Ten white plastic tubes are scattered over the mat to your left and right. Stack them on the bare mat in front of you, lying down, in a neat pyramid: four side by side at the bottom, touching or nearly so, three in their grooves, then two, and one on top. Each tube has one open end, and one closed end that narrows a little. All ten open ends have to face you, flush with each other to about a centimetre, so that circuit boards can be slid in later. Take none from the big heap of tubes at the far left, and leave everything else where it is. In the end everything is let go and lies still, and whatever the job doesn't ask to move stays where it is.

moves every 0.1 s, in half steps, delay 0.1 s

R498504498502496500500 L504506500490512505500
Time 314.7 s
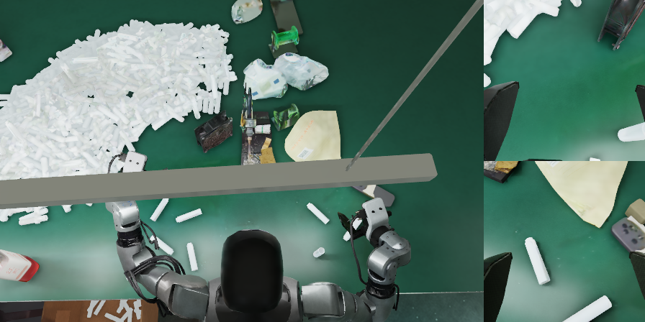C568 R582742311469561573593503537082e587736247 L443744343530558575594497465082e441732273

R498510496504494502500 L506514498479524510500
R496512496506490502500 L508520497471530514500
R496510496508490501500 L512528495467532515500
R494510495508488501490 L511530493467532519489
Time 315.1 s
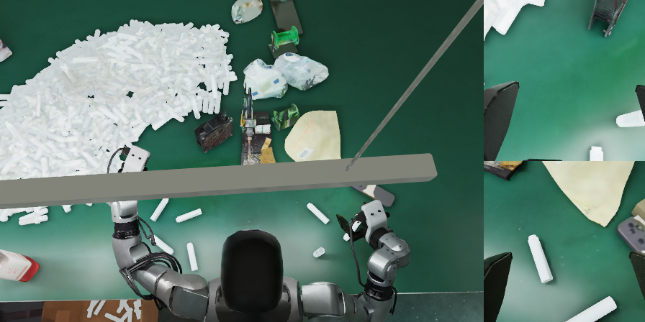C568 R581744311466559573591504540082e585738245 L445744343537567564588497452082e440726275

R491510493510488501490e491504469 L507532491470532521489
R489510489510486503483e491500467 L507532491470532523484
R485508489512486505488 L507528491472530524489
R485506489512486505484 L509526489472530526484
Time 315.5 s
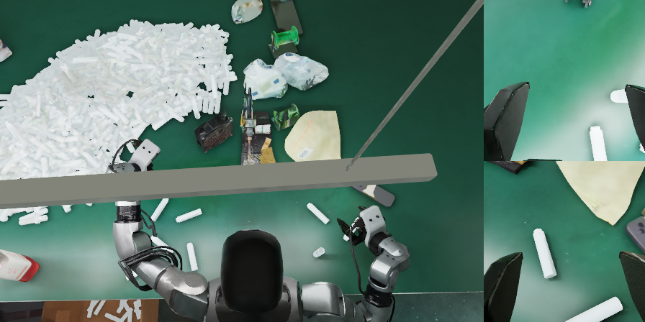C568 R580748308460556572589503546064e583739240 L448747343540581544577497436065e442720281

R485508487512486503489 L511526489472532528488
R483508483510484503483 L511522489476532528483
R482508481510484503488e491496469 L511520489476532530488e520474524
R480508478510484503494e493492466 L511518487478532530494e518474521
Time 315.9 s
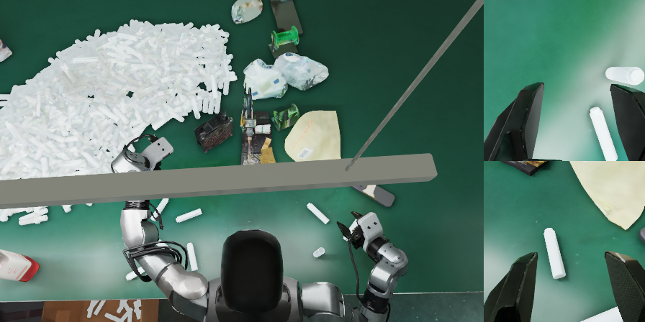C568 R578750306454551572585502553044e580741236 L450751341533591524563498422043e446716287

R478506478511484507500 L515516487480532530500
R478502478513484507500 L515520483480532530500
R478504476511484507500 L515512487485532531500
R480506472508484505500e492488471 L515508489487532533500
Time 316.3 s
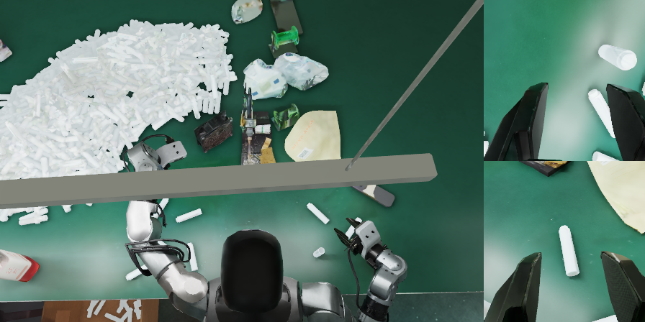C568 R575752301446546571580501560041e578741231 L453753339520598508546498411040e449713290

R479506470508484505500e495482468 L515508487489532533500
R479504470509484507500 L517510485489534533500
R480500474513484507500 L515508485491534533500
R482502471511484507500 L515506487493532533500
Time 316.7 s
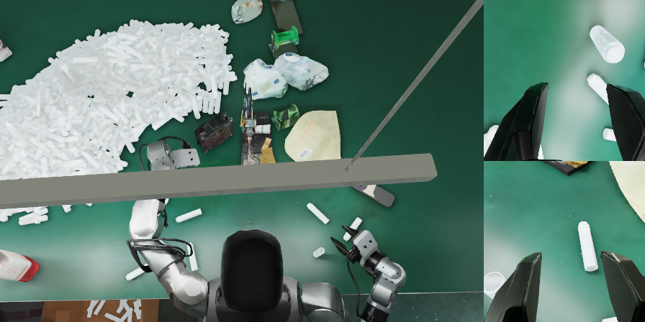C568 R572754296439542567575501567041e576739226 L456755336501600498527498404040e451711291

R483502469509484507500e500482478 L515504487495532533500
R483502469509484507500e506476477 L511502489499532534500
R484500471509484509500 L511502489501532536500
R486498477511486511500 L509500491503532536500
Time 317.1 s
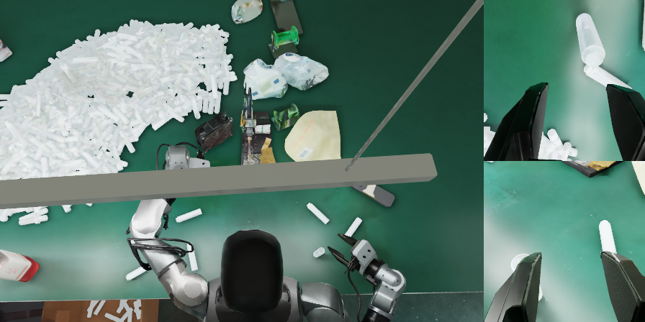C568 R570756290432538563568501573041e575737223 L458756333481598496508497400040e452708292

R488498475509486509500 L509498493505532536500e513474507
R488498477509486509500e509482491 L508498495507532534500e515472507
R490498481507488509500e515476491 L506500496505530532500
R493496487507492507500 L504504496502520522500
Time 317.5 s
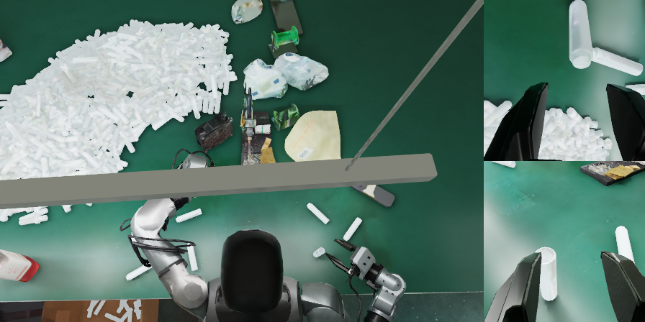C568 R568757286425533558561500579041e575737222 L460757331461592503488498401040e454705293

R493494491507492507500 L502496502508522523500
R495494486507490507500 L504494504512526527500
R495496490505492508500e516482501 L504492506512520521500e519476507
R497496492505492508500e520478502 L505492508514522521500e523472508
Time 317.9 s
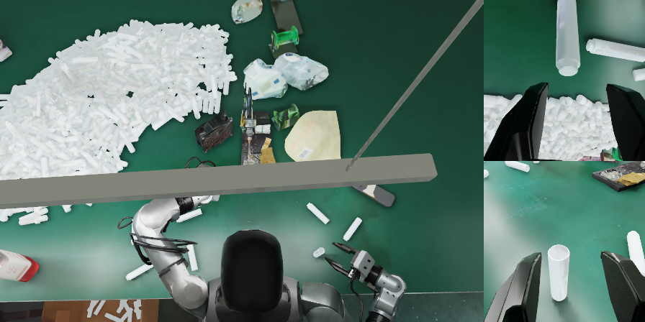C568 R567757284421529554556500583041e577735222 L461757330449585511474497404040e455704294

R495496492507490509500 L500496504512524525500
R498494494509490511500 L498502500512530529500
R497494492507488509500e517492513 L499494508519532531500
R500494494502494506500e515486507 L501490510516522521500
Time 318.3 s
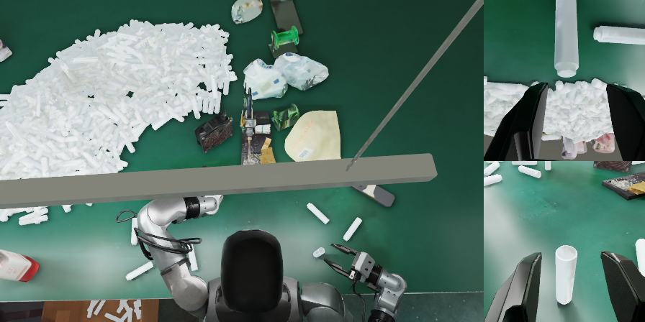C568 R566757283416524549550499586041e579734224 L461758329440576524459497409040e459701295

R500494496 L503490510511512509500e516488505
R502494500 L501490510508502503500e510488503
R502494500 L500494506
R502494500 L500496506
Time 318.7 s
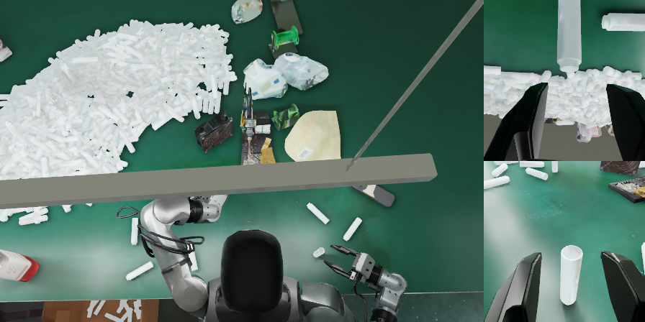C568 R566757282415523547548500588041e581732224 L461757329438571532453498412040e461700296

R502494500 L501496508
R502496502 L501496508
L500496506
L500498504
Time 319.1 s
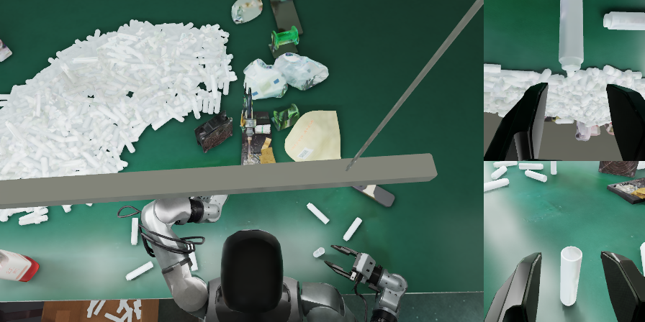C568 R566756282415522547549500587041e581732224 L461757330437571532453499412040e461700296

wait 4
R490512505 L502510502
R483524509 L504522506
R479536508 L504532504
R482538505e505504514 L502530504
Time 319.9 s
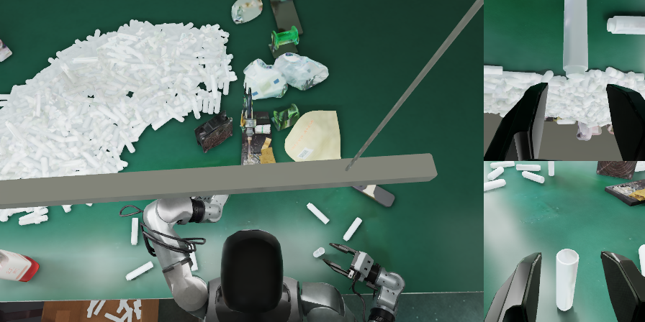C568 R564758284415521548549499587041e581733225 L461759331437570533453499412040e462702297

R486534501e511498513 L502524504
R488522499 L502514504e510502503
R492516501 L502512502e510500503
R494516498 L498514496
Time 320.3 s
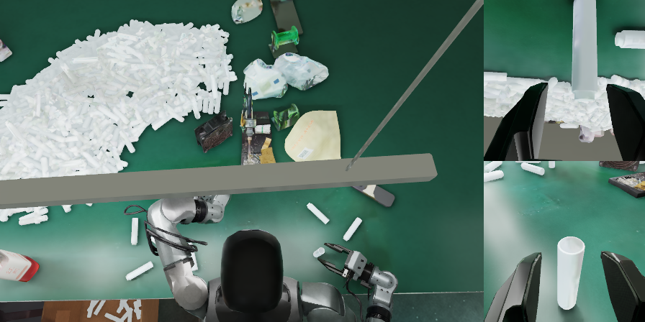C568 R563763284415522548549499587041e582734227 L462763332438570534452500412040e464705298

R496518498e511496511 L496518496
R494520497e513494513 L496518496
R494514497 L496512496
R494512498 L498512496
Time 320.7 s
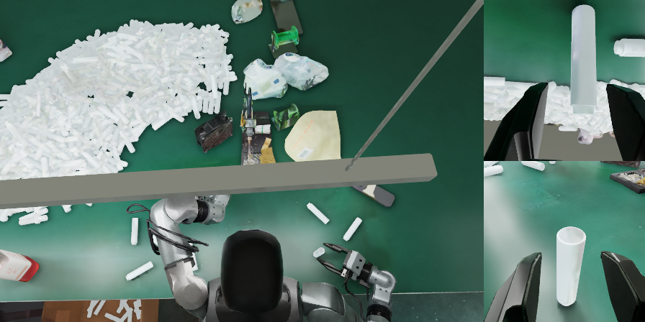C568 R562765285415522548549499587041e583734228 L462765332437570534453500412040e465706298

R496514498 L498514496
R498510498 L498512496
R496508494e507496507 L498506498
R496506494e508494505 L500504498
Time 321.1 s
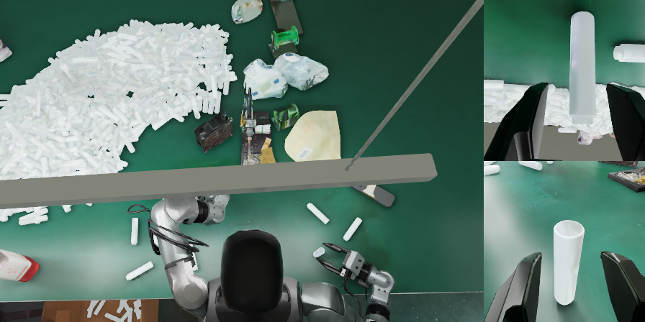C568 R562767285415522548549499587041e583734229 L462767332437570534453500412040e465707298

R496504496 L500504496
R496504498 L500504496
R498502498 L500504496
L500504496
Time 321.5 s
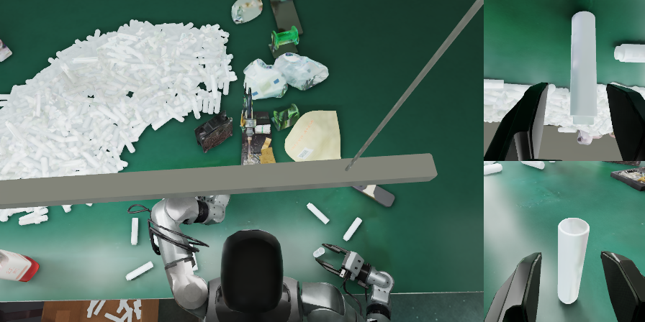C568 R562767285415522548549499587041e584734230 L462767332437570533453500412040e465707298

hold
hold
hold
hold
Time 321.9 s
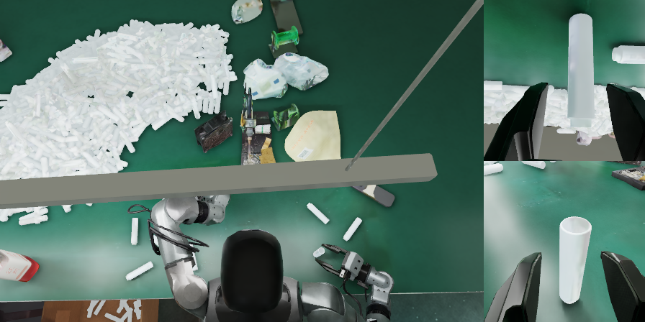C568 R562767284415522548549500587041e584734230 L462767331437570533453499412040e465707298

R500500500500500500469 L500500500498500498469
R500500500500500500469 L500500500498500498469
R500500500500498500482 L500500500500500500482
R500500500500500500492 L500498500500500500492
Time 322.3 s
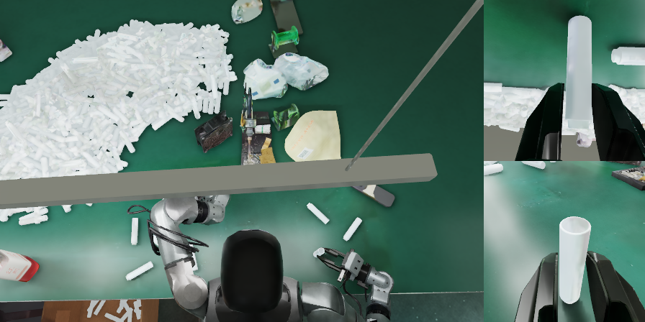C568 R562767284415522548549500587017e584734230 L462767331437571532453499412018e465707298

R500500500500500500492 L500498500500500500492
R500500500500500500492 L498498500500500500492
R498478500 L500480500
R498458500 L500462500
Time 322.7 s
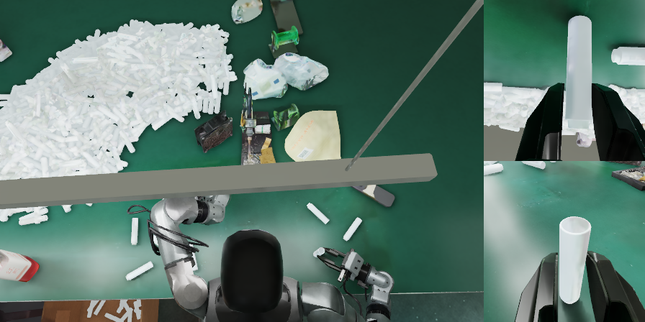C568 R562767284415522547549500587017e584733230 L462767331438571533453499412018e464706298

R496454502501486492490 L500460498493500491490
R495462508503476484490 L502470494486500479490
R493476507502468476490 L510480495479502468490
R490482505502464472490e531456536 L520484498479504464490
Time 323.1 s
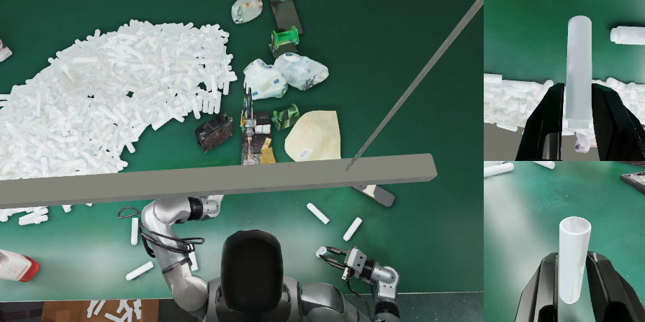C568 R562761284413528539540498591017e588726230 L461760332443577529454500411017e460701295

R490488505504462470490e529456540 L522488498479504462490
R486488505504462472490 L524486500479504460490
R482490505506464471490 L524488498479504460490
R485492507508464471490 L526490496479504460490
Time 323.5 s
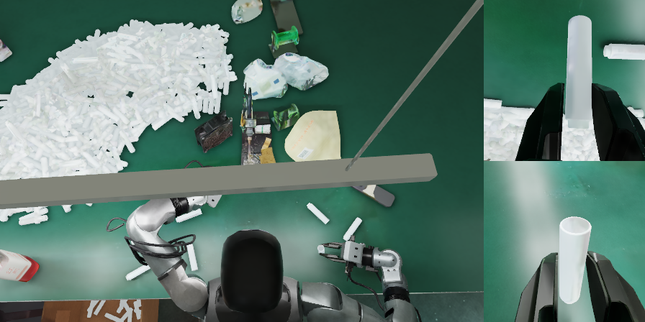C568 R561759285413544520518492598017e593719237 L463758331462591519454499411017e453698291

R485494509510464471490 L527492492481502459490
R483494513512464471490 L527494486479502460490
R481496512513464469490e507470542 L526496480479502460490
R479498514514464471490e505470542 L526498474481502459490
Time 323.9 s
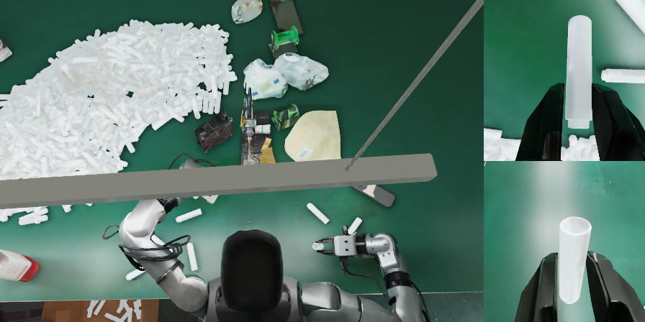C568 R558758287419559504494486599017e595715243 L466757329484598507453499412017e449698288

R477500516516464473490 L527500466481500459490
R475502518518466474490 L529500460481500459490
R475504516518466472490 L528504454478502458490
R473506518520466472490 L528506448480502457490
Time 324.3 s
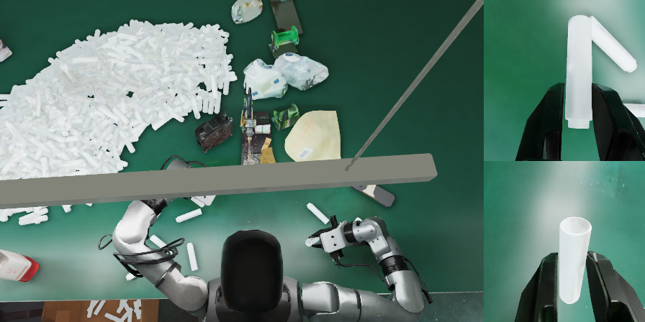C568 R554757290430571494470478593017e595712251 L469758323507600495454499411017e445700284

R472508520522466474490 L528508446480502457490
R472510520522466476490 L529508443480502457490
R472512522524466478490 L531514443480502457490
R472512524526466478490 L527516444480502457490
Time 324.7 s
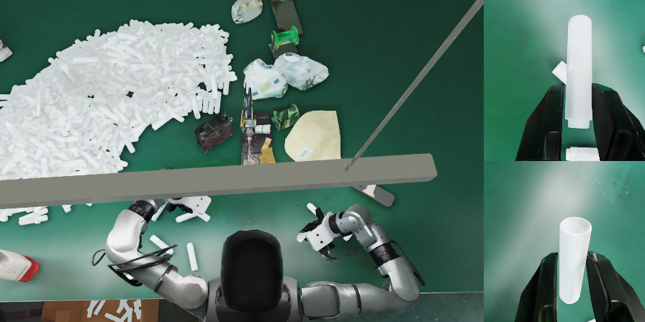C568 R549757295442581491448472581017e595714258 L472760312530594482454497411017e441703279

R470514527528466480490e487514543 L526520450480502457490
R468514529531466481490e485512543 L522522454480502457490
R466518529533466485490 L517526466483500459490
R464520529533466487490 L516526475485500461490
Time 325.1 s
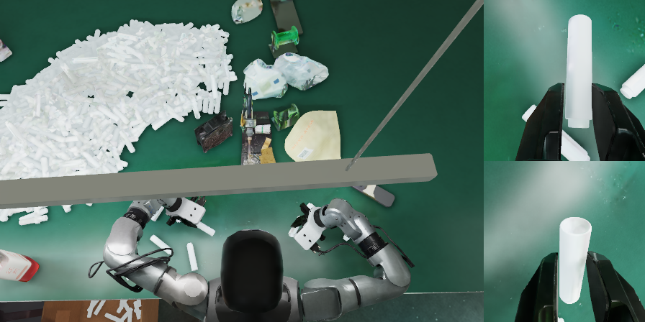C568 R543760299453588495430467563017e592718265 L476765303551581470452497412017e439707277

R465518533537466489490 L511526489492498475490
R467518535539466491490 L504524500497498486490
R467520535540466495490 L502528504
R469522537540468497490 L500532502
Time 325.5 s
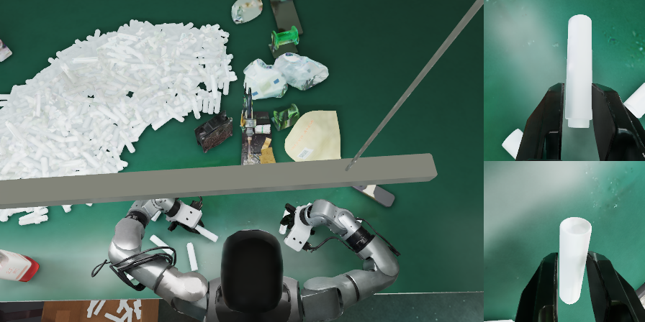C568 R536764303457590502418460540017e589723271 L477771300560572465451498413017e440713279

R482514530528480498490 L500522502
R486514525526482500490 L498518500
R484514525526480502490 L500516500
R482516526526480504490 L500518498
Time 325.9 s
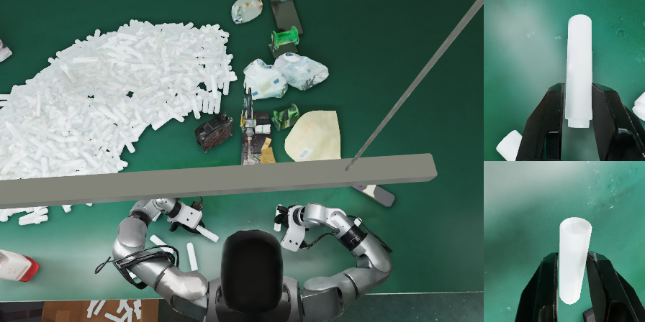C568 R533768307457590510413455522017e587726272 L477775301561571465452499412017e441716281

R490510519518486501490 L500512498
R491506517516490503490 L498508498
R491506515514490503490 L498506498
R489506515516490505490 L500508498
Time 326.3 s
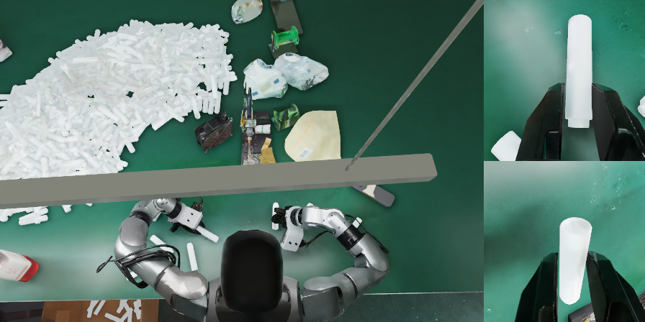C568 R532771308455588515412453510018e586728272 L477777301561571465452499412017e442717281

R491506517516490505490 L500506498
R491506517516490505490 L500506496
R492504519516490503490 L500506496
R493498517512494503490 L500504498
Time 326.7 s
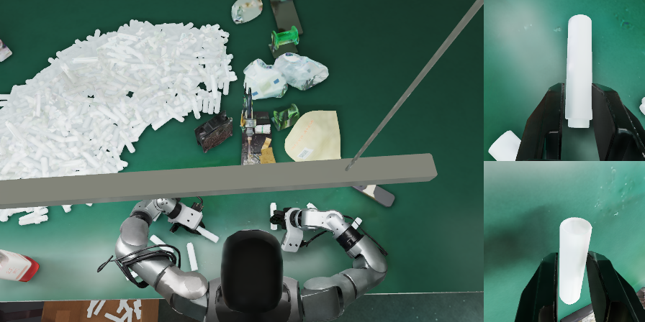C568 R531774309452586517413451502018e585730272 L477777301561571465452499412017e442718281

R495494514508498501490
R495492512506500502490
R495492514506500502490
R495490514506500502490
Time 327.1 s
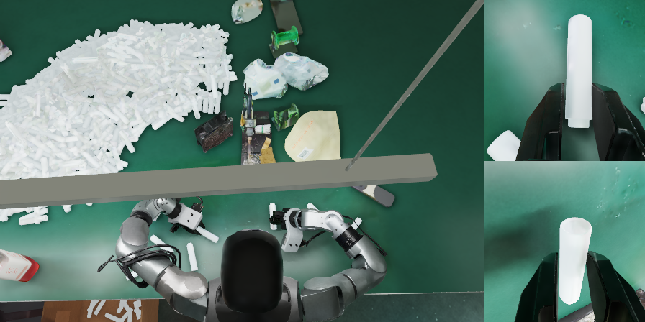C568 R531775309451586518413451499018e585730272 L477778301561571465452499412017e442718281

R495490512506500502490
R497490510
R497494508
R496496504
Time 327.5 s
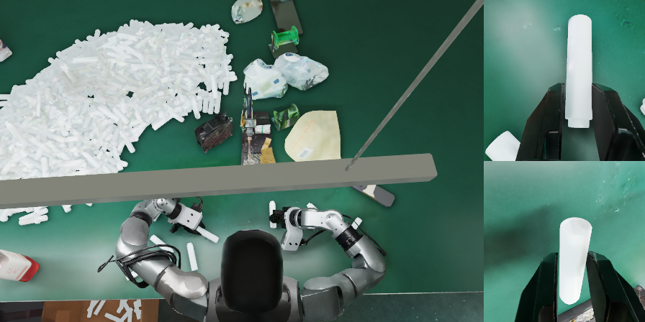C568 R530774310451585519413451498018e585730272 L477778301562571466452499412017e442718281

hold
hold
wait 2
R479502508
R459504513
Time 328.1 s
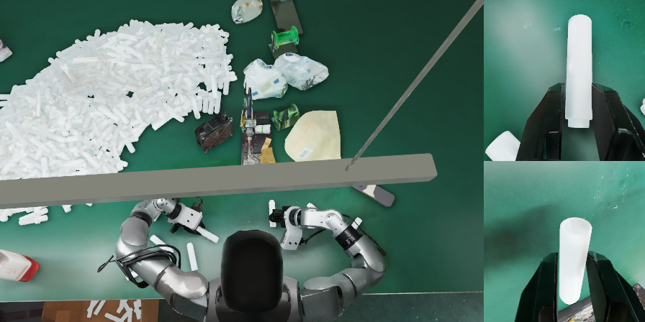C568 R529773311451585520413450498018e584730273 L477778301562571466452499412017e442718281

R469510511
R479518508
R479518508
R475516510
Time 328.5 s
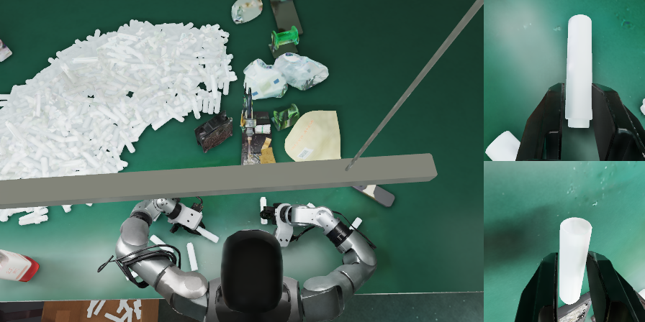C568 R522774313450584521414449497018e580733276 L477778301562571466452499412017e442718281

R483516507
R486516505
R488516505
R490514505
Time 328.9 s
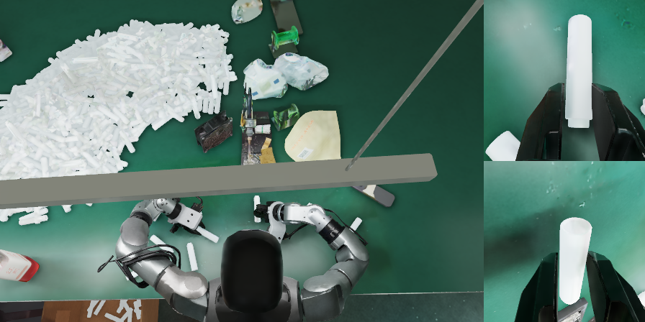C568 R518775315450584520414449497018e577735279 L477778301562571466452499412017e442718281

R492514503
R492514503
R494512500
R496510500
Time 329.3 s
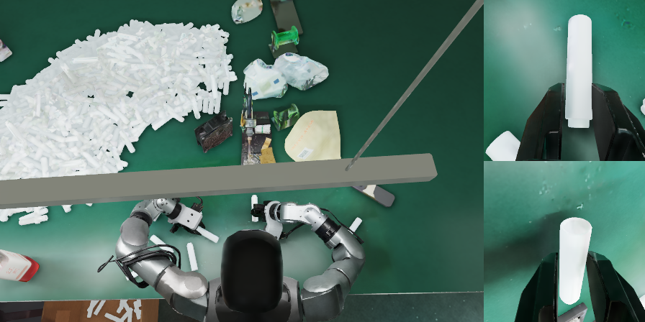C568 R517777316450584520414450498018e575736280 L477778301562571466452499412017e442718281

R496508500
R496506500
R498506500
R500504498
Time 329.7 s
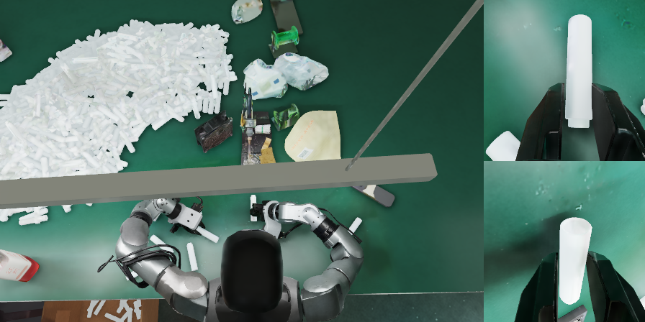C568 R516777316451584520413450498018e574736280 L477778301562571466452499412017e442718281

R500504498
R500504498
R500504496
R500504498
hold
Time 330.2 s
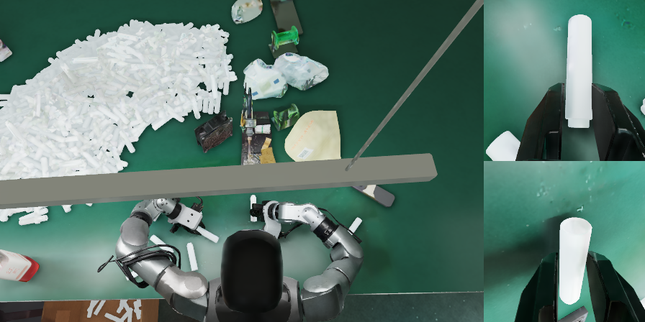C568 R516778316451585520413450498018e574736280 L477778301562571466452499412017e442718281

hold
hold
hold
R500500500500498500514 L500500500500500500514
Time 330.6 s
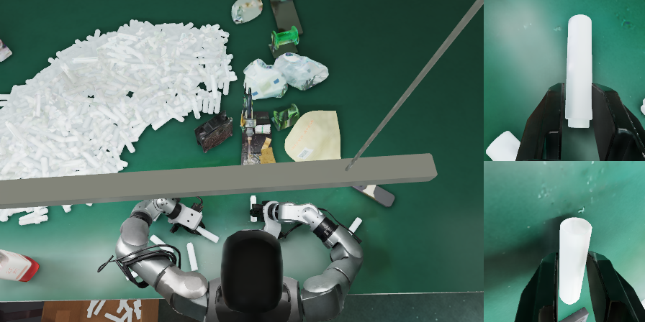C568 R516778316451585520413450498018e574736280 L477778301562571466452499412017e442718281

R500500500500498500507 L500500498500500500507
hold
hold
hold
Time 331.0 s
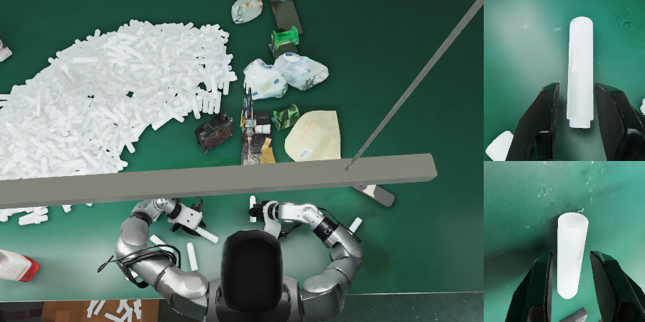C568 R516778316451585520413450497025e574736280 L477778301562571466452499412024e442718281

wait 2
R512484499 L500482500
R522470500 L500460500
R532450495498504496500 L504458498507500513500
R537442491494508495500 L510466495514500525500
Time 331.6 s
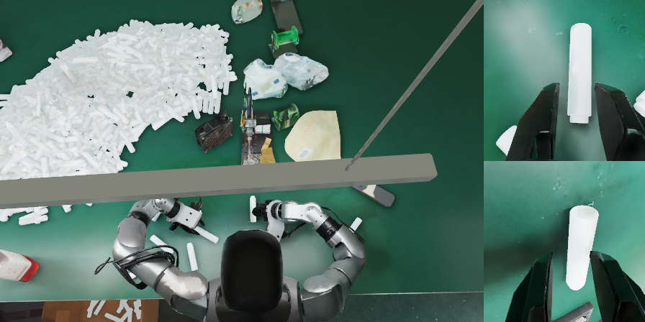C568 R519776316453586520412452498025e576734280 L477773301561572467453500412024e440715280

R551446486489512493500 L511486487515502533500
R561456483487514491500 L511498485513502535500
R557464483489514493500 L509502487510500529500
R561474481489512493504 L509504491512500529504
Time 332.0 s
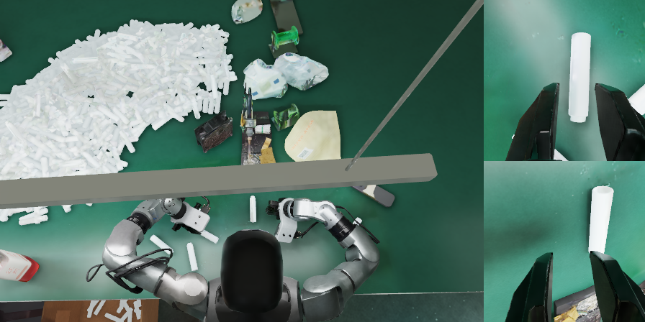C568 R530769314461590518409459507025e582728278 L478769301547585475453500412024e438707276

R567478480489512493500 L509504491512500529500
R567480482489510493500 L507504491514502529500
R565482483490510495500 L503506494514500529500
R571486482490510495500 L504508496515500531500
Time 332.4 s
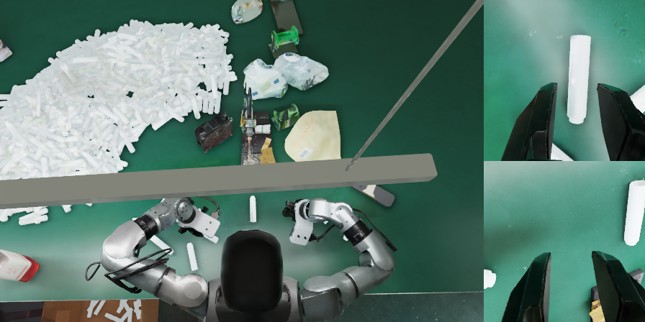C568 R542765311468594515408466517028e588722273 L480769299533593482453499412027e438704276

R571490484490512495500 L504508496514500529500
R571490486490514497506 L500510498514500529506
R573490486490514497506 L498510498516500529506
R571492486490514495500 L498510500516500529500
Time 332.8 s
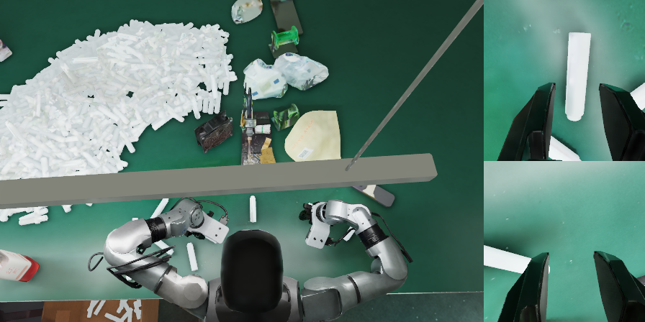C568 R555764308473596511407472525031e592716268 L481770299516598490453499412031e441703279

R573494486490514495500 L496512500510500519500
R577496486488516495500 L496514502505500510500
R575496488488516495500 L496514502e500516504
R575498486485518493500 L498518504e500518504
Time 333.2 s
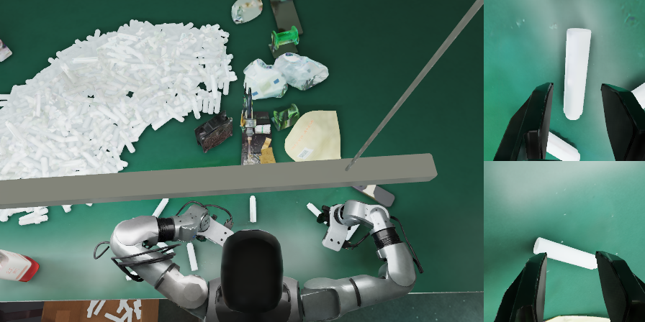C568 R568764305478597506408478533033e593711265 L481773298506600494453498412033e443704283

R577502484483520493500 L503516508
R573502484483520491500 L503514510
R549500488488514495500 L502510506
R539504489488514495500 L500510504
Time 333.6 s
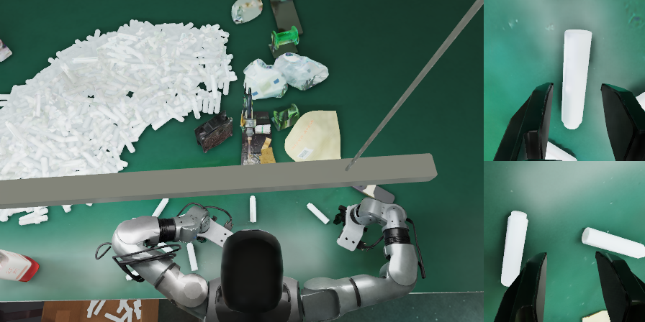C568 R580764303483599499411485543033e593710265 L480776298506600494453498412033e443706284

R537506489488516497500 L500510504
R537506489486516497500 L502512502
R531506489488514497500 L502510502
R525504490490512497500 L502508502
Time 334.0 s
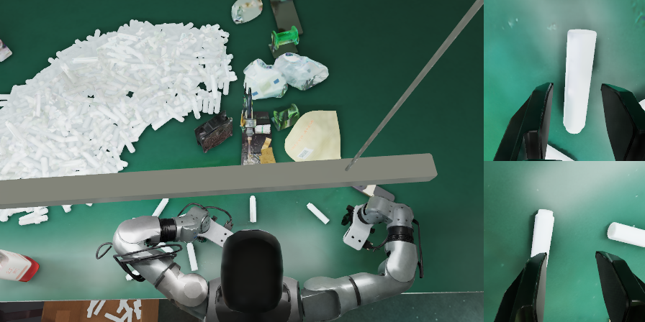C568 R585765302485599494414490550033e593711267 L480777298506600495453498412033e444707284

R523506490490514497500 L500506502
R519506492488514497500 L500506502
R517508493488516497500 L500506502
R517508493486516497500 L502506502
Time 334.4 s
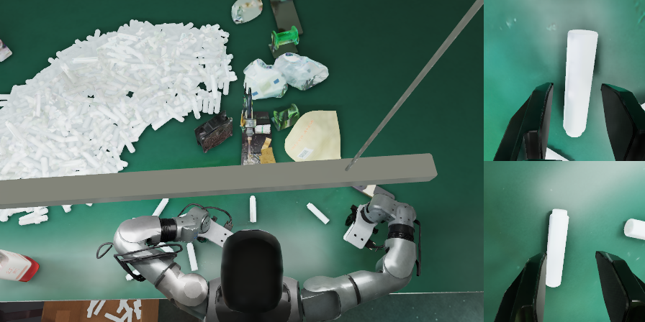C568 R588766301486598489417495556033e592711269 L480778298506600495454498411033e444707284

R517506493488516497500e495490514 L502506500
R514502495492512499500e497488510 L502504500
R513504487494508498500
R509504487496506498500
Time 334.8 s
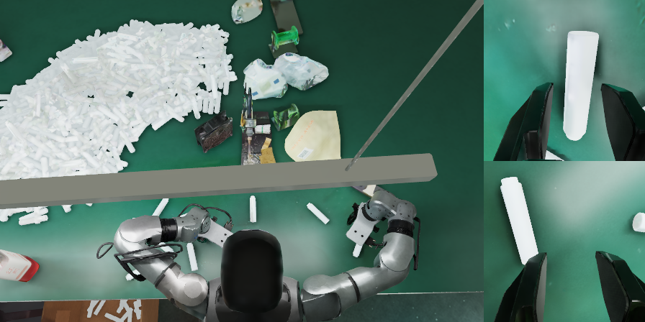C568 R590767301487598484420499560033e591711271 L480779298506600495453498411033e444708285

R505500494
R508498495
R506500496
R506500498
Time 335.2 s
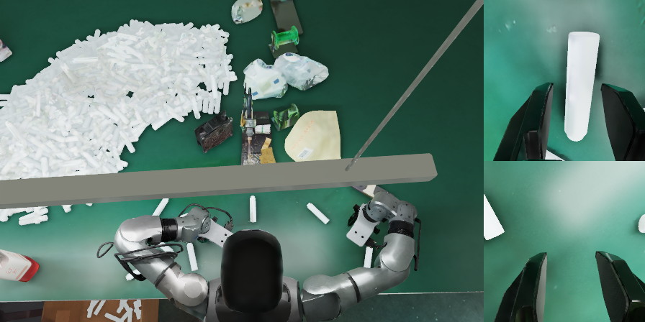C568 R590767300487598484421500562033e591711271 L481779298506600495453499412033e444708285

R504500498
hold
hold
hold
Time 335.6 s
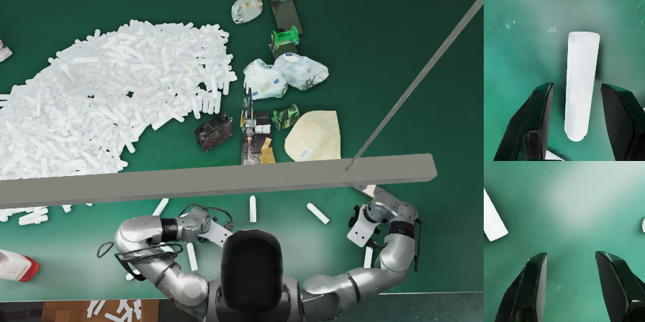C568 R591767300487598483421501562033e591711271 L481779299506600495453499412033e444708285

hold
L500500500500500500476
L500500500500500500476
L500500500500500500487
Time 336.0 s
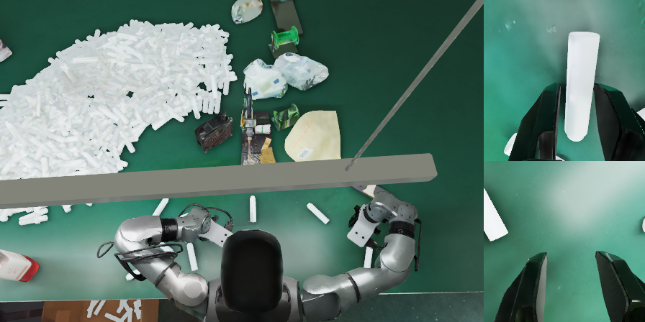C568 R591767300488598483422501562033e591711271 L481779299506600495453499412020e444708285

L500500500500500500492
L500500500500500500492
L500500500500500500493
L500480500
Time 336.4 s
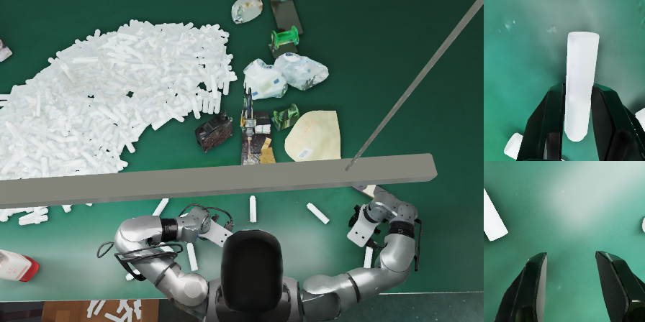C568 R591767300487598483422500562033e591711271 L481779299506600495453499412017e444708285

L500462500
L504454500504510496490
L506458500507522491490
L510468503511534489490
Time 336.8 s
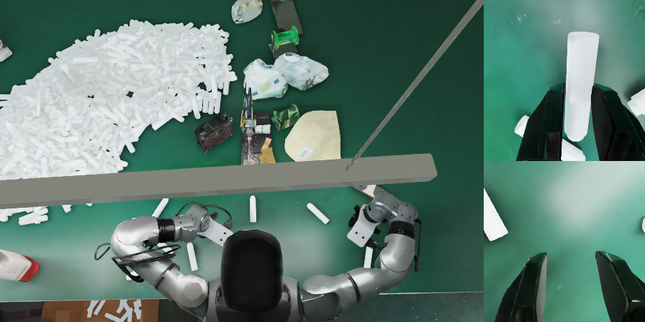C568 R591767300487598483422500562033e591711271 L480773299506600498451501413017e443705283

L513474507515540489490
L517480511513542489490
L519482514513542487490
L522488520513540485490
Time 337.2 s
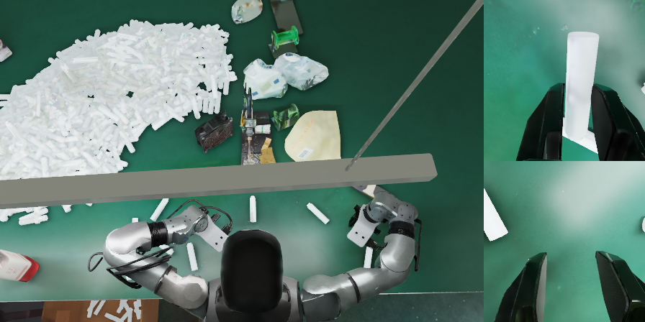C568 R591767300487598483422500562033e591711271 L483769301514599503433512427017e440703278

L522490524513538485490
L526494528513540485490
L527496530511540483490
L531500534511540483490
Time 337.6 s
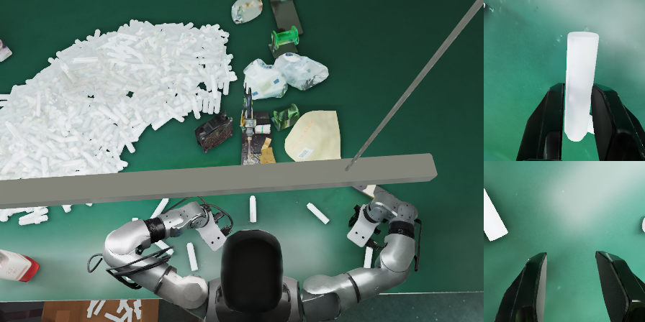C568 R591767300487598483422500562033e591711271 L486768305524597506419523446017e440703278

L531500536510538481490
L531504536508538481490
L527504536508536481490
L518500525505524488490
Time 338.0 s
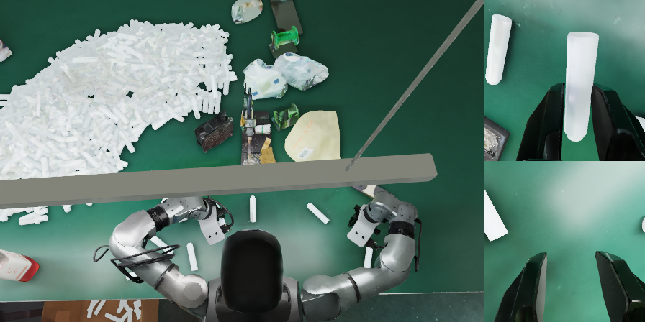C568 R591767300487598483422500562033e591711271 L492769310535594503412534467017e443705283

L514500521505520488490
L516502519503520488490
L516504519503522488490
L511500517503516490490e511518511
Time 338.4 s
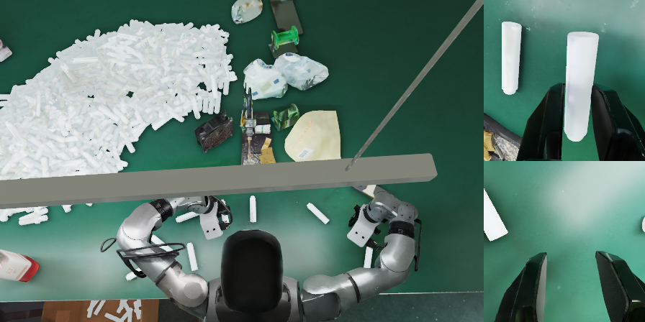C568 R591767300487598483422500562033e591711271 L494771313541591500410540481017e446707287

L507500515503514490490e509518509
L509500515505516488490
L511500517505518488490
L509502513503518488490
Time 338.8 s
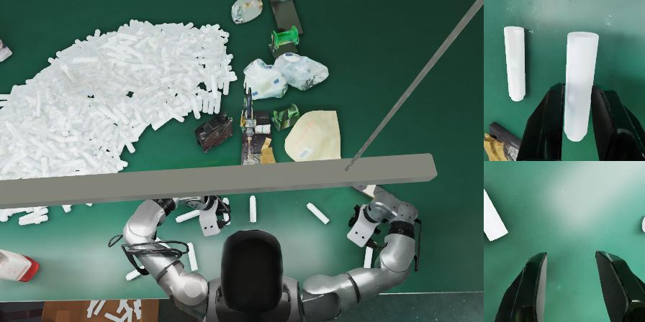C568 R591767300487598483422500562033e591711271 L496773315546589496411546491017e448710289

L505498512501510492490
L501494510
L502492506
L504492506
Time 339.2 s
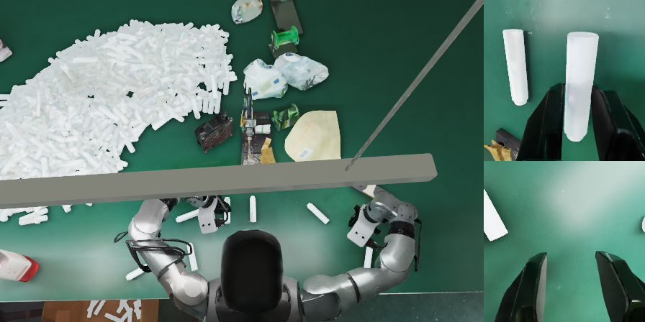C568 R591767300487598483422500562033e591711271 L496774316548587493412548497017e450712291

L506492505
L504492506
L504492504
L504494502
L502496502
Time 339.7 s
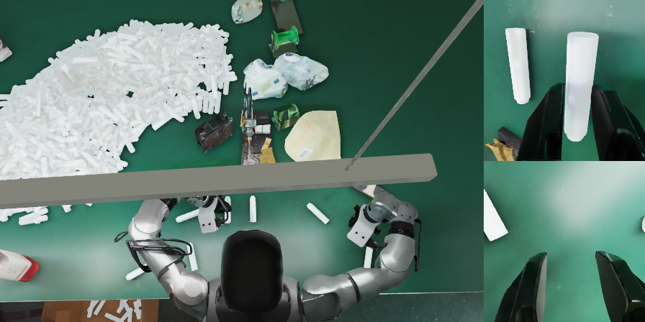C568 R591767300487598483422500562033e591711271 L497773316549587493413549497017e451712291

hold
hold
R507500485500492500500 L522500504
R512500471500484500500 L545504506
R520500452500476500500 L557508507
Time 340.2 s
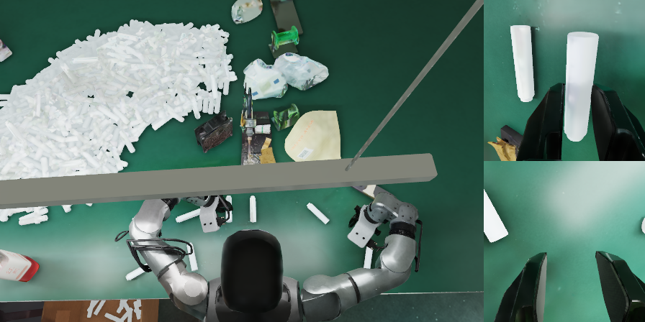C568 R591767299487598484421499561033e592710270 L499773317550587493413549497017e452712292

R521500442500472500500 L555512508500500500490
R527498434500470500500 L541512507
R528496431502468498500 L529512508
R524496448504474498500 L516512505
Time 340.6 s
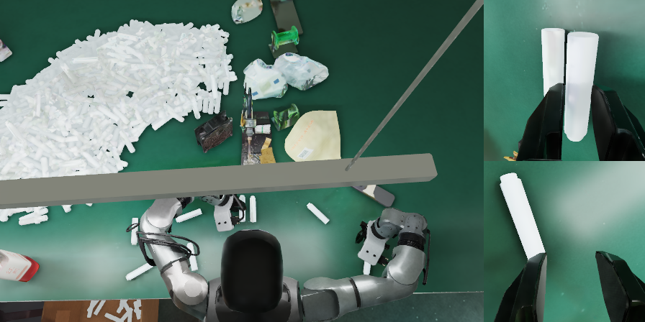C568 R595768287488597480414499550033e594708263 L508775317550586493413550498017e457714295

R523498462506470498500 L514512501
R521502466506466500500e504482470 L512512501
R526502472502474494500 L508508499
R519514488503478494500 L504506502
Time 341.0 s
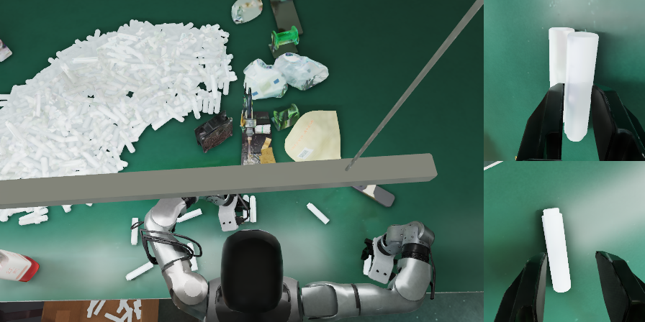C568 R599769277490597479407498536033e595706256 L511776318550586493413550498017e459715296

R510526499504482498500 L502506500
R511524493500488494500 L502506500
R510518495500494494500e498492502 L502506498
R506520496e498486506 L500504498
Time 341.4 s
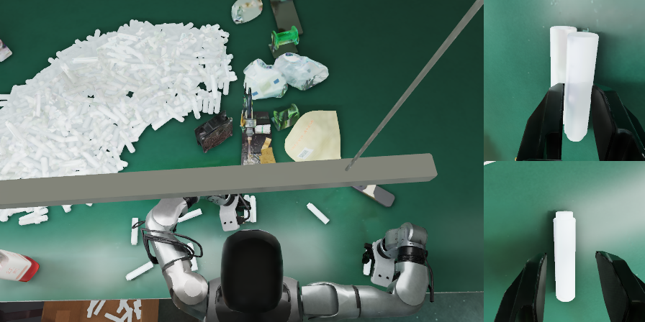C568 R600772277492598481404498528033e595708255 L511777318550586493413550497017e459715296

R503528492 L500504498
R497530492 L500504498
R503524492 L500504498
R507520489
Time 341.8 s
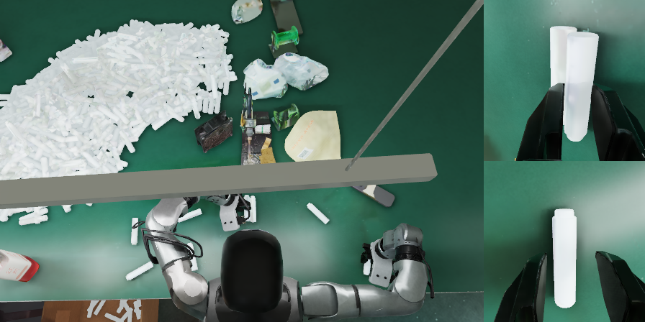C568 R600775277492598482404498527033e595707256 L512777318550586493413550497017e460716296

R507520491e499496508
R505518492e499494508
R507518487
R501518486
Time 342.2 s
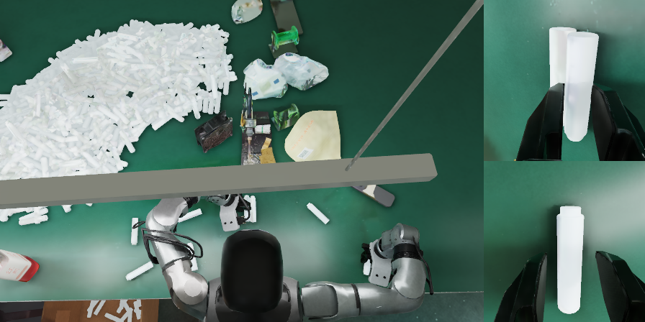C568 R601778278494598482404499527033e595708257 L512777318550586493413550497017e460716296

R501512490
R503508492
R505504492
R505504492
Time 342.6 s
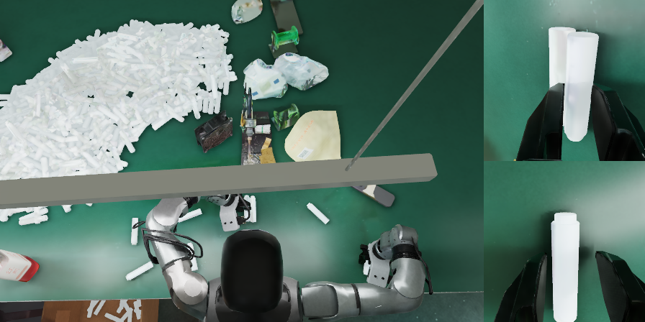C568 R600779277493598482404498527033e595708257 L512777318550587493413550497017e460716296

R505504492
R507504491
R505504494
R505502494
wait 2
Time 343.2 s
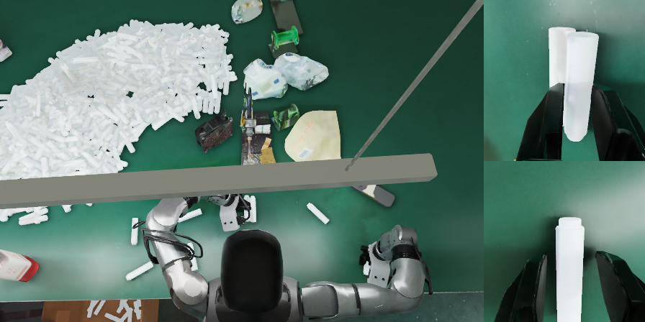C568 R600779276493598480404499527033e595709257 L512777318550587493413550497017e460716296

hold
hold
R500500502500500500476 L500500500500502500514
R500500502500500500476 L500500500500502500507
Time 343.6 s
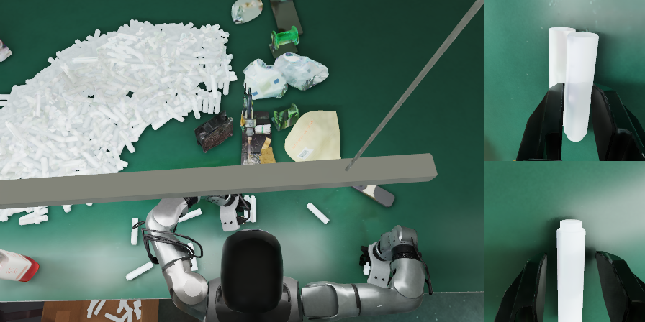C568 R600779276494598480404499527028e595709256 L512777318550587493413550497018e460716296

R500500500500500500487
R500502496498500500492
R500500500500500500492
R500500500500500500492
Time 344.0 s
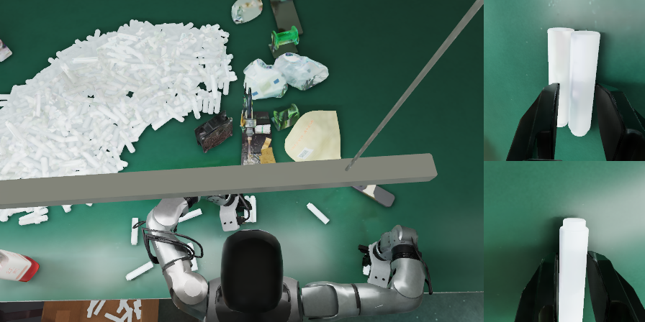C568 R600779276494598480404499527018e595709257 L512777318550587493413550498024e460716296

hold
R500480500 L496494500
R500460500 L492488501
R492458503496514500490 L490484499
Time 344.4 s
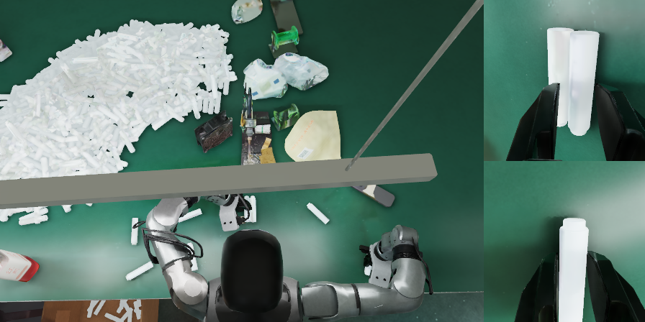C568 R602778275496598480404501527018e595708257 L511777318549587493413549498024e459716296

R483470509492526501490 L492482497
R481480510488540501490 L494482497
R484486501484546499490 L492482499
R480490502484548499490 L492480497498500500505
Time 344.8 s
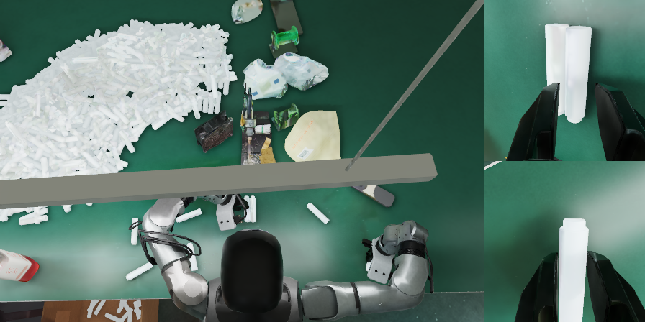C568 R601772278495597476409505541017e595706259 L509774318549587493413549498024e458714295

R478492504484548501490 L494476495498498502505
R479490508484550501490 L491474489496498504506
R479490512484550501490 L489476485497496506500
R473492516484550503490 L484478479497496508500
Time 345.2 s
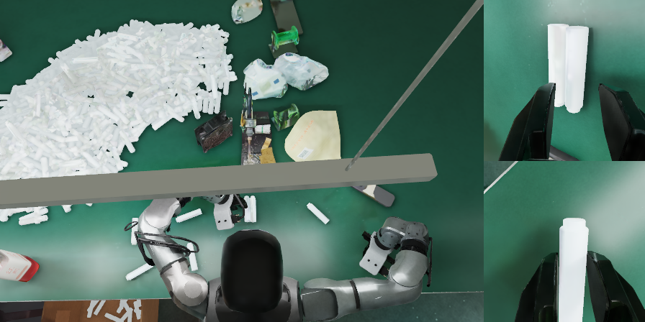C568 R598770279489595470423512563017e594706261 L507770317547588493412547497030e456711294

R469494519484550503490 L482478475497496508500
R468494525486550503490 L479482470495496508500
R464494527486548503490 L477484468495496508500
R456494532486548505490 L475486466495496508500
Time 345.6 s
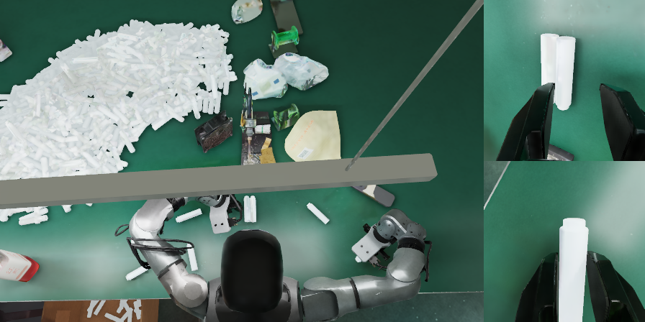C568 R594769282481592466445519581017e594707263 L503767314542590493409542494031e452707292

R456494532486548505490 L475488466495498508500
R453494534487548507490 L475490466495498508500
R451494536489546507490 L475492466495498508500
R449494538489546507490e493494519 L473494464495496508500
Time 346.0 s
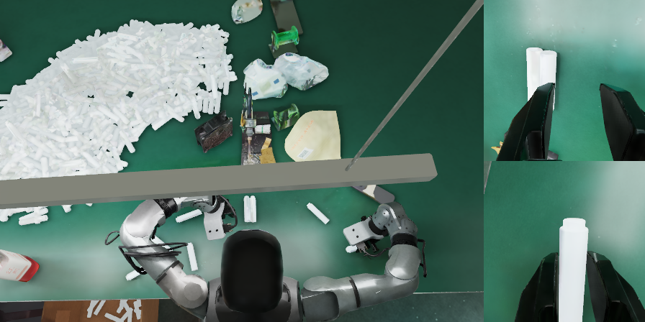C568 R588768288470589466470525592017e593707265 L497764309537593492407536492031e447704288

R449494540488546505490e494492521 L473496464495496508500
R447498536486548505490 L473496464495498506500
R446502532484550505490 L473498464495498506500
R441498539489548507490 L473498464495498508500
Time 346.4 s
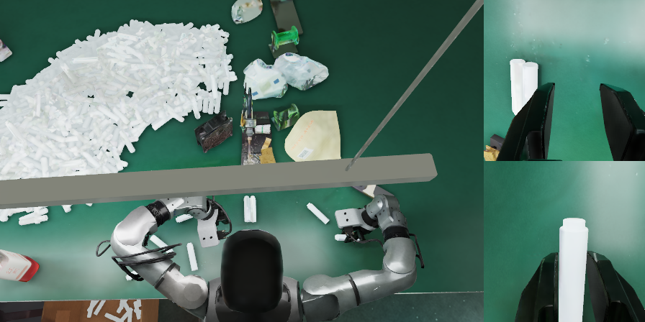C568 R580767295460587470496531595017e592707268 L492763303533594491406532489031e443703283

R439496543489548507490 L473500462495498508500
R437496543489546507490 L471500462495498508500
R437496545489546507490 L471502462495496508500
R435494543491546507490 L471502464495498508500
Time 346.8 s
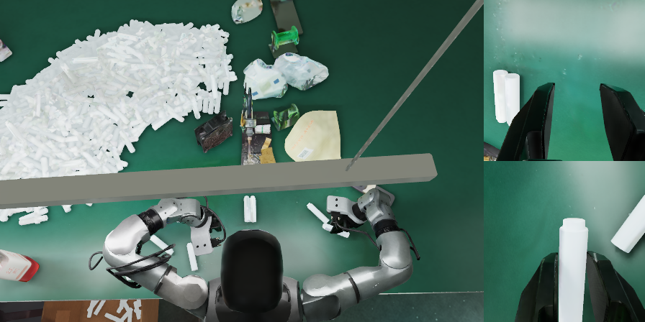C568 R571768301451584476522538590017e591708271 L487763298528595490405527486031e440701277

R433494544491546507490 L471504464495498510500
R433494544491546507490 L469506462493498511500
R433494542491546507490 L469506462493498511500
R433492540491546509490 L469506464493496511500
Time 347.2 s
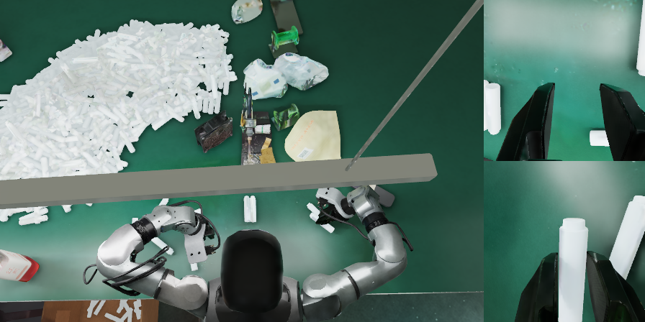C568 R562769309445582486546544577017e589710275 L481763292524597489404522483031e437701272

R431492538489544509490 L471506464493498511500
R431492538489544511490 L475508466493498511500
R433492540491544511490 L477508470493498511500
R439490539491546511490 L478510472493496511500
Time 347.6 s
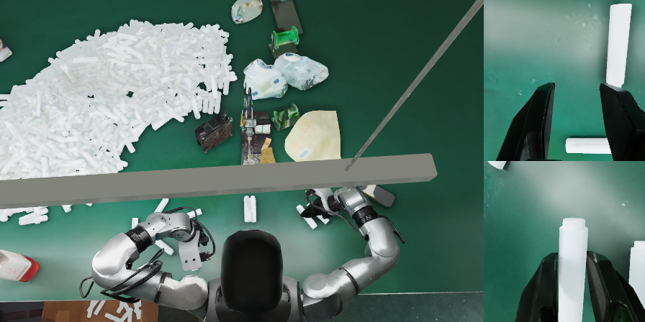C568 R551770314440580496564551558017e586713279 L477763287518597487403515481031e436701267

R441492535489546511490 L480510474493496509500
R442490531489544513490 L482512473491496509500
R446488528491540515490 L484510477491496509500
R458486524497530512490 L488510481493498509500
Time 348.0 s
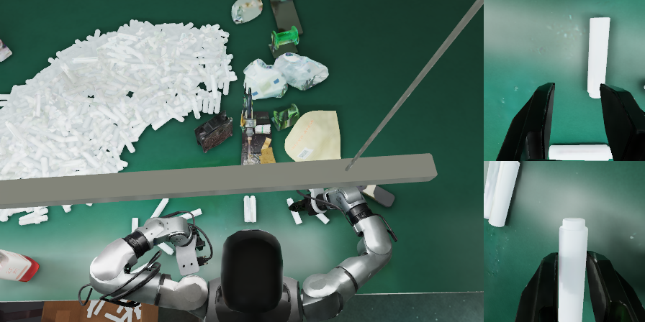C568 R543772319438578507575556534017e584717281 L473764284514598485403510478031e435701264

R462484521497526512490 L491508483495498506500
R464484521499524512490e493534493 L491510485495498506500
R463484519499522514490e491540493 L491510485493496507500
R472480520501518512490 L493508487493496507500
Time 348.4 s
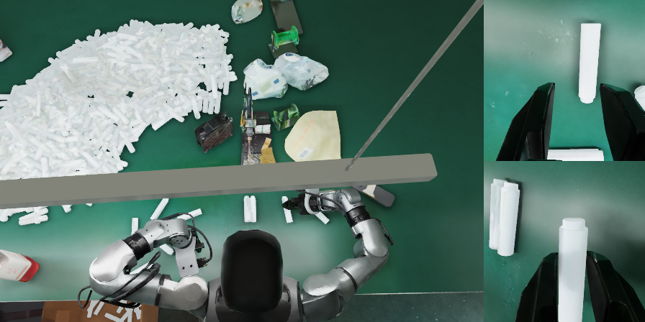C568 R539774321438577514578560518017e584721280 L472765283511598484403507476031e435701264

R476476524503520512490 L495508486493498507500
R471482518501522512490 L497510486493498507500
R471484518501524514490 L497510484491496507500
R472474520503518514490 L497510486492496505500
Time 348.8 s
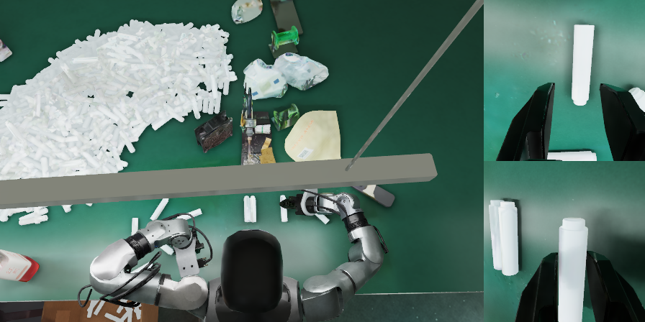C568 R537776322438576521578562504017e583728278 L471766283507598483403502475031e435701265

R484470519507510509490 L497506486492498503500
R487472515507502507490 L499504488494498500500
R491476509506500505490 L499504490
R487480507504498506490 L499504490
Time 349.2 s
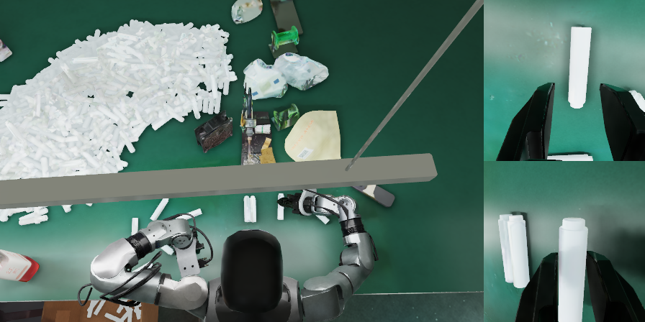C568 R536775324438574525577564499017e580734276 L471766282506598482404501474031e435701265

R487480507506498505490 L499504490
R484480505504496506490 L499502492
R488484505504498506490 L500502496
R490488503 L500500496
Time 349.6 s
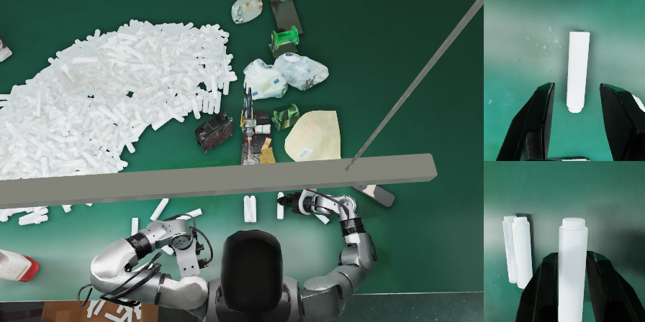C568 R535774324437574526576565499017e580734276 L471767281506598480404500473031e435701265

R494492500 L502500498
R496496500
hold
hold
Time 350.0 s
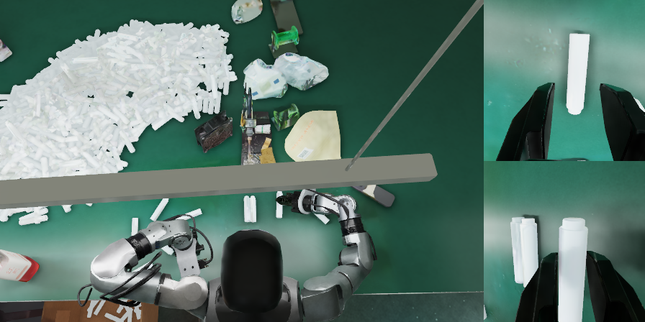C568 R534772325436572527575566501017e579735276 L471767281506598480404500473031e435702265

hold
R476502496498496498490 L498514500
R453504494496494496490 L498526502
R459502495496494496490 L496524504
R474502498 L495524508502502502500
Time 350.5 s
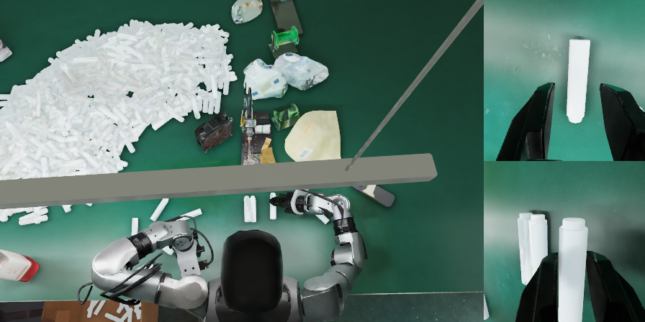C568 R528773324436573523575566502017e575738277 L471769280506597478404500473031e435702267

R480508498496500494490 L497526506
R469508494496496496490 L496530504
R484506497 L496518504
R488508497 L497516506
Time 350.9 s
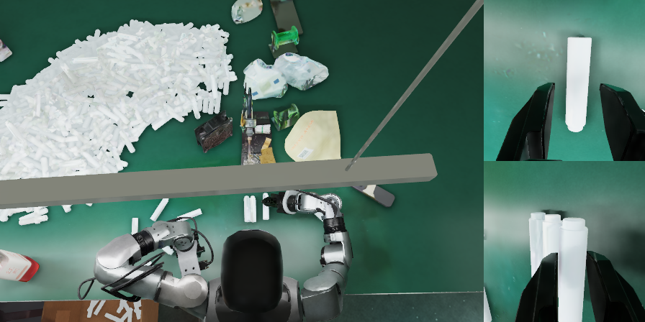C568 R524773323437575522577564502017e569741278 L471773280505597478403499474031e436703269

R486512495496498496490 L497518506
R484514495496498496490 L496520504
R486514495496498494490 L496516504
R488516495496498494490 L496514504
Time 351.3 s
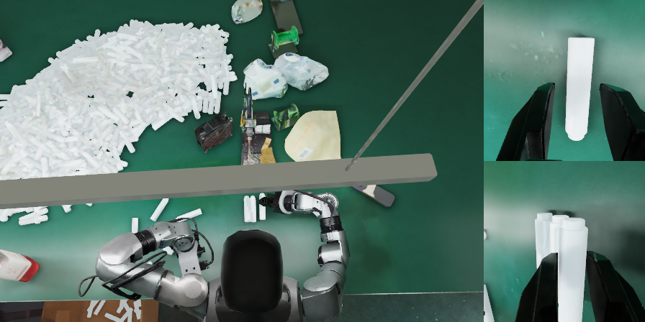C568 R521774323437575521577564502017e568742279 L471776280506597478403500474031e436704271

R488516497498498494490 L496514504
R492514497 L498512504
R498516498498498494490 L498506504
R498516498498498494490e484506501 L496502504
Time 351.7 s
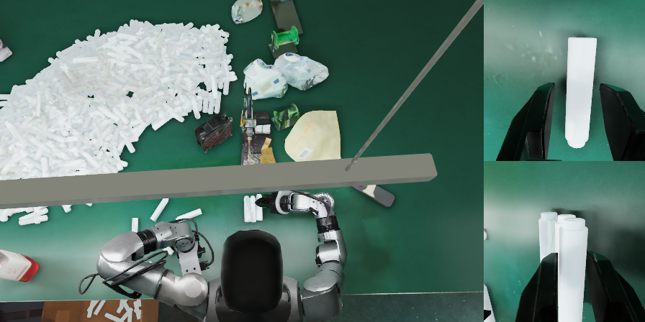C568 R519775323437575520577564502017e566742279 L471778281506597478403500474031e436705272

R500514496498498494490e484506501 L496500502
R504512498500498494490 L496500502
R510512501499500492490
R506512498500500494490
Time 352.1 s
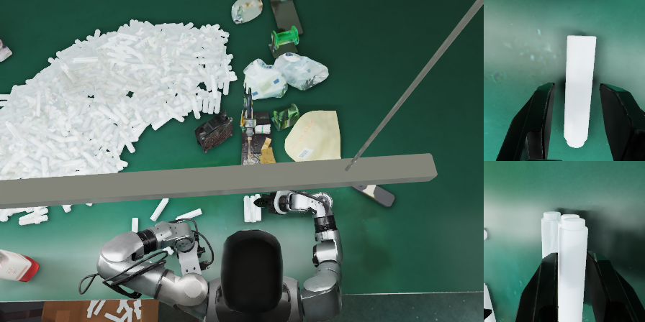C568 R518775323437575519577564502017e564743279 L470779281505597478404499474031e436705272

R506510498
R504510498
R502506500
R500504498
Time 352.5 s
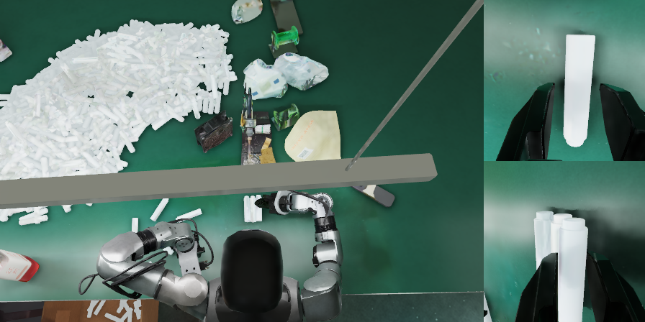C568 R519776323438576519578563502017e564743279 L470779281505598478403499474031e436705272

hold
hold
hold
hold
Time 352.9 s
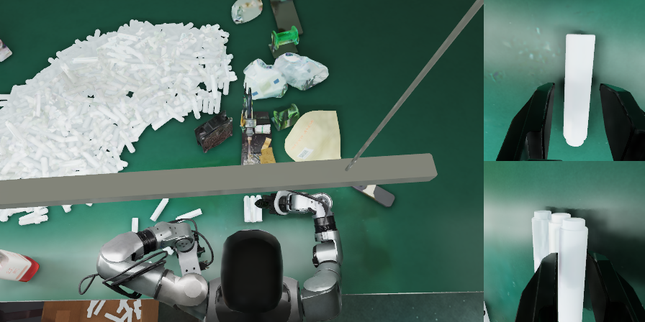C568 R519777322438576519578563502017e564743279 L470779281505598479403499474031e436705272

R500500500500500500514 L500500500502500500478
R500500500500500500507 L500500500500500500478
L502502500500500500488
L500502500500500500493
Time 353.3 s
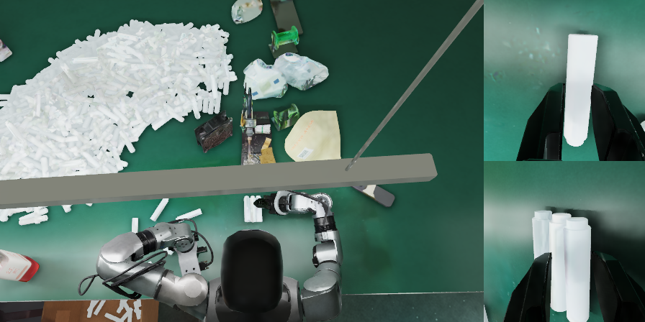C568 R518777322438576519578562502025e564743279 L470779281505598479403500474017e436705271

L500502502500500500493
L500500500500498500493
hold
R512484505504504504500 L500488500
R523468508511508507500 L500474500
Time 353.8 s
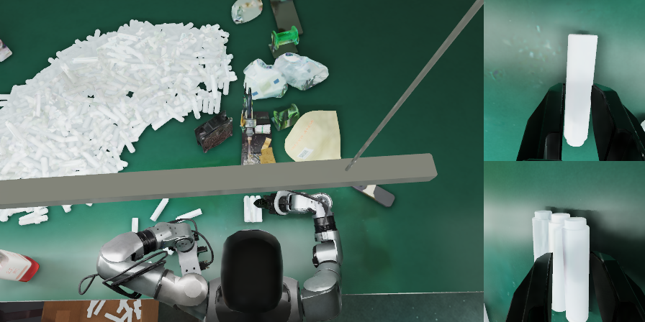C568 R519777322439577519578562502024e565743279 L470779281505598480404499474017e436705271

R535454529520510504500 L504464500500502496490
R542448551528508498500 L506460500500504494490
R534464543520506496500 L506472498500504494490
R540476545517504493500 L510476505501506490490
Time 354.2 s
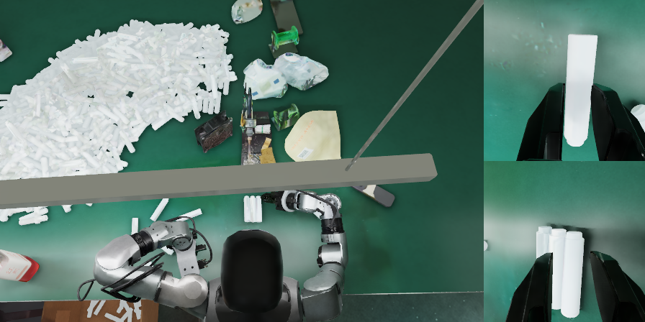C568 R524770327439574530578562505024e568742279 L470773282506598480404501474017e435703268

R548480550519502492500 L515478511501508486490
R563480561523504490500 L516474519503508482490
R574484548523504488504 L520478528502508480490
R581486537525502488500 L525480536504508480490
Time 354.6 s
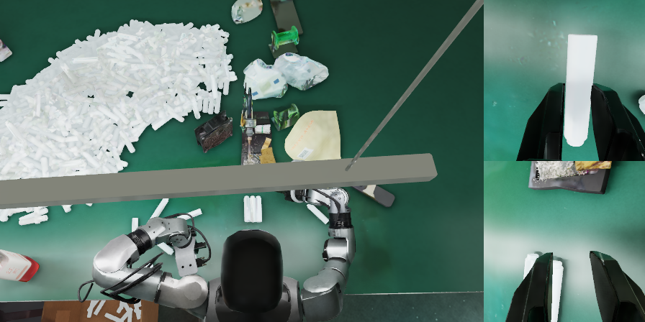C568 R532766336443572540581557513025e572737281 L472770284513597481403509478017e436702268

R577486528525500488500 L527484540505508482490
R572484502527496488500 L530486546505506482490
R568484478527494490500 L530490550503506482490
R567482466529492490500 L530492552503506482490
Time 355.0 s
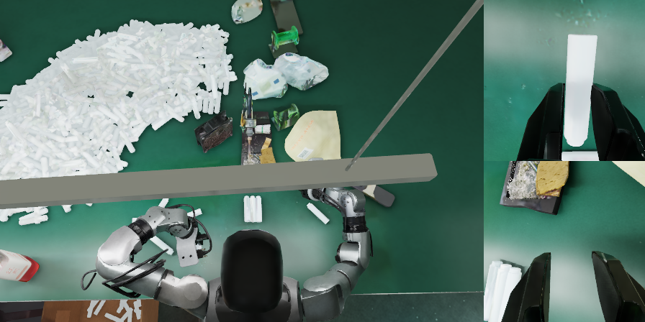C568 R546766337448570549585549520027e579734276 L476768290522596481403519484017e437702273

R559474463531490489506 L530494552503504484490
R555472457531488489506 L532494554503504484490
R552472454531488489500 L532494554503504484490
R550474454531480483500 L535498561505504482490
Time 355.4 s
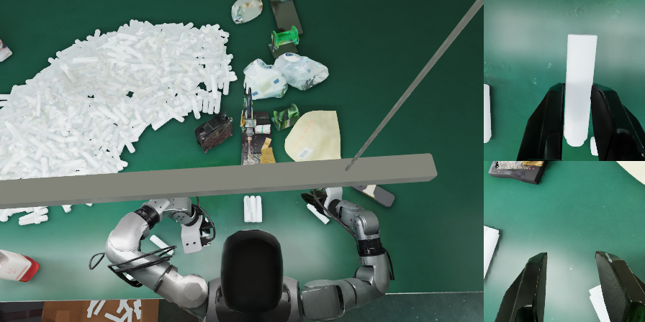C568 R556766327448566554586541532033e588732262 L481768298529594480405527488017e441704281

R547476458530476479500 L538500567504504480490
R532478479525480482500 L526498552505504486490
R523482490518480480500 L520496549505502488490
R524488494514480479500 L522498544505502488490
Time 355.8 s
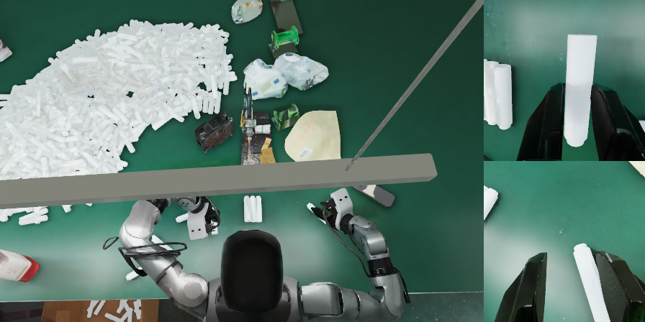C568 R562764318447564555583528548033e592727250 L487770307537591479407536491017e447708288

R525498490510482477500 L524500542505504488490
R520502494506482477500 L515498539505502488490
R516504497504484478500 L513496533505502490490
R516504497502486478500 L512496529503502492490
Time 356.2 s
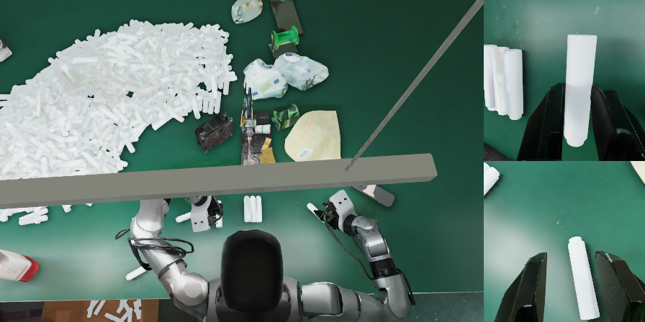C568 R564764317447567552579517559033e593724249 L490772312542588479409542493017e452711292

R514504499503488482500 L512496525503502492490
R514500501503492488500 L505494518503500494490e510512505
R514502503503492486500 L503494516503500494490
R516504503503492482500 L507494517503502492490
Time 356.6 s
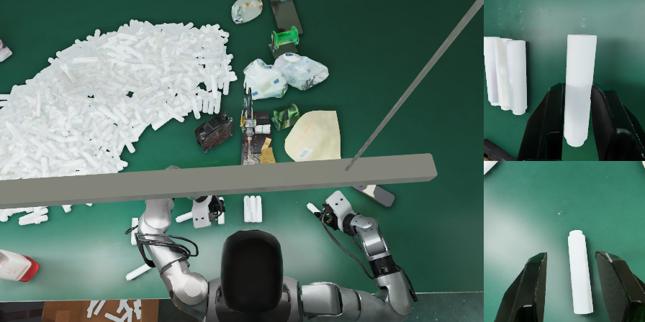C568 R564765316449571549575510565033e594723250 L491773315545587478411545494017e456715294

R516506503502490478500 L510498519503502492490
R514506501502488478500 L508498519503502492490
R514502503501492484500 L503494516504500496490
R514500503501498490500 L501492512
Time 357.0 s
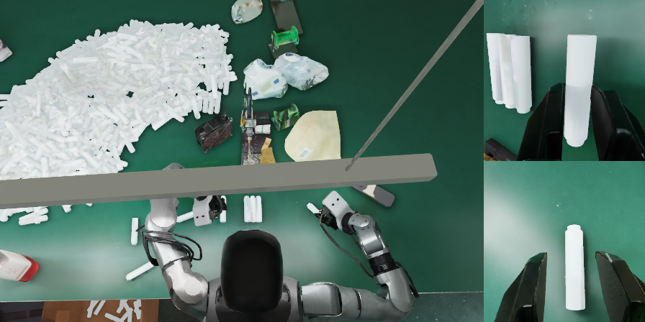C568 R564766316452575545571503570033e594721252 L493774317548585478413548496017e459717296

R514498503502502494500 L501490508
R514498505502502494500 L502490506
R514496505 L502490506
R516498505502502494500 L504490506
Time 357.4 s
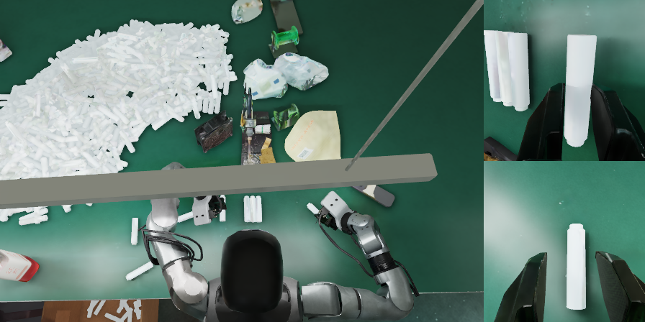C568 R564767315453576544570502572033e594721252 L492774317548585478412548496017e459717296

R512498505 L502492506
R510496505 L502494506
R508498503 L500498504
R506498502
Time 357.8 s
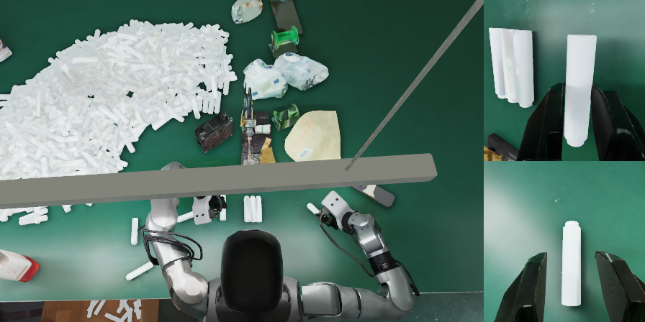C568 R565766316454577545570500571033e594720252 L493773318549585479413549496017e459717296

hold
hold
hold
hold
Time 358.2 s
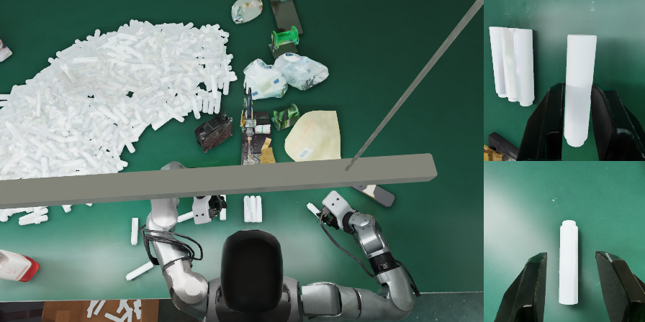C568 R565766316455577545570500571033e594720252 L493773318549585479413549496017e460717296

R500514500 L522502498
R500526500 L542504499
R498526498500502502500 L538504499
R498530498 L534506499500500498490
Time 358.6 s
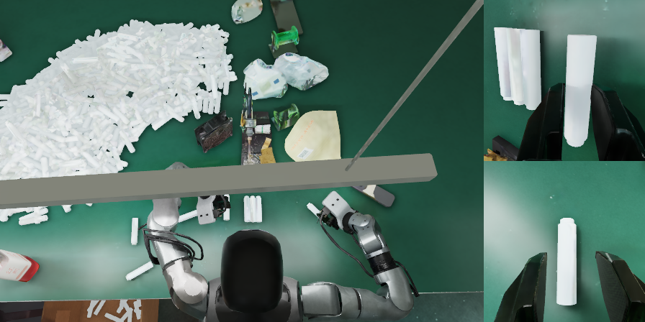C568 R566768316455577546571499571033e594721252 L497773318548585479413549497017e460717296

R498532498 L530508500
R498534496 L532508499
R498530498 L526510498
R496526498 L520510498498500500490
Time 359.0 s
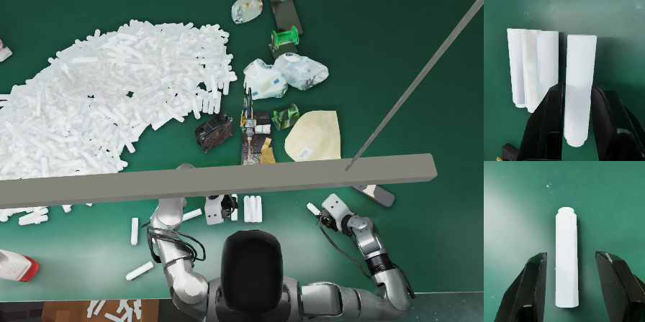C568 R567773316455576546572500570033e593724252 L502774318549585479413549498017e462718297

R496522498 L516510499
R494520498 L512508499
R494518498 L508508499
R494518498 L510510499
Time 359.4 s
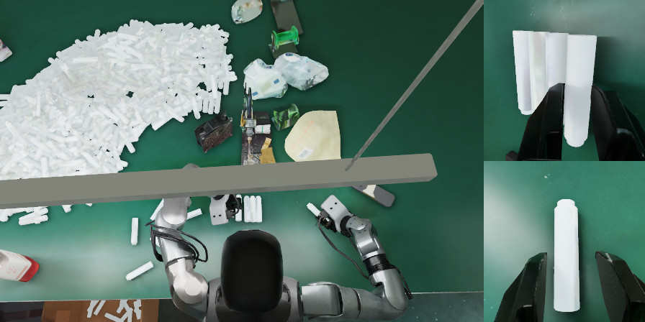C568 R567777316455577546572499570033e593726252 L505776318549585478413549498017e465719298

R494514498 L508508499
R494508498 L506508500
R492504499 L504508500
R492502499 L502506498
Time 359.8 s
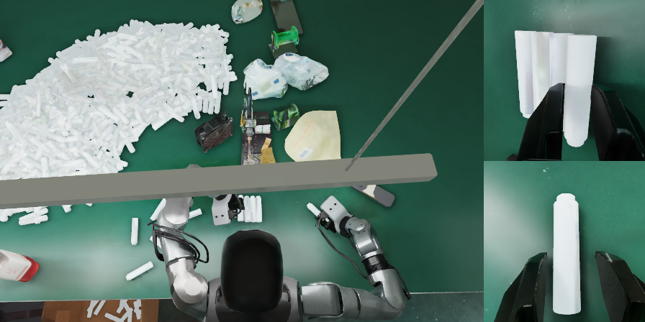C568 R567778316456577546572499570033e592727252 L507777318549585478413550498017e466720298

R492504499 L498504498
R492504499 L498504498
R494502498 L498504498
L498504498
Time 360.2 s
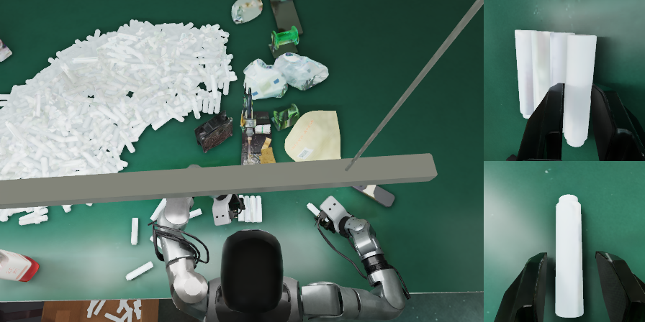C568 R566779316455577546571500570033e592727252 L507777318549585479413550498017e466720298

hold
hold
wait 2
R498500500500500500476 L500500500500502500514
R498500500500500500476 L500500500500502500507
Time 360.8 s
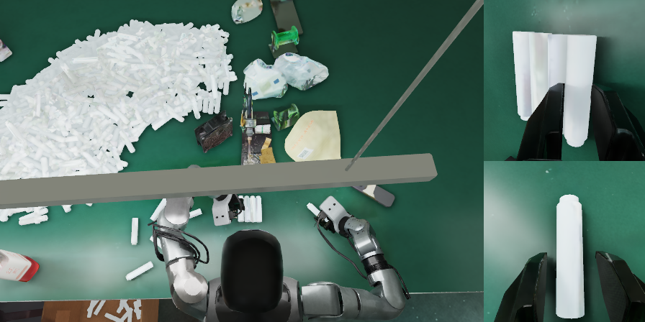C568 R566779316455576546571500570028e592727252 L507777317549585478413549497018e466720298

R498500498498500500487
R498498500500500500492
R500498500500500500492
R500498500500500500492
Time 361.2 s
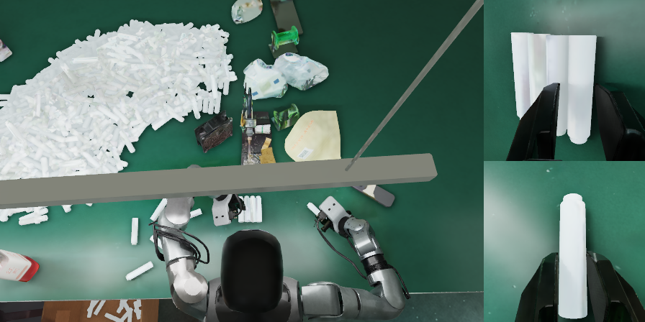C568 R566779316455577546572500570017e592727252 L507777317548585478413549498024e466720298

hold
R502480500 L490482501
R502462502 L480466500
R496442504501508510490 L465450489494490504500
R490434505504518520490 L456448478489480511500
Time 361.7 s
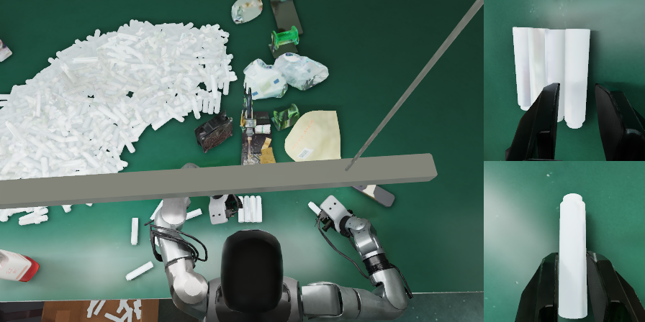C568 R566775315456577546572500570017e593725252 L503774318548586479412548497024e463717297

R485442507504522524490 L449456466485474513500
R479450512506522524490 L448470456483476511500
R479460512506522522490 L444480454483480511500
R473470508504522520490 L440486457485480511505
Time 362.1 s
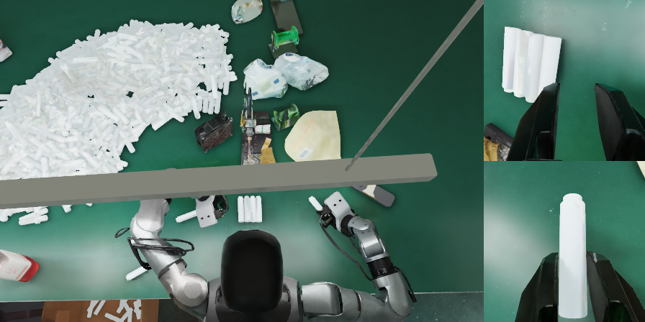C568 R564766317453570553579507561017e593724250 L492766314543588481410540481024e451709291

R467474511504522520490 L438490457485480509505
R463478511502522520490 L434492459485480509500
R455482510502522520490 L434494459485482507500
R449486508499524518490e475552510 L432496457485482507500
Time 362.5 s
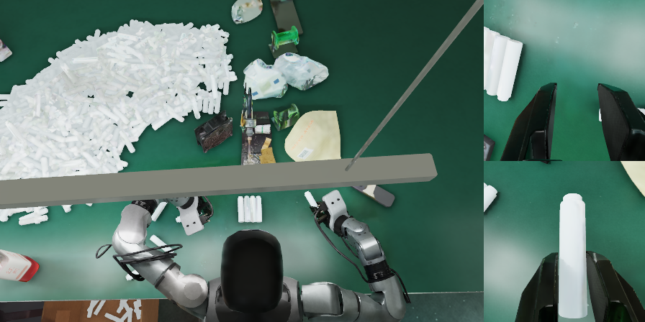C568 R558762319453564561586515549017e591728249 L480764308540589480411532466028e443705283

R442490507497522518490e467556515 L432498457485480507500
R438496501493522517490 L432500457483478507506
R431500496491522515490 L432502459483478507506
R427502492489520515490 L435504461482478505500
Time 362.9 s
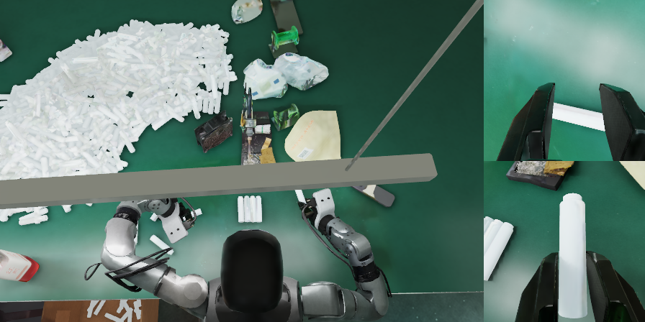C568 R549760321457559569590525535017e586738252 L467763301538590478415524453032e438704276

R420508482485518513490 L437506463480476506500
R418512477483518513490 L441508467480474506500
R417512473483514515490 L447508470482476505500
R428510474483512513490 L456510474482476503500
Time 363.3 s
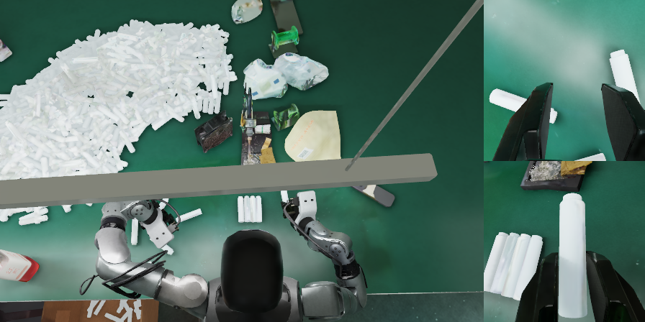C568 R536761320463560570592534519017e577746255 L456763295538589474422516439033e436704271

R440508475485508511490 L466510479482478503500
R448506476487506511490 L472510482484480503500
R456506480489504511490 L479508486488484501500
R464504483493500509490 L483506487490488501500
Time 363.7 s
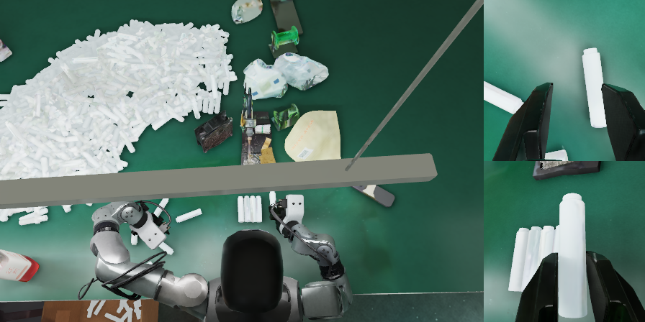C568 R528763317465564568591541508017e570751256 L450764293540588472430509429033e436705270

R469504485493500509490 L487508489490488501500
R471504486493500509490 L491508491488486501500
R469504487491500509490 L491510491488486501500
R471506486491500509490 L491510491488486501500
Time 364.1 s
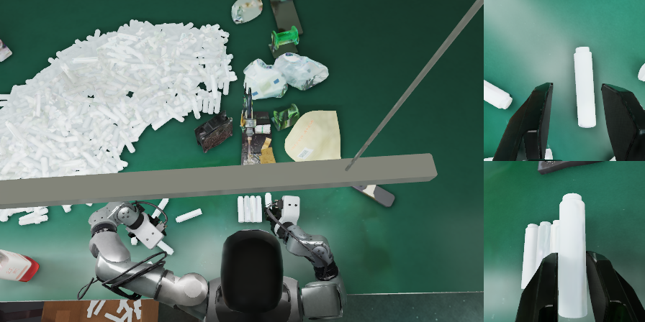C568 R525763316465565567590544504017e566752255 L448765292541586471435505424033e436705271

R471506484491500509490 L491510491488486503500
R473508484491502509490e471510492 L491508491488486503500
R477508488493500507490e477508494 L491508493492490503500
R483506491496498504490 L495506492494494500500
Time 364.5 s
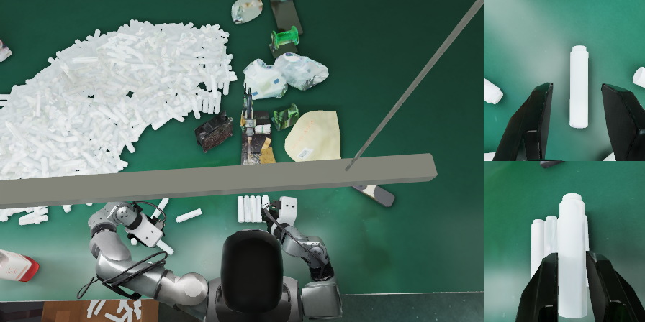C568 R522764315464566566588548500017e564753255 L447766291543585470440501420033e436706271

R492504495 L496504494
R489504493 L497504492
R487502493 L497504492
R487502493 L497504492
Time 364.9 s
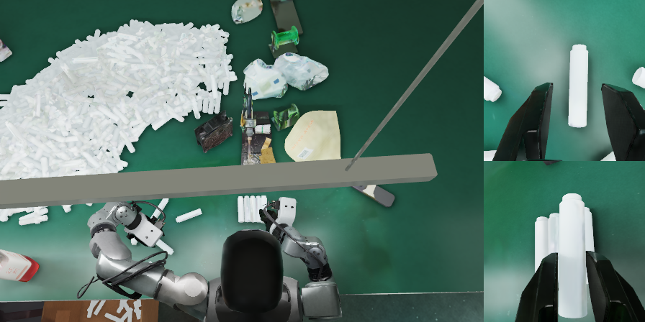C568 R522764315464566565587549499017e562754254 L447766291543585470441501419033e436706271

R490502495 L497504492
R492502497 L498502496
R496502498
hold
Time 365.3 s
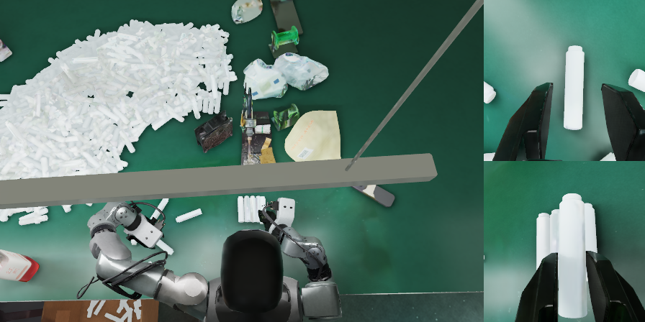C568 R521765314463567565587549500017e562754254 L447767290543585468442499419033e436707271

hold
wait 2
R493510509 L500514500
R487520515500498500490 L500526502
R486526519 L500536504
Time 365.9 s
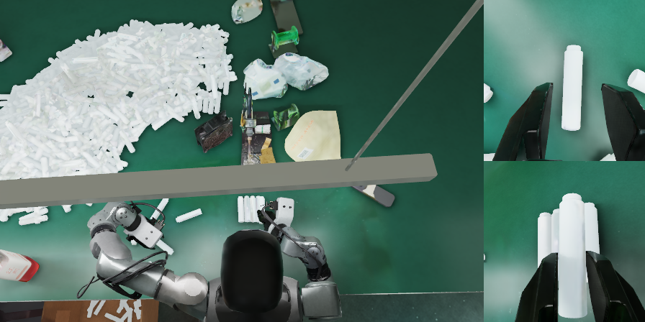C568 R520766315462567564587550500017e562754254 L447768290543584468442498418033e436707272

R489524517 L498534504
R491520515 L498526504
R493514511 L498520506
R495512508 L498516504
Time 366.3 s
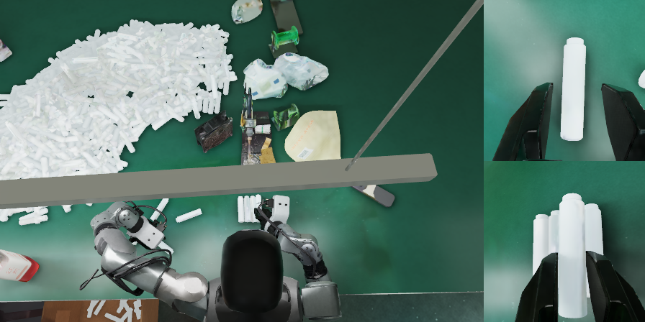C568 R518770317462567564587549501017e560754255 L447774290543584467442498418033e437711275

R495508506 L498516504
R497508506 L500514502
R497504506 L500510504
R497504506 L500508502
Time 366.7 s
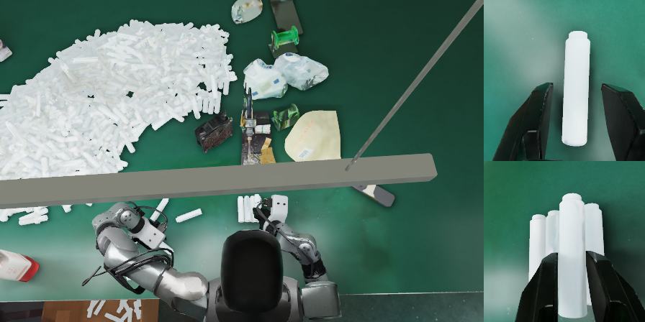C568 R518772318462567564587549501017e560754255 L447777290543584468442498418033e438714276

R496506504 L500510502
R496502504 L500508502
L498504500
hold
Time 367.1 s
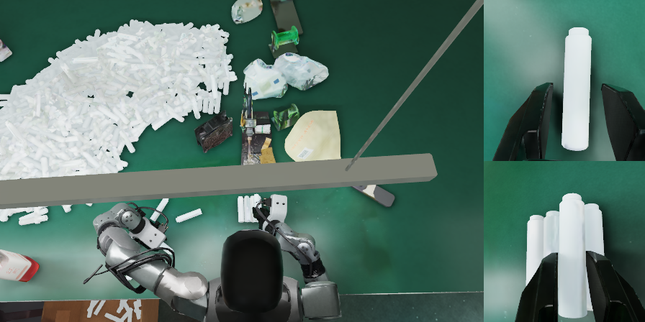C568 R517773319462567564587549501017e560754255 L447779290543584468442498419033e438715276

hold
hold
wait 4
R500500500500498500514 L500500500500502500475
R500500500500498500507 L500500502500502500475
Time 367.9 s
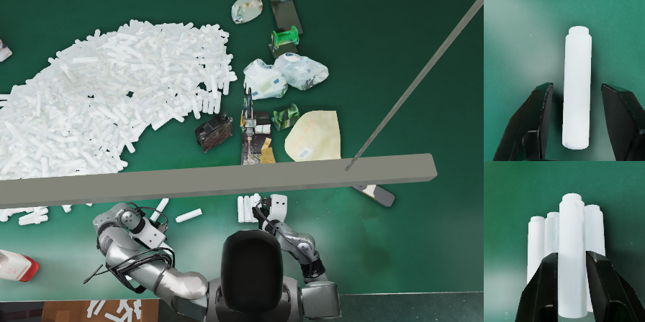C568 R517773319462567564587549501019e560754255 L447778290543585468442499419028e438715276

L500500500500500500487
L502500500500500500492
R504502500 L502500500500500500492
L500500500500500500493
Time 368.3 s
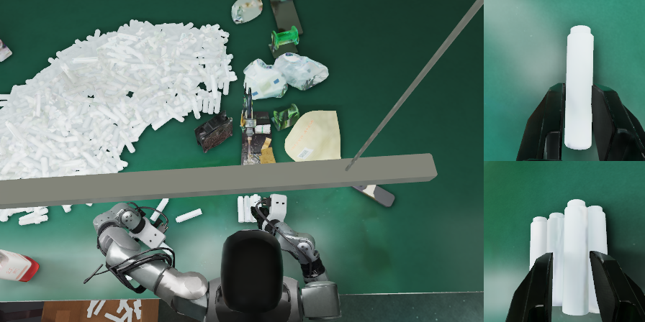C568 R517773319461566564587549501024e560754256 L447779290543585468441499419017e438715277

hold
R504494502 L500480502
R506488500 L500458502
R506480500 L504454500492486495490
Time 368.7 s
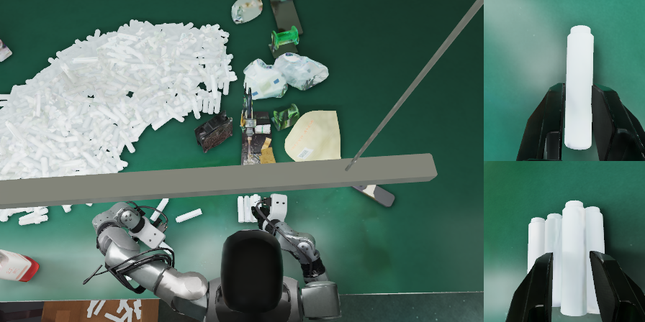C568 R517773319462567564587549501024e560754256 L446776291543585469441500419017e438714276

R506476500 L510462495483474489490
R506472500502500502508 L514470503481464486490
R506472500502500500508 L517470511481460484490
R506466500502500500514 L519474514480458482490
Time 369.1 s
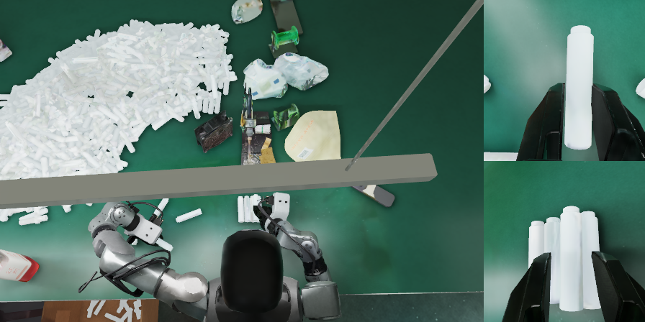C568 R519770319463568563587548500029e560754257 L447769292552580470454496411017e437710273

R506464500504500498510 L521476516482456481490
R510462499504500498515 L526478518484456481490
R514460499506500498511 L528480520484458481490
R522458498506500496515 L532484523486458481490
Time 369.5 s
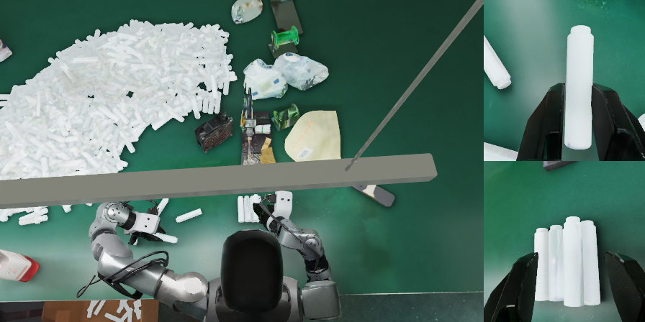C568 R521765319465568565589547500047e561753260 L451765294567571478478490403017e436709271

R526458500508500495510 L534486527486456481490
R532462499508500495505 L539488531489456483490
R536466499507502493500 L541490533489456483490
R540470501507502493500 L547494534489456485490
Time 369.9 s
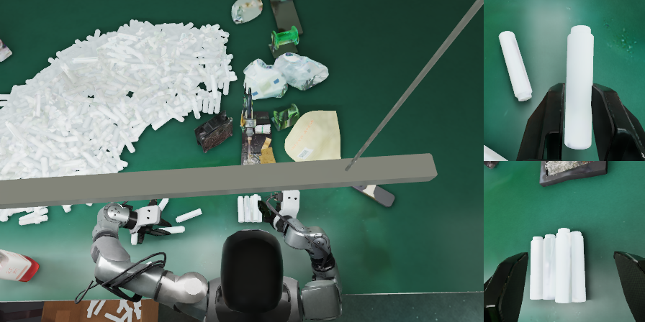C568 R526759319468567567590543500059e565751262 L456763300578563493503485401017e435707269

R540472503507502493500 L549496534489456487490
R544478502508502495500e584450495 L555496534489456487490
R542480501506502498500e595434488 L557498533489454489490
R536484499506500498500 L563500535489454491490
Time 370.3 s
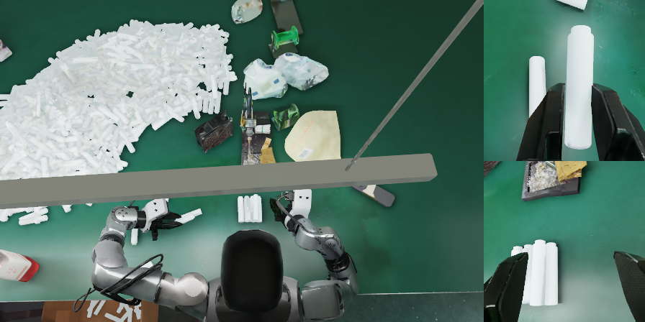C568 R536755320474566570593536500059e575746262 L464761306581557513529479407017e434705266

R532484501506500500500 L567500533489456491490
R538488503506502500500 L571498530487458493490
R545486506508502497500 L573498530488456495490
R547486508510504495500 L576498524486456497490
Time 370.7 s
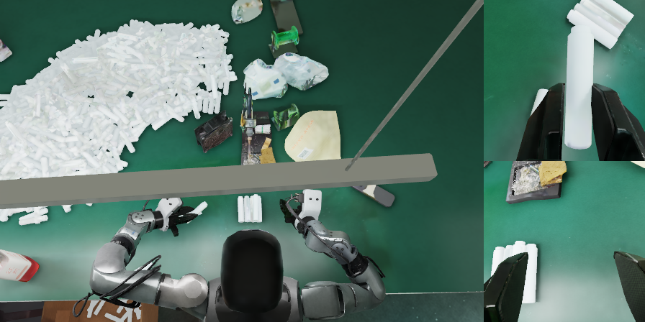C568 R542755320476565572594534501059e586736258 L474762313577555533554472420017e434704265

R551488508509504491500 L578500518486458497490
R553492510511504489500e518474472 L581500511484460497490
R553492512511504489500 L579500510482460497490
R549494514511506489500 L579498504480460498490
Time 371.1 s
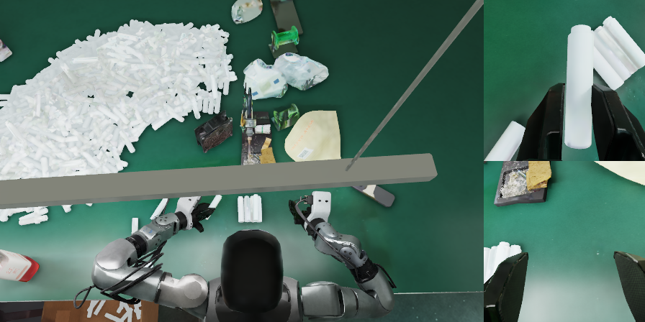C568 R549755319477564573595531502059e589733253 L487763316565559548573466441017e435704268

R545494514511506491500 L574496502480460496490e516526549
R541498511511506489500 L568496496480460496490e511562531
R539498511509506489500 L562492499487464493490
R527494510507504491500 L547466516500482494490
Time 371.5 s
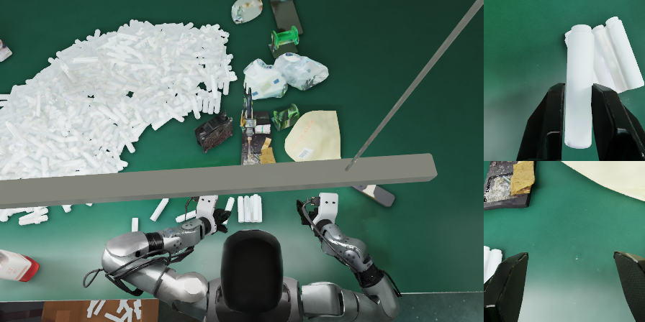C568 R554755320481562576596527502059e590731249 L497768313552569551586458470017e438712274

R521494508505504494500 L534456527506490496490e510614469
R523498506505504494500 L528468518498488496490e534656453
R525500506507504491500 L521458532502480496490e565654461
R523500506507504491500 L502456544506476502490e575608480
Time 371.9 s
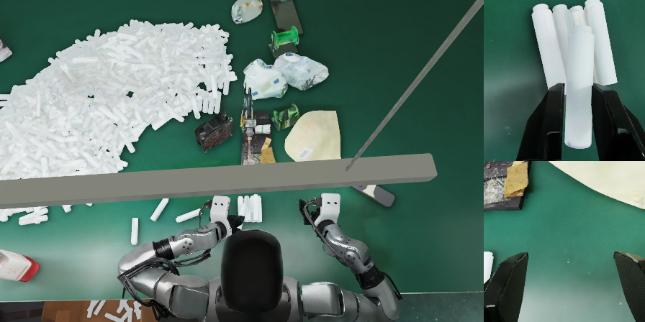C568 R556756320483561578597524503059e590731248 L507768311551571549585451481017e442735270

R521498508507504493500 L494476527502482506490
R517494507506504496500 L495488510500490506490
R515496507506504496500 L500494504496490502490
R515498507505506494500 L506496502492486499490
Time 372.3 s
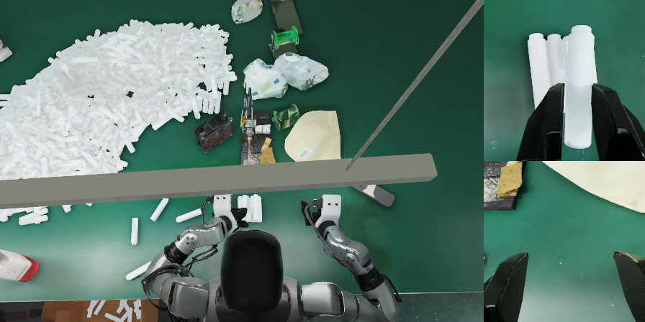C568 R558756320485559579598521503059e590732246 L508765315545571554587452490017e453749267

R516500505505504494500 L510498499490484497490
R514502503505504494500 L510500499490482497490
R512498503505502494500e494510495 L508498499494488497490
R508496505506502496500 L506496500498494498490e500498504
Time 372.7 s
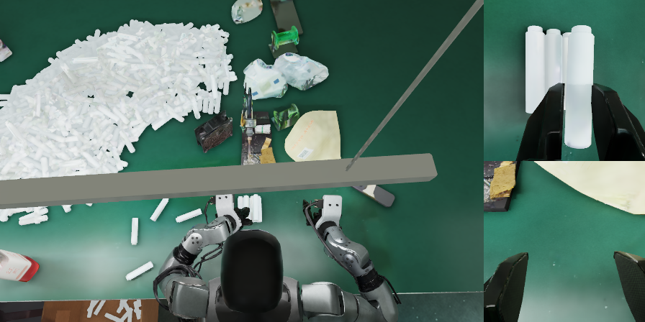C568 R559757321487558580598519502059e589732246 L510765315542574552587450502017e460753267

R506494503 L504496498e492496505
R508490505504502496500 L506494498
R506490503 L508492497
R506492503 L506492498
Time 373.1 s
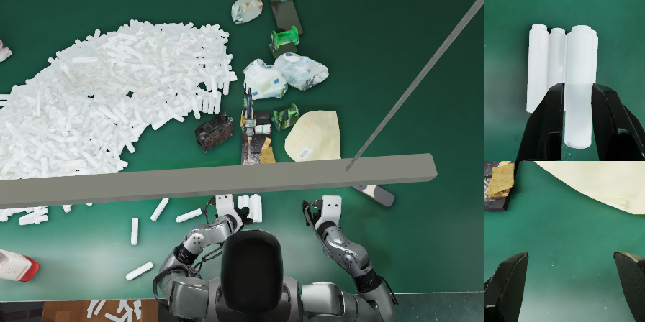C568 R559758321488558580598518502059e589734246 L510766315540575552587451505017e459753268

R504494502 L504492498
R504496502 L502496500
hold
hold
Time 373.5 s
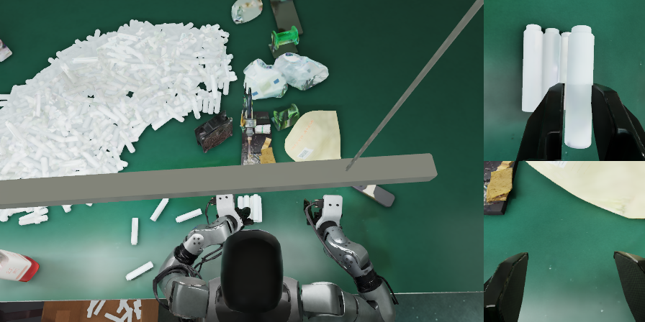C568 R560757321489557581599517501059e589734246 L510765315541574553586450503017e460753268

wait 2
L504510506
L509520513
L509526515
L507526513
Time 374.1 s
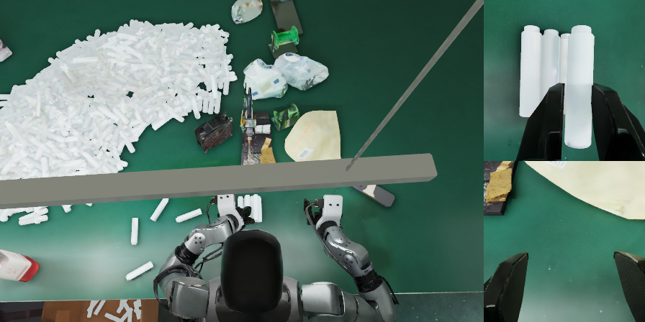C568 R560757321489557581599517501059e589733246 L511767316541574553586449503017e460753268

L507522509
L504514506
L504514504
L502514504
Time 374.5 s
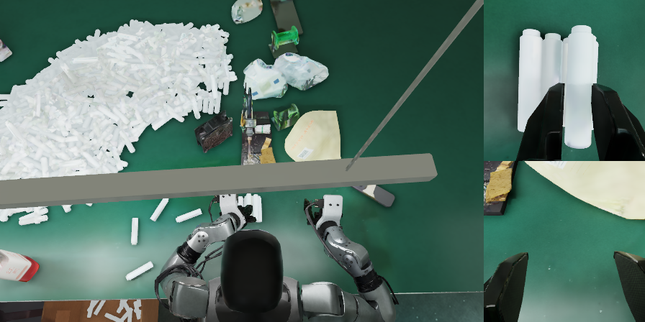C568 R560757321489557581599517501059e589733246 L512770318541574553586450503017e461753268

L504518504e515510491
L502516502e517510489
L500512504
L496506504
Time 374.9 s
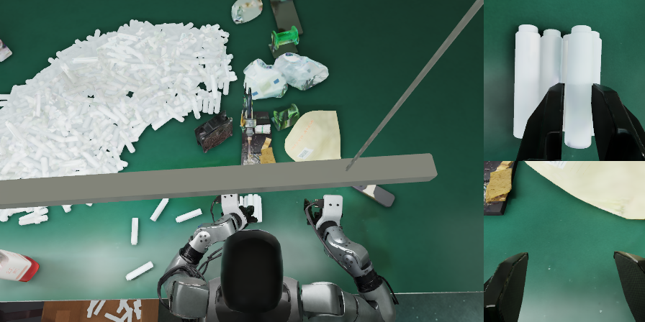C568 R560757321489557581599517501059e589733246 L513773318542574553586449503017e463755266

L500504502
hold
hold
hold
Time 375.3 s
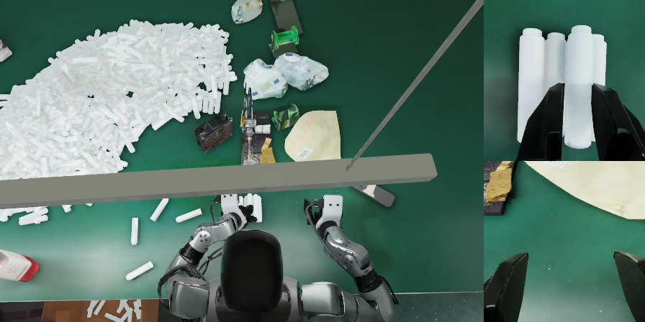C568 R560757321489557581599517501059e589733246 L513773319541574553587450503017e463755266

hold
L500500500500500500514
L498500500500500500507
hold
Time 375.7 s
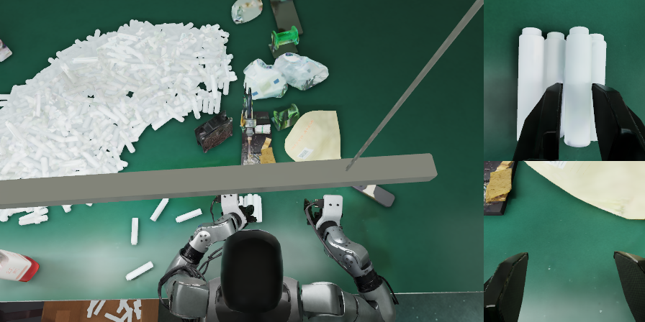C568 R560757321489557581599517501059e589733246 L513773319541574553586450503023e463755266

hold
hold
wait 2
L492482501
L486462499
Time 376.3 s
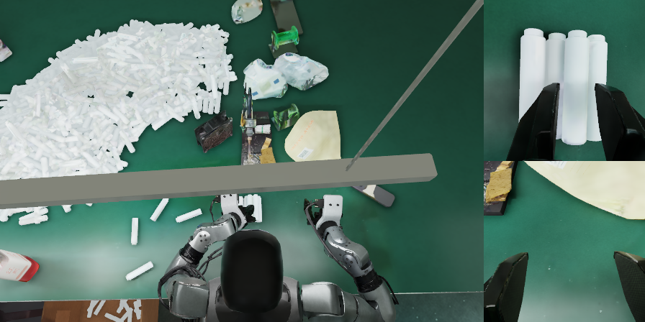C568 R560757321489557581599517501059e589733246 L512773319541574553587450503024e462754266

L463454493512508505500
L443460487523518510500
L453474490521516510500
L457476487519516507500
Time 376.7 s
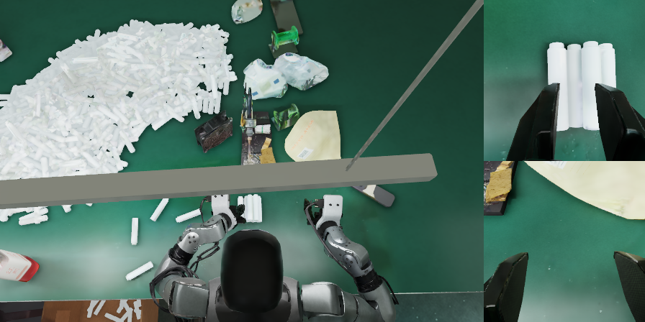C568 R560757321489557581599517501059e589733246 L504768318539573557589456496024e456752265

L447482484516516505500
L426484482519518508500
L453482492514514503500
L451482490512514503505
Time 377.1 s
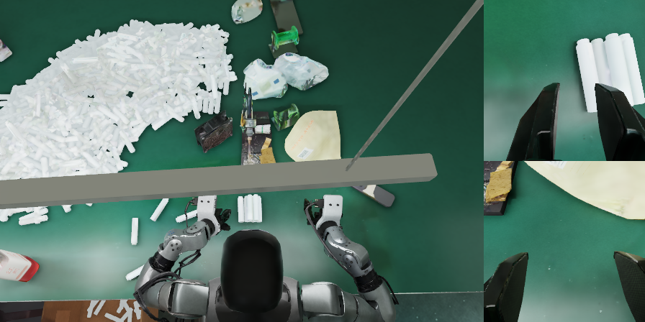C568 R560757321489557581599517501059e589733246 L494766314542569559590460483024e446746258

L439486485512514505505
L420490476513516509500
L445486488512510505500
L445486486511512507500
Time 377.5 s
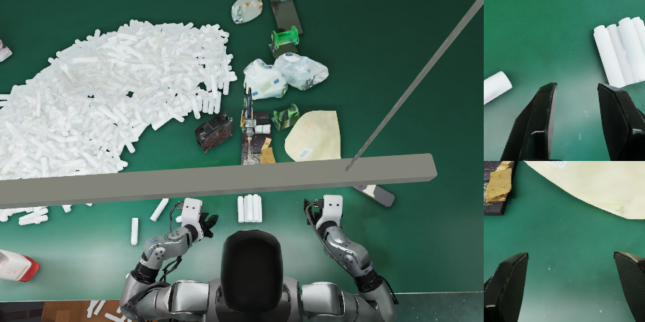C568 R560757321489557581599517501059e589733246 L484765310546567558589463472028e440740249

L438490479509514507500
L419494469509516511500
L440492483509510507500
L440492479507510509506
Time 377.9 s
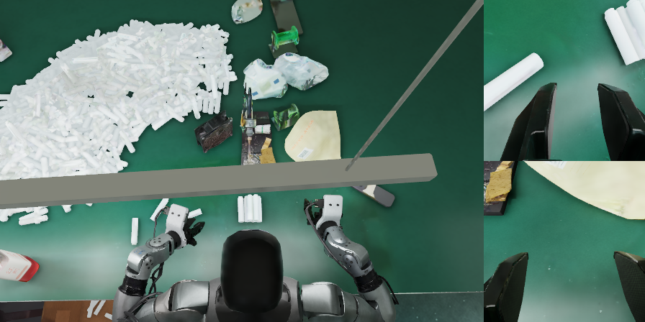C568 R560757321489557581599517501059e589733246 L474764305550566557587467463028e439736240

L437494469505514510506
L422496460503516514500
L442490481507512511500
L442492477505514514500
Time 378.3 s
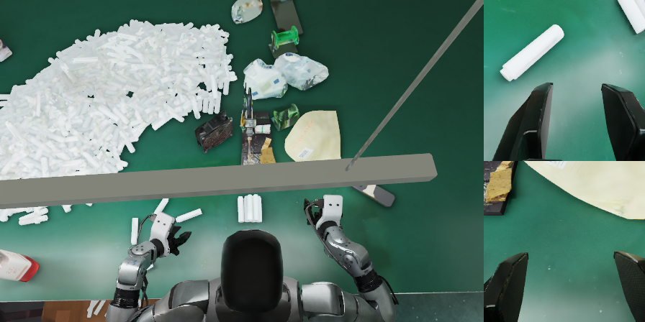C568 R560757321489557581599517501059e589733246 L465764299552568552584471454034e438730233

L439496465501516514500
L426500454499518518500
L446494472501514514500
L445496470499516516500
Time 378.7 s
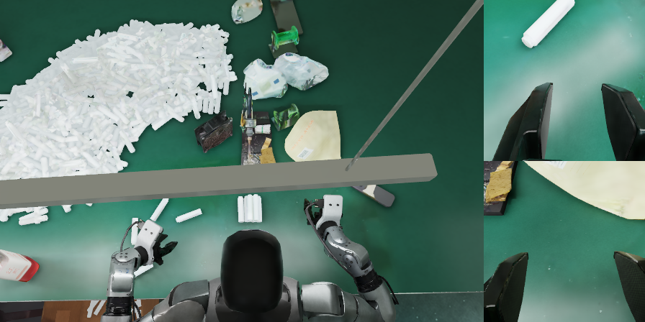C568 R560757321489557581599517501059e589733246 L456764292553571546581476446034e439724227

L440500459496520520500
L436502453496520522500
L436500453494524527500
L440502455492524527500
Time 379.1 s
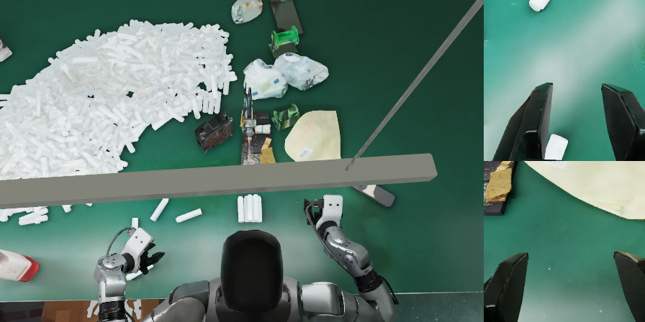C568 R560757321489557581599517501059e589733246 L447764284551577538575482437034e439719225

L451502464492520523500
L460502471494518525500
L462502473492518525500
L464504473492516525500
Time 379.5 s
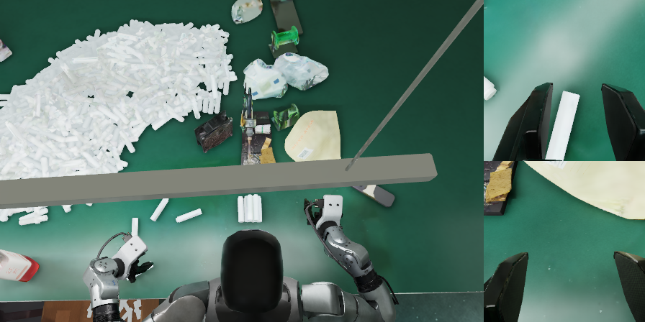C568 R560757321489557581599517501059e589733246 L440765278545585528568488428034e439716224

L473502484495510516500
L477502486495510518500
L477502486494510521500
L479502484494512523500
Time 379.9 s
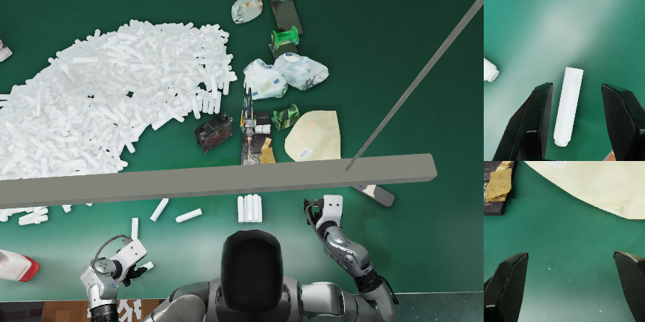C568 R560757321489557581599517501059e589733246 L437765275537590521563492423034e439714223

L479502488494510521500e498472502
L479504488494514525500e498470504
L479504490492518531500
L481502493496516526500
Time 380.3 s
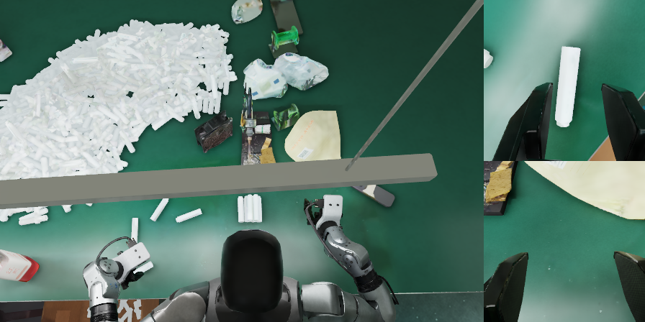C568 R560757321489557581599517501059e589733246 L435767272527595513556495417034e439710224

L486500497497508518500
L488500499499500508500
L490498499
L490498497
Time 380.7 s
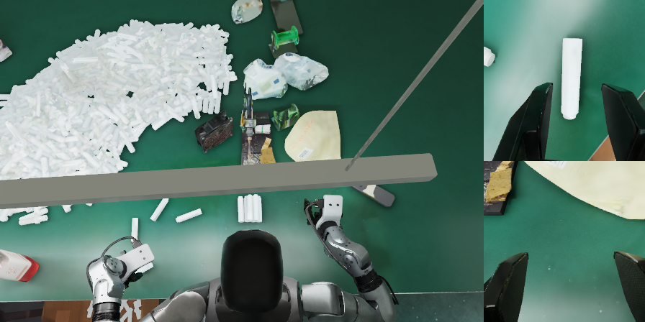C568 R560757321489557581599517501059e589733246 L434767272520597511551499414034e439709224

L490498497
L492498499
L496500498
hold
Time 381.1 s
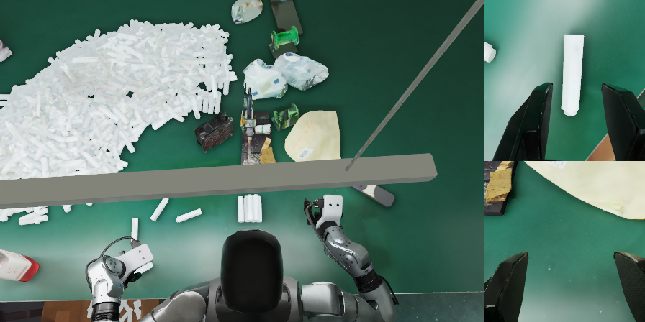C568 R560757321489557581599517501059e589733246 L433767272519598510552499415034e439708224

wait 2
L498514500
L496526502
L498538500
L500538498500502500500
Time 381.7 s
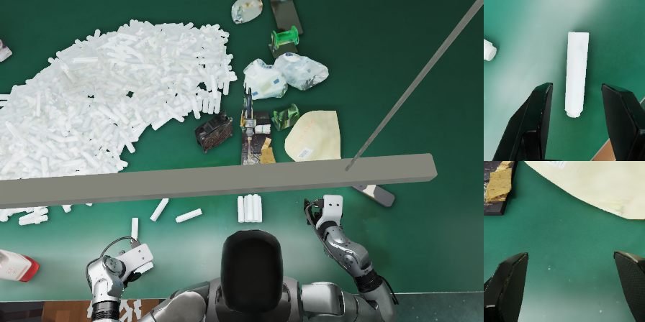C568 R560757321489557581599517501059e589733246 L432769272518598511552500415034e438709225

L500532496
L502526498
L502522500
L504522500
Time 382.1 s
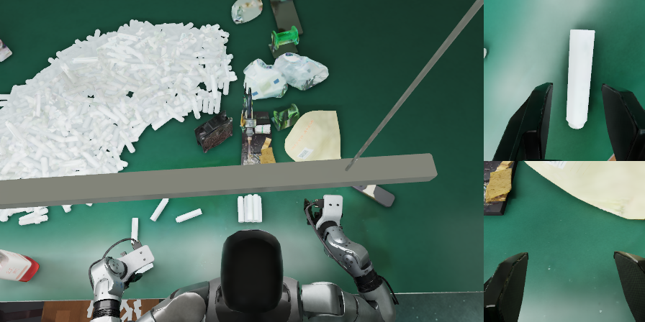C568 R560757321489557581599517501059e589733246 L432774272518598511552500415034e437710226

L502520498
L504518498
L504518498
L504512500
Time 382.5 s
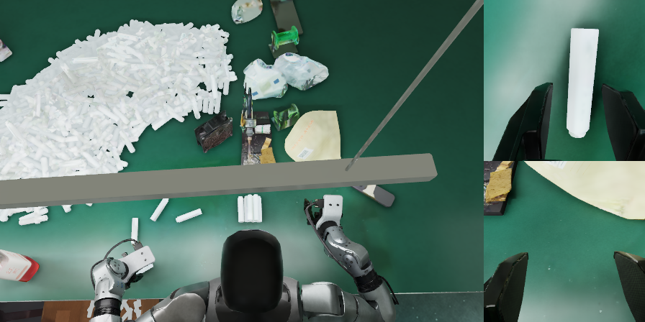C568 R560757321489557581599517501059e589733246 L432777272518598511552500415034e437711227

L504508500
L502504500
hold
hold
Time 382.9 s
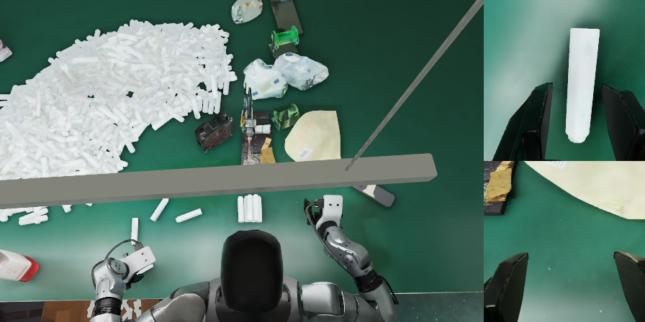C568 R560757321489557581599517501059e589733246 L432778272518598511552500415034e437712227

L504500500
hold
L502500500500502498475
L502500500500502498475
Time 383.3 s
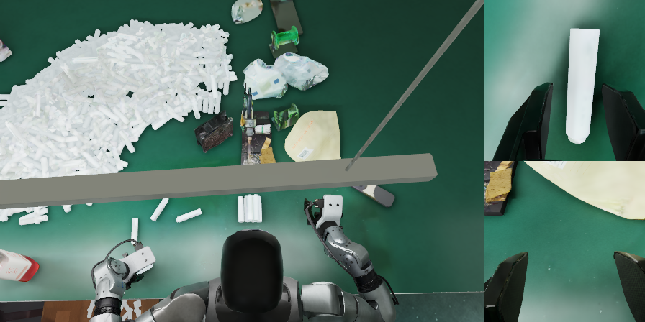C568 R560757321489557581599517501059e589733246 L432779272518598511552500415028e437712227

L500500500500500500487
L500500500498500500492
L500500500498500500492
L502500500500500500492
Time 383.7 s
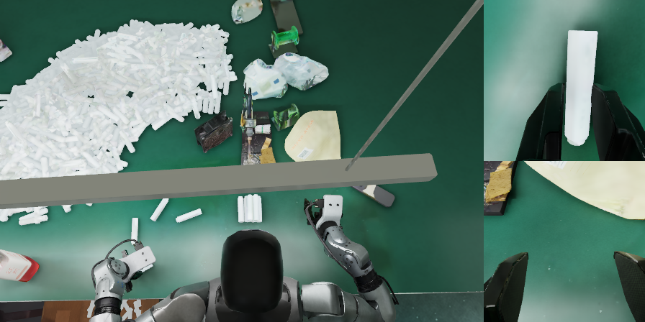C568 R560757321489557581599517501059e589733246 L432779272518598511552500414017e437712227

L500480498
L500460500
L503452508508512495490
L507456513515526489490
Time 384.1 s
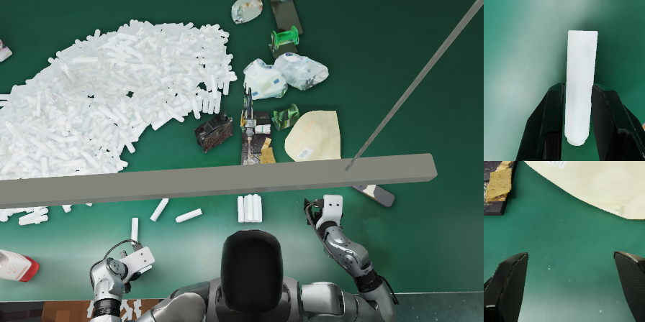C568 R560757321489557581599517501059e589733246 L432775271518598510551499414017e437711226

L511464517521536482490
L514468519520538480490
L520472522518540480490
L522476524516540481490
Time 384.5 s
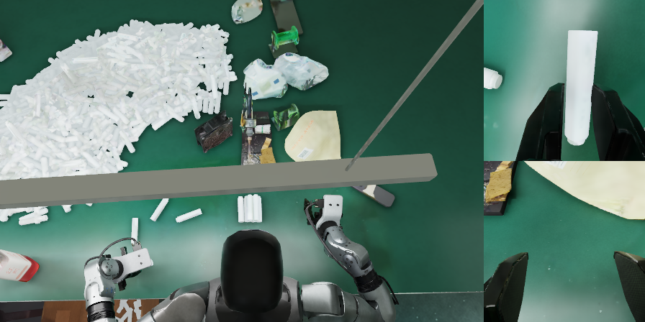C568 R560757321489557581599517501059e589733246 L434769274530594515533505406017e437712226

L528480528514542481490
L533484529512542479490
L537486533512542479490
L541488535510540479490e481490558
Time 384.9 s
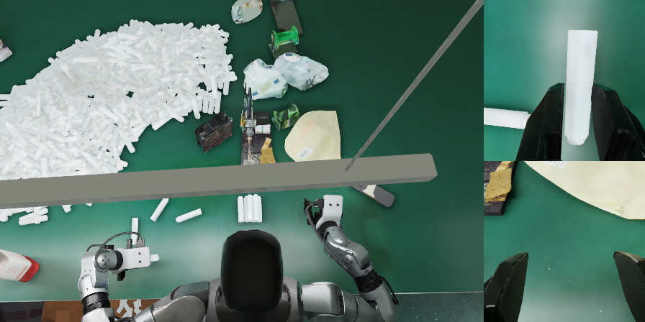C568 R560757321489557581599517501059e589733246 L439766280544589513507511401017e435713232

L545490538508540481490e481482568
L552490544508542481490
L556492552508540481490
L558496549507540483490
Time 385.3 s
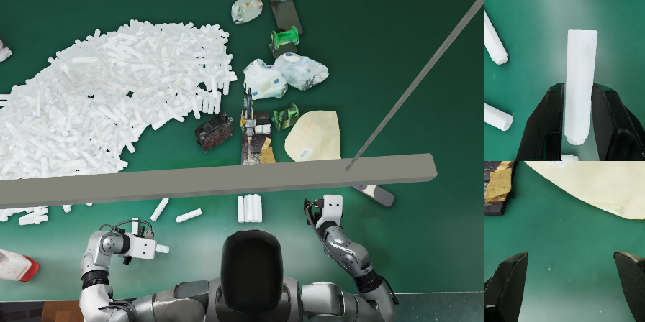C568 R560757321489557581599517501059e589733246 L447763288555583505481518403017e432712244

L536502523499524488490
L535510515495522492490
L544512520496528494490
L540506529500526496490
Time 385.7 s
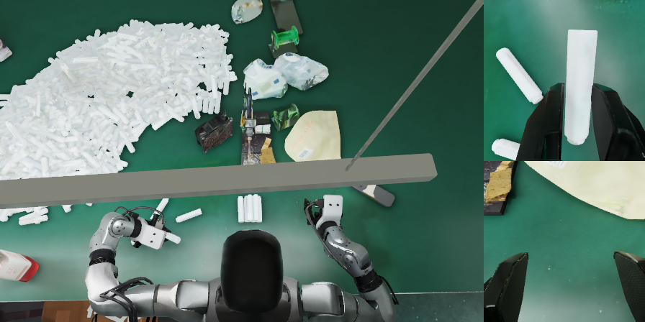C568 R560757321489557581599517501059e589733246 L456762296562579498464526410017e432714255

L540512521496526500490
L544508528500530502490e517528555
L543500533504528502490e517516555
L542506527502528504490
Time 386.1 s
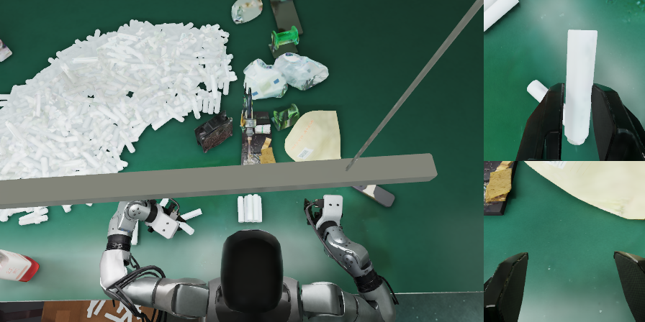C568 R560757321489557581599517501059e589733246 L466762303563577489449529419017e435724264

L552508528504530502490
L547502532508526501490
L546502528510528503490
L555504530512532503490
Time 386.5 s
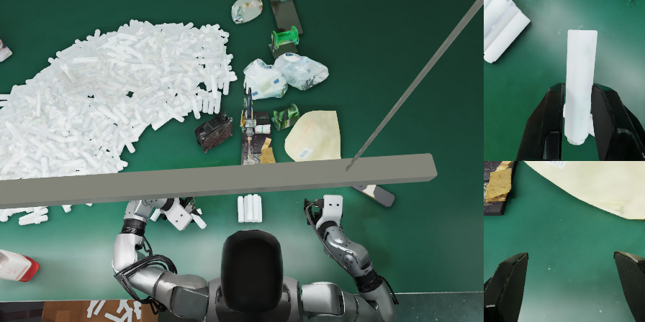C568 R560757321489557581599517501059e589733246 L475763308560578480436532430017e439727273

L548500526512528503490
L548504524514528503490
L558502525518530503490
L548498524516524501490
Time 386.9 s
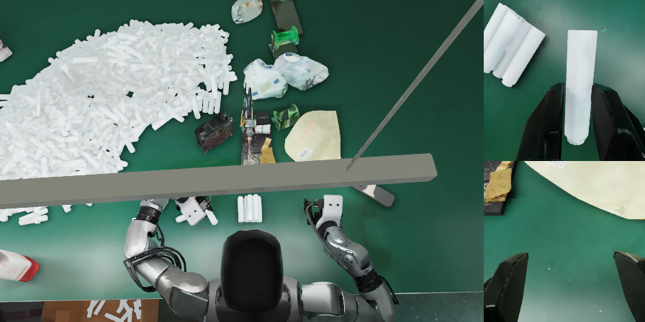C568 R560757321489557581599517501059e589733246 L485765312555579475424536446017e445728282

L544498520520524502490e527482534
L546498522522526500490e529478536
L545498516520526500490
L537502513516522499490
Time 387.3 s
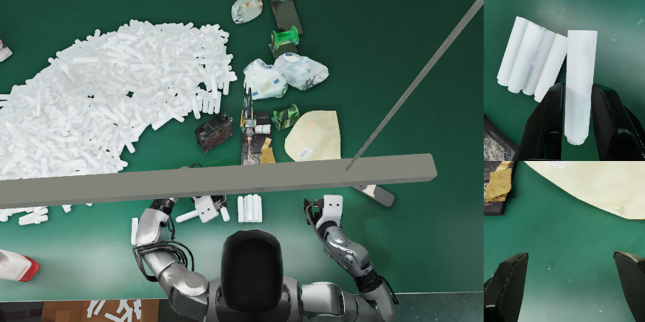C568 R560757321489557581599517501059e589733246 L494765315551582475417541463017e451727288

L531496513518520499490
L531492515520518496490
L523492516518516497490e516476519
L517490515514510497490e509472515
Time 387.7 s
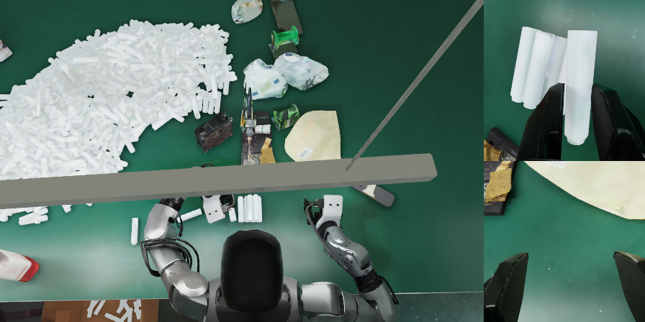C568 R560757321489557581599517501059e589733246 L500767316549584476413544476017e456727291

L513492511512510499490
L513496507512512497490
L519492510516516495490
L519490512518516495490
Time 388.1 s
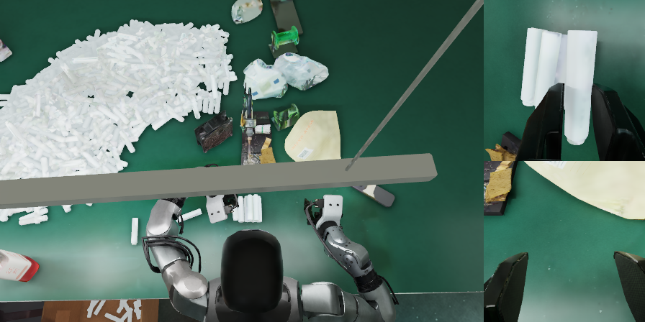C568 R560757321489557581599517501059e589733246 L502768317549584477413546485017e458725293

L517488515518514495490
L511486515514508497490
L507484513510504497490
L507482511506502498490
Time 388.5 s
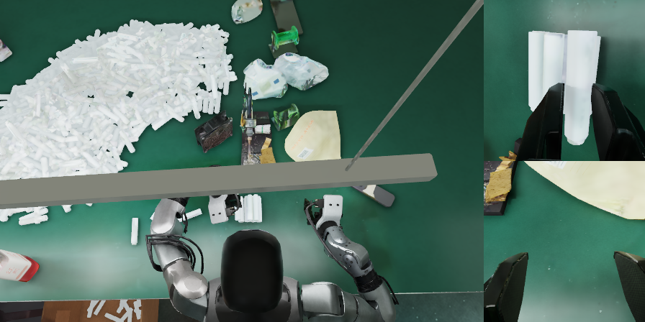C568 R560757321489557581599517501059e589733246 L504769317548585479413548494017e460726294

L507482509506502498490
L507484509
L505484510
L505488508
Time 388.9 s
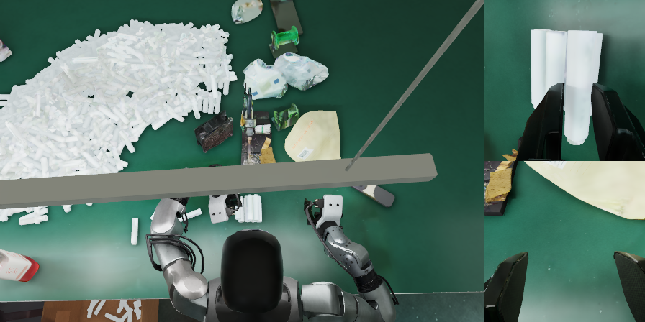C568 R560757321489557581599517501059e589733246 L504768318548585480413548495017e460726294

L502492504
L502494502
L502496502
hold
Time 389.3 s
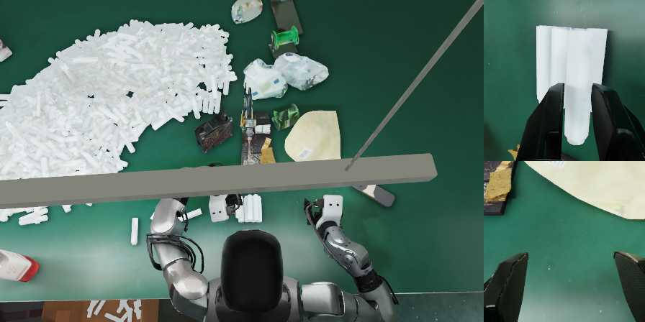C568 R560757321489557581599517501059e589733246 L505766319549585481413549496017e460725294

hold
hold
L506508500
L514518499
L510516501
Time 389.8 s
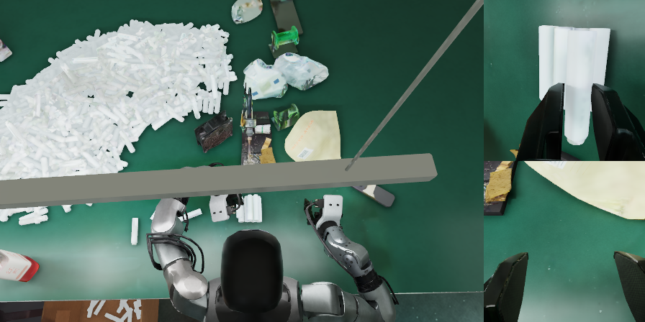C568 R560757321489557581599517501059e589733246 L506767319549585480413550496017e460725294

L506518502
L506518502
L508520499
L504514500
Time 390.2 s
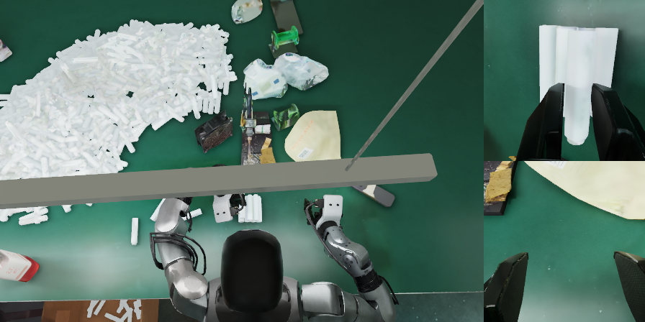C568 R560757321489557581599517501059e589733246 L508769319549585481413550496017e462727295

L502514500
L504516498
L504516498
L502514498
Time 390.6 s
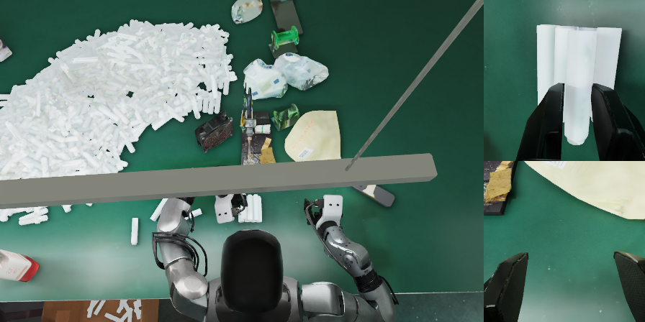C568 R560757321489557581599517501059e589733246 L509771319549585481413550496017e464727295

L502512500
L500510498
L498508498
L498504498
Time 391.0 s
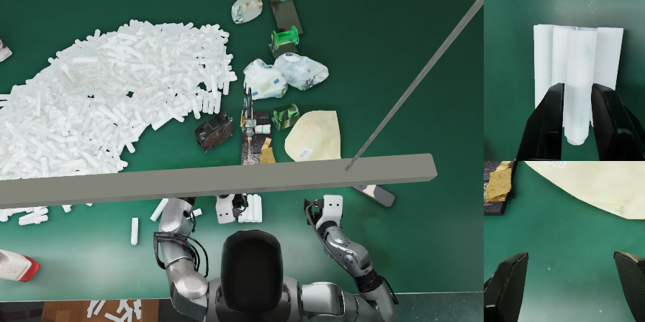C568 R560757321489557581599517501059e589733246 L509773319549585481413549496017e464728295

L498504498
L498504498
L498504498
hold
hold
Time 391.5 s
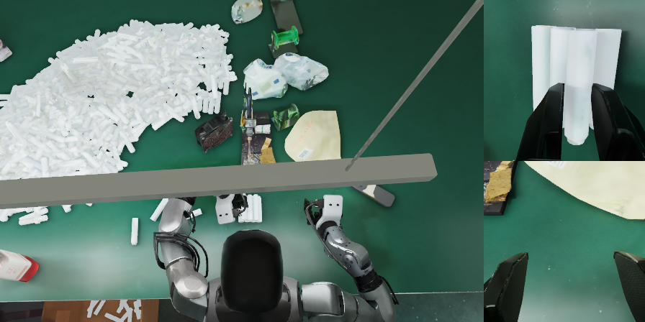C568 R560757321489557581599517501059e589733246 L509773319549585481413549496017e464728295

hold
hold
L500500500500500500514
L500500500500500500507
hold
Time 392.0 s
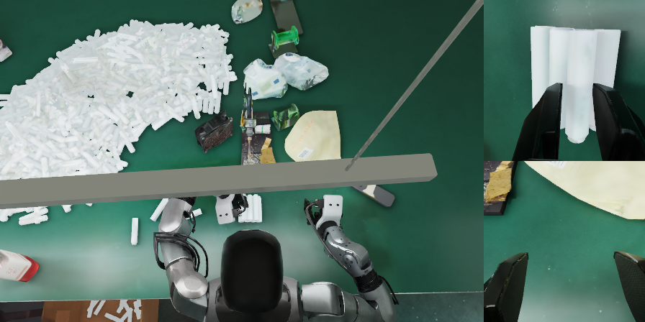C568 R560757321489557581599517501059e589733246 L509773318549585481413549496023e464728295

hold
hold
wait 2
L492482501
L484464499
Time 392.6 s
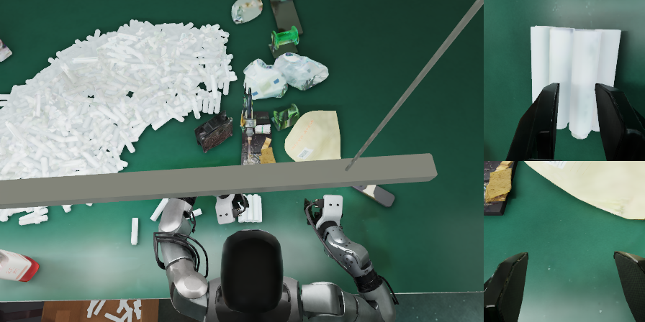C568 R560757321489557581599517501059e589733246 L509773319549585481413549496024e463728294

L484460499500484502500
L488468495500470506500
L487476493499460510500
L488476495501458508500
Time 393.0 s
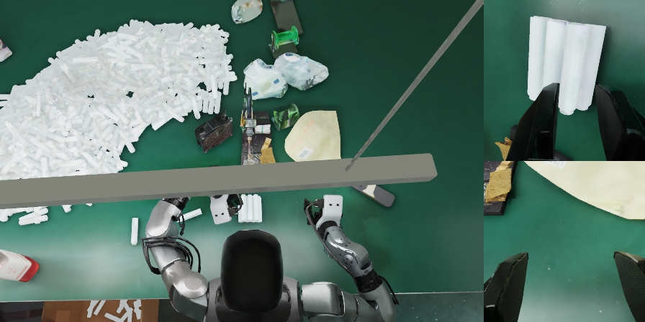C568 R560757321489557581599517501059e589733246 L504768319547587487412545485024e456726291

L482478497499456508504
L476480496499456508500
L472482496499456510506
L467486495497456510500
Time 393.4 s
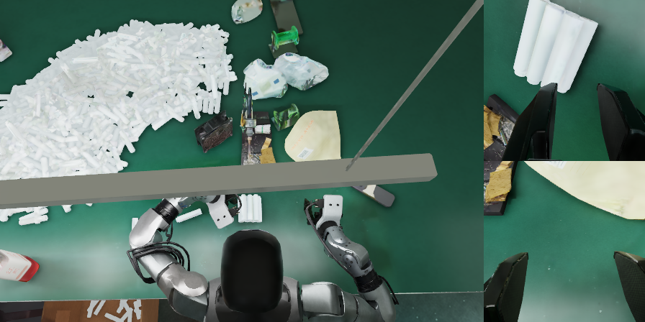C568 R560757321489557581599517501059e589733246 L499765318543590499416539462028e447724286

L463488495497454510505
L459490495495454508500
L457490495495454508500
L457492495495454508500
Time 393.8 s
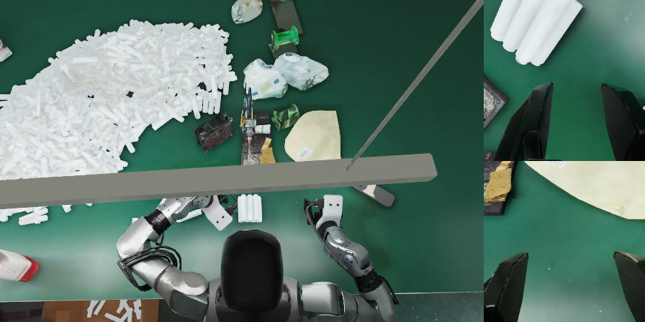C568 R560757321489557581599517501059e589733246 L492763317535593508428532439033e442721280

L457496495493454509500
L457498495493454509500
L455498496493454509500
L455500496491454509500
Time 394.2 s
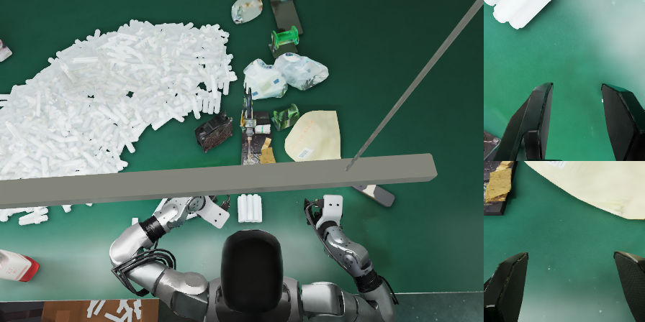C568 R560757321489557581599517501059e589733246 L484763316527596513446526420033e439718277

L457502495491454509500
L459504495491454509500
L459504495489452507500
L461506495489452507500
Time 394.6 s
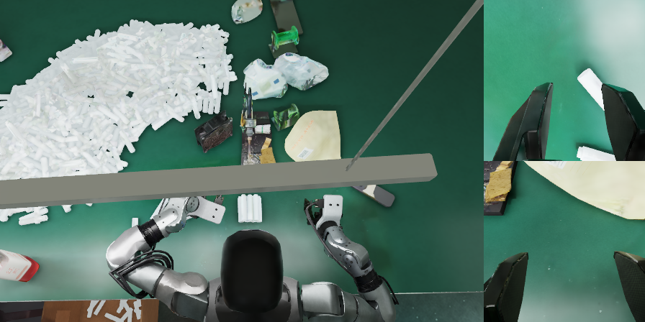C568 R560757321489557581599517501059e589733246 L477763315518597513468519407033e438717275

L464506497489452507500
L468508497488454505500
L480508496492470503500
L482508497492468503500
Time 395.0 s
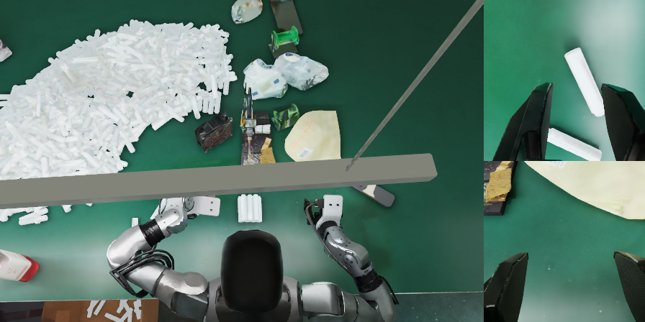C568 R560757321489557581599517501059e589733246 L472764314512599511493511401033e438717276

L482508499490466503500
L484508499492470503500
L482510497490468503500
L484512497488462503500e509496515
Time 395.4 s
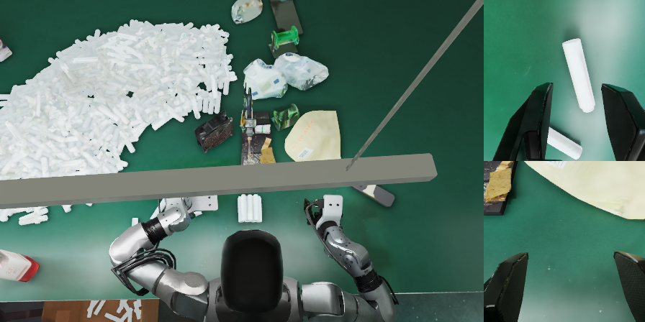C568 R560757321489557581599517501059e589733246 L470765314509599508511507401033e439718278

L488508499492470503500e507494513
L488512497490468503500
L490516495488462501500
L492510499492470501500
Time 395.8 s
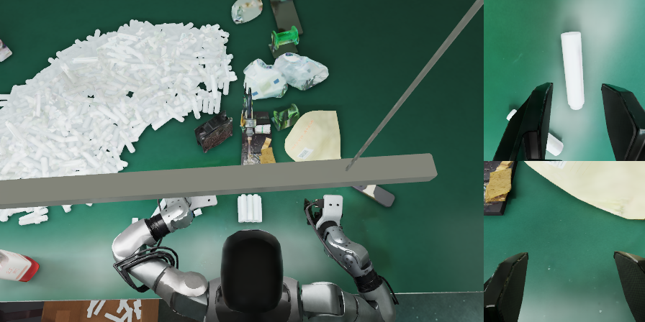C568 R560757321489557581599517501059e589733246 L468766313507600503529501404033e441717280

L492504501496484500500
L494500504
L496500504
L498500504
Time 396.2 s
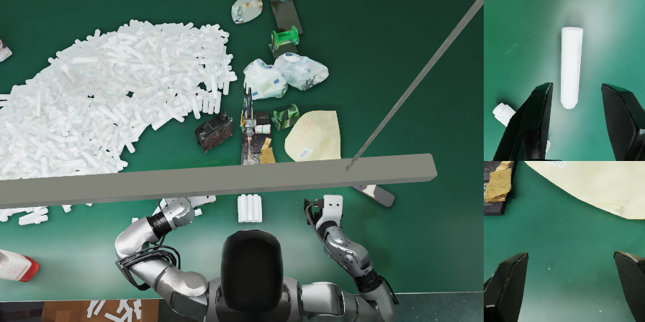C568 R560757321489557581599517501059e589733246 L468767313507600501538498407033e442718281

hold
hold
L496512504
L494526504
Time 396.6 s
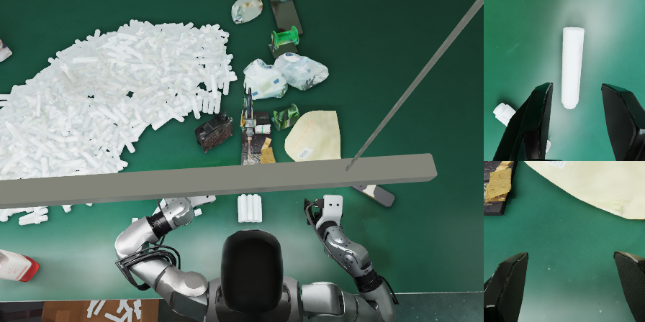C568 R560757321489557581599517501059e589733246 L467768313507600501538498408033e442719281

L494534504
L497532506
L497526506
L498520506
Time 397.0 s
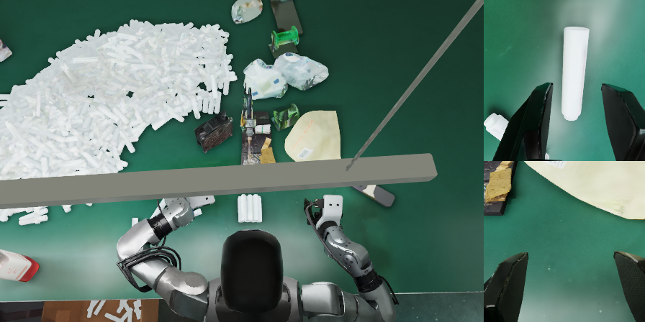C568 R560757321489557581599517501059e589733246 L467774313507600500539497408033e442722280

L498516504
L500516504
L498516502
L500516502
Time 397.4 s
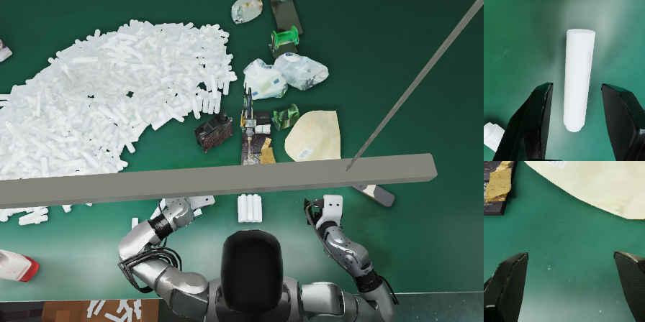C568 R560757321489557581599517501059e589733246 L466777313507600501539498408033e442724280

L498514502
L500508502
L500504502
L500500502
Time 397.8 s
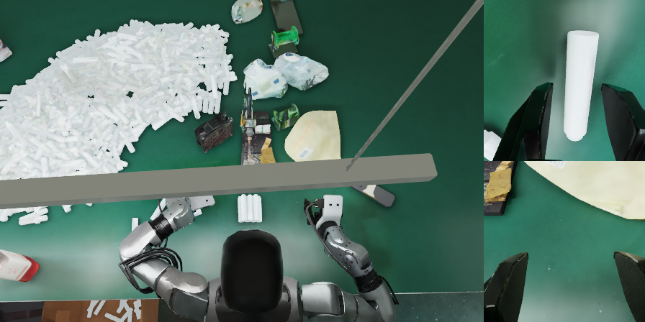C568 R560757321489557581599517501059e589733246 L466779314507600501539498408033e442725279

hold
hold
hold
L500500502500502500475
L500500500500502500475
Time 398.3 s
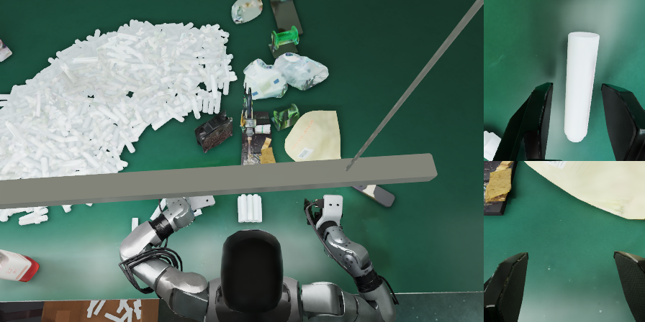C568 R560757321489557581599517501059e589733246 L466779314507600501538498408028e442725279

L498500500500500502487
L500500500500500502493
L500500498500500500492
L502500498500502500492
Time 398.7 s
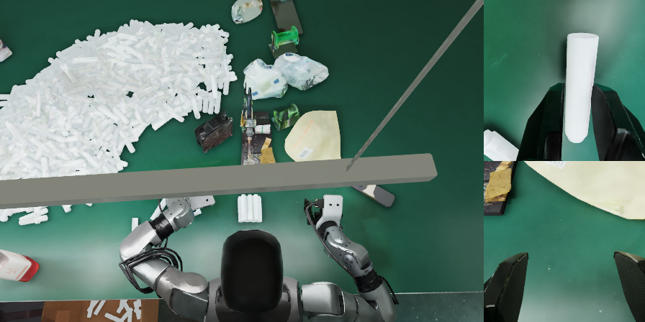C568 R560757321489557581599517501059e589733246 L466779314506600501538499408017e442725280

L502480500
L500458502
L502448498502514502490
L505450494504528502490
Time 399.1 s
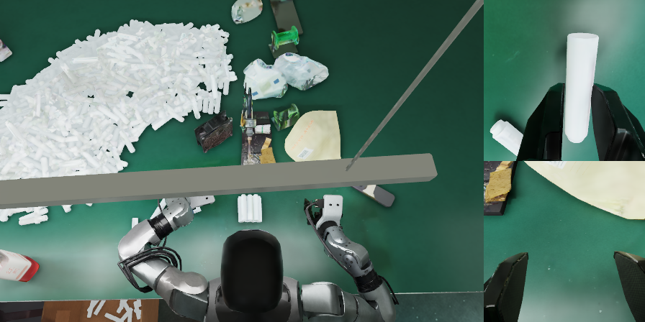C568 R560757321489557581599517501059e589733246 L466774315506600503537501407017e442722280

L511456493508540501490
L516460497510546501490
L520468498510548501490
L522472500510548501490
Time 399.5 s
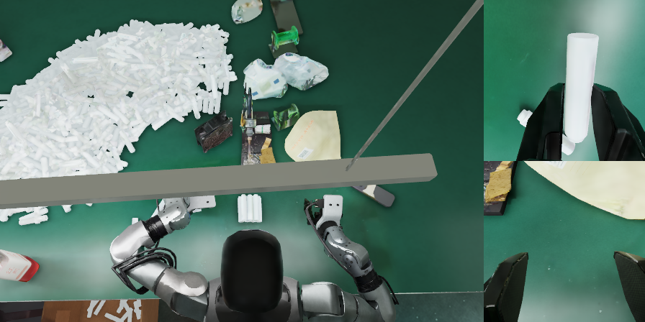C568 R560757321489557581599517501059e589733246 L468766315506600507515506401017e439716278

L526478500510546499490
L528478502512546499490
L534482501512546497490
L537484505514548497490
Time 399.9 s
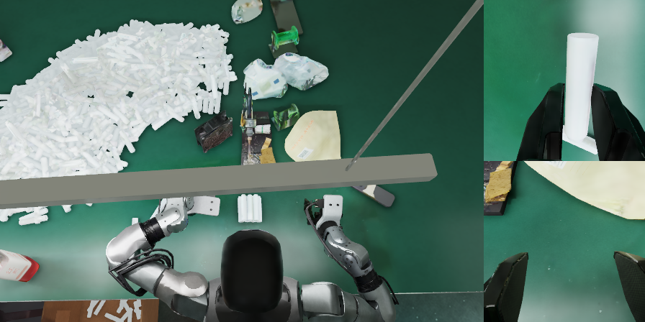C568 R560757321489557581599517501059e589733246 L472762314509599511487512402017e438714277

L541486505514546497490
L543488507514546495490
L549492506512546495490
L551494506511546493490
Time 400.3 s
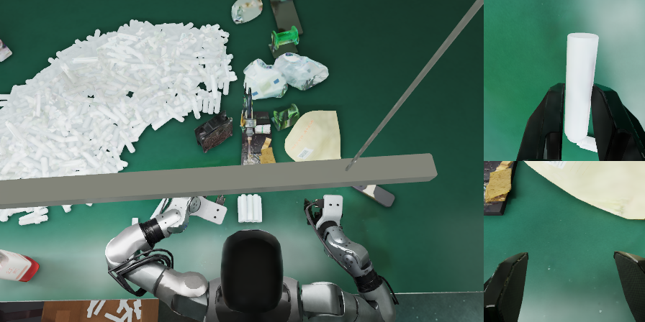C568 R560757321489557581599517501059e589733246 L479760315515598515461520410017e438714277

L551496506511546493490
L550500504509546493490
L555500506509546491490
L553502506509544491490
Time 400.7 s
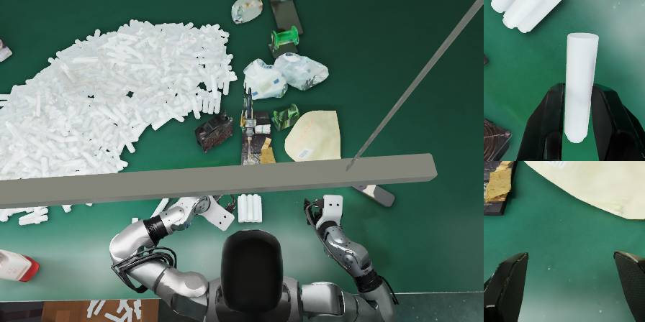C568 R560757321489557581599517501059e589733246 L488759315524596516438528427017e440715279

L552504504507544491490
L552504504507544491490
L552504504507546489490
L550506504505546490490
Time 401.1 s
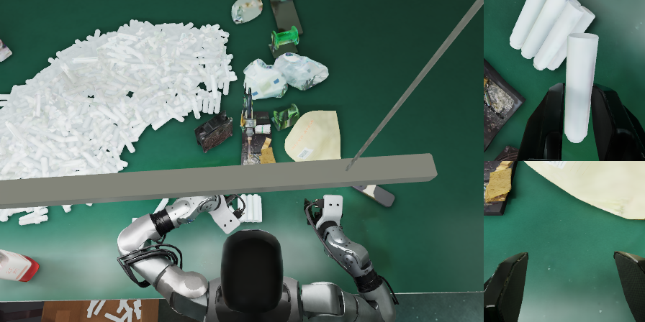C568 R560757321489557581599517501059e589733246 L498759316534593512422535448017e443718283

L546508502505544488490
L538506503503538490490
L526504502501528492490
L524502502501526492490
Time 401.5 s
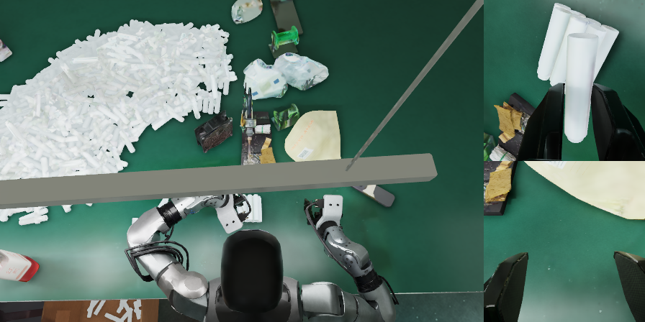C568 R560757321489557581599517501059e589733246 L506761317542591506414541470017e448720287

L522504500501526492490
L522502500501526492490
L516502501500520494490
L516502499499522492490
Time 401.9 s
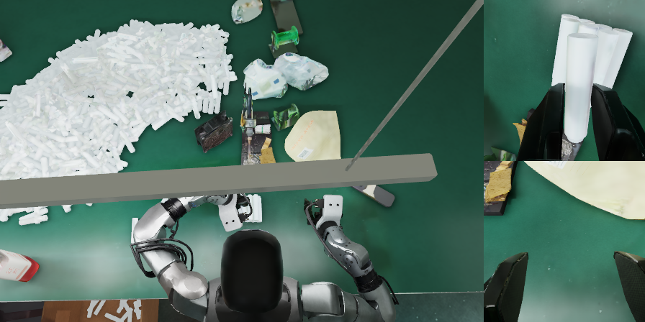C568 R560757321489557581599517501059e589733246 L509762317545589500412545483017e451721290

L516504499499528490490
L516502499499530490490
L510500499500518494490
L506498500500508496490
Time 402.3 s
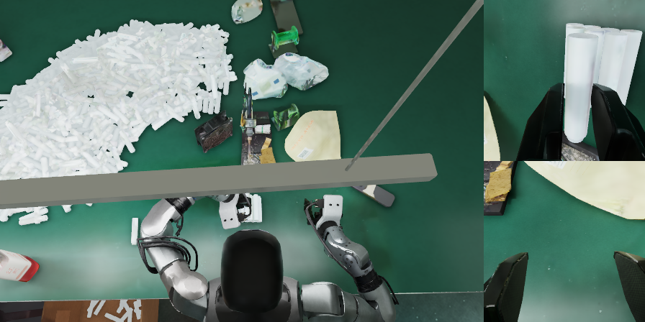C568 R560757321489557581599517501059e589733246 L511763317548587493412548497017e455722292

L504496500
L504496500
L506494500
L506496500
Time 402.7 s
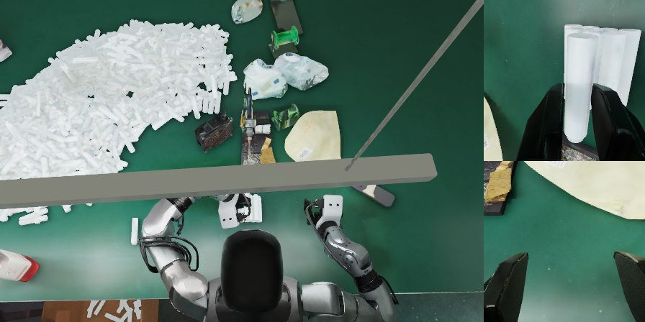C568 R560757321489557581599517501059e589733246 L511763317549587492413549499017e455722293

L504496500
L504496498
L504496500
L502498500
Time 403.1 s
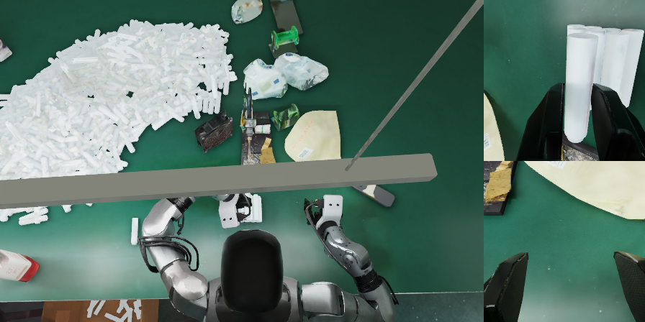C568 R560757321489557581599517501059e589733246 L512763317549587492413549499017e455722293

hold
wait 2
L506510502
L512516503
L512524505
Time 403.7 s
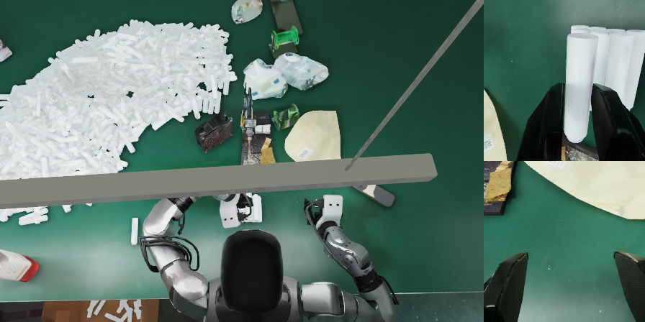C568 R560757321489557581599517501059e589733246 L513763317550586492414550499017e456723293

L508524505
L506522505
L502514504
L502514502
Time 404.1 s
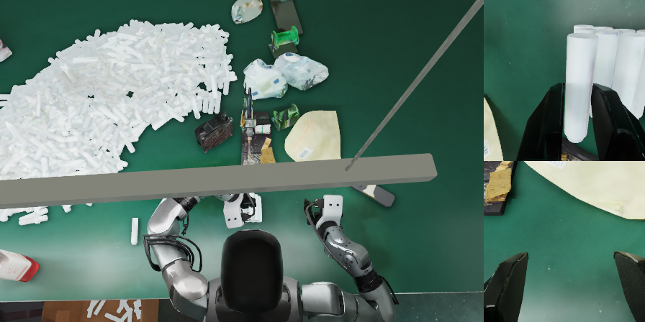C568 R560757321489557581599517501059e589733246 L515766318550586492414550499017e458724294

L504516502
L504516502
L500514502
L500512500
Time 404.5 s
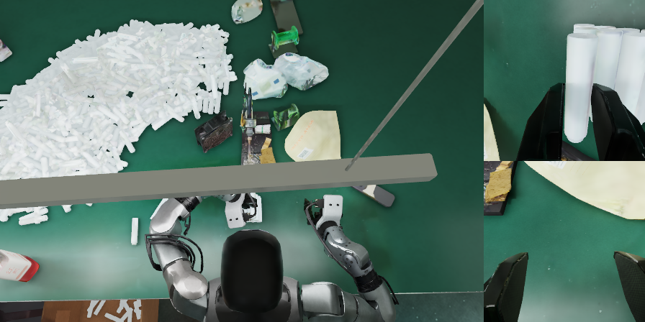C568 R560757321489557581599517501059e589733246 L516768318550586492413550499017e459725294

L500510500
L500506498
L498504498
L498504498
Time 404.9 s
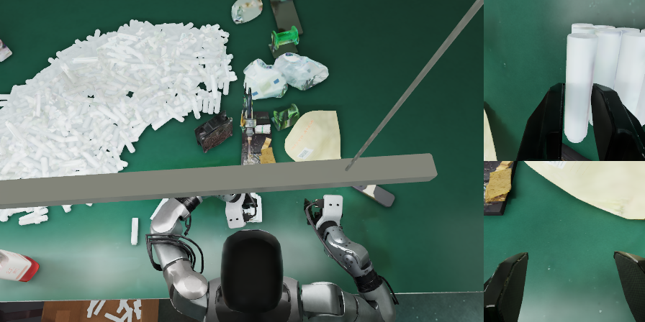C568 R560757321489557581599517501059e589733246 L516769318550586492413550499017e460726294

hold
hold
hold
hold
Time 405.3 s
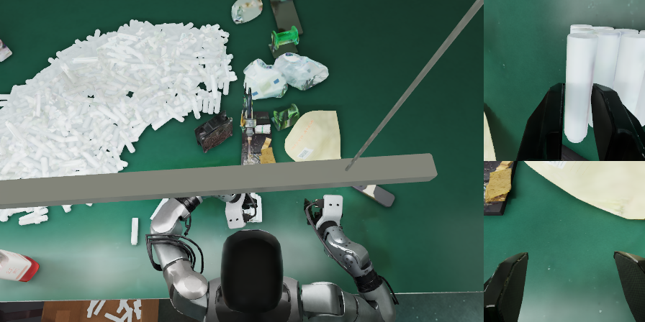C568 R560757321489557581599517501059e589733246 L516769318550586492413550499017e460726294

hold
hold
L500500500500502500514
L500500500500502500507
hold
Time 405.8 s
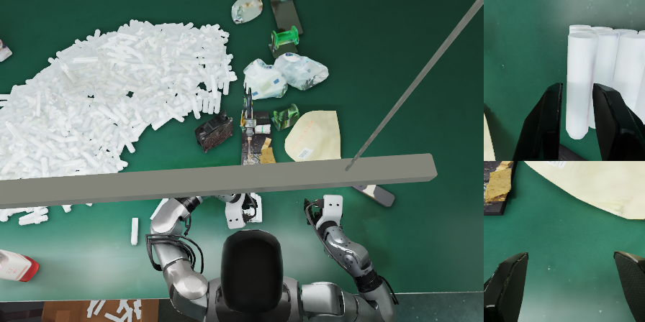C568 R560757321489557581599517501059e589733246 L516770318549586492413550499023e460726294

hold
hold
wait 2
L494482500
L486464499
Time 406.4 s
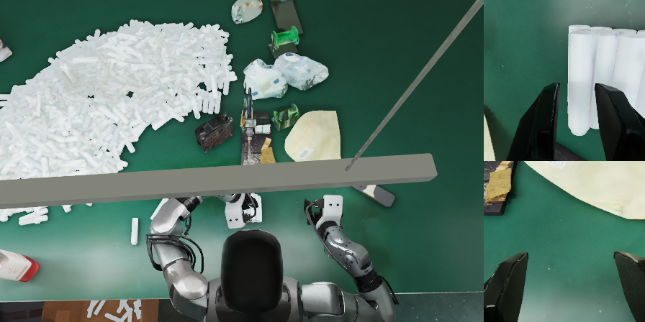C568 R560757321489557581599517501059e589733246 L516769318549587492413549500024e459725294

L482462499500484502500
L482472499498468504500
L480480502498458504500
L476484504498456504500
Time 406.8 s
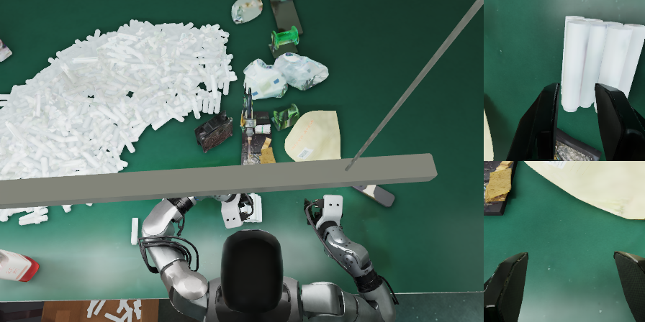C568 R560757321489557581599517501059e589733246 L511764319547588498412547490024e454723292

L470484506498454504505
L466484507496454504505
L460486507496454504506
L456488508496454504500
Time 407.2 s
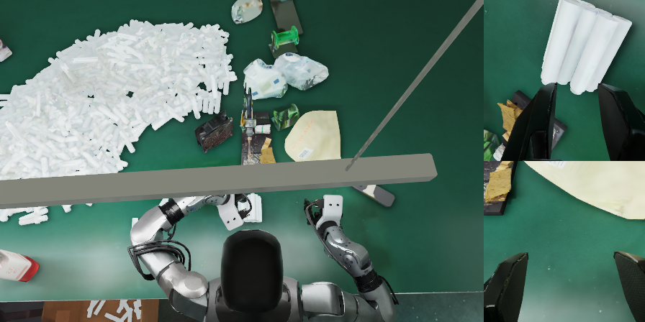C568 R560757321489557581599517501059e589733246 L505762320542590509416543466029e448721287

L452490508496454504500
L450490506496454504500
L444492507494454504500
L442492505494454504500
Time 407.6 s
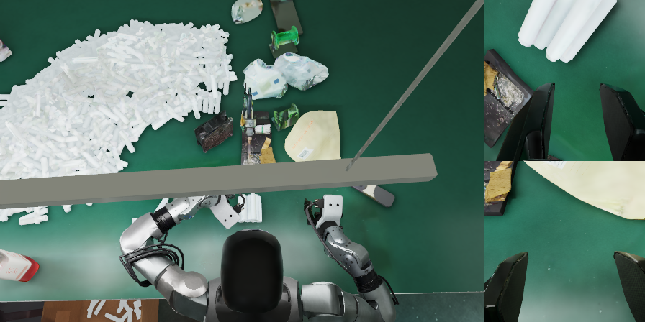C568 R560757321489557581599517501059e589733246 L497761321535592518428539443031e443719283

L440494505494454504500
L440494503494454504500
L438496501494452502500
L436496499494452502500
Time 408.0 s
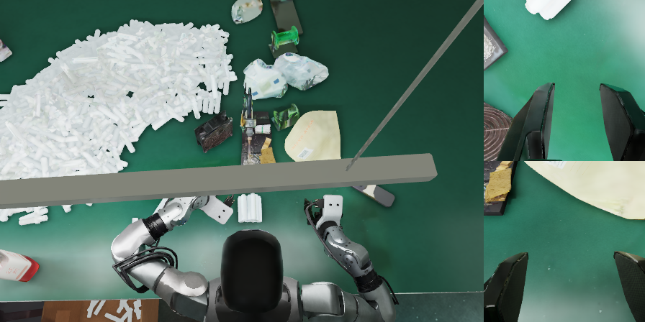C568 R560757321489557581599517501059e589733246 L486760322526593524445535424031e440717279

L434496497494454502500
L434496497494454502500
L433498493492454503500e488494473
L435498491492454501500
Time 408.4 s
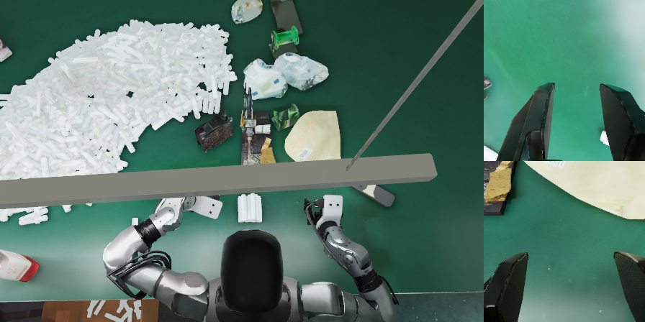C568 R560757321489557581599517501059e589733246 L475759321517595526468531410031e437714274

L433496489494452500500
L433494491494452502500
L437498487494454500500
L436500483494454500500
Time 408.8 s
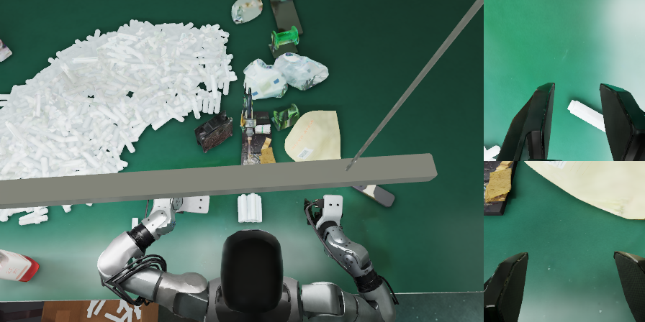C568 R560757321489557581599517501059e589733246 L464759319510596525493526404031e435712269

L434502479492452501500
L438500481494452500500
L438502481494452498500
L438502479494452498500
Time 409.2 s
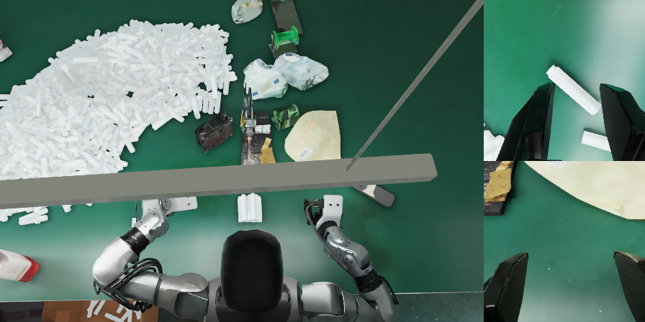C568 R560757321489557581599517501059e589733246 L453759316503597523520522404031e434709266

L440502479492452499500
L444502477492452499500
L444504477494450498500
L446504476494450498500
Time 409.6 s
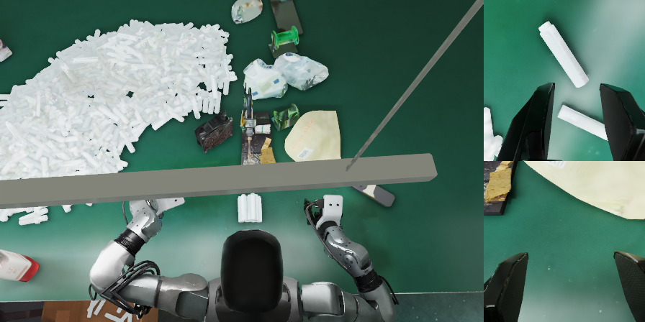C568 R560757321489557581599517501059e589733246 L444760312499598519546517413031e434707263

L450504478494452497500
L450506478494452497500
L452506476494452497500
L456506478494450497500
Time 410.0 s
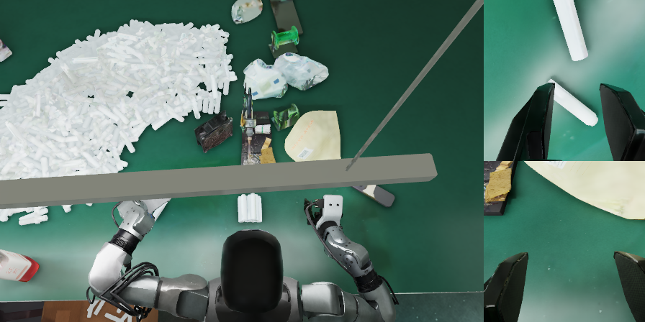C568 R560757321489557581599517501059e589733246 L437761309498599514569512428031e433706262

L458506479494450497500
L460508479494450497500
L464510481494452497500
L468510481496452496500
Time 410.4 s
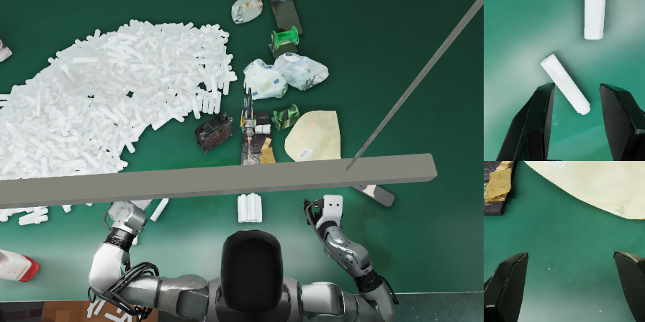C568 R560757321489557581599517501059e589733246 L431763306497599511586508450031e433706262

L470512482496452496500
L475510484496454494500
L481506488498468496500
L481504488498468498500
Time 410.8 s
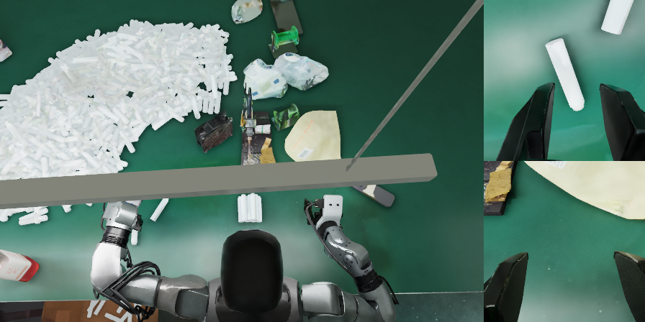C568 R560757321489557581599517501059e589733246 L428765304499600508596503474031e433709264

L483508489498464498500
L485506491498468498500
L485508489498466496500
L485510489498462496500
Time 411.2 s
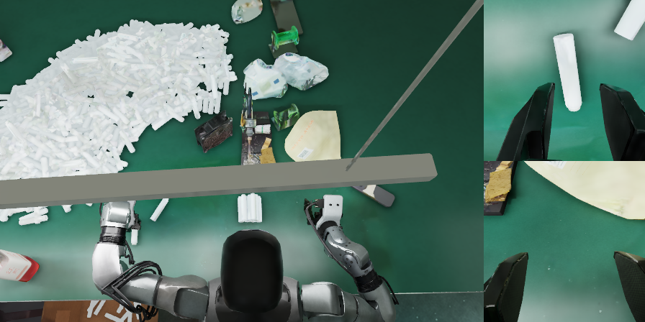C568 R560757321489557581599517501059e589733246 L426766304499600508600501491031e433712265

L489508489498468496500e500498502
L491502491498482498500e500488500
L493500491496494500500
L493504489
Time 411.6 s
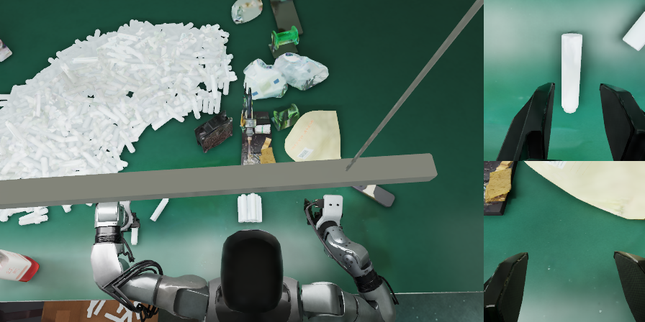C568 R560757321489557581599517501059e589733246 L426767304501600508600499506031e434712265

L491502489
L491502489
L494500495
L496498496
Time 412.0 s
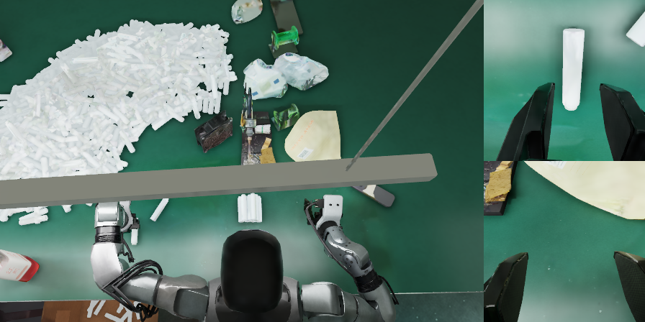C568 R560757321489557581599517501059e589733246 L425768303501600507600499506031e434712265

L498500498
L498500498
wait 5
L500512500
L498526498
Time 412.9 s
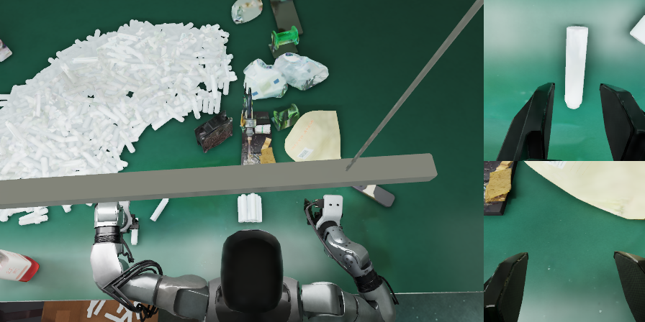C568 R560757321489557581599517501059e589733246 L425768302500600506600500507031e434712265

L502534498
L502532504
L504526506
L504522506e500498500
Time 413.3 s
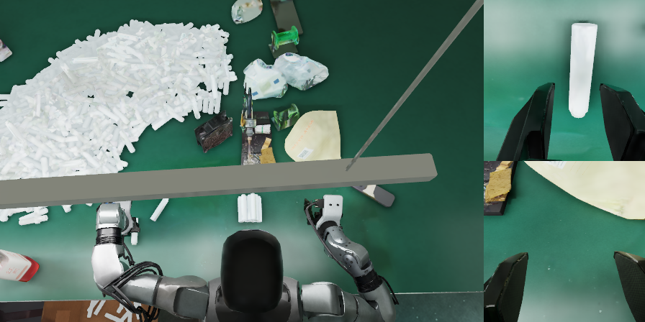C568 R560757321489557581599517501059e589733246 L424773301500600506600500507031e433714264

L502520500e500494500
L504520498
L504520498
L502518500
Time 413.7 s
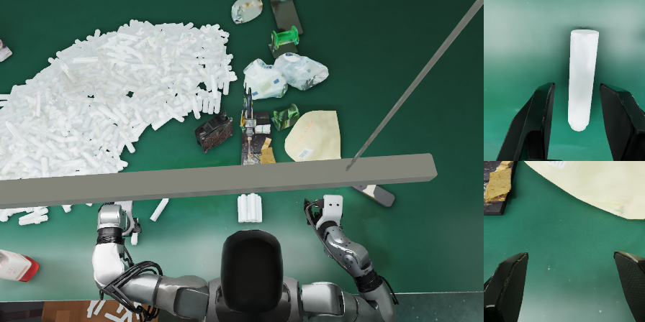C568 R560757321489557581599517501059e589733246 L424776301499600506600500507031e433714265

L506518500
L504512500
L504508500
L502504500
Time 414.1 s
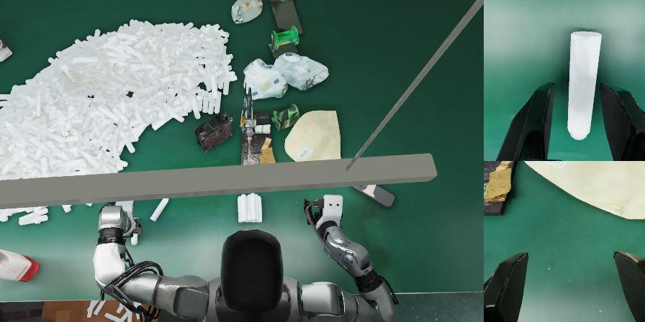C568 R560757321489557581599517501059e589733246 L424778301499600506600500507031e434715265

L502504500
L504502500
L504502502
L504502502
hold
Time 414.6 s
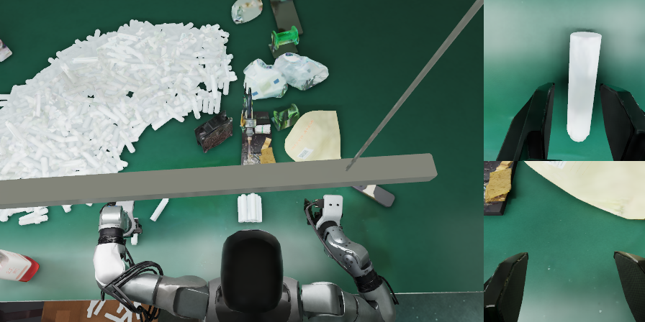C568 R560757321489557581599517501059e589733246 L424779302500600506600500507031e434715265

hold
hold
L500500500500500500478
L500500500500500500478
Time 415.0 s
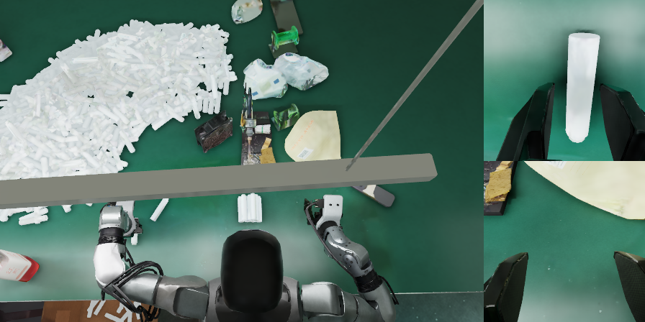C568 R560757321489557581599517501059e589733246 L424779302500600506600500507026e434715265

L500500500500500500488
L500500500500500500493
L500500500500500500493
L500500500500500500493
L500480500
L500458500
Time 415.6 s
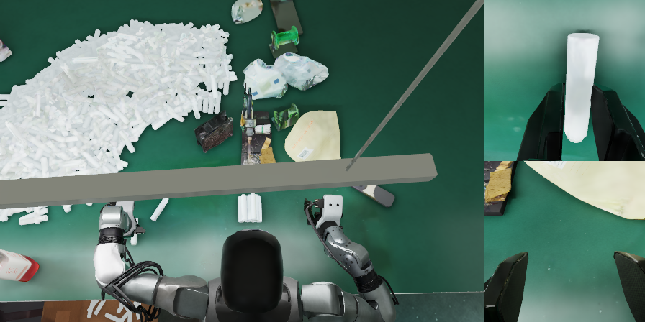C568 R560757321489557581599517501059e589733246 L424779302500600506600500507017e434715265

L509452507506514502490
L519456516510530503490
L530464526514542505490
L533468535516544505490
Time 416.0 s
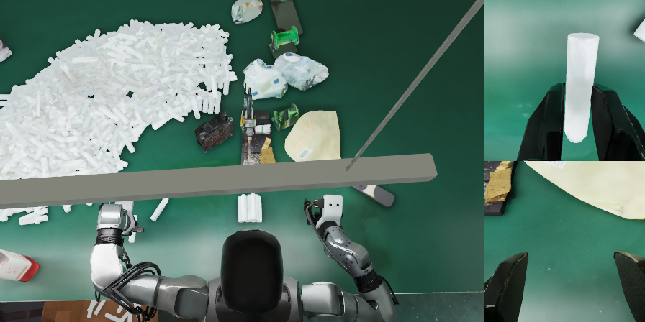C568 R560757321489557581599517501059e589733246 L426771303499600509600501497017e433710263

L537470541518546505490
L540472545518546505490
L544474547518546505490
L546478546516546505490
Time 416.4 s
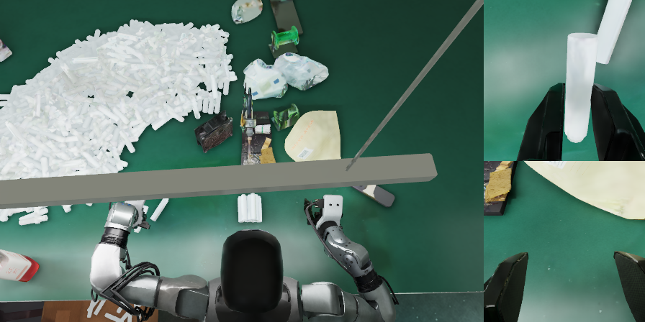C568 R560757321489557581599517501059e589733246 L433766310502598520595504471017e433708263

L552482546516546503490
L552484546514546503490
L556486546514546503490
L556486546514546503490
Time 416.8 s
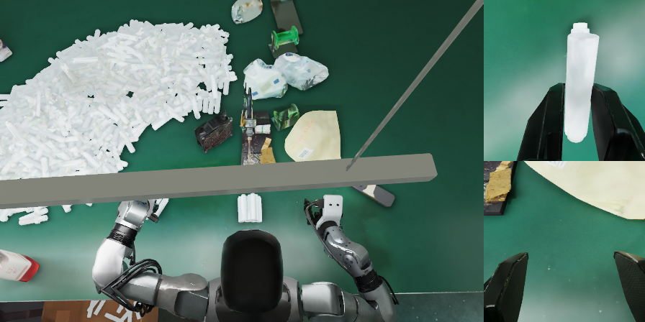C568 R560757321489557581599517501059e589733246 L443763318508596528584508446017e434710266

L558488541514546501490
L559488539514546501490
L561490535514546501490
L563490531512548501490
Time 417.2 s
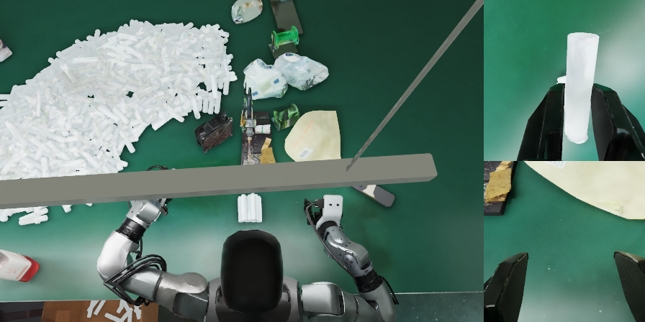C568 R560757321489557581599517501059e589733246 L454761325517593532566513426017e435712270

L564492525512548499490
L566492523512548499490
L566492517512548499490
L567490513512548499490
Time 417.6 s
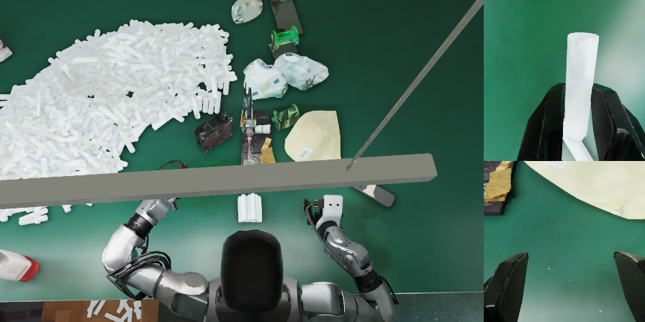C568 R560757321489557581599517501059e589733246 L465760329528591530543516411017e437714274

L563492505512548499490
L564492501512548499490
L564492495512550499490
L566492493512550499490
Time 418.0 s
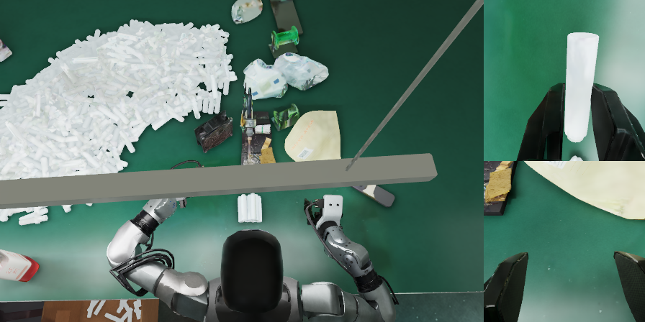C568 R560757321489557581599517501059e589733246 L476760329537589526517521404017e439715277

L561494489510550501490
L561494487510550501490
L557494483512550501490
L553496484512548501490
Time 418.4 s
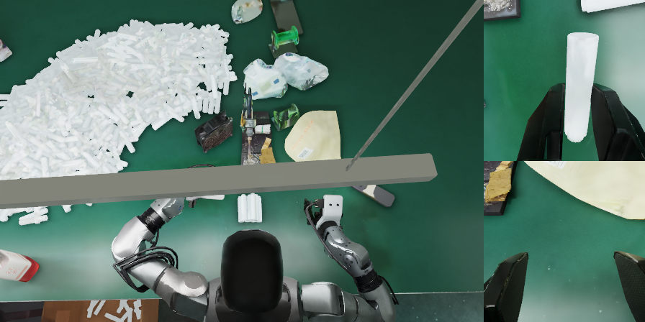C568 R560757321489557581599517501059e589733246 L486760327543588518489526404017e441717280

L551496482512548503490
L551496482512550503490
L545496482512548503490
L541498483514548501490
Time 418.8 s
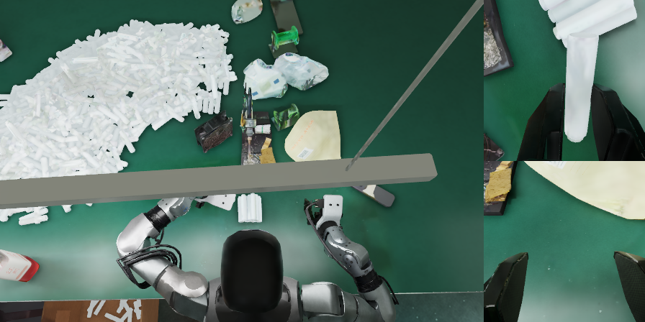C568 R560757321489557581599517501059e589733246 L494760324546588511462531413017e443718283

L537498483514548501490
L537498483516550503490
L533498485516548503490
L531498485516548503490
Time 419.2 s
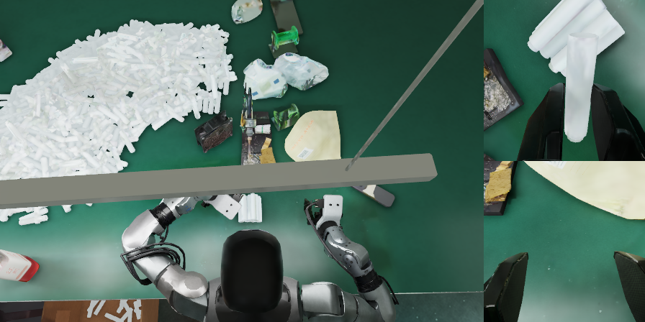C568 R560757321489557581599517501059e589733246 L500760320547588504439536429017e445720285

L527498488518548501490
L523500488518546499490e515514511
L515498493512532499490e511514507
L516496495514532497490
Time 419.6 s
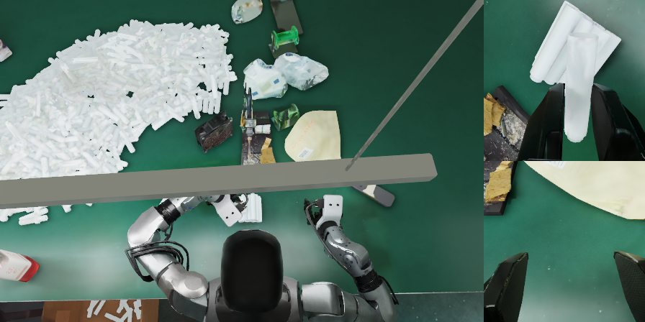C568 R560757321489557581599517501059e589733246 L504762318547589499422540451016e448721287

L516494497518536497490
L516498495520544494490
L516498497520546494490
L512500497519548492490
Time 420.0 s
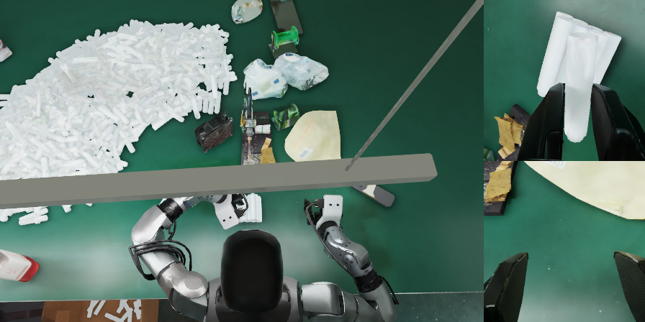C568 R560757321489557581599517501059e589733246 L506762317547588497415544472016e450723288

L510500495517548493490
L508498495511532493490
L506496498506516496490
L506494500504506498490
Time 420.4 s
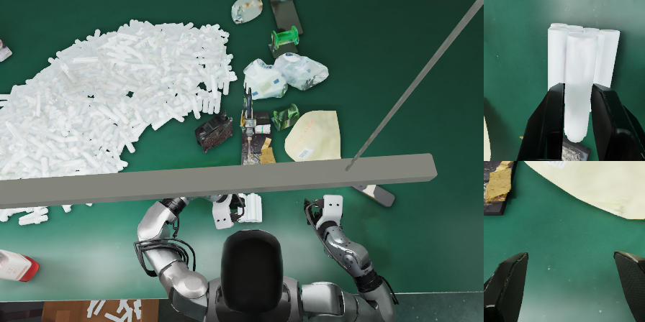C568 R560757321489557581599517501059e589733246 L507763317549587493413548496016e452723290

L508492499
L508492499
L510492499
L506492500
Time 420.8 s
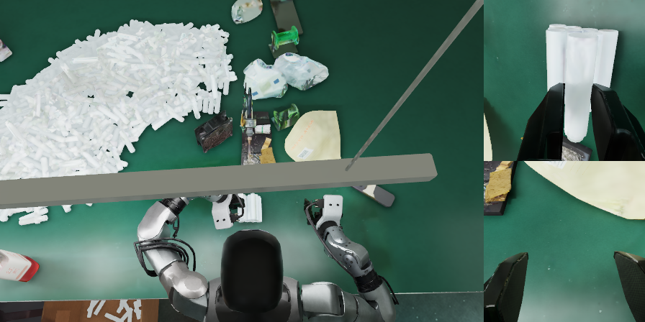C568 R560757321489557581599517501059e589733246 L507763317548587493412548497016e452723290

L504494500
L504496500
hold
hold
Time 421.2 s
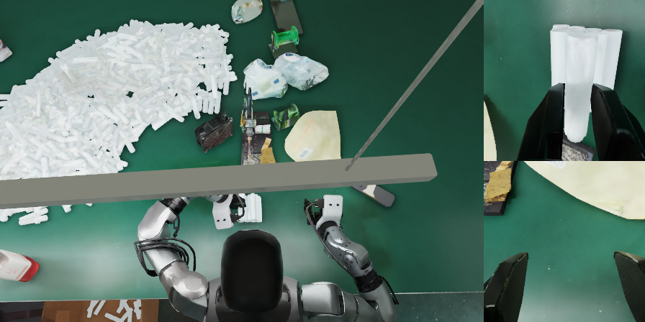C568 R560757321489557581599517501059e589733246 L507763317549587493413549498016e453723291

hold
L508506501
L514514505
L508514505
L502520506
L502522504
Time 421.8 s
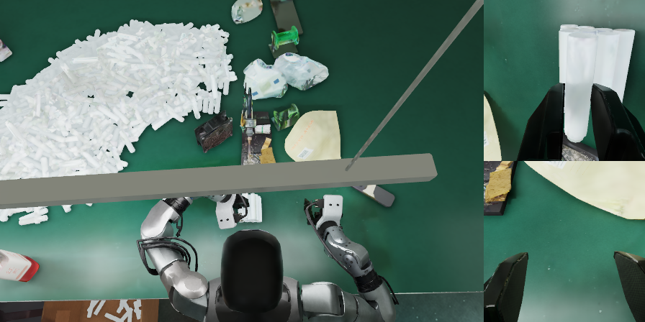C568 R560757321489557581599517501059e589733246 L510764317550586493414550499016e454724292

L504524504
L500518504
L500518502
L500520500
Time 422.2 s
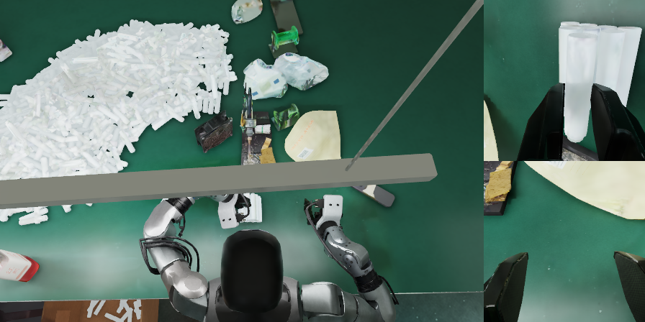C568 R560757321489557581599517501059e589733246 L511766318550586493414550499016e456725292

L500520498
L498518500
L498516500
L498514498
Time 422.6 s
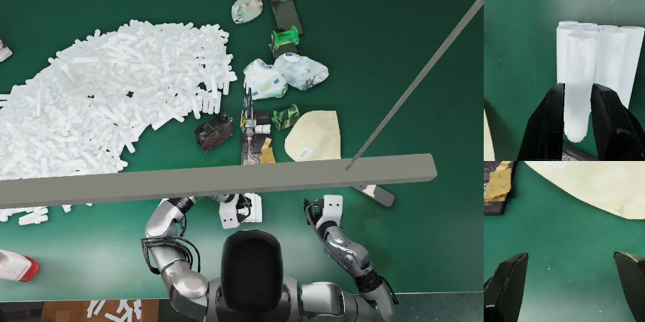C568 R560757321489557581599517501059e589733246 L512768318550586494414550498016e457726292

L496510498
L496508496
L496508496
L498508496
L498506498
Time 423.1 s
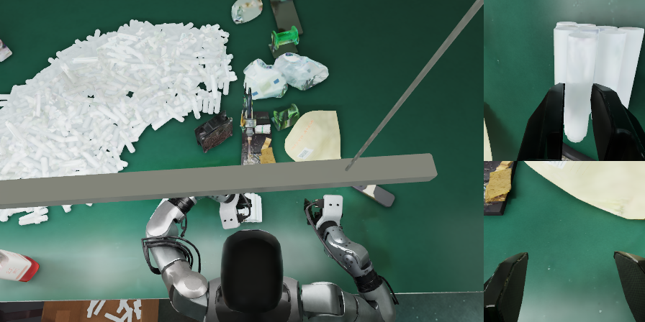C568 R560757321489557581599517501059e589733246 L512769318550586493413550498016e457726292

hold
hold
hold
hold
L500500500500500500514
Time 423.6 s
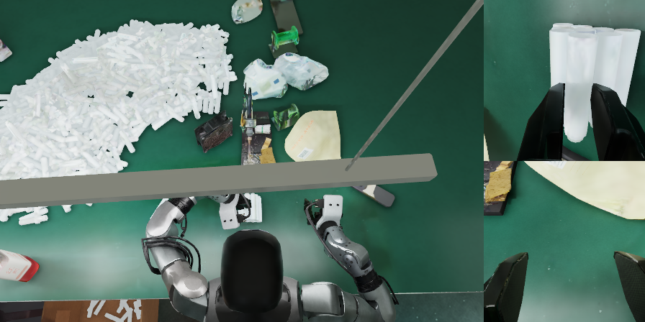C568 R560757321489557581599517501059e589733246 L512769318549587493413549498016e457727292

L500500500500500500508
hold
hold
hold
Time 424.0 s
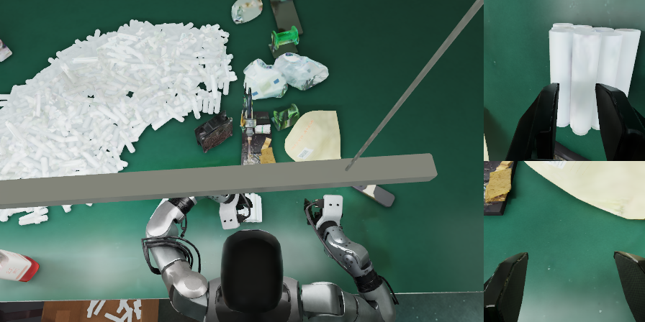C568 R560757321489557581599517501059e589733246 L512769318549587493413549498024e457726292

hold
L492482501
L486466499
L462470501502506506500
L442484505507512513500
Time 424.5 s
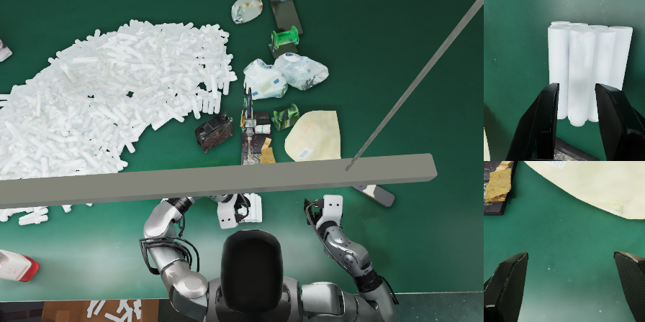C568 R560757321489557581599517501059e589733246 L509767318548588493412548499024e455725292

L424496506509514515500
L416502505507512515500
L418504505507512513500
L422500504509512511504
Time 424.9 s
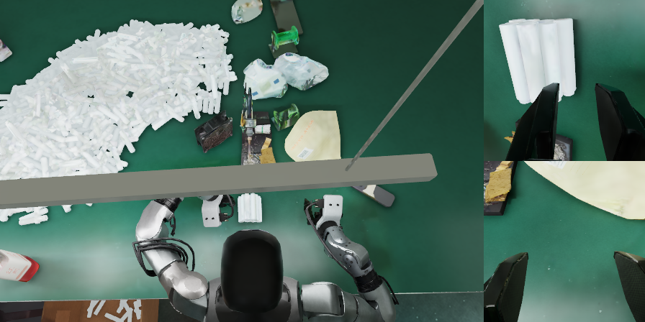C568 R560757321489557581599517501059e589733246 L496766318540592494409540507024e451721290

L418498505509510511500
L420498505509510511500
L418502501509510511500
L415502497509510511500
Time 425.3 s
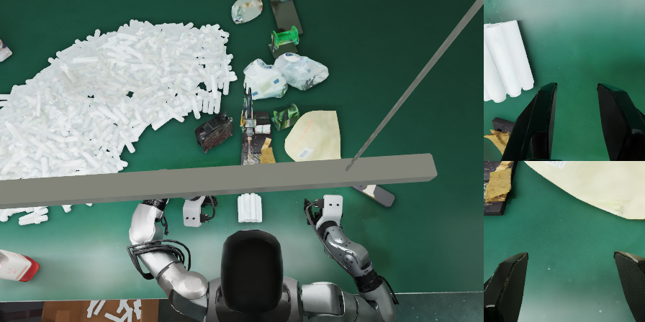C568 R560757321489557581599517501059e589733246 L483766319533594496407533515028e448719288

L415500497509508511500
L415500495509510511506
L409506489509512515506
L410512485507512517500
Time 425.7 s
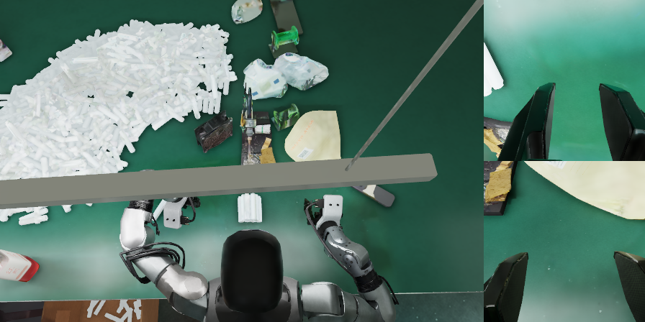C568 R560757321489557581599517501059e589733246 L469765318529596500407528522031e444715285

L412508485509512517500
L417504489511512515500
L421502490513512515500
L447506492507510511500e486472473
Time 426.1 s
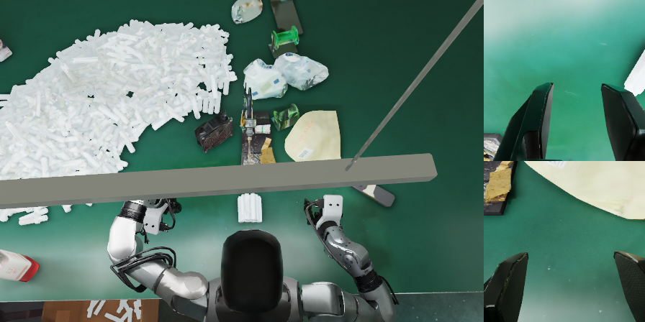C568 R560757321489557581599517501059e589733246 L455766315522597504407520530033e439711278

L457506491507510509500e490472477
L459508489507508509500
L458512483505508510500
L465506491507508507500
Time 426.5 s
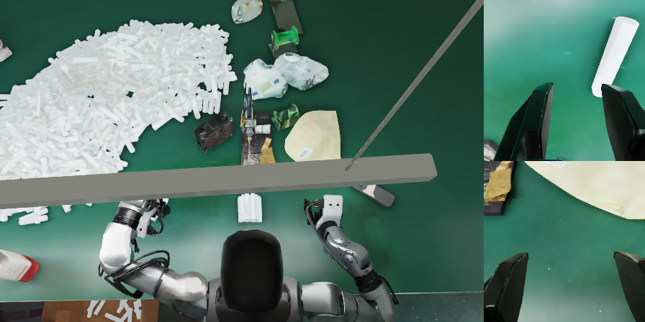C568 R560757321489557581599517501059e589733246 L448766314517598508408513536033e437707274

L471504494505506508500
L473502494507506507500
L474502496509508509500
L473502494511508509500
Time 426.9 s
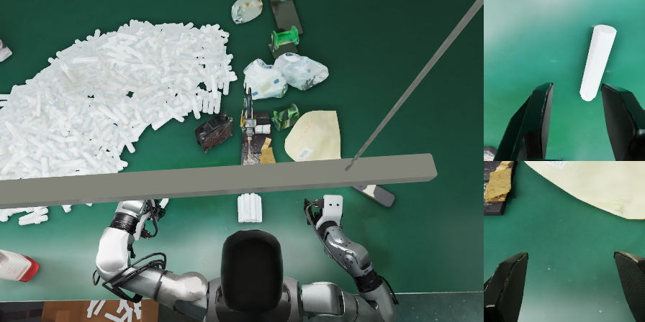C568 R560757321489557581599517501059e589733246 L444767313515598512409509541033e436706270

L476502498511510509500
L478502498509508509500e497484482
L482502497505506508500
L485508493
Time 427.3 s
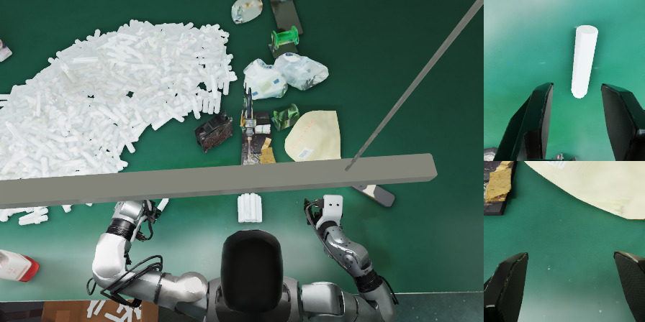C568 R560757321489557581599517501059e589733246 L442766314512598518412503548033e435704267

L489510491
L490504497
L490502497
L490502497
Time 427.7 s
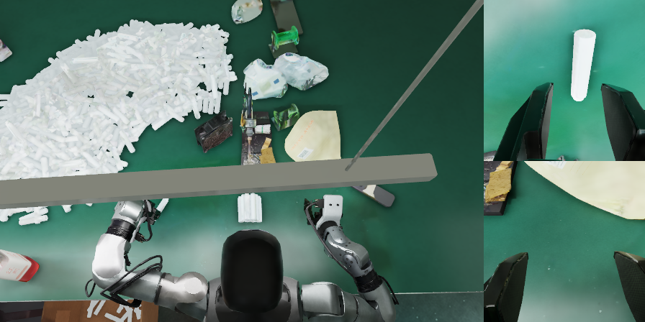C568 R560757321489557581599517501059e589733246 L441767313512598517413502548033e435704267

L490502497
L492500499
L496500500
hold
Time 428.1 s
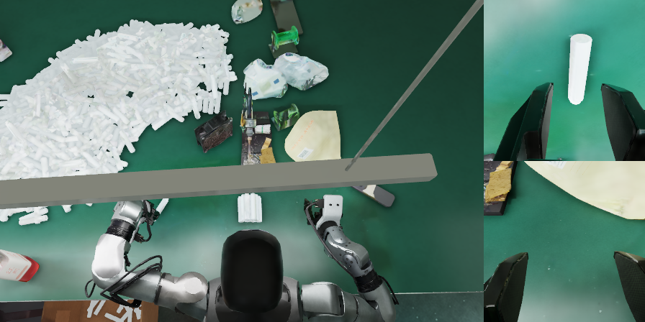C568 R560757321489557581599517501059e589733246 L440767312511598517412501548033e435704267

hold
hold
L505512512
L510526521
L509522517
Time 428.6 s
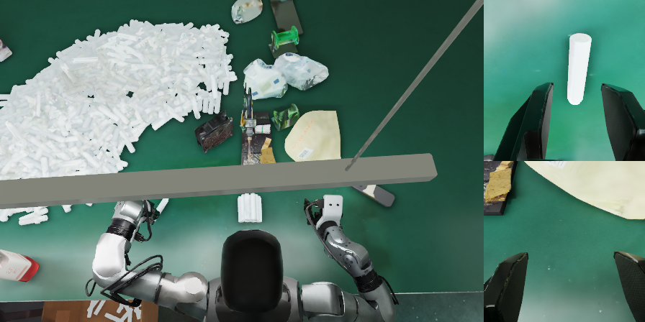C568 R560757321489557581599517501059e589733246 L441768313510598516412501548033e435704268

L507522515
L507524513
L507526513
L505516510
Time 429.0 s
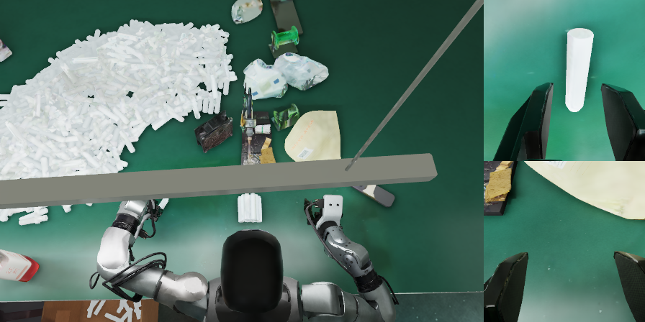C568 R560757321489557581599517501059e589733246 L442773316510598516412501548033e436707271

L504514506
L504514504e505492510
L504516504e505492510
L502518500
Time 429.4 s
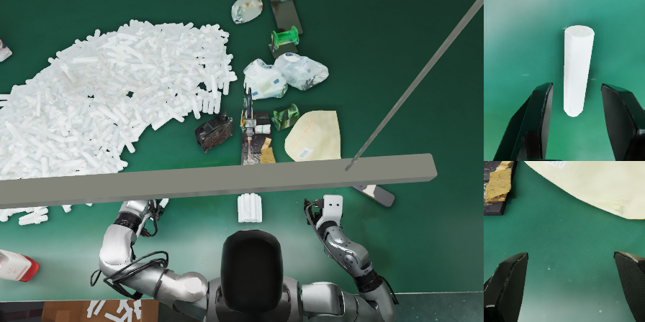C568 R560757321489557581599517501059e589733246 L442775318510598518412500548033e437708273

L499526492
L502518498
L504510500
L504504502
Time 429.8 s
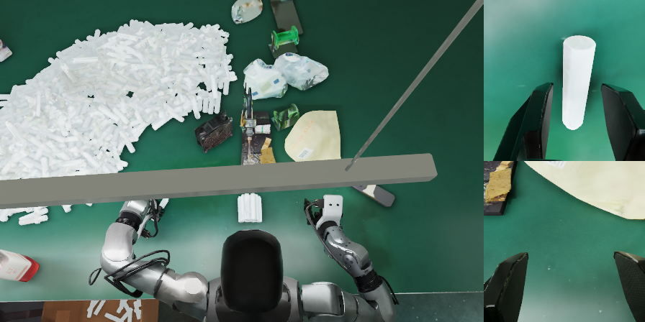C568 R560757321489557581599517501059e589733246 L442778317510598516412501548033e437708274

L504502502
L504502502
hold
hold
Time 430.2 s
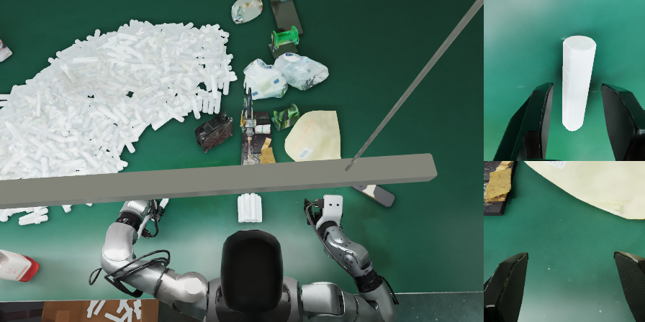C568 R560757321489557581599517501059e589733246 L442779317510598517412501548033e437708274

hold
hold
hold
hold
L500498500500500500476
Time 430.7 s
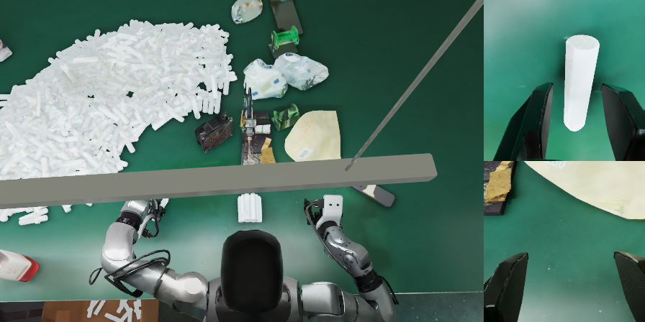C568 R560757321489557581599517501059e589733246 L442779317510598517412501548033e437708274

L500498500500500500476
L500500500500500500487
L500500500500500500492
L500500500502500500492
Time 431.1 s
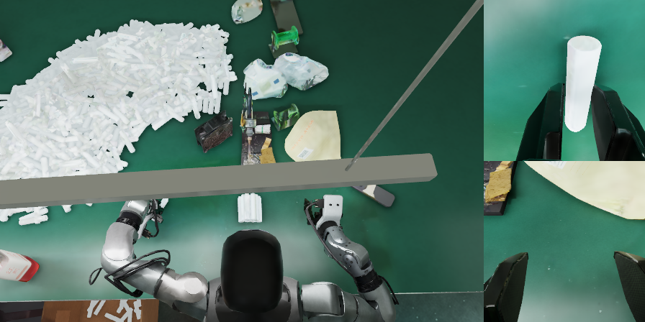C568 R560757321489557581599517501059e589733246 L442779317510598517412501548017e437708274

L500498500502500500492
L500478500
L500460500
L506432500503494492490
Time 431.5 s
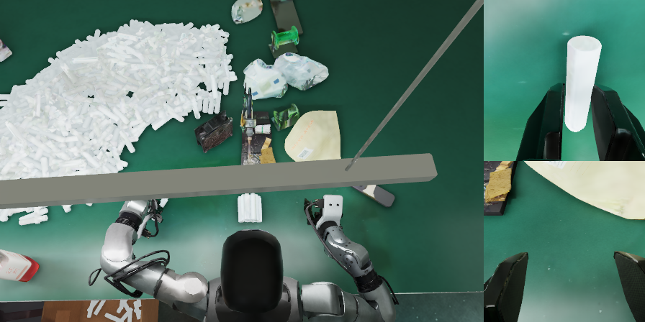C568 R560757321489557581599517501059e589733246 L442777318510598518412501547017e437707273

L514416499507490483490
L538414497510482473490
L564422495511478467490
L582446495508478469490
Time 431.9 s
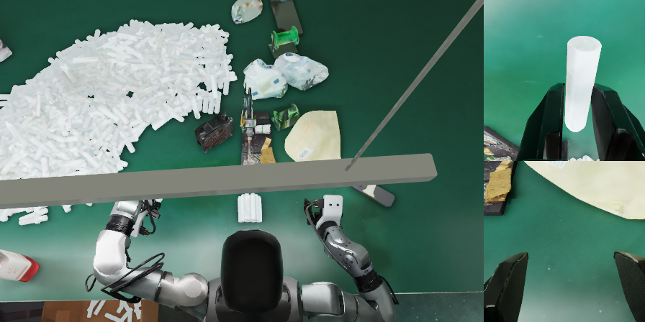C568 R560757321489557581599517501059e589733246 L445762318518595524408507540017e436702268

L590462495506480473490
L594474494502482476490
L564482497503488482490
L564486501501490486490
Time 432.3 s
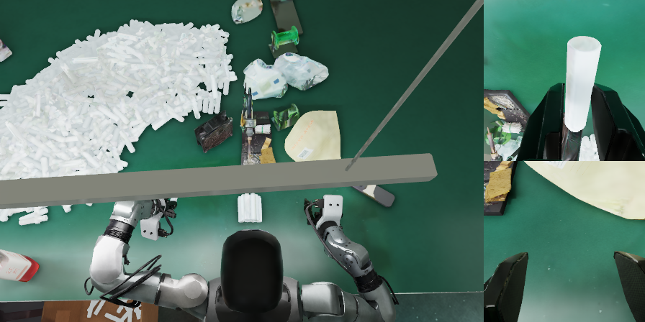C568 R560757321489557581599517501059e589733246 L458756317528591530406519528017e435701265

L572490500501490488490
L590492497499488484490
L566494497499490486490
L566498495495490486490
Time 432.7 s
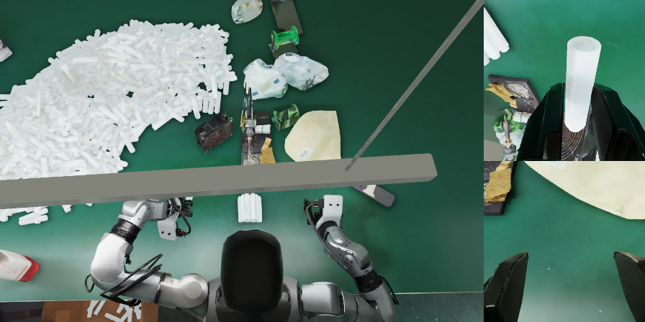C568 R560757321489557581599517501059e589733246 L470755317532589533406525523017e435701267

L572500496493490489490
L588502493491490487490
L560500495493490489490
L560502495493490489490
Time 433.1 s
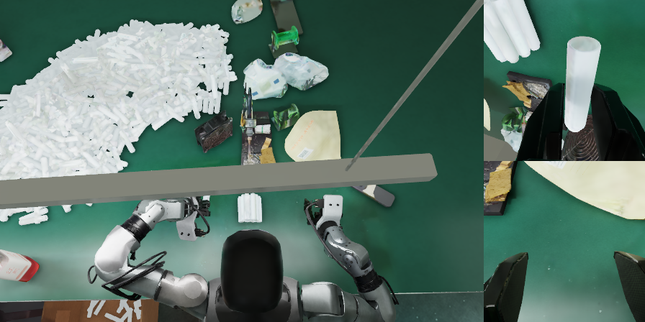C568 R560757321489557581599517501059e589733246 L482755316536588531407532517017e437702271

L568504494491490489490
L584506493487492487490
L556502495491490491490
L548504498491490491490
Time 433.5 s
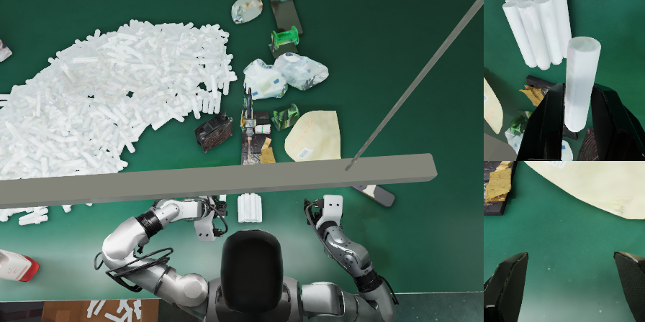C568 R560757321489557581599517501059e589733246 L494756316540587529408538511017e439704278

L546504496489492491490
L550504496489494491490
L538502499491494493490
L528502500494496495490
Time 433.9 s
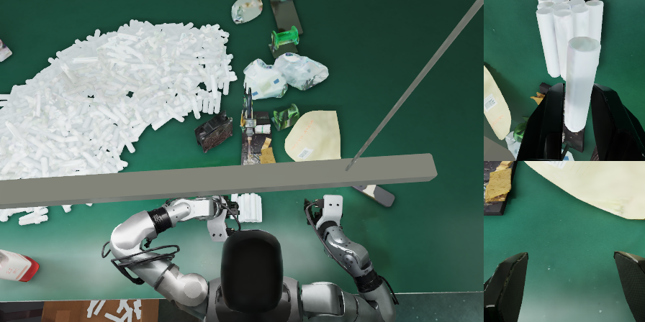C568 R560757321489557581599517501059e589733246 L503757315543587525410543506017e443706283

L522502498493496493490
L518504499493496493490
L520502498493496493490
L520502500493498493490
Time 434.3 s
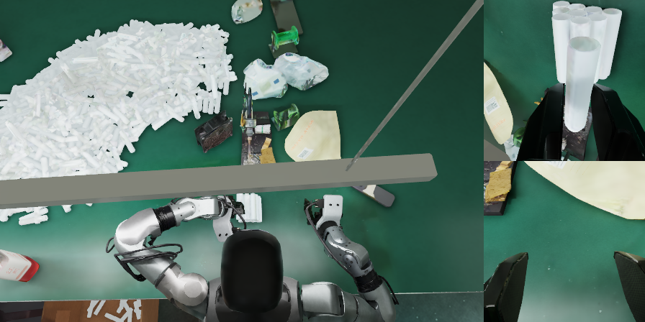C568 R560757321489557581599517501059e589733246 L506758315545586523411546502017e444707285

L520502500493498493490
L520502498493498493490
L514500499496498494490
L508498499
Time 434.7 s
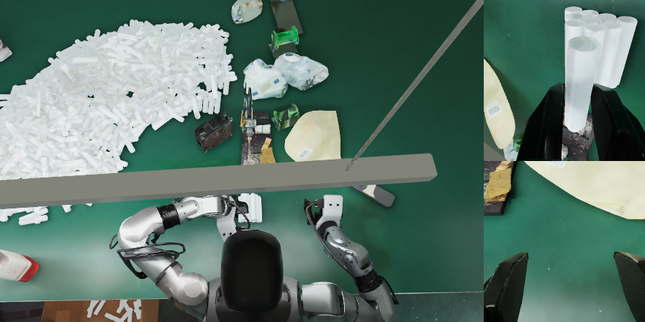C568 R560757321489557581599517501059e589733246 L509759315548586520413549499017e446708287

L504496500
L504496500
L504496500
L504496500
L504496500
L504498500
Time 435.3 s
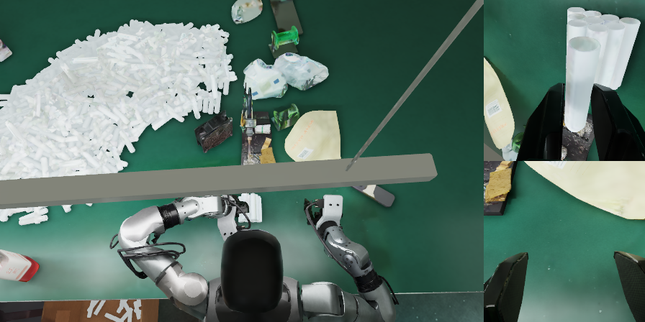C568 R560757321489557581599517501059e589733246 L509759315548585520413549498017e446708287

L504498500
hold
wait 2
L506508505
L513516511
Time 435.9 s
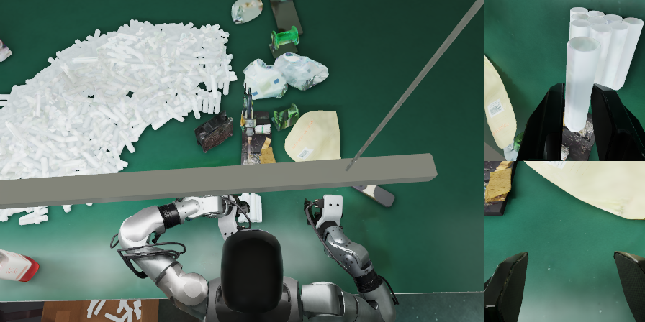C568 R560757321489557581599517501059e589733246 L510759315549585519413550498017e446708287

L509514511
L503516512
L503518508
L505520508
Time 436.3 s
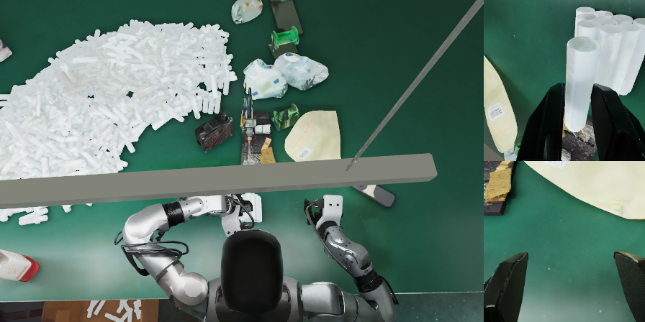C568 R560757321489557581599517501059e589733246 L512761316549585519414551498017e448710289

L501514508
L501512508
L502514506
L502516504
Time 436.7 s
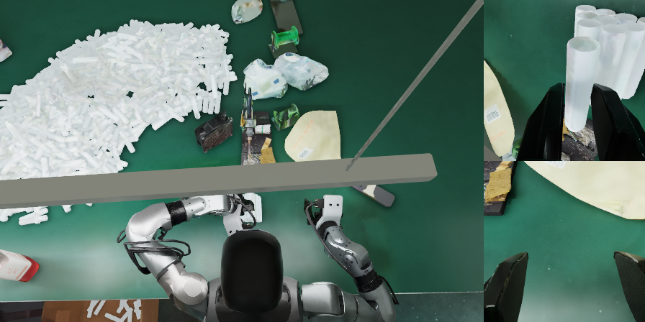C568 R560757321489557581599517501059e589733246 L514763317549585519414551498017e449711290

L500514504
L498512504
L498508502
L496506502
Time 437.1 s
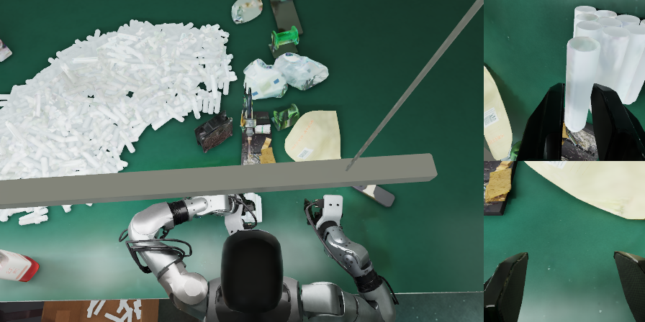C568 R560757321489557581599517501059e589733246 L514765317549585519414551498017e450712291

hold
L498504500
hold
hold
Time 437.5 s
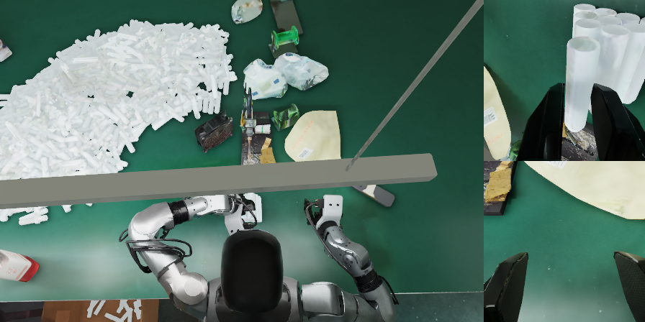C568 R560757321489557581599517501059e589733246 L514765318549585519414551498017e450712291

hold
hold
hold
hold
L500500500502500500514
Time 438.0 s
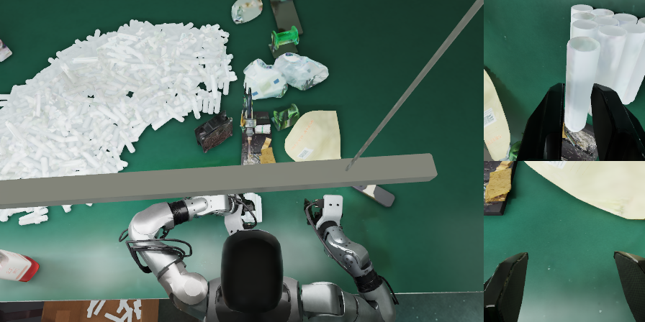C568 R560757321489557581599517501059e589733246 L514765318549585519413550498017e450712291

L500500500500500502507
hold
hold
hold
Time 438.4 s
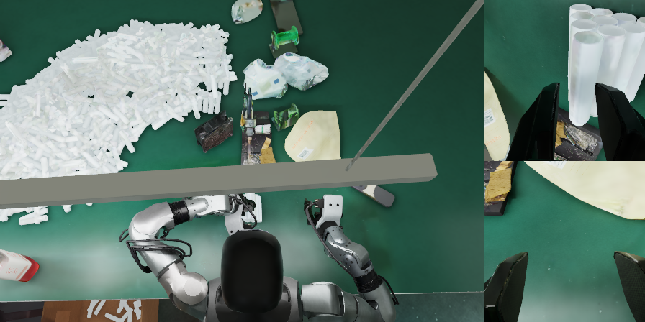C568 R560757321489557581599517501059e589733246 L514766318548585520413549498024e450712291

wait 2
L494482498
L486466499
L468456497498502504500
L457454493495504508500
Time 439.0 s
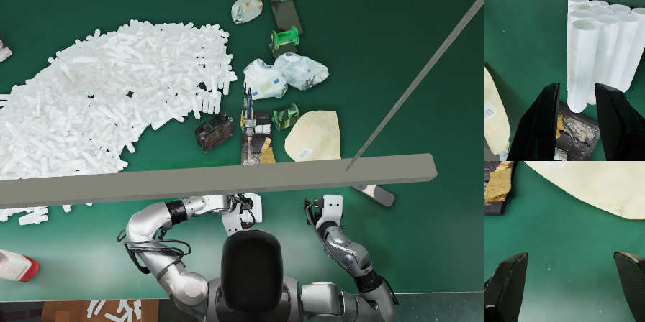C568 R560757321489557581599517501059e589733246 L511762318547586520412548498024e449710290

L439464493491506511509
L431474492489506513509
L431482494491504511505
L429488492491504511510
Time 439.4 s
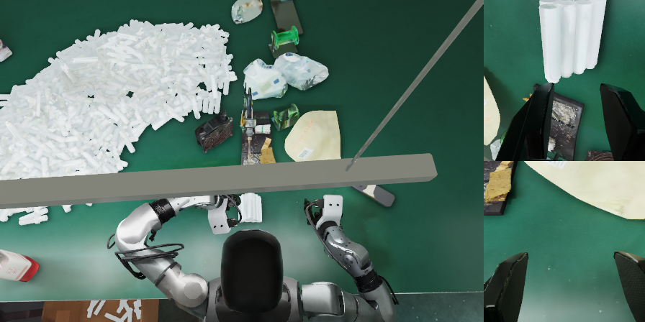C568 R560757321489557581599517501059e589733246 L500756318541590516409542498032e445705285

L423496492491504511509
L425498494491504511505
L425500494491504513510
L421502496491504513510
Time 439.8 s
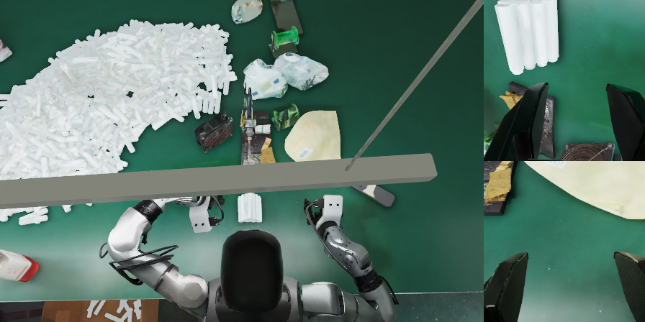C568 R560757321489557581599517501059e589733246 L487754317535593511407535499043e442703281

L423504496491502513506
L450506498495502508500
L460508497495502508510
L462508497495502508509
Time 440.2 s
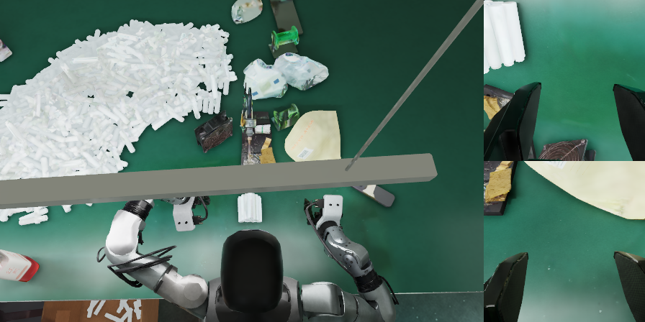C568 R560757321489557581599517501059e589733246 L476754317529595507404529499052e441702280

L460510497493500511505
L466508497495500508500
L474508498497500506500e500510502
L480508498495500506500e500512504
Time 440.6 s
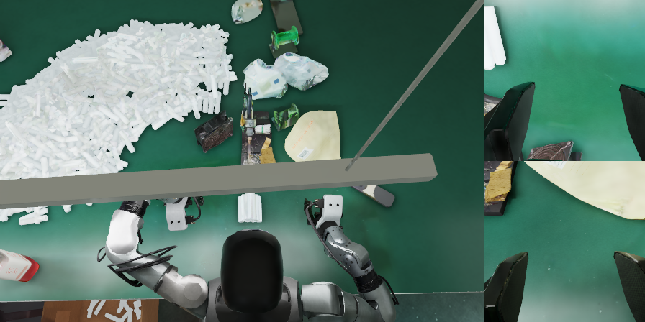C568 R560757321489557581599517501059e589733246 L471755316525597504403525499059e441702280

L484508501497500506500
L488506503497500506500
L486510499495500508500
L484512499495500508500
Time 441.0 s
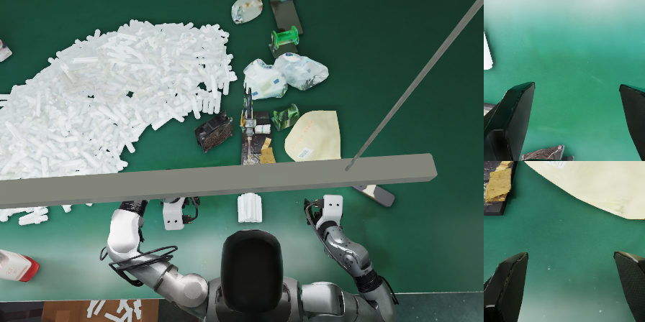C568 R560757321489557581599517501059e589733246 L468757316520598502402520499059e441704281

L486510497495500506500
L490506499
L494504498
L496504498
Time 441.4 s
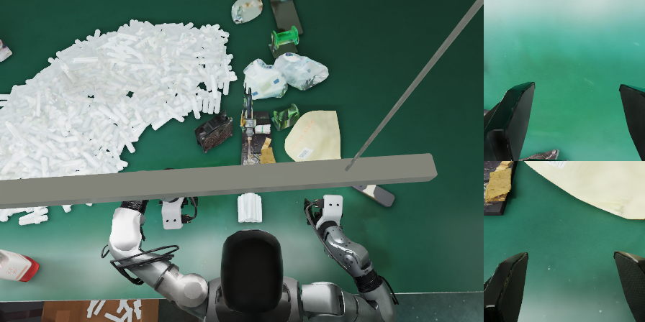C568 R560757321489557581599517501059e589733246 L466758316518598500402518499059e442704282

L498504498
hold
hold
hold
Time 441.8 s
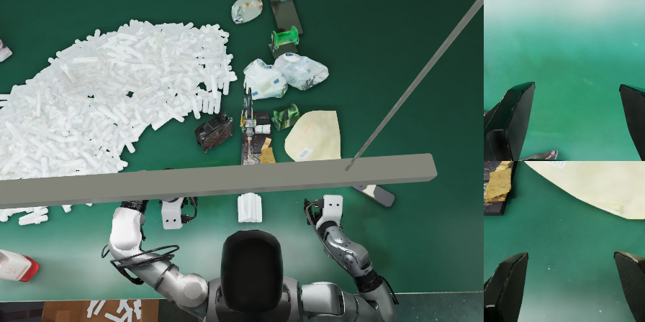C568 R560757321489557581599517501059e589733246 L466758316517599499401517499059e442704282

hold
hold
hold
hold
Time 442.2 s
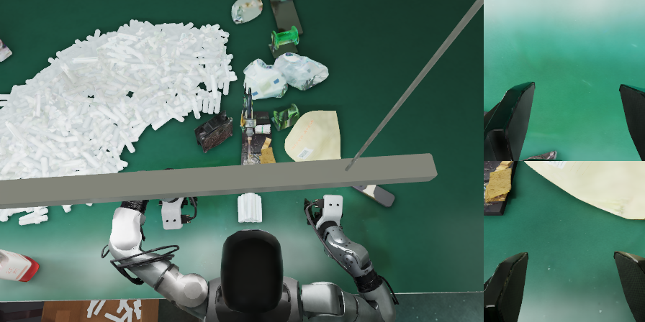C568 R560757321489557581599517501059e589733246 L466758316517599499401517499059e442704282

hold
hold
hold
hold
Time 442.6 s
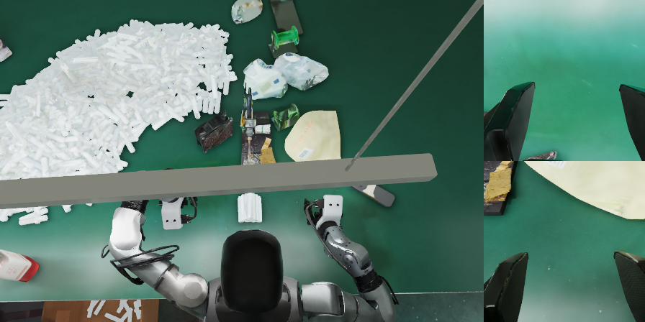C568 R560757321489557581599517501059e589733246 L466758316517599499401517499059e442704282

done
